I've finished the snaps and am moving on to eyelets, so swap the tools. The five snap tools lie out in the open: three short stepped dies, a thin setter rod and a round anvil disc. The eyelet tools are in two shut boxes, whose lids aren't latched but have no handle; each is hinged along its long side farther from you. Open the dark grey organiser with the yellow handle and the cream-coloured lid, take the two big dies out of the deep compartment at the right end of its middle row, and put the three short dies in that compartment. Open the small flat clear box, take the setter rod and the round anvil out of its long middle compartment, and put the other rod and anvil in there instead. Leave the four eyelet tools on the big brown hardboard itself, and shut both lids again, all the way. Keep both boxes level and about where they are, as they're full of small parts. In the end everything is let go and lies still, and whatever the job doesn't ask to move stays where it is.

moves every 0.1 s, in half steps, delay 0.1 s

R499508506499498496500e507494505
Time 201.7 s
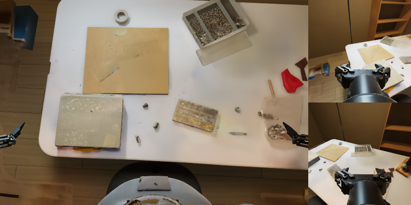C576 R609707292467558574592502538103e605676151 L387705291531557576593499463104e391676149

R496526521499488482500e530476517
R485554541498476466500e555450535
R467576555498464456500e575432557
R435594559500450453500e586422582
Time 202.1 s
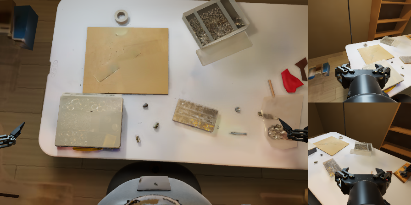C576 R608714298470564571586486549103e612670156 L387705291531557576593499463104e391676149

R396606552504436457500e588420606
R355616530508426464500e582428625
R321620498508420476500e570442638
R299610459506418491500e556460642
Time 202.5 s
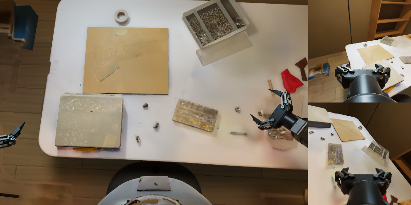C576 R584734308460570559546460579103e628656178 L387705291531557576593499463104e391676149

R303594422505424503500e539476635
R324574402500434510500e525490617
R365550405496450513500e514500591
R419526437498470511500e506504554
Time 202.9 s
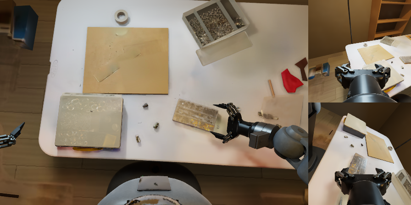C576 R543752292432566532499456590103e636651203 L387705291531557576593499463104e391676149

R471512473499490504500e502502520
R495502497
hold
hold
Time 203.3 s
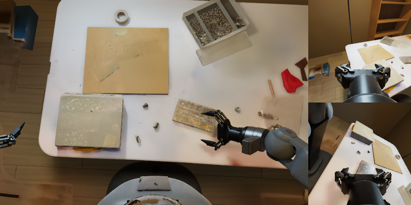C576 R539753288429565528496456590103e637651208 L387705291531557576593499463104e391676149

hold
R498504500500500500460
R494508503500500500460
R494510503500498500466
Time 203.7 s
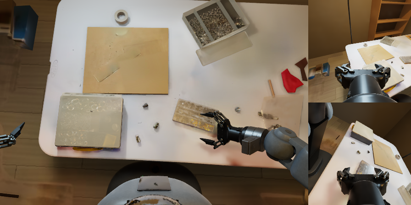C576 R539754289429564528496456590075e637651209 L387705291531557576593499463104e391676149

R496512503500500500485
R496510503500500500495
R494510501
R497510505
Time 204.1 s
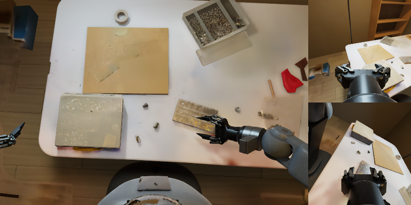C576 R537755290429564528495456590061e637652213 L387705291531557576593499463104e391676149

R497512505
R497512505
R496512503
R496510503
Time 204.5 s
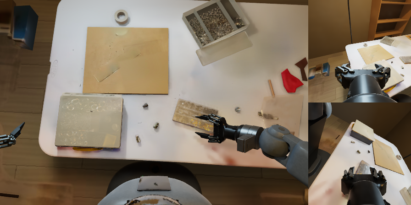C576 R537757290429564528495456590061e637652215 L387705291531557576593499463104e391676149

R496510503
R494510503
R494512503
R496512503
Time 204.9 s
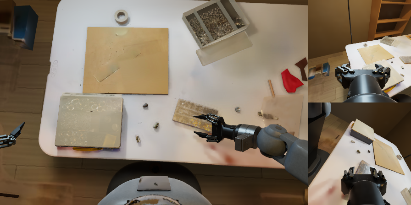C576 R535759291429564528495456590061e637653219 L387705291531557576593499463104e391676149

R497512505
R497512505e499494527
R496510503e497492527
R497506509
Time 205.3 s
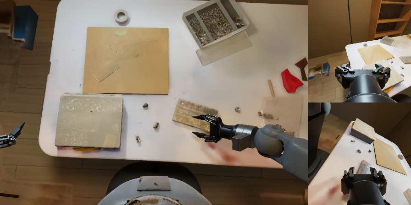C576 R534761291429565527495457590061e637653223 L387705291531557576593499463104e391676149

R496506511
R497508507
R497510505
R498512500
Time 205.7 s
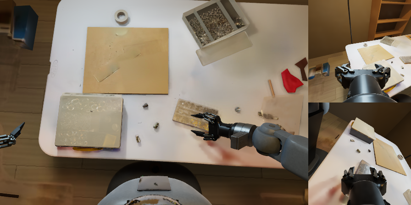C576 R533762293429564528495456589061e636652226 L387705291531557576593499463104e391676149

R498512500
R498512500
R498512502
R500514502
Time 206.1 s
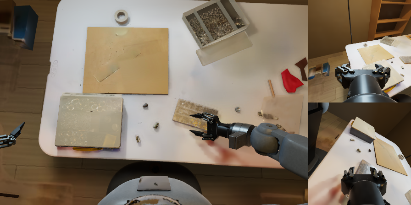C576 R532764293429564528495456590061e636653229 L387705291531557576593499463104e391676149

R500514500
R498514500
R496512501
R498512500
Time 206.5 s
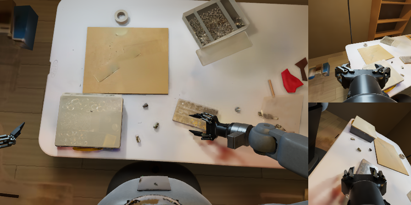C576 R532766294429564528495456590061e635653233 L387705291531557576593499463104e391676149

R498512500
R498514502e494496525
R500510502e494494523
R502508502
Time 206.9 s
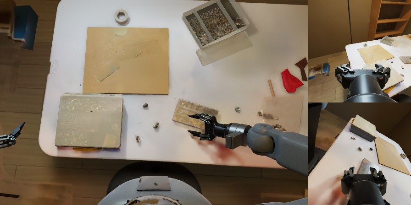C576 R531769293429565528495456590061e635653236 L387705291531557576593499463104e391676149

R501506504
R500508502
R500512500
R500512500
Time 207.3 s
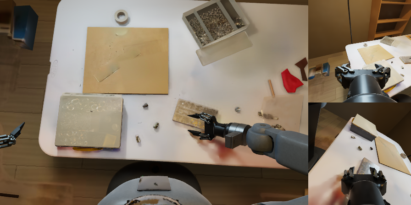C576 R531770294429564528495456590061e634653239 L387705291531557576593499463104e391676149

R502512498
R502510498
R502512498
R500512500e492496522
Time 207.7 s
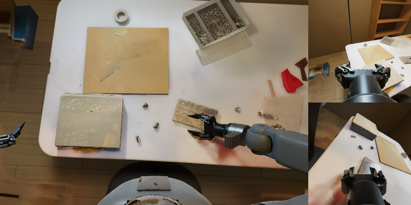C576 R531772294429564528496456590061e633654241 L387705291531557576593499463104e391676149

R502514500e492496524
R508514497
R500500500500500500500
hold
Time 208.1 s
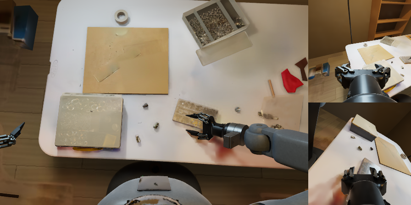C576 R530772295428563528496455589060e632653243 L387705291531557576593499463104e391676149

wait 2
R505496507497500496500
R509488515
R508488519
R506494519
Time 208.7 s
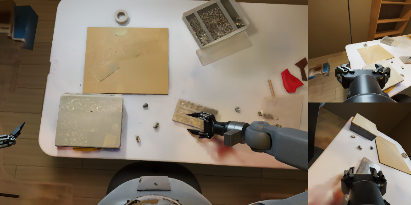C576 R531771296429565527495457590060e632652243 L387705291531557576593499463104e391676149

R503496518
R503496518
R501486516
R501476514
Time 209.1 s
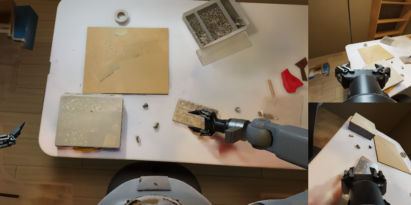C576 R532771298429565527495457590060e632652243 L387705291531557576593499463104e391676149

R501464518
R501456518
R502450522
R502446524
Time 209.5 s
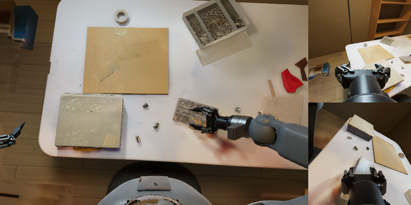C576 R533764300429565526495457590060e634650238 L387705291531557576593499463104e391676149

R507436539
R511430551
R514440565
R519456570
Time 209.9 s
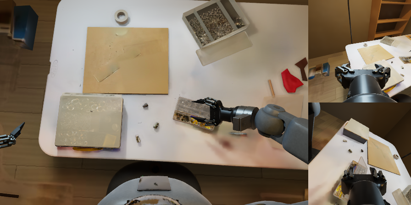C576 R534752308428565527495457590060e635648234 L387705291531557576593499463104e391676149

R520466567
R514478544
R511490537
R510498535
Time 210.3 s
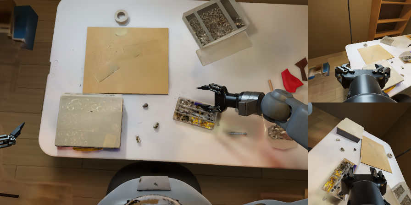C576 R537748317429565527495457590060e634646237 L387705291531557576593499463104e391676149

R511500537
R509502527
R506502521
R506500519
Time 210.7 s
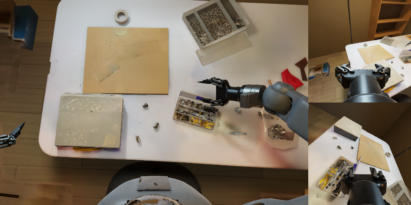C576 R539748323429565528495456590060e633645241 L387705291531557576593499463104e391676149

R505500515
R503498514
R502498512
R502498512
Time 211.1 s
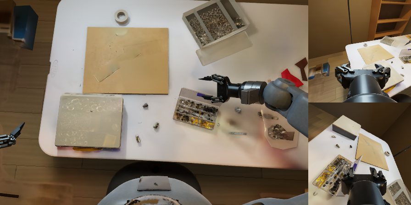C576 R540748326429565528495456590060e632645243 L387705291531557576593499463104e391676149

R502500512
R499500508
hold
hold
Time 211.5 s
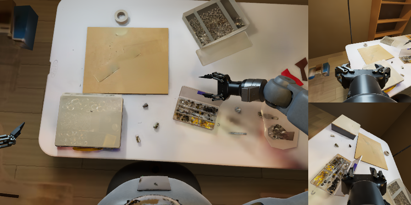C576 R541748328429565528495456590060e632645243 L387705291531557576593499463104e391676149

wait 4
R490474467
R480452433
R476458423495504495500
R481480428488510490500
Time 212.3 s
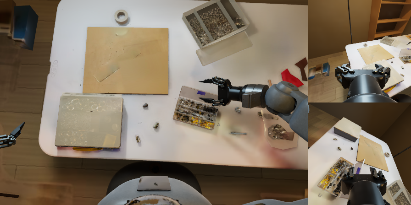C576 R539744320430566528496458591060e634646235 L387705291531557576593499463104e391676149

R497504442485516486500
R511524449483520485500
R521536458481520485500
R524538463481520485500
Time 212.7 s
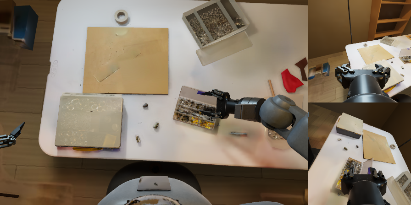C576 R541748308443578527505470595060e636648225 L387705291531557576593499463104e391676149

R531542470481520483500
R530542472481520483500
R517526483488512490500
R513524483490510492500
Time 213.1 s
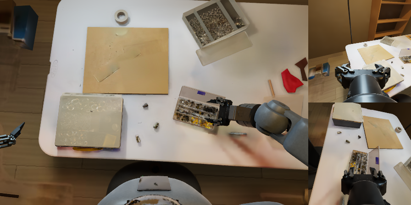C576 R547755304455586525515480597060e636648226 L387705291531557576593499463104e391676149

R520530486488514490500
R517530483488512490500
R510518490493506493500
R509516492495504495500
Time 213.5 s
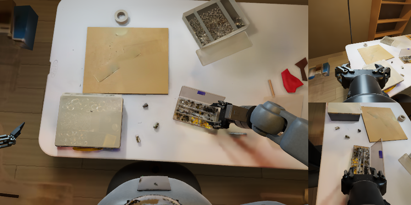C576 R551760301462590521522486597060e636647229 L387705291531557576593499463104e391676149

R509518496495506495500
R509520494493508493500
R508516497495506495500
R506512499497504496500
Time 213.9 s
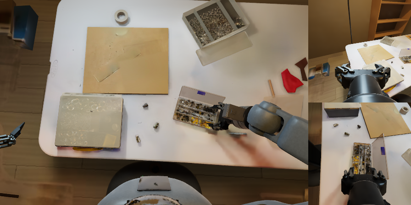C576 R552763300466592519526490596060e635646233 L387705291531557576593499463104e391676149

R508512499497504496500
R506510497495504497500
R506510499495504497500e494486521
R506508501497504496500e494484521
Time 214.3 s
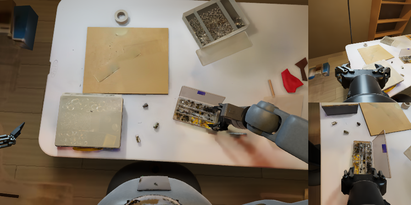C576 R553766299468593517528492596060e635646235 L387705291531557576593499463104e391676149

R506504501
R503500504
hold
hold
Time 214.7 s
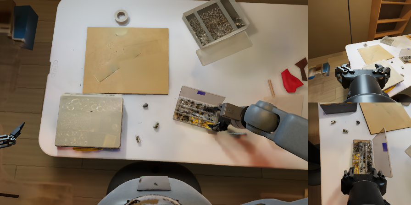C576 R553766299470594517529493595060e634644238 L387705291531557576593499463104e391676149

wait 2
R498500502502500500460
R494502503500500500460
R490506500500498500464
R490508502500498500483
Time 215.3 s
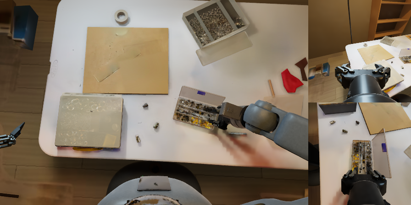C576 R553767300470594517529492595026e633644239 L387705291531557576593499463104e391676149

R490508500500500500493e489486528
R488506502e487482531
R490504502
R490502502
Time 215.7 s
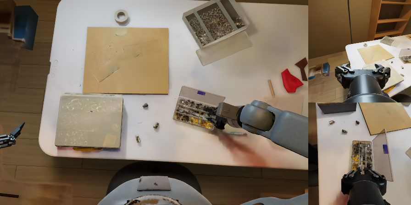C576 R551768300470594518529491595015e631642244 L387705291531557576593499463104e391676149

R490506502498498500500
R488508502e487488527
R490506502
R492506501
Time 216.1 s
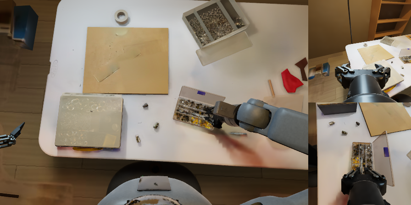C576 R549769301470594517528492596015e629640248 L387705291531557576593499463104e391676149

R491504504
R490506502
R494504499e488484523
R494508499e486482523
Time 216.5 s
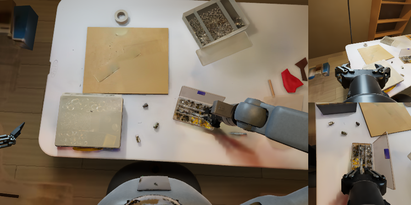C576 R547770302470594517529492595015e628640251 L387705291531557576593499463104e391676149

R498508502
R498510502
R496512499
R494512499e487494521
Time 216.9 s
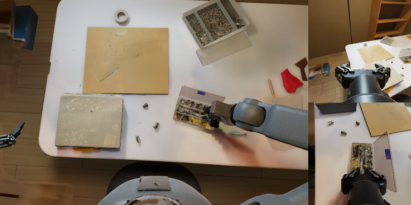C576 R547771302470594517529492596015e626638255 L387705291531557576593499463104e391676149

R494512499e486492523
R500512500
R498510502
R498510498
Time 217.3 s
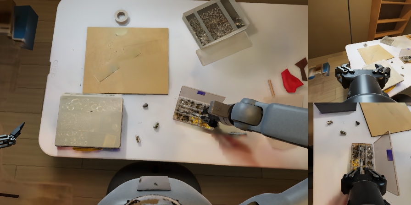C576 R546773302470594517528492596015e624637258 L387705291531557576593499463104e391676149

R496508499
R498506500
R498506498
R498508498e490494514
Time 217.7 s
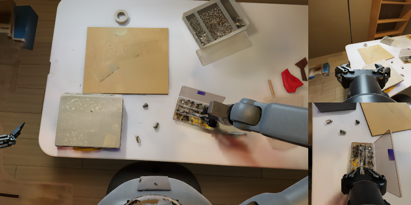C576 R546775303470594517529492595015e624638259 L387705291531557576593499463104e391676149

R498508498e489494516
R500500500
R500500500
hold
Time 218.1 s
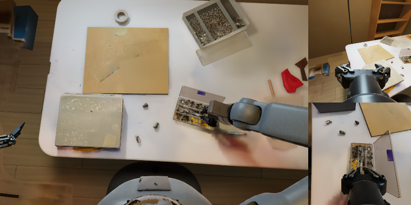C576 R545774303470594517529492595014e623638259 L387705291531557576593499463104e391676149

hold
hold
hold
R500504498500500500486
R500504498500500500486
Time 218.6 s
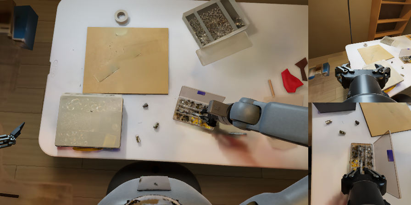C576 R545775303470594517529492596008e623638260 L387705291531557576593499463104e391676149

R500502500500500500493
R500502500500500500495
R500502500500500500495
R500502500500500500495
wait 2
R500464500
R500426500
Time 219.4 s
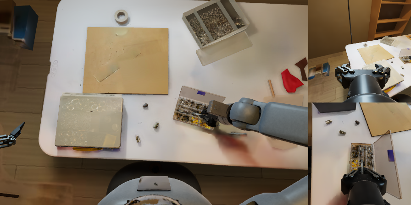C576 R546773302471594516529493596007e624636257 L387705291531557576593499463104e391676149

R490396512
R486390515
R474394527
R464400539e474430503
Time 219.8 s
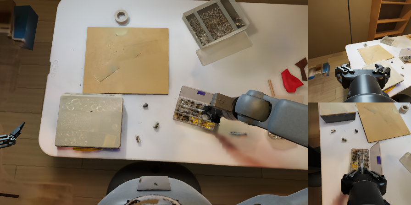C576 R544755304470594516529493595007e626630251 L387705291531557576593499463104e391676149

R458424550e455426533
R463448555
R467462551
R461476554e444456551
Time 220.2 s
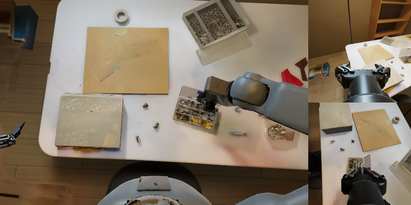C576 R536742313470594516529492596007e618619256 L387705291531557576593499463104e391676149

R455492557e430456562
R460496560
R458504560
R456510559
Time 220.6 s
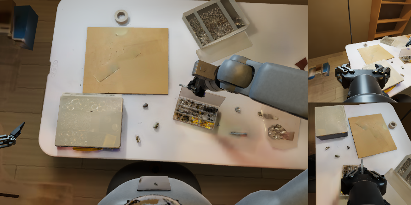C576 R527740324470594516528492596007e607613267 L387705291531557576593499463104e391676149

R456514559e432490553
R458518558e430492551
R462522558
R461526554
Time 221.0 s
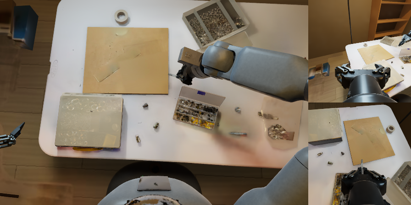C576 R518743336470594517528492596007e594613278 L387705291531557576593499463104e391676149

R457526553
R459530554e442520541
R459532554e440522539
R463534553
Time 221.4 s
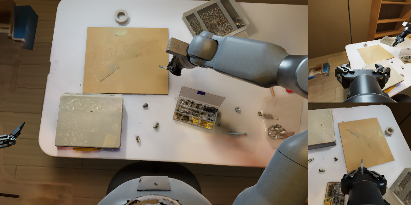C576 R510749346470594516528492596007e583618287 L387705291531557576593499463104e391676149

R463538552502500502495
R460538550
R464540547
R464542547
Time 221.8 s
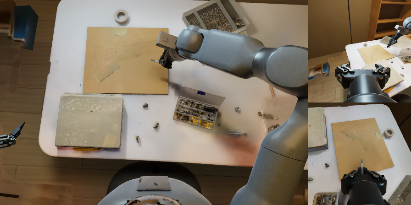C576 R501758357470594517528492596007e573627295 L387705291531557576593499463104e391676149

R467540543
R479526530
R489524520e497538509
R492526514e503540508
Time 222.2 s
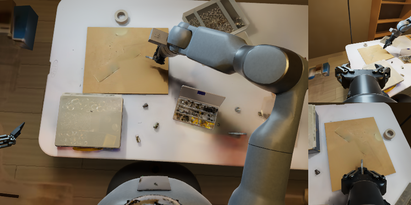C576 R496765363470594518528491596007e566635299 L387705291531557576593499463104e391676149

R493532505
R495524505
R493516507
R495514505
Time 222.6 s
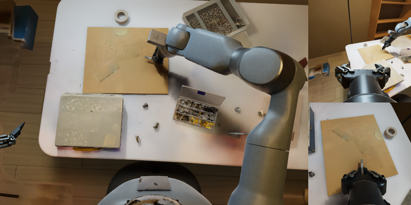C576 R496770364470594517528492595007e566641300 L387705291531557576593499463104e391676149

R497512505e506522501
R496510503e510522500
R496508503
R498508502
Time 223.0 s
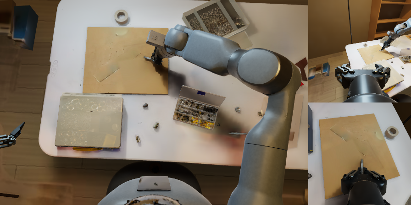C576 R495773365469594517528491596007e566644300 L387705291531557576593499463104e391676149

R499510504
R498506502
hold
hold
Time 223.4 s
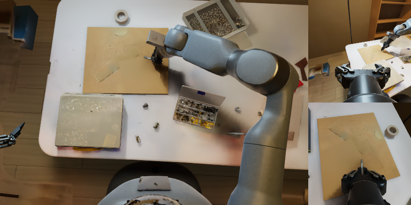C576 R495774366469594518529491595007e566646300 L387705291531557576593499463104e391676149

hold
R500500498500500500517
R500500498500500500517
R500500498500500500513
hold
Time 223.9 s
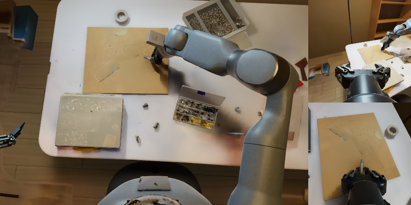C576 R495774366469594518528491595021e566645300 L387705291531557576593499463104e391676149

hold
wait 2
R501464492500496498500
R501430484500492498500
R505424473503480495500
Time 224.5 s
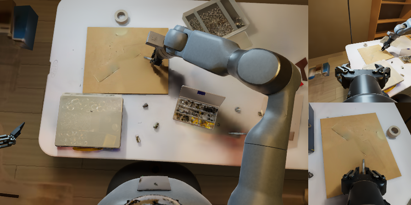C576 R495768363470594516525492596021e567641299 L387705291531557576593499463104e391676149

R512444455504468491500
R516466440504464489500
R518474444504464489500e521462484
R523478445502464489500e524470486
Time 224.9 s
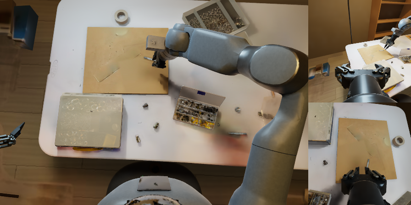C576 R497761354473595512504488599021e569630297 L387705291531557576593499463104e391676149

R520480443503464491500
R521484445504464491500
R525488445502464489500
R526492444502464489500e518478487
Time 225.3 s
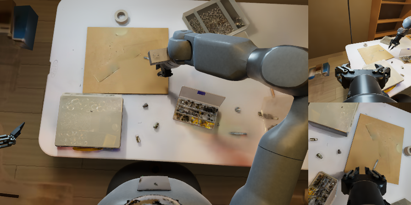C576 R502758342477597508476487596021e573624294 L387705291531557576593499463104e391676149

R529492448504464489500e522480486
R526494444503464491500
R526494444502462489500
R531498446504464489500
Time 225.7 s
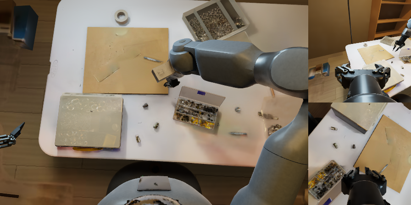C576 R508757331483598504450488586021e575619291 L387705291531557576593499463104e391676149

R529500448504464489500e512482488
R529502446502462489500e514488489
R529502446503464491500
R533504447502464489500
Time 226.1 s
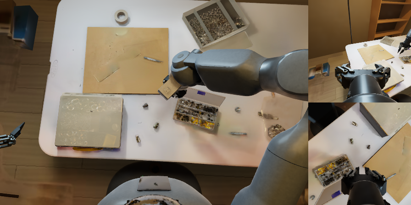C576 R514758320490599503428491568021e576616289 L387705291531557576593499463104e391676149

R534506451502466489500
R519502472503478493500e509496494
R516504477501482496500e513502496
R518506478501482496500
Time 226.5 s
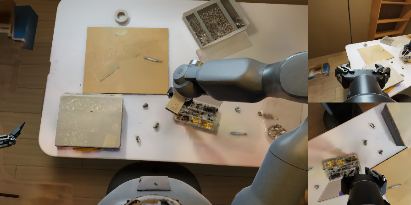C576 R520759312496600504414495551021e576613288 L387705291531557576593499463104e391676149

R520508474501482496500
R515504483501486496500
R513506494501486496500
R511508506502486498500e509510503
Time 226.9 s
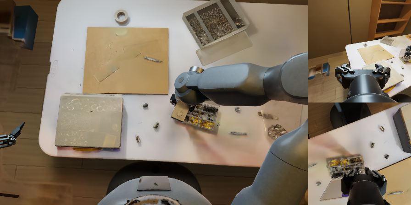C576 R523761307499600503409497541021e577613287 L387705291531557576593499463104e391676149

R510506508502490498500e513514502
R507506507502492498500
R505506507502490498500
R507506507502492498500
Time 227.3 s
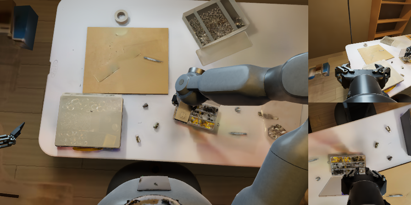C576 R525762308500600504406499533021e577614288 L387705291531557576593499463104e391676149

R507508507502492498500
R505506505502494498500e511512502
R501502504e513512502
R499500504
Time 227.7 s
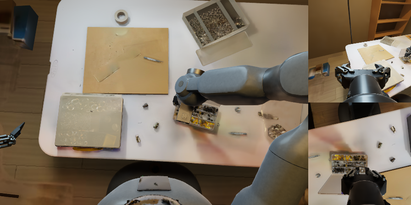C576 R527763308502600505404501528021e577615288 L387705291531557576593499463104e391676149

R499498506
R499500506
R499500506
hold
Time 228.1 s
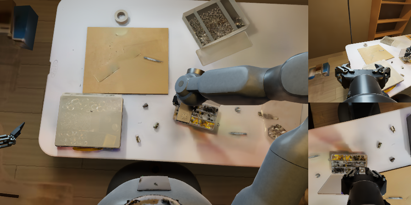C576 R527763308502600505404500528021e578616289 L387705291531557576593499463104e391676149

hold
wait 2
R499516496500500500507
R501530492500500500507
R500534488498500500505
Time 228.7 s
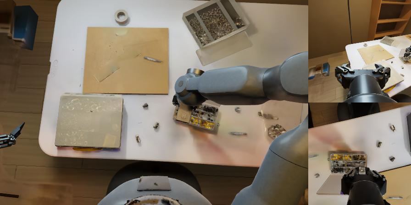C576 R526765308502600506404500528025e578617289 L387705291531557576593499463104e391676149

R501522492
R500518498e509522506
R500518502e511524506
R500516500
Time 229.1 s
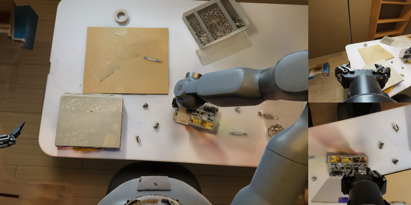C576 R526770307502600505404500528028e578621291 L387705291531557576593499463104e391676149

R500512502
R500512502
R500512500
R500512500
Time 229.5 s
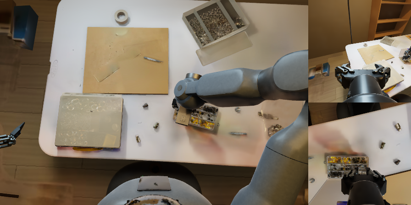C576 R527772307502600505404500528028e578624292 L387705291531557576593499463104e391676149

R500510500
R500506500e508512501
Re510510500
hold
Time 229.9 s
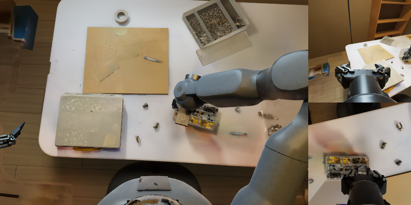C576 R527774307502600505404500528028e578625293 L387705291531557576593499463104e391676149

hold
hold
hold
R500500502500500500473
R500500502500500500473
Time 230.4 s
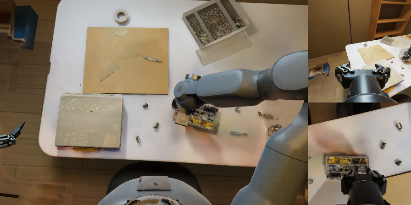C576 R527774307502600505404500528019e579626292 L387705291531557576593499463104e391676149

R500500500500500500482
R500500498500500500483
R500500498500500500483
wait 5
R499466496
R499434492
R473426507
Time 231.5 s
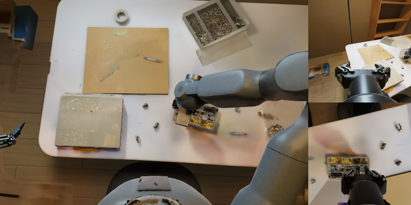C576 R527768306502600505404501529018e579623291 L387705291531557576593499463104e391676149

R453438519
R449464542
R457484565
R464494568e483524517
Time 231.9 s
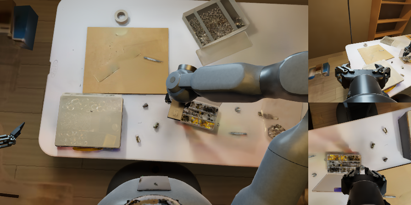C576 R518760313502600505404500528018e576619291 L387705291531557576593499463104e391676149

R465500565e487532519
R465504567
R470504569
R470506569
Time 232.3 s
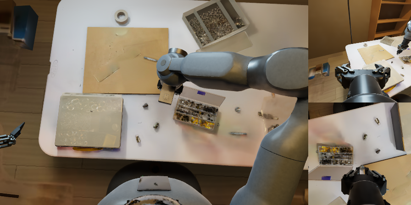C576 R512760324502600505404501528018e573624294 L387705291531557576593499463104e391676149

R470508570e483546519
R474510568e489552518
R476516569
R480518569
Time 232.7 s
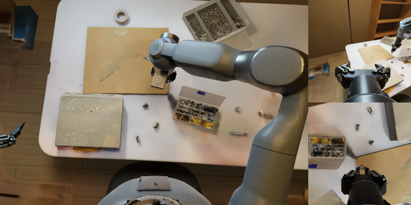C576 R506763338502600505404500528018e567633298 L387705291531557576593499463104e391676149

R483516562
R490510545e496542509
R493516530e507546507
R493524518
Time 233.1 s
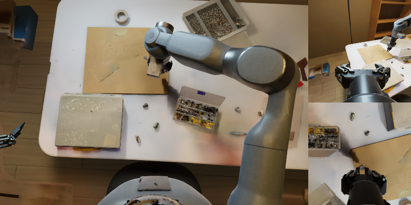C576 R504765347502600505404501528018e564639300 L387705291531557576593499463104e391676149

R499524514
R497516515
R496514513e504532501
R498512511e510534500
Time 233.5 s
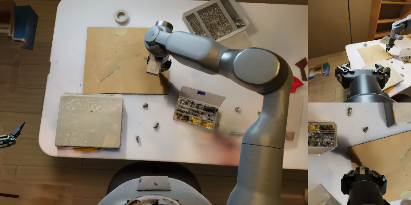C576 R503769350502600505404501528018e563645301 L387705291531557576593499463104e391676149

R497512505
R499508508
R499508508
R497508509e506524499
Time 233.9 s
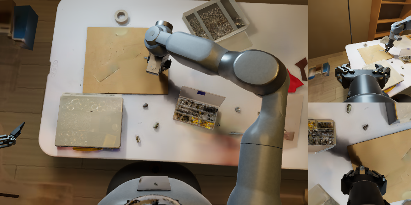C576 R503772351502600505404500529018e564649301 L387705291531557576593499463104e391676149

R497506505e508526499
R496504501
hold
hold
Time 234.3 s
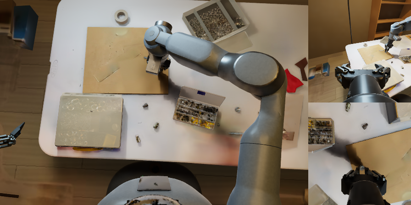C576 R503773352502600505404500529018e565653301 L387705291531557576593499463104e391676149

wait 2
R500500500500500500517
R500500500500500500517
R500500500500500500514
R500500500500500500505
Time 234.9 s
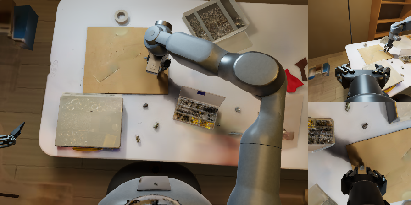C576 R503773352502600505404500529032e565653301 L387705291531557576593499463104e391676149

hold
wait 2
R508466501500502502500
R517432503498504502500
R543416511497518507500
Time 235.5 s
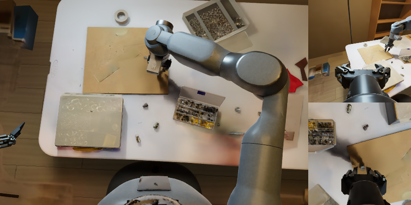C576 R504769351502600504404500529033e567651300 L387705291531557576593499463104e391676149

R565420513496530509500
R586428513494536509500
R580426514494534509500e581476467
R579424512494534509500
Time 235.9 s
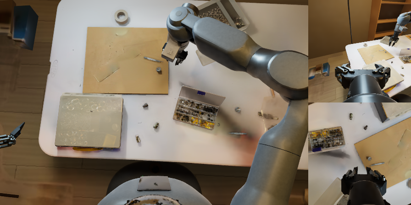C576 R520752354496600499414496551033e583643295 L387705291531557576593499463104e391676149

R577424512494534511500
R580424514496534511500
R580424516496536511500
R548454509497520507500
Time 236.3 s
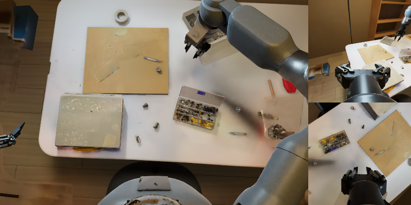C576 R537737355487599496430494571033e595639288 L387705291531557576593499463104e391676149

R516484507500506502500e503482493
R496500499e492486501
hold
R496496501
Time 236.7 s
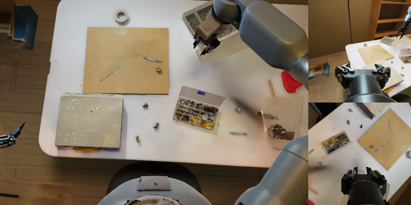C576 R539736356486599497432493573033e598637286 L387705291531557576593499463104e391676149

R496496501
hold
hold
hold
hold
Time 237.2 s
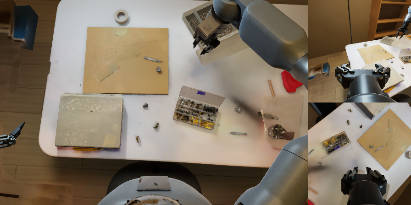C576 R539735356486599497432493573033e598636286 L387705291531557576593499463104e391676149

hold
R508504497e506502497
R526514487498506500500e522506486
R556526474496514503500e545514469
R582540459495520505500e567520453
R598554437491522506500e578526437
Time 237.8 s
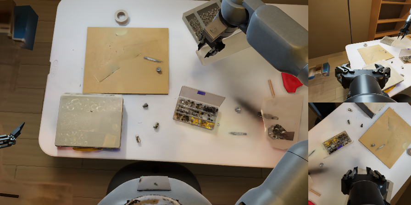C576 R545738353484599497437492577033e604638281 L387705291531557576593499463104e391676149

R607562419491526508500e585532421
R608564403491530508500e590534402
R605566385489532508500e587534387
R595564375490532510500e579534376
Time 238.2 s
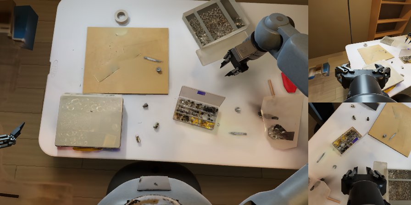C576 R567749337478597496455494589033e621644264 L387705291531557576593499463104e391676149

R585560367490534510500e569532365
R570554361490534510500e556528360
R555546364492532510500e541522358
R541538370494532509500e528518363
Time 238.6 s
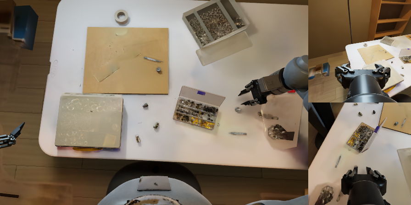C576 R585760311470595497479497598033e634650237 L387705291531557576593499463104e391676149

R528530383494528509500e516514373
R516524397495524507500e504510389
R510516419497520505500e500504409
R505510436496514503500e496504432
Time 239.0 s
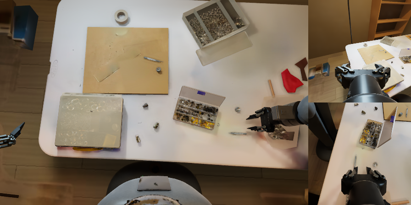C576 R590766289464593500499500600033e637652213 L387705291531557576593499463104e391676149

R500504467498508502500e497504460
R500500490e499500484
hold
hold
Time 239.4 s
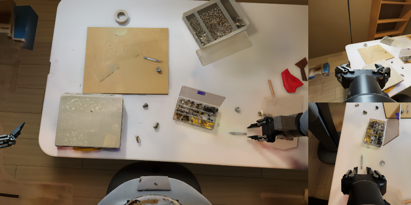C576 R591767283463593501504501600033e637653205 L387705291531557576593499463104e391676149

hold
hold
R498504498500500500493
R492506499500500500493
R490506500500500500495
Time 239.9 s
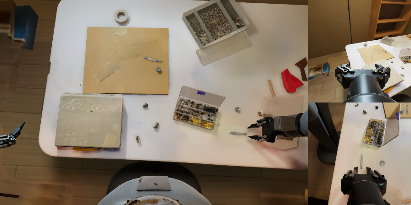C576 R591767283463593501504500600030e637653205 L387705291531557576593499463104e391676149

R489506498
R489508498
R489508498
R489508498
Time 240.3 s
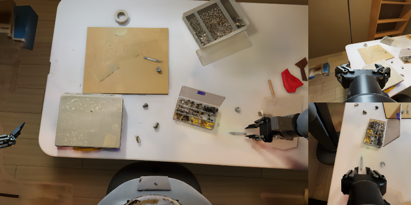C576 R589768284463593502504500600028e637653206 L387705291531557576593499463104e391676149

R489506498
R489506498
R489508498
R489508498
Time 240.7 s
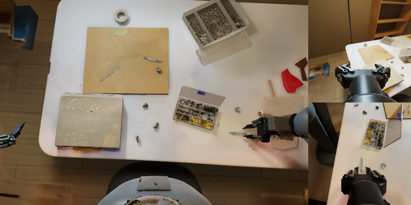C576 R587769284463593502504500600028e637653208 L387705291531557576593499463104e391676149

R491506497
R494508499
R496510499
R495512497
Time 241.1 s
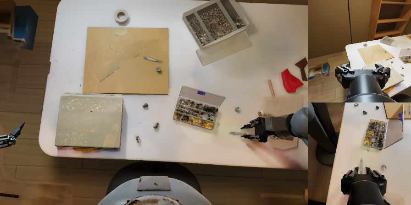C576 R585770284463593502504500600028e637652209 L387705291531557576593499463104e391676149

R498512498
R498512498
R498512498
R497512496
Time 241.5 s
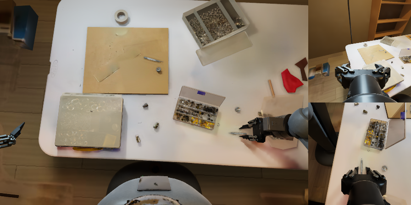C576 R584773284463593502504500600028e637652211 L387705291531557576593499463104e391676149

R498514498
R500510498
R502508498
R502508498
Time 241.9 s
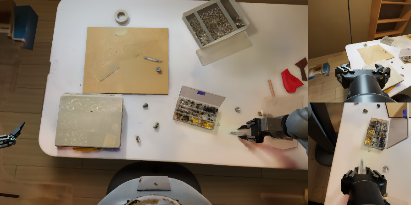C576 R583774284463593501504500600028e637652213 L387705291531557576593499463104e391676149

R500508498
R500508498
R500508500
R500500500
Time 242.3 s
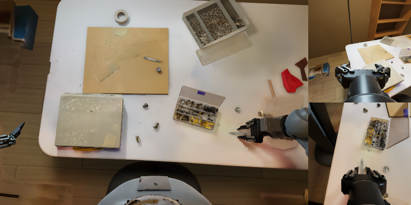C576 R583775284462593502504500600028e637652213 L387705291531557576593499463104e391676149

R500500500
hold
hold
hold
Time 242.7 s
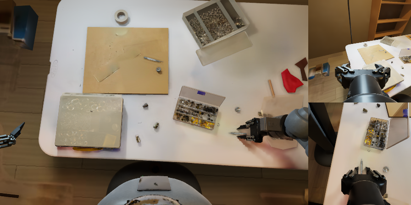C576 R583775284462593502504500600028e637652214 L387705291531557576593499463104e391676149

R502502500500500500473
R500504500500500500473
R500504500500500500483
R500502500500500500495
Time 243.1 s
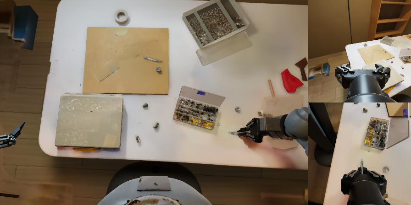C576 R583775284463593501504500600006e637652213 L387705291531557576593499463104e391676149

R502502498500500500495
R502502498500500500495
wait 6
R496468501
R491436504500502500495
R457424530506508501495
R427432544508512501495
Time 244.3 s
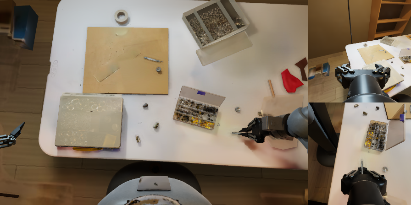C576 R582769284463593501506501600006e637652210 L387705291531557576593499463104e391676149

R417450537508510501495
R427464536508508501495
R436474528504508501495
R437478532504508499495
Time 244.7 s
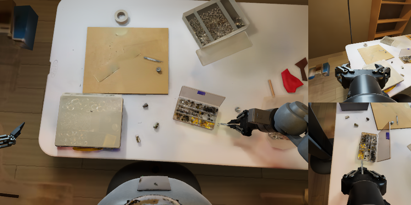C576 R568760291464593509516497599006e637652214 L387705291531557576593499463104e391676149

R437484532506508499495
R440486527506506499495
R460490517504504499495
R468500514502504502495
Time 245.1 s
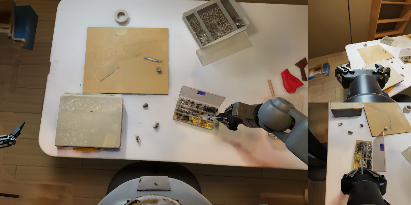C576 R556758298465593514522493597006e637652224 L387705291531557576593499463104e391676149

R472510511502506500495
R475510509
R479508506500502500495
R483506507
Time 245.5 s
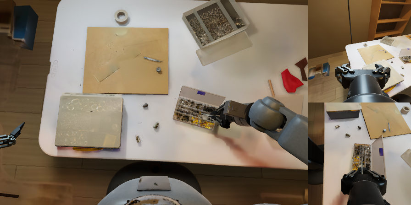C576 R551760300466593516525492596006e636651229 L387705291531557576593499463104e391676149

R487506504502502500495
R489504506
R488502502500502502495
R489502504
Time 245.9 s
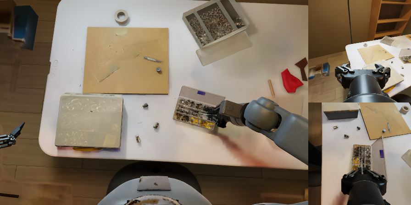C576 R549761301467593517527492596006e635651232 L387705291531557576593499463104e391676149

R489502506502502500495e495490519
R491500506e495490519
R495496505
R497496505
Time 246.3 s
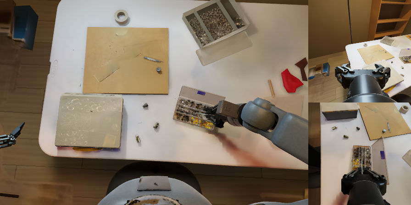C576 R548762301467593518528491596007e635650235 L387705291531557576593499463104e391676149

R496496503
R496496503
R498496502
R498496502
R498496502
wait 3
R496520501
R492538501
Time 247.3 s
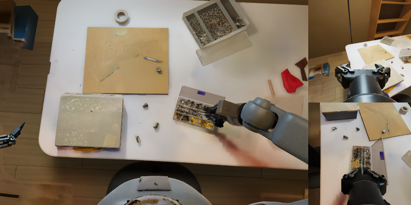C576 R547762302467592519528491596007e635650236 L387705291531557576593499463104e391676149

R495544497
R499536496
R500530500
R502526498e492494522
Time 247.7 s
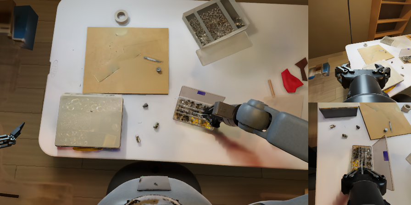C576 R546768302466592519528491596007e633651241 L387705291531557576593499463104e391676149

R504522497e493492519
R504514501
R503512504
R502514502
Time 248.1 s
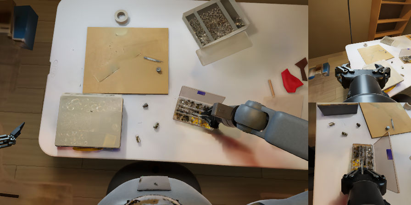C576 R546772302466592519528491596007e632651244 L387705291531557576593499463104e391676149

R504516497
R504516497
R504510497
R504506497e496492511
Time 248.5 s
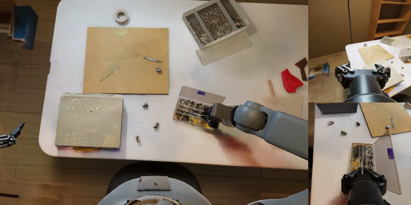C576 R546774302466592519528491596007e632651245 L387705291531557576593499463104e391676149

R502504498e496490509
hold
hold
hold
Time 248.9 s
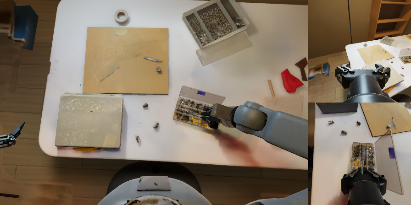C576 R546774302467592518528491596007e631650246 L387705291531557576593499463104e391676149

hold
R502502500500500500514
R500502500500500500506
hold
hold
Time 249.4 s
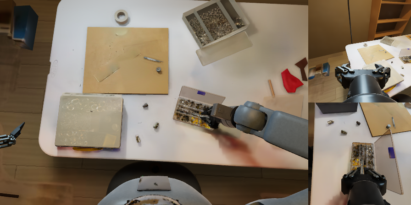C576 R546774302467592519528491596013e631650246 L387705291531557576593499463104e391676149

hold
hold
R500464500
R500428500
R507398507501490496500
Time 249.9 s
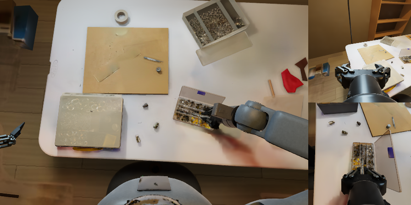C576 R547769301467593517528492596012e632648243 L387705291531557576593499463104e391676149

R518392509501480492500
R544408520502476489500
R567430522502474487500
R577460523501474486500
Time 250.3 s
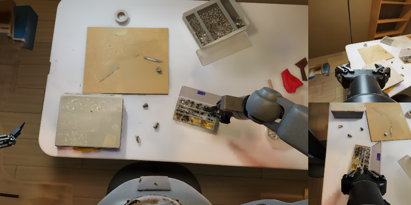C576 R555751302472595510510492599012e635644235 L387705291531557576593499463104e391676149

R574480525501474486500
R547492514500484490500e498482502
R547502514500482490500e495482507
R561508513499472486500
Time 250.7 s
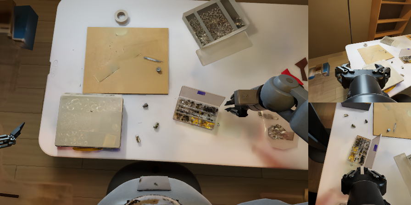C576 R566749305478597507492491599012e635642233 L387705291531557576593499463104e391676149

R551506513500484490500
R547514512500484490500
R557524512497474486500
R545520510498482490500
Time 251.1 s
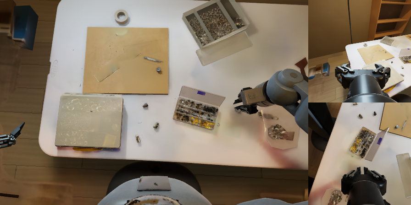C576 R578752308486599504474493596012e634640235 L387705291531557576593499463104e391676149

R538528507498484490500
R537536503498480488500
R537536503498482488500
R521520502499490494500
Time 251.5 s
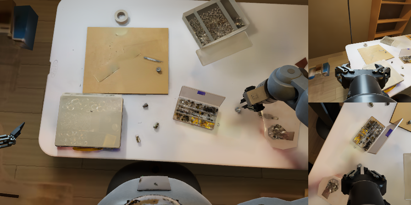C576 R584757309492600502464496593012e632639240 L387705291531557576593499463104e391676149

R512518500499490496500
R508522501499488494500
R508526499499490494500
R508520501499492496500
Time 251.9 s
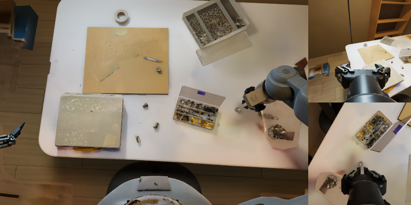C576 R587761309496600501456498590012e631638243 L387705291531557576593499463104e391676149

R508516499499494496500
R506514499499494496500
R504512499
R504512499500496498500
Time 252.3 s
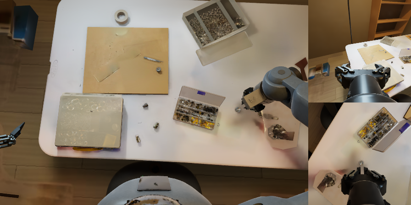C576 R588764309499600500452499588012e630638246 L387705291531557576593499463104e391676149

R504512499499494496500
R504512497
R502506500
hold
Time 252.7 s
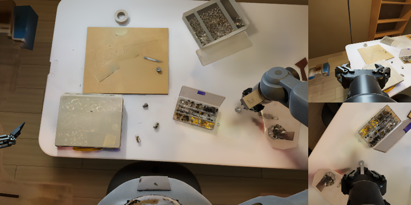C576 R588766310500600500450500587012e629638248 L387705291531557576593499463104e391676149

hold
hold
R498504498500498500528
R495508497500500500528
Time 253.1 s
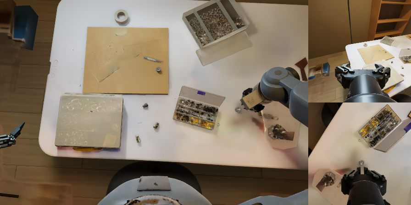C576 R588766310500600500450500587016e629638248 L387705291531557576593499463104e391676149

R495510495500500500520
R493510495500500500506
R493510495
R493510495
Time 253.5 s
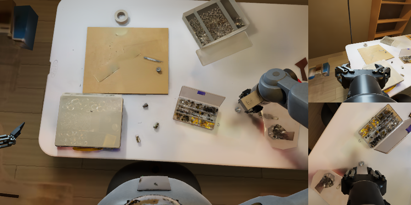C576 R587768309500600500450500587039e629638249 L387705291531557576593499463104e391676149

R493510495
R493508495
R493508495
R493508495
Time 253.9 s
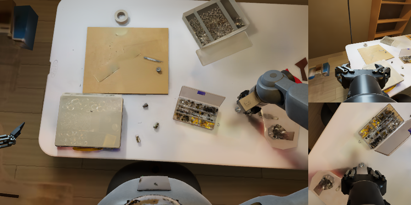C576 R586770309500600500450500587039e628639250 L387705291531557576593499463104e391676149

R495508497
R498510498
R498512500
R500512500
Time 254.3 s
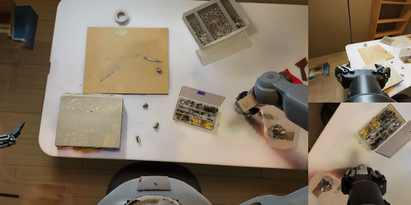C576 R586772308500600500450500586039e628639251 L387705291531557576593499463104e391676149

R500510500
R500510500
R500512500
R502510500
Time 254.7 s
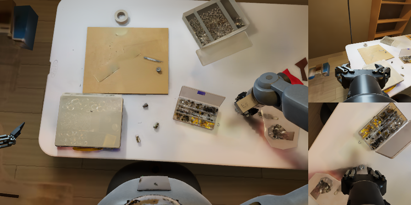C576 R586774308500600500450500586039e628640252 L387705291531557576593499463104e391676149

R502508500
R500506500
R500506500
R500506502
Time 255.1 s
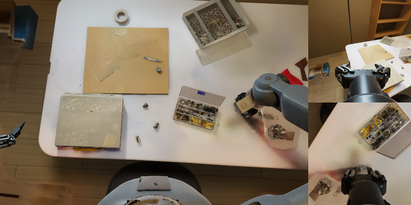C576 R586775308500600500450500586039e627640253 L387705291531557576593499463104e391676149

R500506502
R500500500
R500500500
R500498500
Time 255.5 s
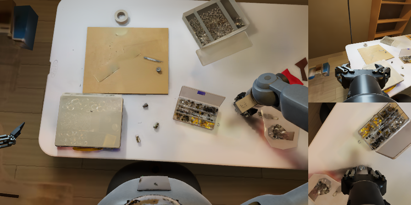C576 R586776308500600500450500586041e627640254 L387705291531557576593499463104e391676149

R500496500
hold
R500500500500500500460
R500502500500500500460
R500500500500500500472
R500500500500500500481
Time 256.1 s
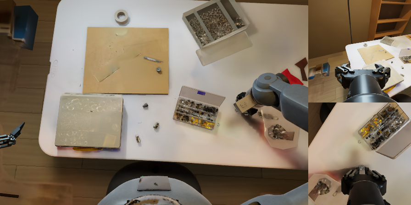C576 R586775308500600500450500586020e628640252 L387705291531557576593499463104e391676149

R500500500500500500481
R500500500500500500481
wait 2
R498466488500498500490
R494432477500494500490
R461422466502486502490
R435428457502480502490
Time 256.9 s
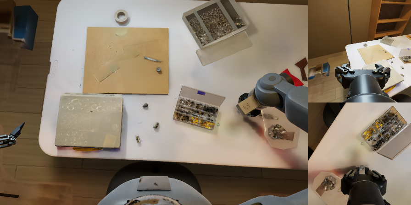C576 R585767305501600500447501585020e629638248 L387705291531557576593499463104e391676149

R423450459500476502490
R426466475500476502490
R432472482500474500490
R429476489502474500490
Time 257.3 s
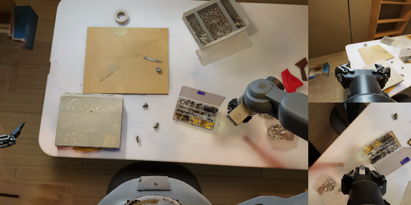C576 R570758297500600500433500574020e628634248 L387705291531557576593499463104e391676149

R425482491502474500490
R425486491500476500490
R456494492498486500490
R455498498500486500490
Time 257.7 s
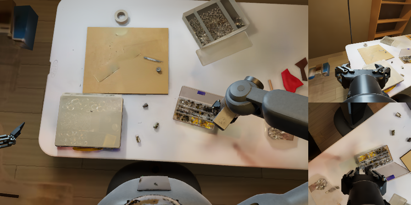C576 R557754296501600501422500563020e622630258 L387705291531557576593499463104e391676149

R439500501500480500490
R423496504500474500490
R455498500500484500490
R457504508500486500490e472506536
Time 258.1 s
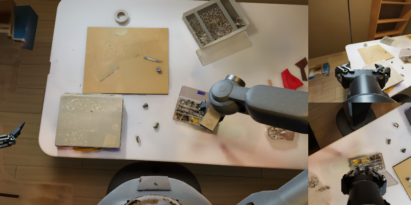C576 R546754297501600501415500553020e615629267 L387705291531557576593499463104e391676149

R441508513498480500490
R434508516500478500490
R460506513500486500490
R473510517500488500490
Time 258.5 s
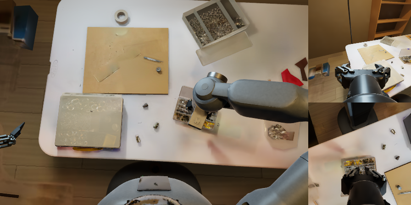C576 R536755299501600501409501541020e608629276 L387705291531557576593499463104e391676149

R478514524500488500490
R478514524500488502490
R485512519500492502490
R486510515500494500490
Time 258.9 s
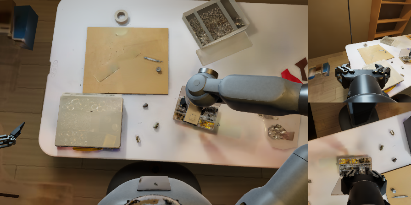C576 R532758303500600500406500534020e603630281 L387705291531557576593499463104e391676149

R488508512500494500490
R490506512
R492504510500496500490
R491504508
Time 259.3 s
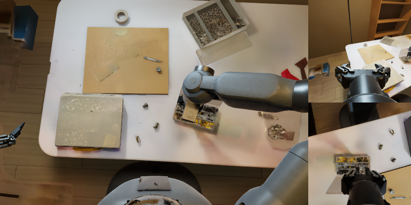C576 R530759305500600500405500531020e600631283 L387705291531557576593499463104e391676149

R492504510502496500490
R491506508500496500490
R492504503
R496502503
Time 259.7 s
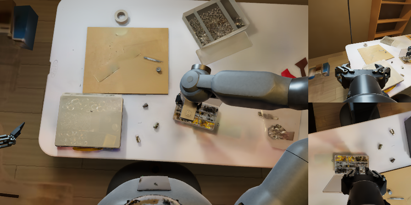C576 R529760307501600500404501528020e598632284 L387705291531557576593499463104e391676149

hold
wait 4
R500522500
R502538502
R506542499
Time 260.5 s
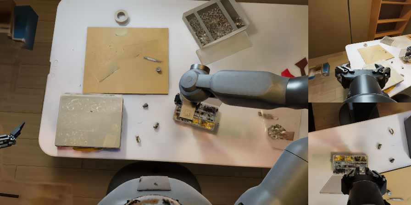C576 R528763307500600500404500528020e598633285 L387705291531557576593499463104e391676149

R504534501
R504520501
R504516501
R502518502
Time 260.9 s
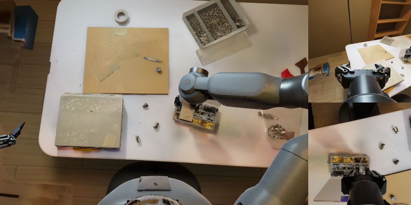C576 R528769307500600500404500528020e596637287 L387705291531557576593499463104e391676149

R504518501
R504514501
R502512502
R502512502
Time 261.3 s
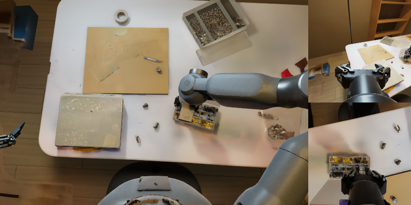C576 R528772307500600500404500528020e596639288 L387705291531557576593499463104e391676149

R502512502
R502512502
R504508501
R504504501
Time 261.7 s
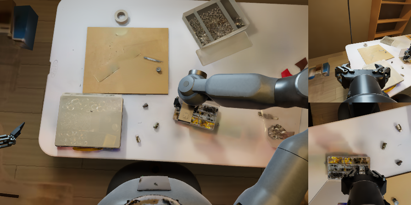C576 R528774307500600500404500528020e595640288 L387705291531557576593499463104e391676149

hold
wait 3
R502502502502500500514
R502500500502500500509
R500500498500500500506
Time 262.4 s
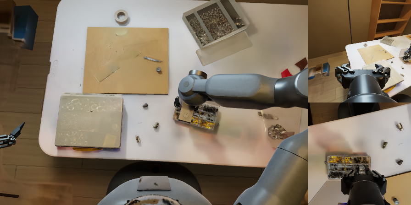C576 R528774307500600501404500528028e595640288 L387705291531557576593499463104e391676149

hold
hold
hold
R500462500
R500424500
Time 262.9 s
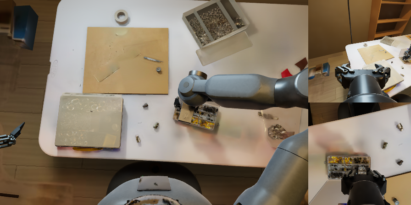C576 R529773306501600500404501528028e596639288 L387705291531557576593499463104e391676149

R497422507497512509500
R497446505495526515500
R507460505493534518500
R508458509493534518500
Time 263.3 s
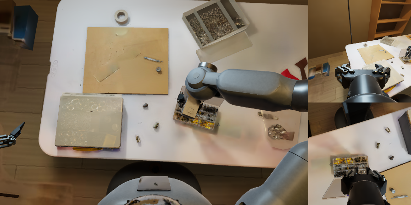C576 R529760306492600496410494543028e604634280 L387705291531557576593499463104e391676149

R511460514493532518500
R513460516493532518500
R518462519493534518500
R520464519493534518500
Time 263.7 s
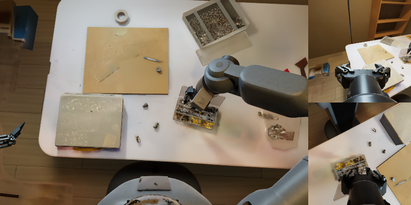C576 R531752308478597493424487564028e615635270 L387705291531557576593499463104e391676149

R522468520493534518500
R522468522493534518500
R523472524493534518500
R525474526493534518500
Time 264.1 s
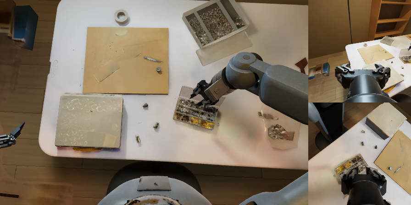C576 R535747311465594494441483579028e622637261 L387705291531557576593499463104e391676149

R520482523493534516500
R516486519493534516500
R513488516493532518500
R515492516491534518500
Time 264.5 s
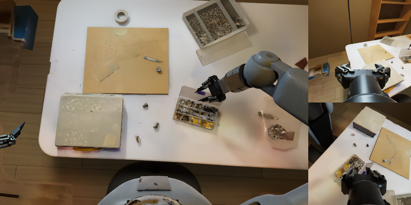C576 R538743315453588499464482592028e627640253 L387705291531557576593499463104e391676149

R515494516491534518500
R515494516493534518500
R515496518491534516500
R513498516491532516500
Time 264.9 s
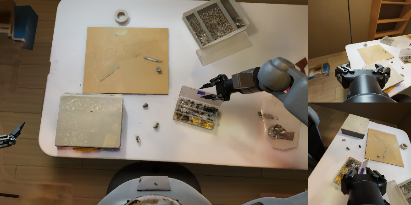C576 R541741318441581507494487599028e632644244 L387705291531557576593499463104e391676149

R508500513496518509500
R506506509496518509500
R500504512494522511500
R503508508494520509500
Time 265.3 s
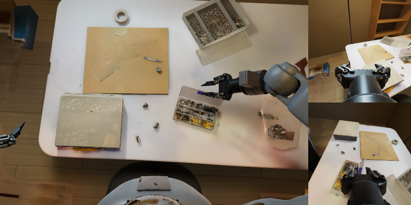C576 R542742321436576514510491599028e633646241 L387705291531557576593499463104e391676149

R499508506496518509500
R497510505496520509500
R494510501494520509500
R494508499496514509500
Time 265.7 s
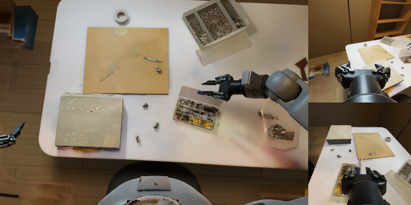C576 R541743323434572520525495597028e634647238 L387705291531557576593499463104e391676149

R496506499497506505500
hold
hold
hold
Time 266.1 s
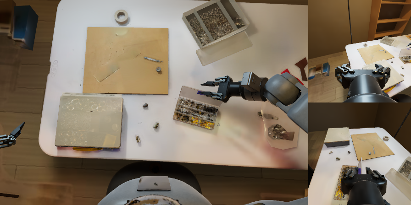C576 R541744323433571521527497596028e634648238 L387705291531557576593499463104e391676149

hold
R499528496500500500512
R498554490500500500512
R492548459502500498509
R485522438506500497500
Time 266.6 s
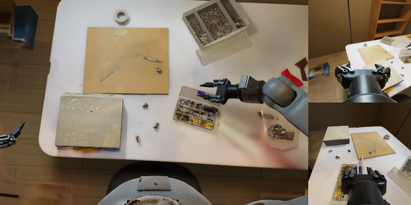C576 R540750321433571522528496596038e634649239 L387705291531557576593499463104e391676149

R480504445
R481510453518498497500
R486518458533500492500
R477524439531498492500
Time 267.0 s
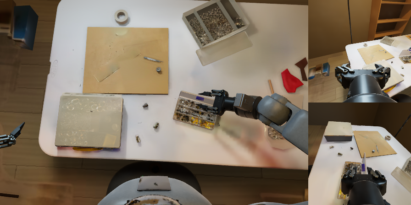C576 R539753313436571531528483595039e636651231 L387705291531557576593499463104e391676149

R476524445533498492500
R483532462533498492500
R489544472531498492500
R489542474531500492500
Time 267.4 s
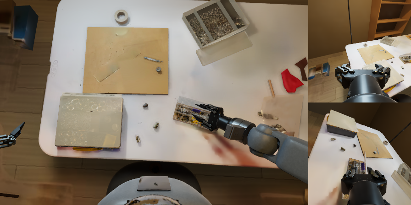C576 R536759306441565549525457587039e636653226 L387705291531557576593499463104e391676149

R488536468525500493500
R490530469517498495500
R491516473508498497500e491500538
R496508478e493492528
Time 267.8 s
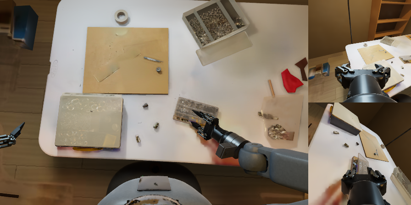C576 R535765301444558559523442578039e635655234 L387705291531557576593499463104e391676149

R493498485
R494494489
R494496489
R496498489e497494515
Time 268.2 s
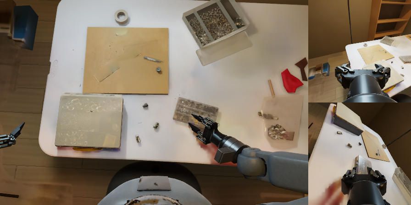C576 R534766298444558559522442578039e634654237 L387705291531557576593499463104e391676149

R496500489e495494519
R494498491
R495494497
R498496498
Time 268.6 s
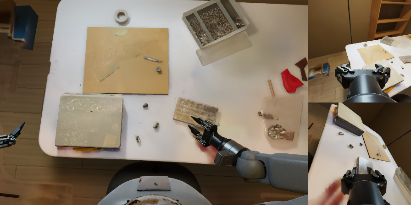C576 R533766295444558559522442578039e634654238 L387705291531557576593499463104e391676149

R498496500
hold
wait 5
R504458487500502502500
R509416474
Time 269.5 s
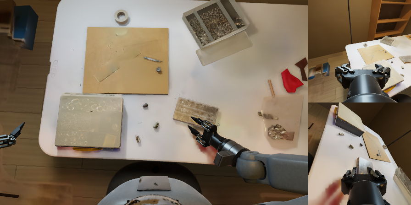C576 R534763294444558559522442578039e634654227 L387705291531557576593499463104e391676149

R536408485494514511500
R563414509491526520500
R587422523491530520500
R593428520489528518500
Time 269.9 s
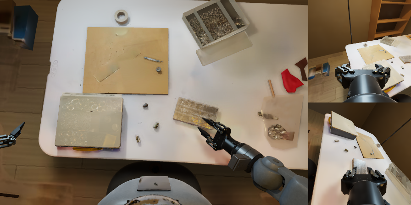C576 R543748292446557562535449578039e633656189 L387705291531557576593499463104e391676149

R594434515489528518500
R594436515491528518500
R596438513489526516500
R598440513487526517500
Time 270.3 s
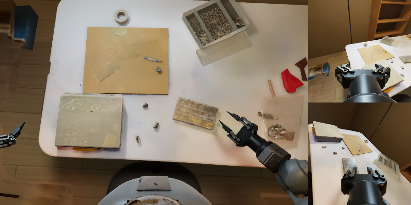C576 R564733296451555568560465572039e621656164 L387705291531557576593499463104e391676149

R598438515488528514500
R598440515488528514500
R598438513489526516500
R600438512489526516500
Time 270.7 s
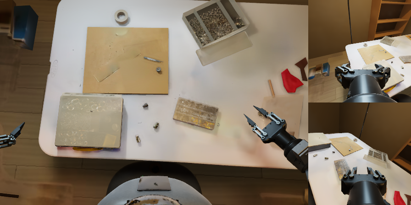C576 R583720298457556571576480561039e615656157 L387705291531557576593499463104e391676149

R563464509494516509500
R523488506
hold
hold
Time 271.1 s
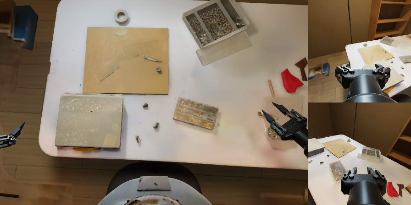C576 R591715300460556573581485556039e614656155 L387705291531557576593499463104e391675149

hold
L506510497499500496500e502496498
L520538486493500483500e505488493
L537574469486498468500e510476486
L548600453482494457500e514462479
L555616435478488447500e516452475
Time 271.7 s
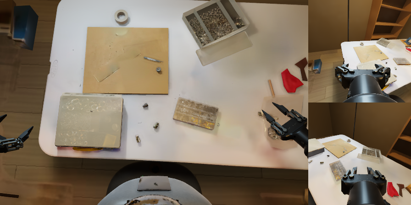C576 R591715300460556572581485556039e614656156 L394714288540555573591482463104e392672147

L554624419475482442500e518446476
L548624404473474440500e518444476
L538618396472466446500e521442480
L529608393471464454500e519444482
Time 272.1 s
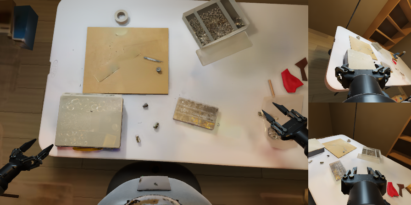C576 R591715300460556572581485556039e614656156 L406740269551546572576437486104e396661142

L522590398473468462500e514452487
L513568416477472474500e511462492
L506542446485482486500e509476494
L504518477495494495500e504492497
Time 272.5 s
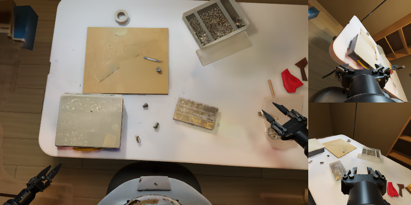C576 R591715300460556572581485556039e614656156 L410754252547548574562422511104e398653140

L499504494
hold
hold
hold
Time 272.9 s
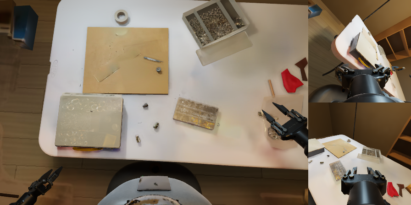C576 R591715300460556572581485556039e614656156 L410755252547548575562422511104e399652140

L499502504500498500460
L499504508500498500460
L500506510500500500460
L502506510500500500469
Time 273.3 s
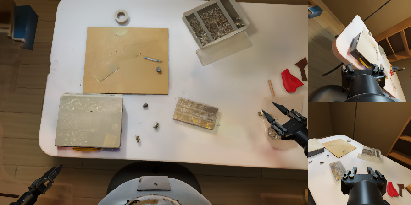C576 R591715300460556572581485556039e614656156 L410755253546548575562422512069e399653140

L502506510500500500481
L502506510500500498491
L500506510
L499506508
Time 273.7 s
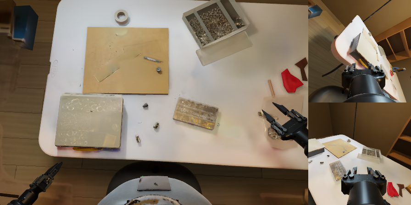C576 R591715300460556572581485556039e614656156 L410757255546547575561422512045e397655141

L501506508
L502506510
L502506510
L500506510
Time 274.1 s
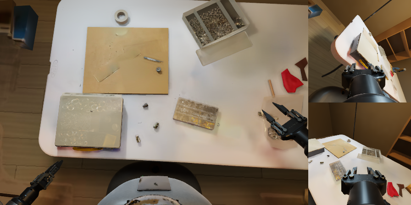C576 R591715300460556572581485556039e614656156 L410758257546547575561422512045e396657142

L499506508
L501508508
L502508510
L502506510
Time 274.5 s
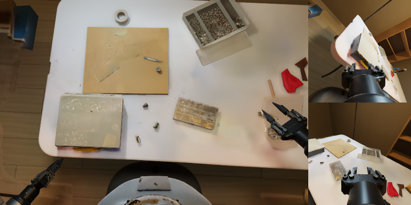C576 R591715300460556572581485556039e614656156 L410759258546547575561422512045e396658142

L502506510
L501506508
L500506510
L500506510
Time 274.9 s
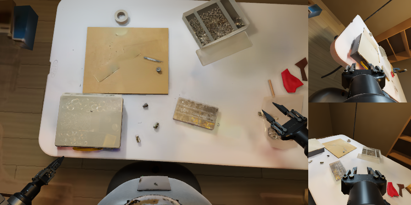C576 R591715300460556572581485556039e614656156 L410760260546547575561422512045e394660143

L502506510
L501504504
L501506504
L501506508
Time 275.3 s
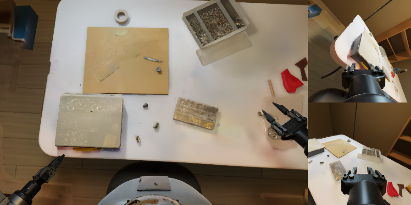C576 R591715300460556572581485556040e614656156 L410761261546547575561422512045e394661144

L502506510
L502506510
L499508508
L499508508
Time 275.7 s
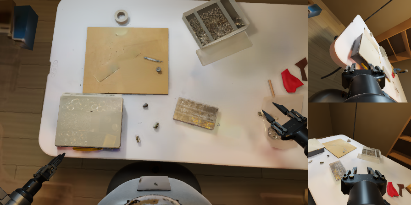C576 R591715300460556572581485556040e614656156 L410762263546547575561422512045e393663145

L499508508
L502506510
L502506510
L502506510
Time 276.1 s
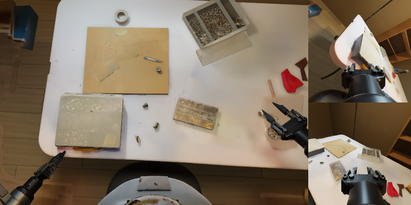C576 R591715300460556572581485556040e614656156 L410763265546547575561422512045e392664146

L501508508
L501506508
L499506508
L501504506
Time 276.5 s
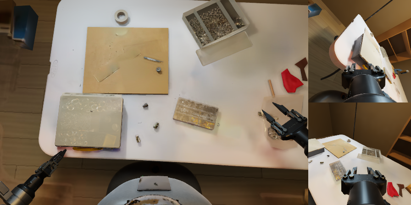C576 R591715300460556572581485556040e614656156 L410764267546547575561422512045e391666147

L501506504
L501506506
L501506506
L501504506
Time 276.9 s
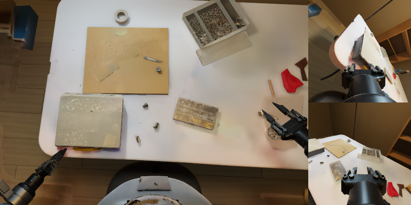C576 R591715300460556572581485556040e614656156 L410765268546547575561422512045e391667147

L501504506
L499504506
L501506506
L501506506
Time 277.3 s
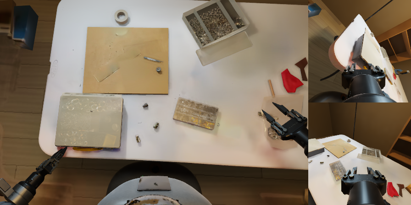C576 R591715300460556572581485556040e614656156 L410766269546547575561422512045e390668148

L501506506
L500500500
L500500500
hold
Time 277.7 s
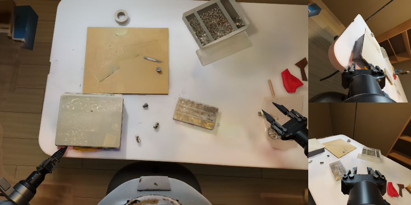C576 R591715300460556572581485556040e614656156 L410766269546547575561422512045e390669148

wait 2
L502500502
L503500504
L503498506
L501494508
L502486510
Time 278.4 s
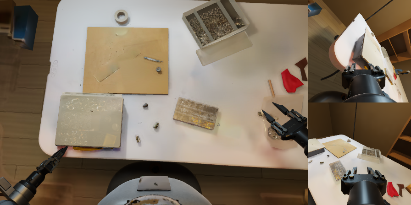C576 R591715300460556572581485556040e614656156 L410766269546548575561422512045e390669148

L500480510
L500470512
L502468510
L502460512
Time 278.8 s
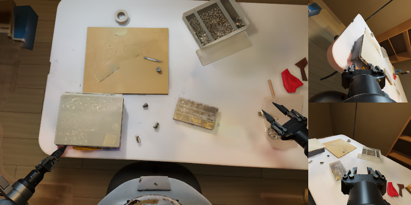C576 R591715300460556572581485556040e614656156 L410762271546548574561422513045e390667148

L503456514
L503452516
L503450518
L502448520
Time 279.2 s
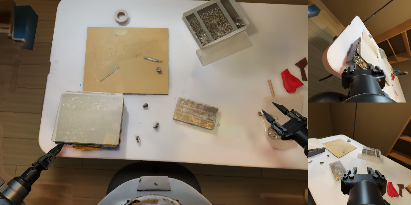C576 R591715300460556572581485556040e614656156 L410754273546548574561422513045e390662147

L502446522e491464504
L501446526508504509500e485462509
L501448526512510520500
L500444533517516525500
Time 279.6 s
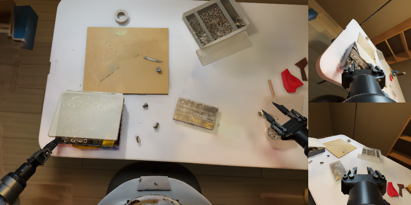C576 R591715300460556572581485556040e614656156 L410744277546548575565424509045e389658147

L499440539519518527500
L500430545511510516500
L503420548505502505500
L506418566e465476533
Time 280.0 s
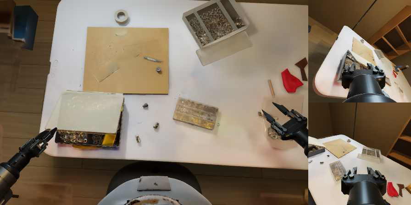C576 R591715300460556572581485556040e614656156 L410729287545547576575434497045e386655150

L506418580e445474553
L508440576
L504460564
L501466563
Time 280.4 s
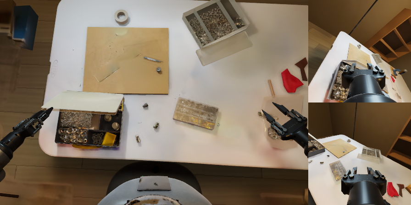C576 R591715300460556572581485556040e614656156 L411717302546547575575434496045e378653158

L497476541e471484540
L498484543e468482547
L498488557
L499482571
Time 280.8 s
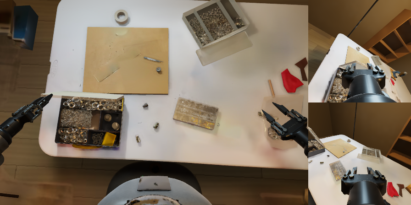C576 R591715300460556572581485556040e614656156 L412712312546547575575434496045e371652168

L496488545
L494494546
L495498560
L498498565
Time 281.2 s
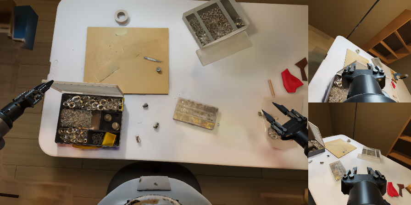C576 R591715300460556572581485556040e614656156 L412711321546547575575434496045e366654177

L494498546
L495502538
L494506536
L496506531
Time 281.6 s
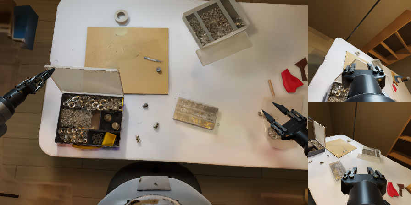C576 R591715300460556572581485556040e614656156 L412711332546547575575434495045e362654188

L494506523
L496504521
L497504517
L497502515
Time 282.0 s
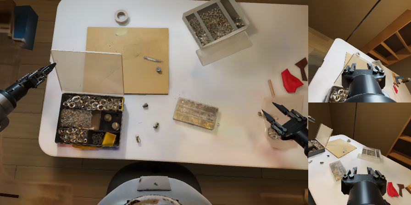C576 R591715300460556572581485556040e614656156 L412712335546547575575434495045e361654192

L496502513
L496502511
L496502511
L496502513
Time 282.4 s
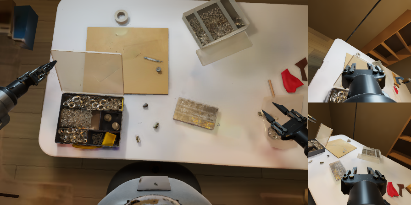C576 R591715300460556572581485556040e614656156 L412712338546547575575434495045e360654195

L496502509
L494502503
L496500501
hold
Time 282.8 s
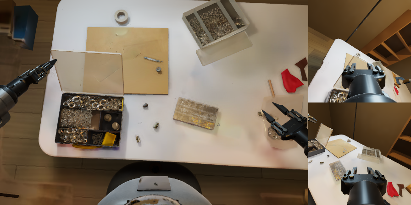C576 R591715300460556572581485556040e614656156 L412713339546547575575434496045e360654196

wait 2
L504504487503514504500
L509510472508528509500
L507518470508532513500
L511522470506532513500
L515522473508532513500
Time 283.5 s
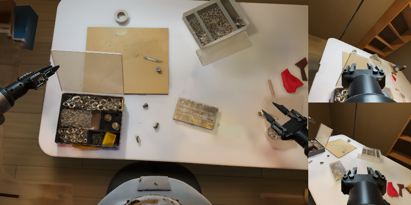C576 R591715300460556572581485556040e614656156 L415715333558547567577442474045e359654197

L518524474508532513500
L516524475508532513500
L518522478508532511500
L518524478508532511500
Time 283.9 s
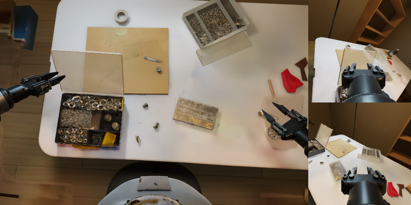C576 R591715300460556572581485556040e614656156 L419718328568548556573450454045e359654201

L518524478508532513500
L518524478508530513500
L521524480508532513500
L521524480508532513500
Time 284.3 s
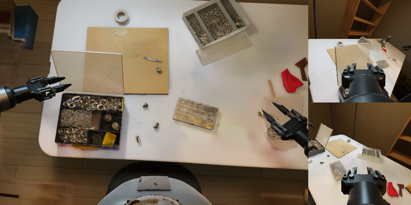C576 R591715300460556572581485556040e614656156 L424724322576552540562462432045e358654208

L521524480510532512500
L520524478510532512500
L523524480508532513500
L523524480508534511500
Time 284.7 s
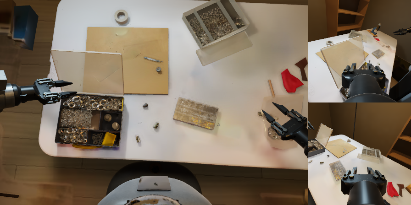C576 R591715300460556572581485556040e614656156 L428728318578556527549471418045e358654215

L523522480508534511500
L521524480508532513500
L523524482508532513500
L523522482508534513500
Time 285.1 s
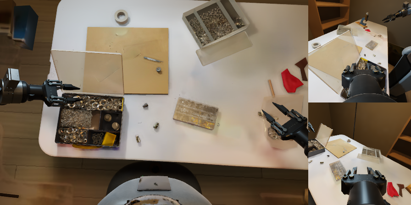C576 R591715300460556572581485556040e614656156 L434733313577563509526482405045e358655224

L523522482510534512500
L523522482510532512500
L525524479508534513500
L527522479508534513500
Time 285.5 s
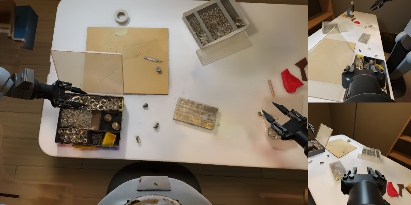C576 R591715300460556572581485556040e614656156 L438738309571570496504490401045e360655232

L527522479510534510500
L524522477510534510500
L525522479508534513500e512486545
L527520479508534513500e514484546
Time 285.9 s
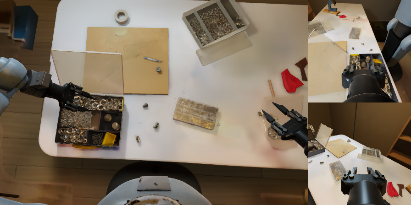C576 R591715300460556572581485556040e614656156 L442743306564576486483496402045e361655239

L527522481510534512500
L525522479510534512500
L527522479508536513500
L527522479508536513500
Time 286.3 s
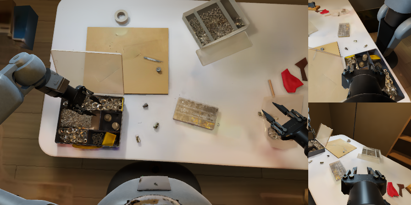C576 R591715300460556572581485556040e614656156 L447748302550583476457500410045e365653249

L525524479508534511500
L523522480508530511500
L519518482508526509500
L518514485505522507500
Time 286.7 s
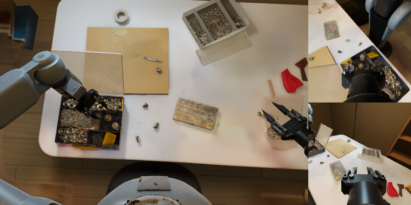C576 R591715300460556572581485556040e614656156 L451752299538588472440501420045e369652256

L509508492503512504500e514484522
L509506494503510504500e512482520
L505508495503512506500
L509508494503512504500
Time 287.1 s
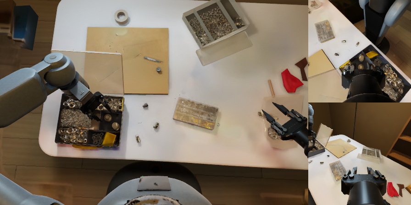C576 R591715300460556572581485556040e614656156 L453754297532590471432501427045e371650260

L505508495503510504500
L505508493503510504500
L509508492502510502500
L507508493502508502500
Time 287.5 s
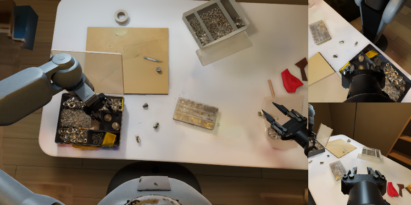C576 R591715300460556572581485556040e614656156 L454756296528592471427500432045e373650263

L503506495
L503502495e505490507
Le505490505
hold
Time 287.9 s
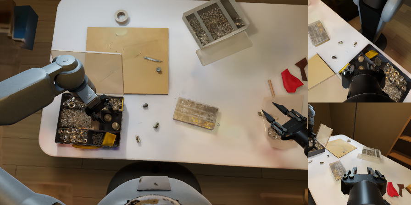C576 R591715300460556572581485556040e614656156 L455757296526592471425500434045e374649264

hold
hold
L504502497500500500487
L505506495500500500487
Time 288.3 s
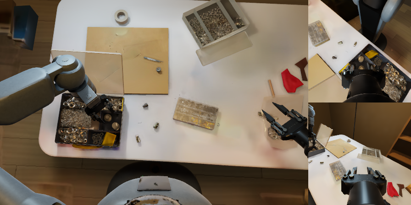C576 R591715300460556572581485556040e614656156 L455757296526592471425500434043e374648265

L507508495500500500491
L505508493
L505508493
L505508493
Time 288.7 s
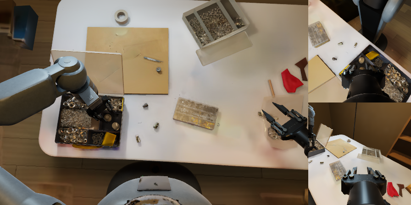C576 R591715300460556572581485556040e614656156 L456758295527592471425501434032e374649265

L505508493
L505508493
L505508493
L505508493
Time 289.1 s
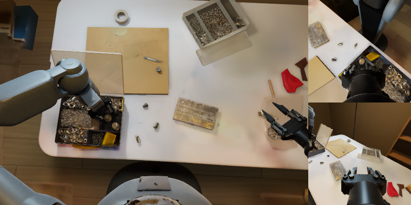C576 R591715300460556572581485556040e614656156 L458759293527592471425501434032e375649266

L505510493
L505510493
L503506495
L501506496
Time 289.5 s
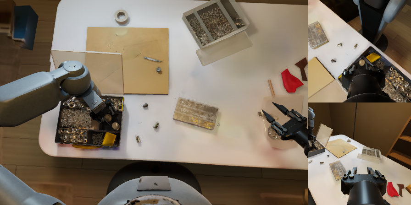C576 R591715300460556572581485556040e614656156 L459760292527592471425501434032e375650266

L501510496
L501512496
L501512496
L500512498
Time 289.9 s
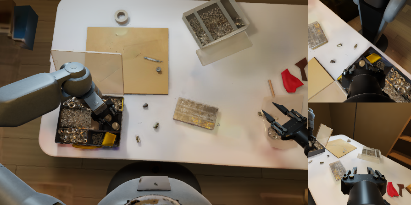C576 R591715300460556572581485556040e614656156 L459762292527592471425501434032e375651267

L499512496
L500510498
L500510498
L502512498
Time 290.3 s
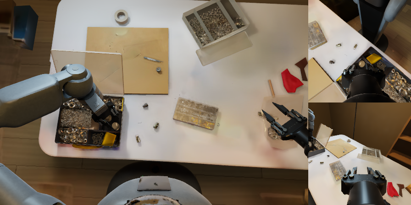C576 R591715300460556572581485556040e614656156 L460763291527592471425501434032e376651267

L500512498
L500512498
L500512498
L500512498
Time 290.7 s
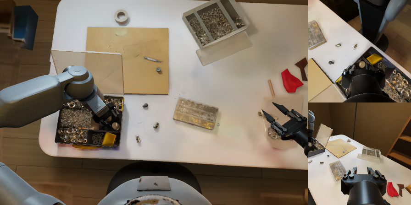C576 R591715300460556572581485556040e614656156 L460765290527592471425501434032e376652268

L498508500
L498504500
hold
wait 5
L500500500500500500468
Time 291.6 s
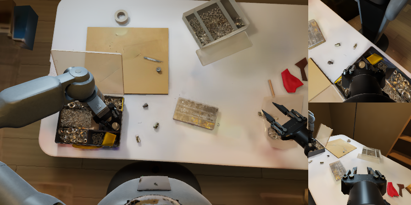C576 R591715300460556572581485556040e614656156 L460767290526592471425501434032e376652268

L500500500500500500468
L500500500500500500476
L500500500500500500476
L500500500500500500476
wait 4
L500462500
L500422500
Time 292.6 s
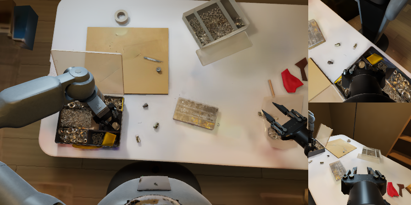C576 R591715300460556572581485556040e614656156 L460765289526592470425499434025e376651267

L511398514
L518398523502498500490
L533436539502494500490
L546474553502494500490
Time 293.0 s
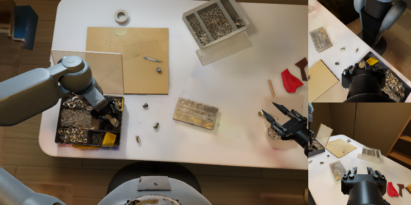C576 R591715300460556572581485556040e614656156 L464747294527592471426500432025e376645267

L549492556500492500490
L529494537500494500490e528484530
L529498537502494500490e530486529
L539502548502494500490
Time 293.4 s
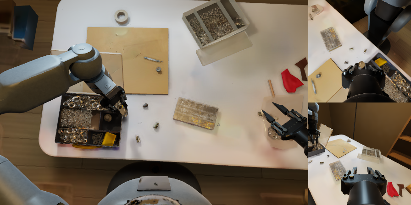C576 R591715300460556572581485556040e614656156 L471746301527592472429500429025e383644275

L549502558500492498490
L530502539500494500490
L528506540502494500490
L541508547500492500490
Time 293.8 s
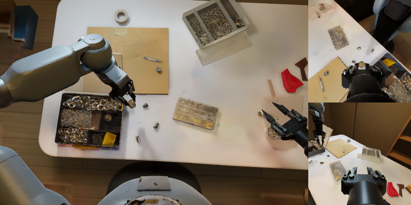C576 R591715300460556572581485556040e614656156 L479747310529592473432500427025e391644282

L551508556500490500490
L531504539502494500490
L530508539502494498490
L539514548500492498490
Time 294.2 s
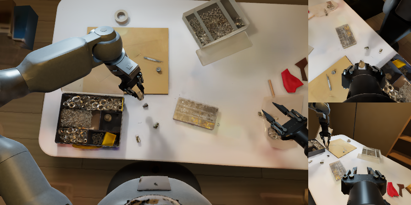C576 R591715300460556572581485556040e614656156 L486749318530592475435500424025e398646287

L551514556500492500490e557510534
L530508539500494500490e538500521
L527512538500494500490
L533520547500492500490
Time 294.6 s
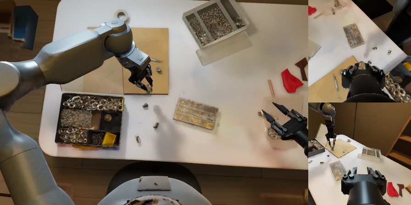C576 R591715300460556572581485556040e614656156 L494753327531592476439500421025e408648293

L543522547502492498490
L529514537502494498490
L514520524500496500490
L513524516
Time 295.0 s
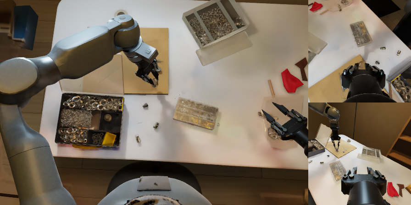C576 R591715300460556572581485556040e614656156 L500757333532592478442500418025e414652296

L510526510500498500490
L506522511
L506518509500498498490
L505512507
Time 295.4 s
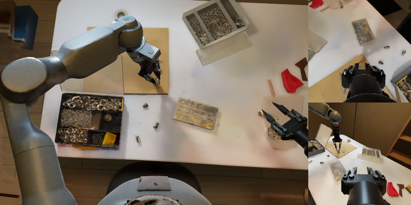C576 R591715300460556572581485556040e614656156 L502762335532592478443500418025e418655297

L505510505
L505506507
L505506505500498500490
L503508506
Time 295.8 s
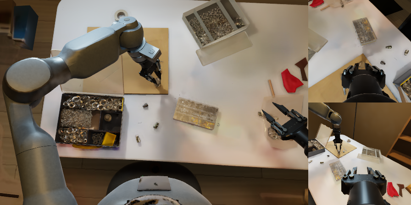C576 R591715300460556572581485556040e614656156 L503764336533592478444500417025e419657298

L503508506
L503504504
hold
hold
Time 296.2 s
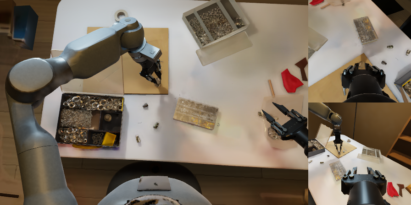C576 R591715300460556572581485556040e614656156 L503766336532592478444499417025e420658298

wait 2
L502498502502500500514
L500498502502500500514
L500498500500500500512
hold
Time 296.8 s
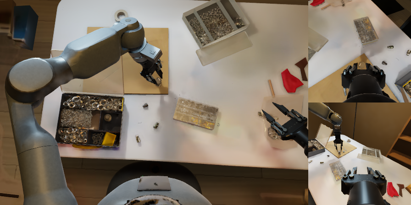C576 R591715300460556572581485556040e614656156 L504765337533592478444500417037e419657298

hold
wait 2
L493470495502502502500
L486436490
L463424474512512510500
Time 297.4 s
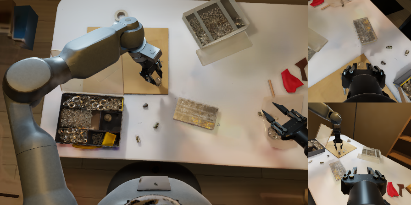C576 R591715300460556572581485556040e614656156 L503762336532592479444500417038e418654297

L443432457519520517500
L438436440520524519500
L434438439520524519500
L434438439520524519500
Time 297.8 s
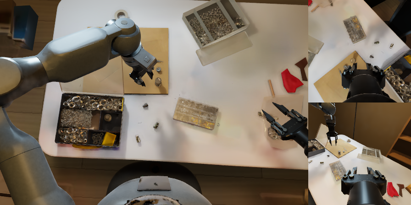C576 R591715300460556572581485556040e614656156 L489746328517598490432504426038e407638291

L432438437520522519500
L462464458512514510500
L490490479502506502500
L497502494
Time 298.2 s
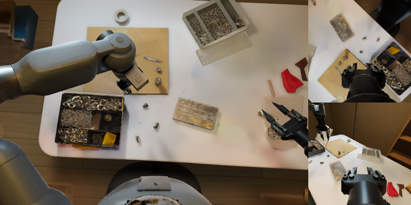C576 R591715300460556572581485556040e614656156 L481738320509600498425505434038e400628285

hold
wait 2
L481514493503502506500e497496496
L435544477511508516500e485490486
L387570449521514527500e471482473
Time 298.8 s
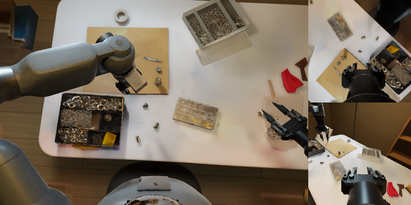C576 R591715300460556572581485556040e614656156 L477740320505600500424504435038e399628283

L371576418523522528500e463478464
L391564394520528521500e462478460
L428542393512526510500e467482465
L463520419505518503500e479488475
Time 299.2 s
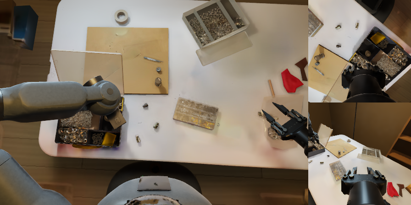C576 R591715300460556572581485556040e614656156 L452755303490598519414501450038e392624277

L489506461502508502500e492494489
L499500492
hold
hold
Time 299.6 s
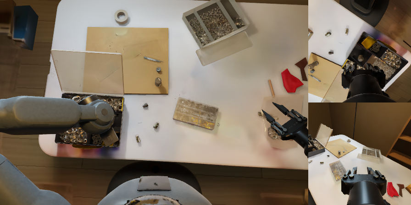C576 R591715300460556572581485556040e614656156 L451755299490598520412501453038e390623275

hold
L502504500500500500485
L502508500500500500485
L502510500500500500489
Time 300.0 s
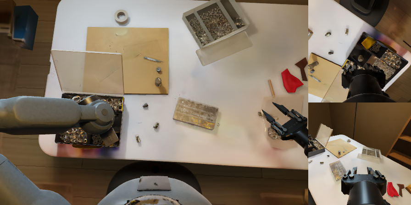C576 R591715300460556572581485556040e614656156 L451756298490598520412501453026e391623275

L502510502
L502510502
L502510502
L502510502
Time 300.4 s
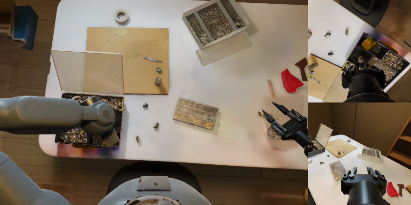C576 R591715300460556572581485556040e614656156 L451758298491598520412501453023e391625277

L502510500
L502510500
L500510500
L498510502
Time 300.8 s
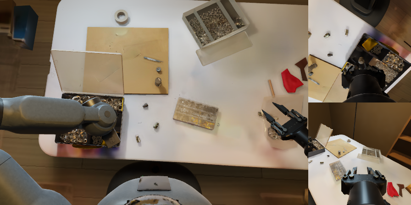C576 R591715300460556572581485556040e614656156 L452760298491598520412501453023e392626278

L499512504
L499512504
L499510504
L499510504
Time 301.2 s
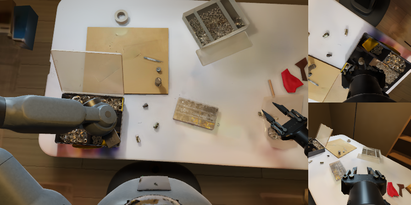C576 R591715300460556572581485556040e614656156 L452762298491598520412501453023e393627279

L499510504
L497510505
L497510505
L499510504
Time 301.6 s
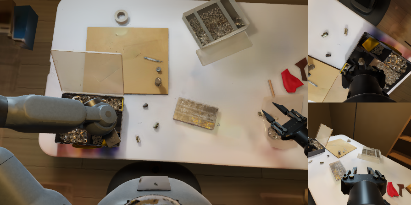C576 R591715300460556572581485556040e614656156 L451763299491598520412501453023e393628279

L499512504
L499510504e496514503
L498510502e494514501
L498510502
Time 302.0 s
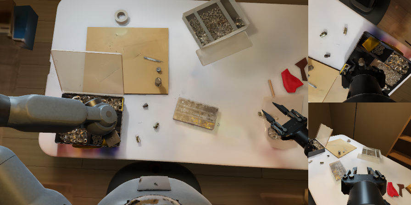C576 R591715300460556572581485556040e614656156 L451766299491598520412501453023e393630280

L499506504
L499502504
hold
hold
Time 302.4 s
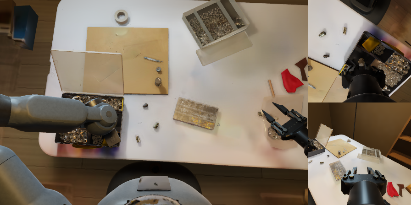C576 R591715300460556572581485556040e614656156 L451767299490598520412501453023e393631280

hold
L500500502500500500477
L500500500500500500477
L500500500500500500487
L500500500500500500488
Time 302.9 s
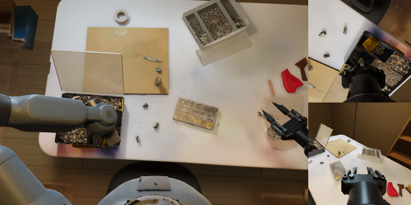C576 R591715300460556572581485556040e614656156 L451767299490598520412501453013e392630280

L500500500500500500488
L500500500500500500488
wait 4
L500462500
L500424500
L505398495
L507396482
L533422492
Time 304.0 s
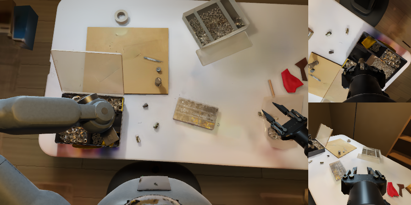C576 R591715300460556572581485556040e614656156 L451752298490598519412500452013e390623274

L556450508
L553470515
L548490530
L548508542
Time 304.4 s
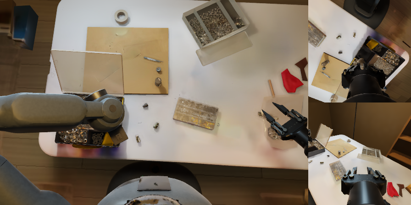C576 R591715300460556572581485556040e614656156 L462742300491598520412501453013e395618276

L552512552
L530506533
L529510535
L536520544
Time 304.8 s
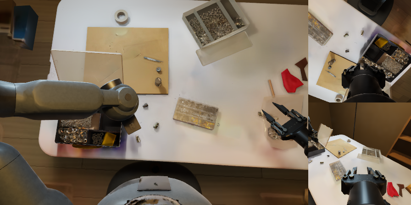C576 R591715300460556572581485556040e614656156 L469745308490598520412501453013e404620283

L547522555
L529512535
L525514538
L533524547
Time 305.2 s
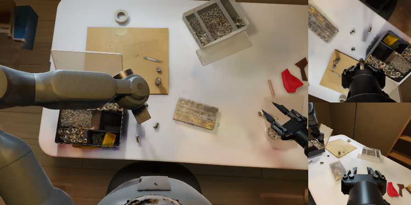C576 R591715300460556572581485556040e614656156 L476748316490598520412501453013e411624289

L541528558
L525516536
L519516539
L523524547
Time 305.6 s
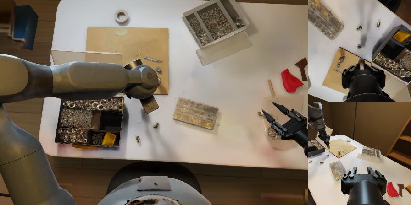C576 R591715300460556572581485556040e614656156 L482753324490598520412501453013e418628293

L526528552
L518520541
L510520531
L506524521
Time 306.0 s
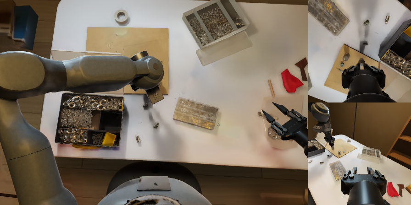C576 R591715300460556572581485556040e614656156 L486758333491598520412501453013e422633296

L503524516e499536508
L503520514e495536507
L504516509
L502512510
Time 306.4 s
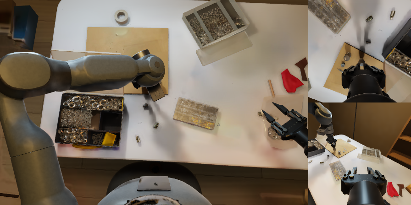C576 R591715300460556572581485556040e614656156 L486763335490598520412501453013e423638297

L501508508
L503508506
L503508506e494522501
L503510506e492526501
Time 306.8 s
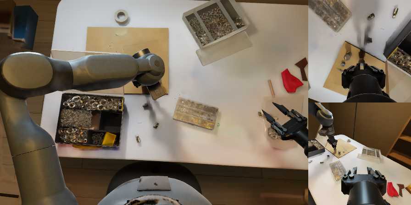C576 R591715300460556572581485556040e614656156 L486764337490597520412501453013e423640298

L503508504
L499504504
hold
hold
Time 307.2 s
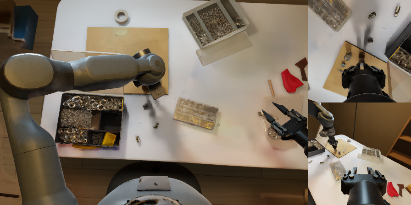C576 R591715300460556572581485556040e614656156 L487766337490598520412501453013e423643298

hold
L500498500500500500514
L500498500500500500512
L500498500500500500510
hold
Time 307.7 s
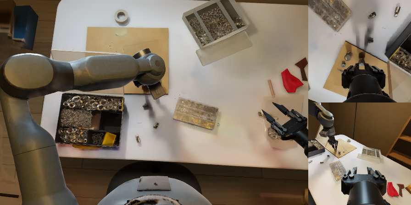C576 R591715300460556572581485556040e614656156 L487765337491598520412501453023e422642298

hold
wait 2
L498466490498502498500
L498430480493504497500
L499418449484512493500
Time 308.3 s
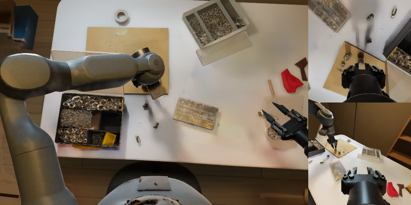C576 R591715300460556572581485556040e614656156 L486759335491598518411500454024e419639296

L495428418474520491500
L494462442483514495500
L501488484496504499500
L503502495
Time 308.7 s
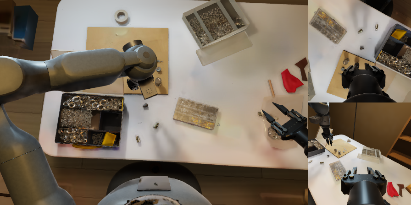C576 R591715300460556572581485556040e614656156 L485749326496600507408499461024e413634293

hold
hold
L502502498
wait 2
L493528450491508497500e483514497
L480578337470522491500e451542489
L468604235452532484500e429564478
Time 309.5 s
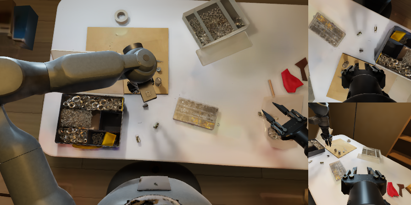C576 R591715300460556572581485556040e614656156 L484756313500600499405499468024e410637292

L474574255457526486500e441554478
L490524376478512492500e472524489
L501500473495504497500
hold
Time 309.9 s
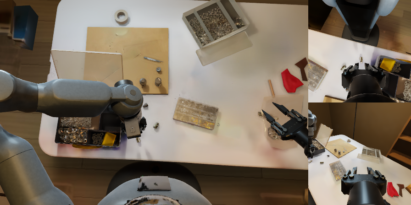C576 R591715300460556572581485556040e614656156 L481766282505598479402500479024e402644289

hold
hold
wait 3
L502502498502496500512
L501506496500492500512
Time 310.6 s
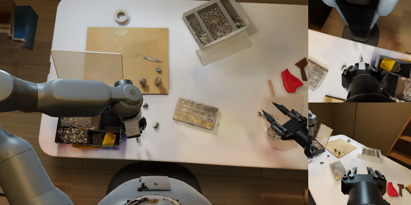C576 R591715300460556572581485556040e614656156 L481765282505598479402501479026e402644289

L500508490500492500508
L502510489500492500500
L500508488498492500500
L498506490
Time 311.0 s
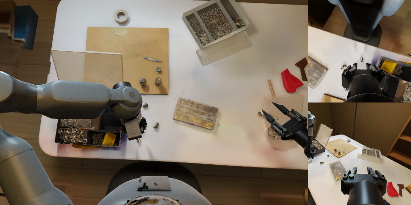C576 R591715300460556572581485556040e614656156 L481767281506598480404501473035e401645289

L500506490500494500500
L500508490500492500500
L499510486498492500500
L500510488498492500500
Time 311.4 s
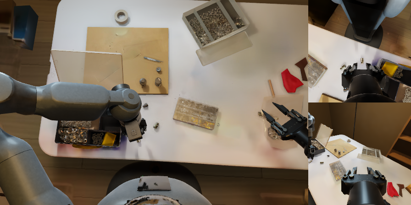C576 R591715300460556572581485556040e614656156 L482768280508598481405501469035e400646289

L500510488498492500500
L498506490498494500500
L499508492
L501510494
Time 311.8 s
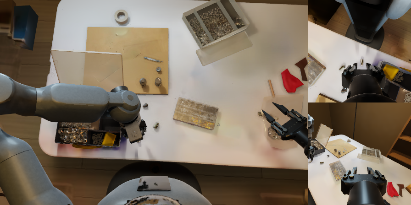C576 R591715300460556572581485556040e614656156 L482769279509598480406501465035e400648288

L499512492
L499512496
L499512496
L501514496
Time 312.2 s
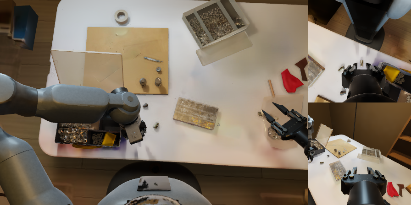C576 R591715300460556572581485556040e614656156 L482771278509598480407501464035e400649289

L501514496
L499512496
L500510498
L499510496
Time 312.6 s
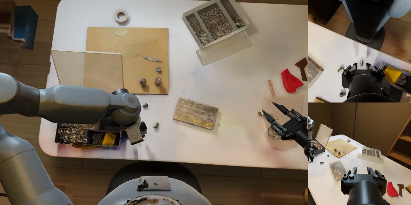C576 R591715300460556572581485556040e614656156 L482773278509598480407501464035e400650289

L499508496
L499508496
L500508498
L500510498
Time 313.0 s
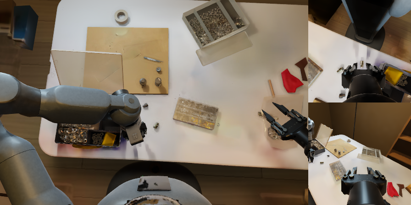C576 R591715300460556572581485556040e614656156 L482774278509598480407501464035e401651289

L500510498
L500508498
L500508498
L500500500
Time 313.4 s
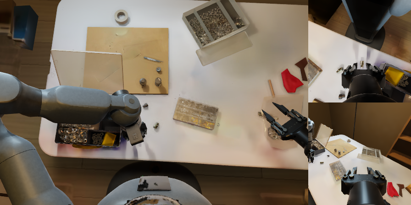C576 R591715300460556572581485556040e614656156 L482775278509598480407501464035e401651290

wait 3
L500502500500500500465
L500502500500500500465
L500502498500500500476
L500500498500500500487
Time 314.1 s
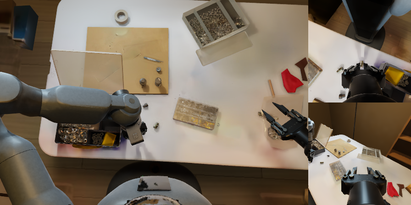C576 R591715300460556572581485556040e614656156 L482775278509598480407501464014e400650289

L500500498500500500487
L500500498500500500487
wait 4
L496468503500498500490
L492434503500496500490
L476420523502488500490
L455424533502484500490
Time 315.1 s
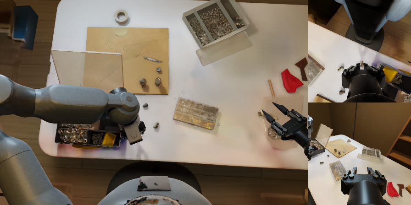C576 R591715300460556572581485556040e614656156 L480767278509598480408500462014e397647287

L445440534502482500490
L449454534502480498490
L456466528500482498490
L450480529500480500490
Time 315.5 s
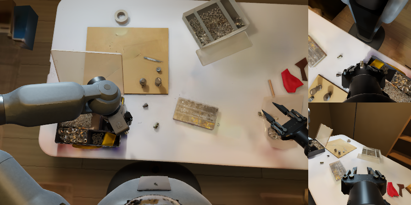C576 R591715300460556572581485556040e614656156 L469755285512598482414501448014e384640275

L443490535500476500490
L449494532500478500490
L471524521500486500490
L488552510500490500490
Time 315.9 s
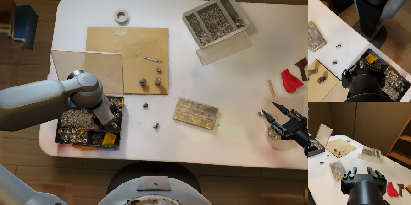C576 R591715300460556572581485556040e614656156 L460755290514598484422501438014e378640268

L491560504500492500490
L496532503
L498524502
L501528504
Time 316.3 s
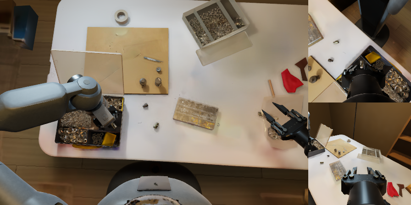C576 R591715300460556572581485556040e614656156 L459765291515598485424501435014e378644269

L500530500
L500524502
L501520504
L499516504
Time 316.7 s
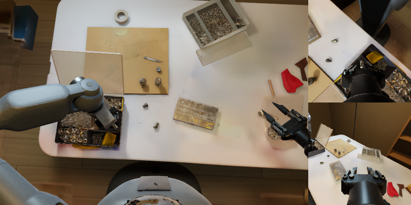C576 R591715300460556572581485556040e614656156 L459770291515598485424501435014e379646271

L498512502
L500510502
L502510502
L501510504
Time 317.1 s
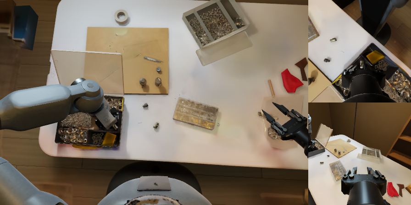C576 R591715300460556572581485556040e614656156 L459772291515598485424501434014e380647272

L501510504
L501506504
hold
hold
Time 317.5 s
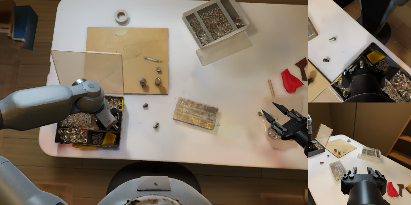C576 R591715300460556572581485556040e614656156 L459774291515598485425501434014e380648273

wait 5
L500500500500500500514
L500500500500500500510
L500500500500500500508
hold
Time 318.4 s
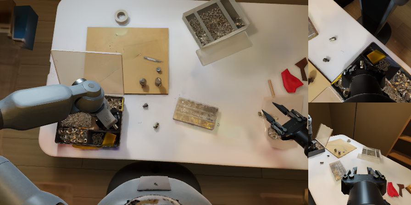C576 R591715300460556572581485556040e614656156 L458774291515598485425501434022e380648272

hold
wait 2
L500462500
L500426500
L505398503502502500500
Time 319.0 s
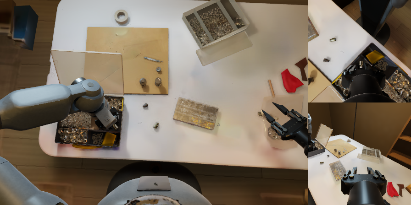C576 R591715300460556572581485556040e614656156 L458767291514598484425501434023e379645271

L506392501502506500500
L525426502504520499500
L539466503506532499500
L546492498506536501500
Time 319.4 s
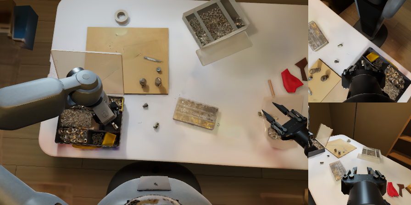C576 R591715300460556572581485556040e614656156 L462752292513598485419502442023e379638269

L547500502508536501500
L549506499506538501500
L548508497504536501500
L547510502506536501500
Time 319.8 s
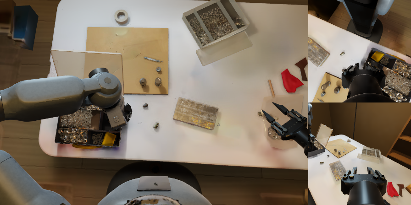C576 R591715300460556572581485556040e614656156 L473753292508599487405504470023e390637280

L545512502506536501500
L547514500506536501500
L547516502506536501500
L545516502506536501500
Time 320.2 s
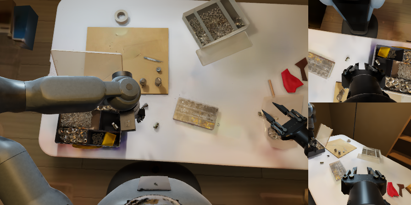C576 R591715300460556572581485556040e614656156 L482756292504599490400504497023e401637288

L543516502506536499500
L543518502506536499500
L545520502506536501500
L526512499504520501500
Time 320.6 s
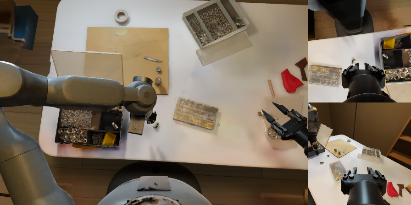C576 R591715300460556572581485556040e614656156 L491759293503600494402504521023e411638293

L522510500502516500500
L523514504504520501500
L524514500504522501500
L514508499502512500500
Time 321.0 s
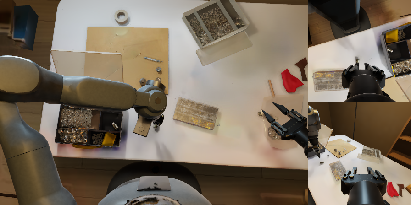C576 R591715300460556572581485556040e614656156 L497762293501600497407502538023e418640296

L510508500500508500500
L511510502502512500500e505524505
L510510500502512502500e503528506
L508508497500508500500
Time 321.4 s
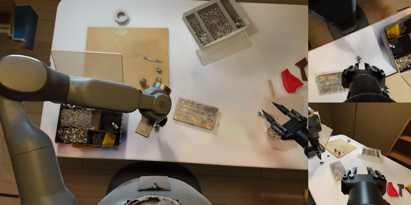C576 R591715300460556572581485556040e614656156 L499763293501600498411502545023e421642297

L508508501502506500500
L506508501502506500500
L506508501500508500500
L504506501500508502500
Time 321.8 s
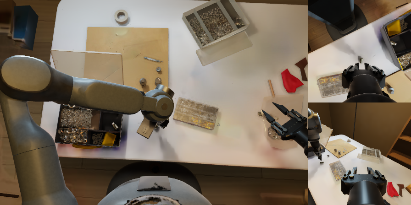C576 R591715300460556572581485556040e614656156 L501765293501600499413502549023e422645298

L502504500e498520502
Le492518499
hold
hold
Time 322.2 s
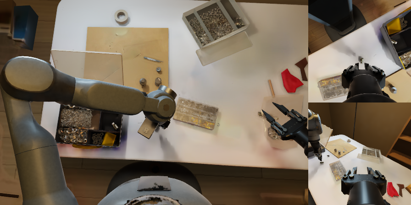C576 R591715300460556572581485556040e614656156 L501765292501600499414501551023e422647298

hold
L495514495500498500513
L492526489500498500513
L489528484500500500509
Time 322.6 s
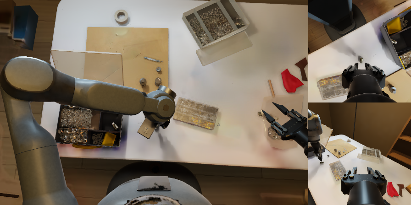C576 R591715300460556572581485556040e614656156 L501767293501600500414501551030e422648298

L494524489
L499520494e491532497
L500518498e489534498
L500514498
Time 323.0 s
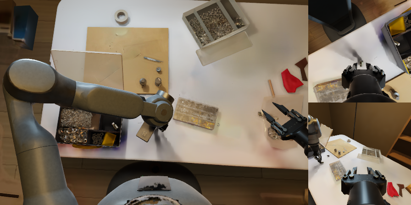C576 R591715300460556572581485556040e614656156 L500771291501600500414501551035e421652298

L500510500
L500510500
L500512500
L500512498
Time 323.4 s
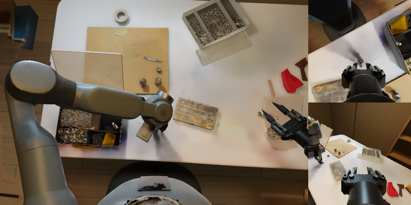C576 R591715300460556572581485556040e614656156 L500773291501600500414501551035e421655298

L502508498
L502504498e496514499
Le496512499
hold
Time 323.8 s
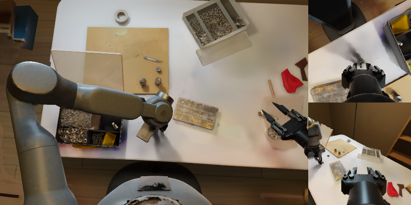C576 R591715300460556572581485556040e614656156 L500775291501600500414501551035e421657298

hold
hold
L500500500500500500465
L500500500500500500465
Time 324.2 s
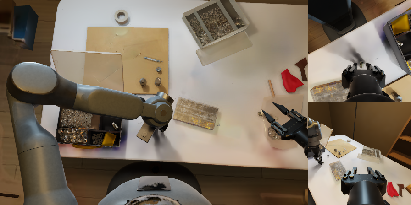C576 R591715300460556572581485556040e614656156 L500775291501600500414501551030e420657298

L500500500500500500476
L500500500500500500487
L500500500500500500487
L500500500500500500487
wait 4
L494462501500498500490
L490424502500496502490
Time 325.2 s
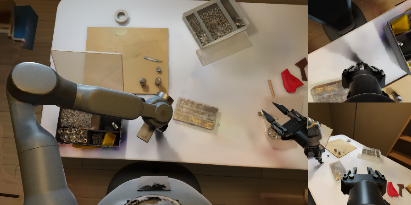C576 R591715300460556572581485556040e614656156 L499774291500600499414501551014e419656298

L465408506502494502490
L436418506503492504490
L423444504503488506490
L435464502503488506490
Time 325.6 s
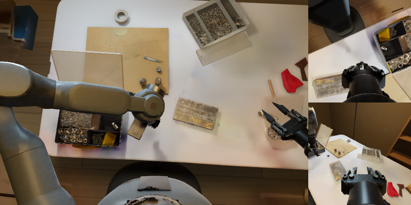C576 R591715300460556572581485556040e614656156 L490758292498600500411498545014e410645294

L435474500501486506490
L457482500501492504490
L456488502503492504490
L439490501503488504490e464470472
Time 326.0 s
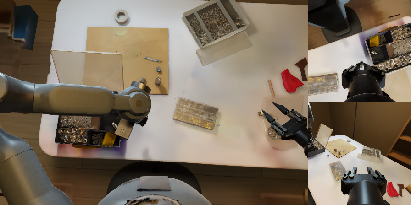C576 R591715300460556572581485556040e614656156 L478753293494600501408494538014e401640288

L427490503503484506490e459464465
L456492502501490504490
L455498500501492504490
L440504503501488506490
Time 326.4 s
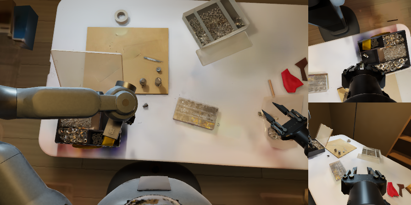C576 R591715300460556572581485556040e614656156 L466752294491600502405491529014e393636282

L427506503501486508490
L456504502503492504490e482484479
L472528501502494502490e497496496
L474552501503492504490
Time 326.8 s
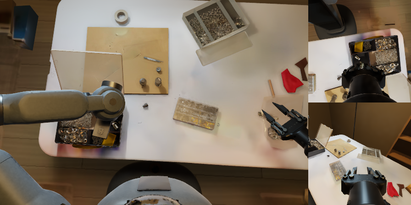C576 R591715300460556572581485556040e614656156 L455754295488599504403487522014e388636278

L471560497499490504490
L485552497
L496542501
L502536498
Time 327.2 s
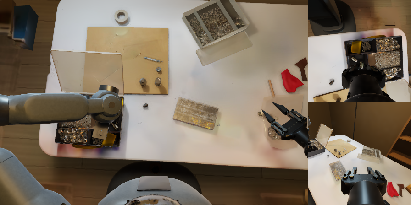C576 R591715300460556572581485556040e614656156 L451764295486599503403486518014e388640279

L502530500
L502524500
L502518500
L502514500
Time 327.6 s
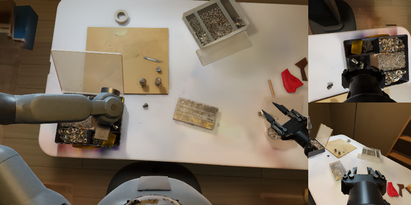C576 R591715300460556572581485556040e614656156 L452770295486599502403486518014e390643281

L502512500
L502512500
L502512500
L500512500
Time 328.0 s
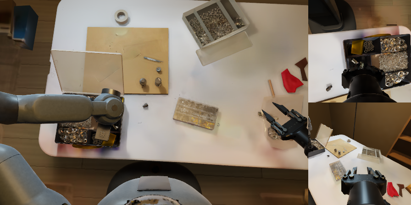C576 R591715300460556572581485556040e614656156 L452772295486599502403486518014e391645282

L500510502
L502506500
hold
hold
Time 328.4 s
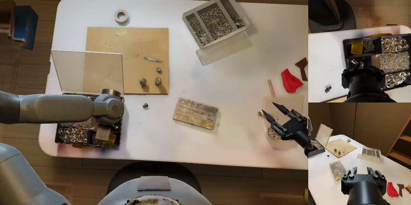C576 R591715300460556572581485556040e614656156 L452773295486599502403485518014e391645282

hold
L502500500500500500514
L502500500500500500510
L500500500500500500507
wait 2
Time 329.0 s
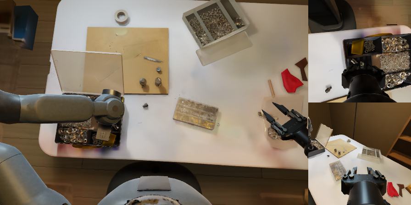C576 R591715300460556572581485556040e614656156 L452773295486599502403485518023e391645282

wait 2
L500462500
L500426500
L505398507504504497500
L507390505504506497500
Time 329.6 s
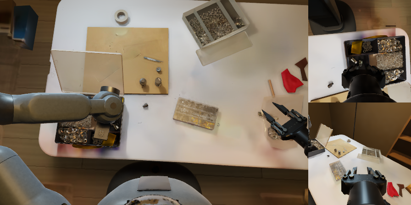C576 R591715300460556572581485556040e614656156 L452761295486599502403486518023e389639279

L529428515505518493500
L552468527508532488500
L555496525506534487500
L555506525508534486500
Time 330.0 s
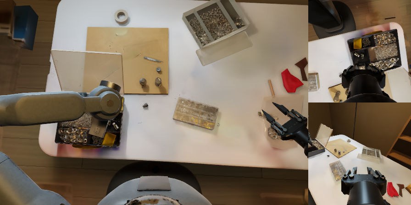C576 R591715300460556572581485556040e614656156 L460752299494599509407491536023e387634277

L551514523508534488500
L551516521506534489500e515504514
L551518523506534487500e517500513
L545518524506534489500
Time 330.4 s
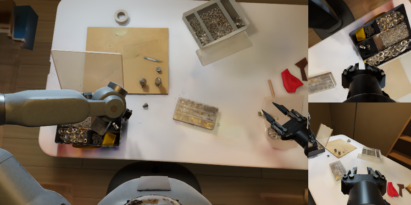C576 R591715300460556572581485556040e614656156 L470754304505599514417497555023e389636279

L545520524506534489500
L547524522506532489500
L525514512503518493500e523480514
L522514510503516493500e529468515
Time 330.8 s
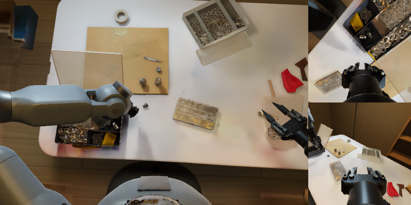C576 R591715300460556572581485556040e614656156 L480759307518597515432501574023e391638281

L526512522507520493500
L523516516505518493500
L514510508501510496500e522482510
L511510506502508498500e529474513
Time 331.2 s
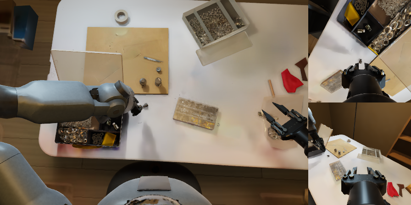C576 R591715300460556572581485556040e614656156 L485761310524596516441502581023e395636283

L510508512504512497500
L510510510502510498500
L508508509502506498500
L509508504502506498500e520486509
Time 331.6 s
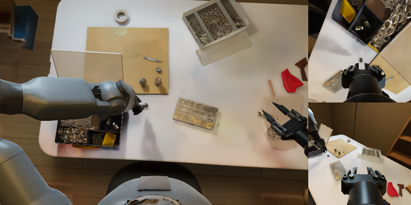C576 R591715300460556572581485556040e614656156 L487763312528595515448501585023e399633285

L507508505502506498500e522482508
L505504507502506500500
L505504507502506498500
L505504505502506498500
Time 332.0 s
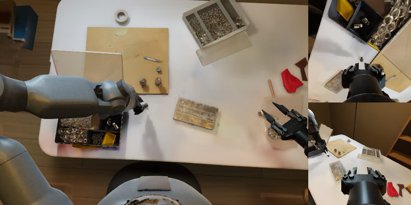C576 R591715300460556572581485556040e614656156 L489764312530594515451502587023e401632286

L501504504
hold
hold
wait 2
L500518500500498500513
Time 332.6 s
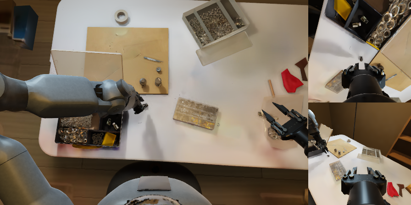C576 R591715300460556572581485556040e614656156 L489764313531594515453502588023e401632287

L498530498500496500513
L495532497500496500509
L498524500
L503520504
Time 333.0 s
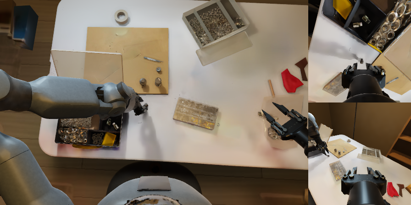C576 R591715300460556572581485556040e614656156 L489770312531594515451502587035e402636288

L503516504
L503514504
L503512504
L503510504
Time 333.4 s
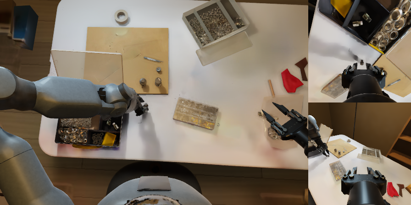C576 R591715300460556572581485556040e614656156 L490773313531594515451502587035e404638289

L503510504
L503510504
L501506504
L499502504
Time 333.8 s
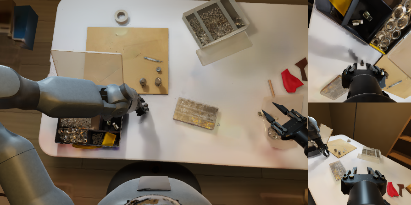C576 R591715300460556572581485556040e614656156 L490775313531594515451502587035e405639290

hold
hold
hold
L500500500500498500465
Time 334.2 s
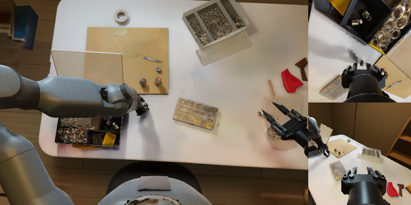C576 R591715300460556572581485556040e614656156 L490775314531594515451502587035e405639290

L500500500500498500465
L502500500500500500476
L502500500500500500487
L502500500500500500487
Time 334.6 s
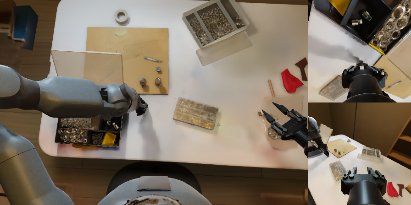C576 R591715300460556572581485556040e614656156 L490775314530594516451502587015e404639290

L500500500500500500487
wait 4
L493464497
L489428494502500502490
L464416482507500503490
L441426466507502503490
L431448458505500503490
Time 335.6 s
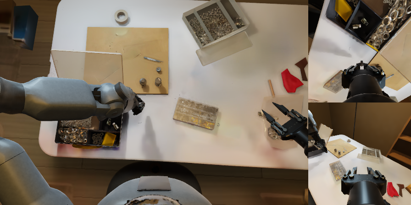C576 R591715300460556572581485556040e614656156 L485762312529594518450498587015e398631284

L440462462507500503490e455456445
L443470464507502505490e464458450
L441476466507500505490
L437486465507500505490
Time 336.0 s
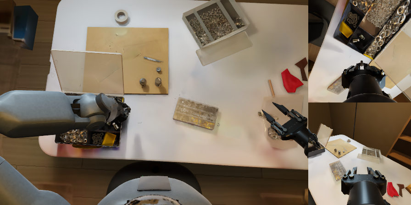C576 R591715300460556572581485556040e614656156 L471754305526593524451491587015e387622271

L436490461507500505490
L456522469505500503490
L474552478503500504490e503520516
L479560484e511526528
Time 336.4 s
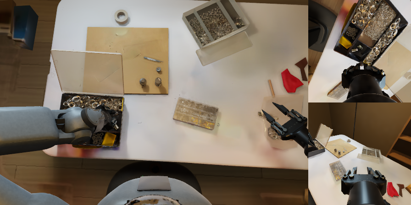C576 R591715300460556572581485556040e614656156 L462756300524593528451486586015e381623264

L486550492
L494542499
L498534500
L498528502
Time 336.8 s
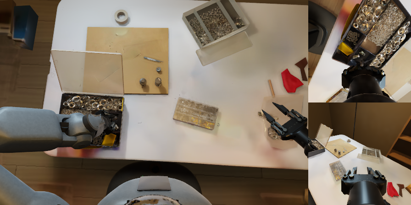C576 R591715300460556572581485556040e614656156 L460766298523593528451486586015e383628270

L498522502
L498518502
L500514502
L500512502
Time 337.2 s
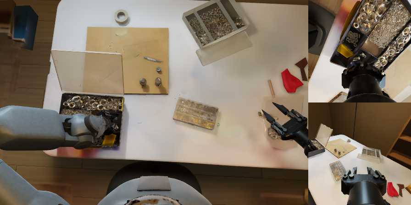C576 R591715300460556572581485556040e614656156 L460770298523593528451486586015e384631272

L500510502
L498510502
L498510502
L498508500
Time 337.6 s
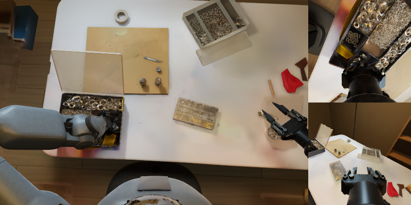C576 R591715300460556572581485556040e614656156 L460772298523593528451486586015e384632273

L500504500
hold
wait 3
L498500502502500500514
L498500502502500500510
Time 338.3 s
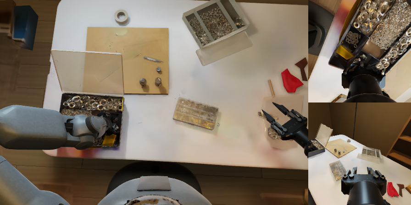C576 R591715300460556572581485556040e614656156 L460772298523593528451486586015e385633274

L500502498500500500507
hold
hold
hold
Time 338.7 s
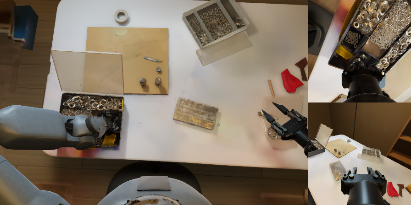C576 R591715300460556572581485556040e614656156 L460773298523593528451486586023e384631272

hold
L500462500
L500424500
L502398502500498498500
L502396500497496496500
L497412505494484491500
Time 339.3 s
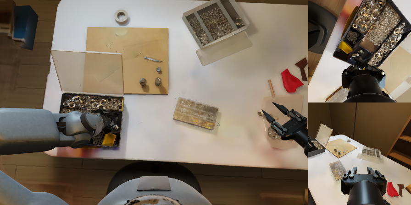C576 R591715300460556572581485556040e614656156 L460755298523593527450488585023e380623262

L492430510490472488500
L481444516487468486500e476474435
L476446525489470484500e482472436
L463452531489468486500
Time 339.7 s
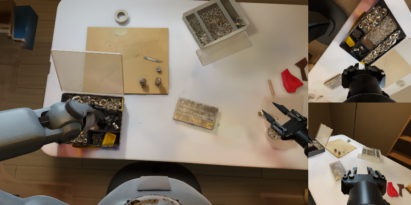C576 R591715300460556572581485556040e614656156 L457743300528593524432502573023e374617248

L459456534487468486500
L461464533487468484500
L462468535489468486500e505472471
L469476528487468486500e518458485
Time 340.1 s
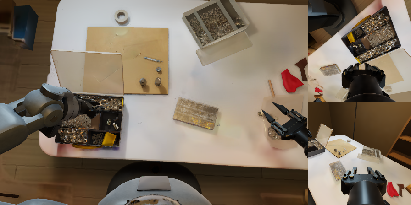C576 R591715300460556572581485556040e614656156 L450735305533592521418518554023e370616238

L468482526488468488500
L472486523487468486500
L475484521487468484500e510478490
L473486521487468484500e518468497
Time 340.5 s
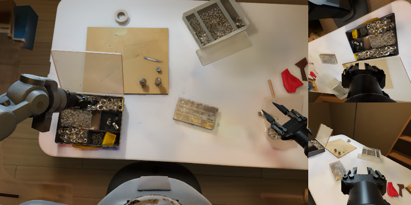C576 R591715300460556572581485556040e614656156 L446732309538590520411530535023e371612235

L470486524488468488500
L472488523487468486500
L473488521487470486500
L473490521487468486500e517476503
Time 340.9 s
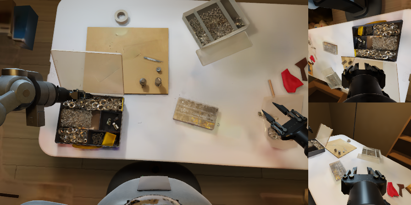C576 R591715300460556572581485556040e614656156 L441730313543588520410542510023e373608235

L473488521487468486500e522470508
L469488522487468486500
L471490521485468486500
L471490521485470486500
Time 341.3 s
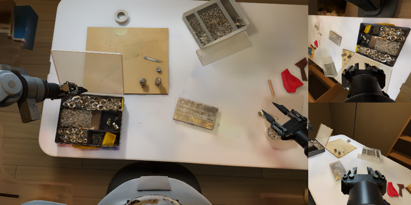C576 R591715300460556572581485556040e614656156 L436727317549584523417553480023e376605235

L471492520487470486500
L471494520487468486500e516484509
L473492519485470486500e517482513
L473492519485470486500
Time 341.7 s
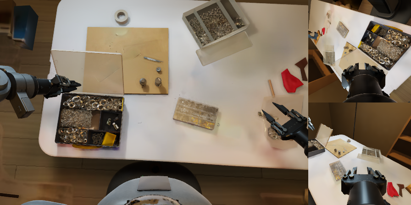C576 R591715300460556572581485556040e614656156 L431725321553581526431558457023e377603236

L471496518485468486500
L473496517485470486500
L473494519485470486500
L471494520487468486500
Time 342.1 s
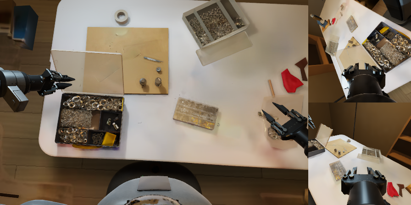C576 R591715300460556572581485556040e614656156 L426724325555578530450559437023e378603237

L473496519487470486500e486512492
L473496517485470486500e479520487
L474492523487468484500
L474492523487468486500
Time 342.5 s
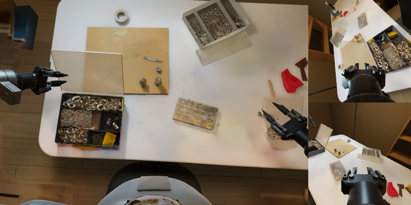C576 R591715300460556572581485556040e614656156 L421723329556575534473556422023e377604237

L471496521487470486500
L473498519485470486500e474530478
L473498519485468486500e466538470
L478490524489468484500
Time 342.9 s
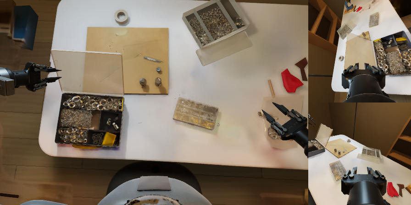C576 R591715300460556572581485556040e614656156 L415723332556573539499548412023e375607236

L476490525489470486500
L474496523487470486500
L473500521487468484500e486520490
L484500513492482491500e488516488
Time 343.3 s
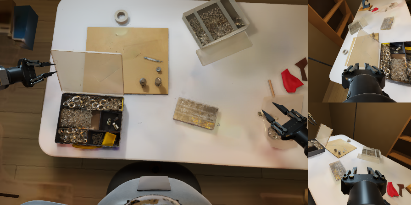C576 R591715300460556572581485556040e614656156 L411722337554571545524538411023e372610234

L488496512495486493500
L487494517492480491500
L484498513492480491500
L491498508495490495500
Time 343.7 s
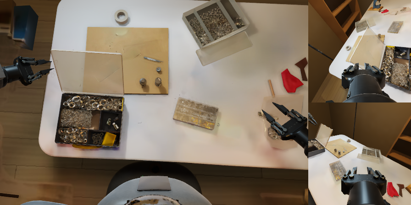C576 R591715300460556572581485556040e614656156 L408722339552571548537532413023e371612233

L493500507497492496500
L494500511497490494500
L494502509495488495500
L494502509495488495500
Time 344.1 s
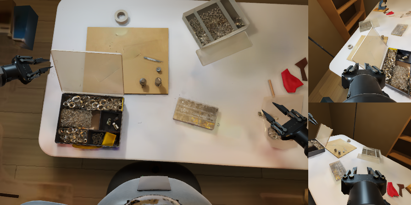C576 R591715300460556572581485556040e614656156 L407722340551571549544527414023e371612233

L494500511495490495500
L496500509497490494500
L497500505
hold
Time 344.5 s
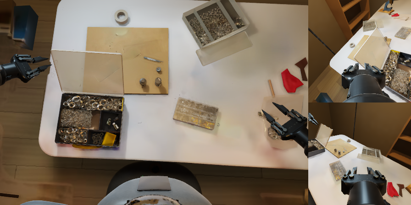C576 R591715300460556572581485556040e614656156 L406722342550570550550524417023e370613234

hold
hold
L500498502500500500537
L500500502500500500537
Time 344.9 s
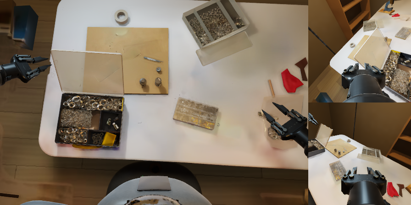C576 R591715300460556572581485556040e614656156 L406722342550570550550524417028e370613233

L500500500500500500527
L500500500500500500509
hold
hold
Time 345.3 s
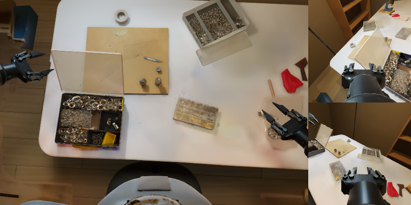C576 R591715300460556572581485556040e614656156 L406722342550570550550524417060e370614234

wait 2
L517520513
L534540528
L540550529
L526526508
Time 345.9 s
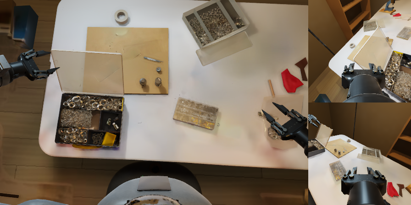C576 R591715300460556572581485556040e614656156 L410727346551570551550524417060e370615237

L514500487
L505482460503506504500
L501474439507512507500
L502478447505510505500
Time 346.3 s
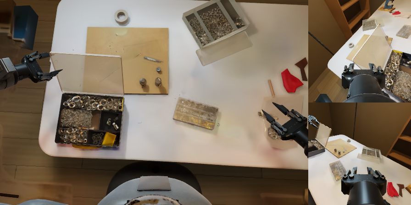C576 R591715300460556572581485556040e614656156 L411727342549571551548527416060e371614236

L504486455507512507500
L501490451512518510500
L501492447512520510500
L501492447512520510500
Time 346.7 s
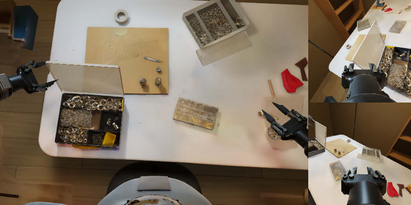C576 R591715300460556572581485556040e614656156 L409724331550570551535537414061e371609227

L500496445512516512500
L500500445512514512500
L502502445510514512500
L502504447510514510500e505488460
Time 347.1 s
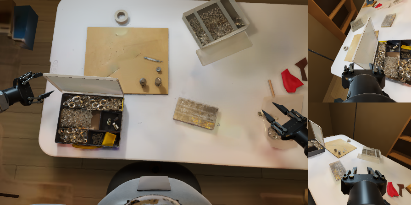C576 R591715300460556572581485556040e614656156 L408724321548570552522548415061e374604220

L512488441513514514500e515476448
L521472437517514517500
L523474457510510510500
L520480456508508509500
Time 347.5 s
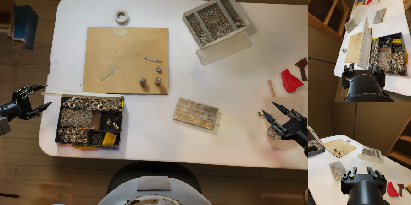C576 R591715300460556572581485556040e614656156 L409721311545570555510557418061e378599212

L516472444515512516500
L515478459510508512500e526478451
L511512461508504509500
L504536453510506512500
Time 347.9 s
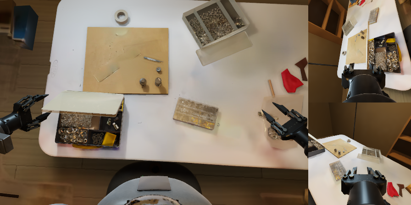C576 R591715300460556572581485556040e614656156 L410719302541570558498565424061e383594204

L508548442508504511500
L508528464505502505500
L508534468503502506500
L502548465506502511500
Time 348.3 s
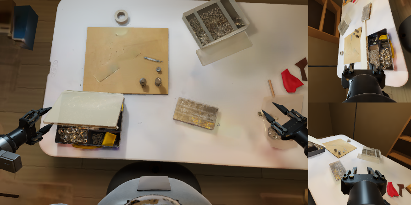C576 R591715300460556572581485556040e614656156 L411726294538570560492568427061e381596201

L506560454506502511500
L507536472503500506500
L506542479
L500556478
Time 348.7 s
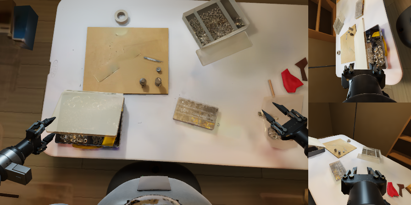C576 R591715300460556572581485556040e614656156 L412736288534570563487570430061e376601203

L499570470
L495544483e476530527
L496544489e476534527
L496550491
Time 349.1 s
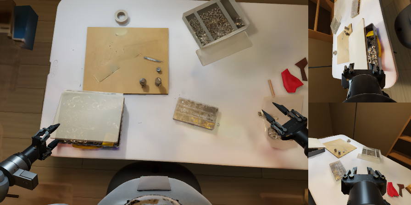C576 R591715300460556572581485556040e614656156 L411747284534570563488570429061e370609207

L498550488
L497532492
L495514485
L496504476
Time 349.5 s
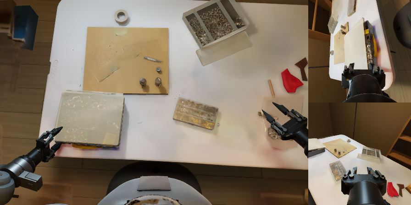C576 R591715300460556572581485556040e614656156 L411754282534570563488570429061e367615210

L495504474
L498502478
L499500482
L499500486
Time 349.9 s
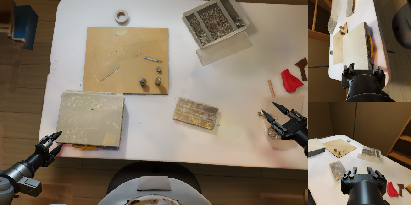C576 R591715300460556572581485556040e614656156 L411754277534570563488570429061e367615210

L498502488
L498502488
L497500486
L498500488
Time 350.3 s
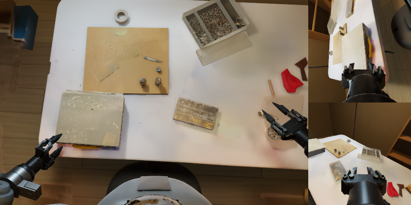C576 R591715300460556572581485556040e614656156 L411755275534570563488570429061e367614211

L499500492
hold
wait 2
L493458483
L488416468
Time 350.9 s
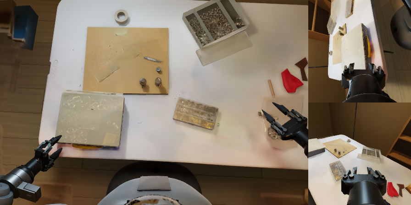C576 R591715300460556572581485556040e614656156 L410751273534570563488570429061e371609210

L472400469
L462402479
L447406485e587412507
L443408488e585426509
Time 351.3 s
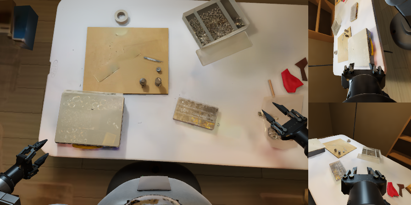C576 R591715300460556572581485556040e614656156 L404733268535570563488570429061e384592209

L462450491
L483486497
hold
hold
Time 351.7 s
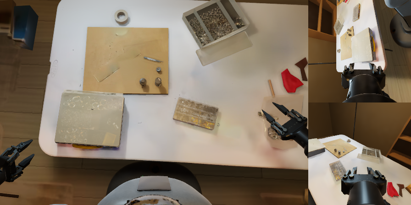C576 R591715300460556572581485556040e614656156 L398724267534570563487569429061e394583210

hold
hold
hold
hold
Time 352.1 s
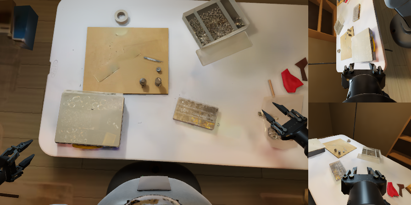C576 R591715300460556572581485556040e614656156 L398724267534570563488569429061e394583210

hold
hold
hold
hold
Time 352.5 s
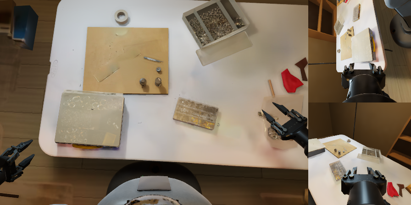C576 R591715300460556572581485556040e614656156 L398724267534570563488569429061e394583210

hold
hold
hold
hold
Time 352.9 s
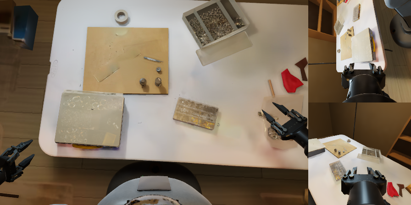C576 R591715300460556572581485556040e614656156 L398724267534570563488569429061e394583210

done
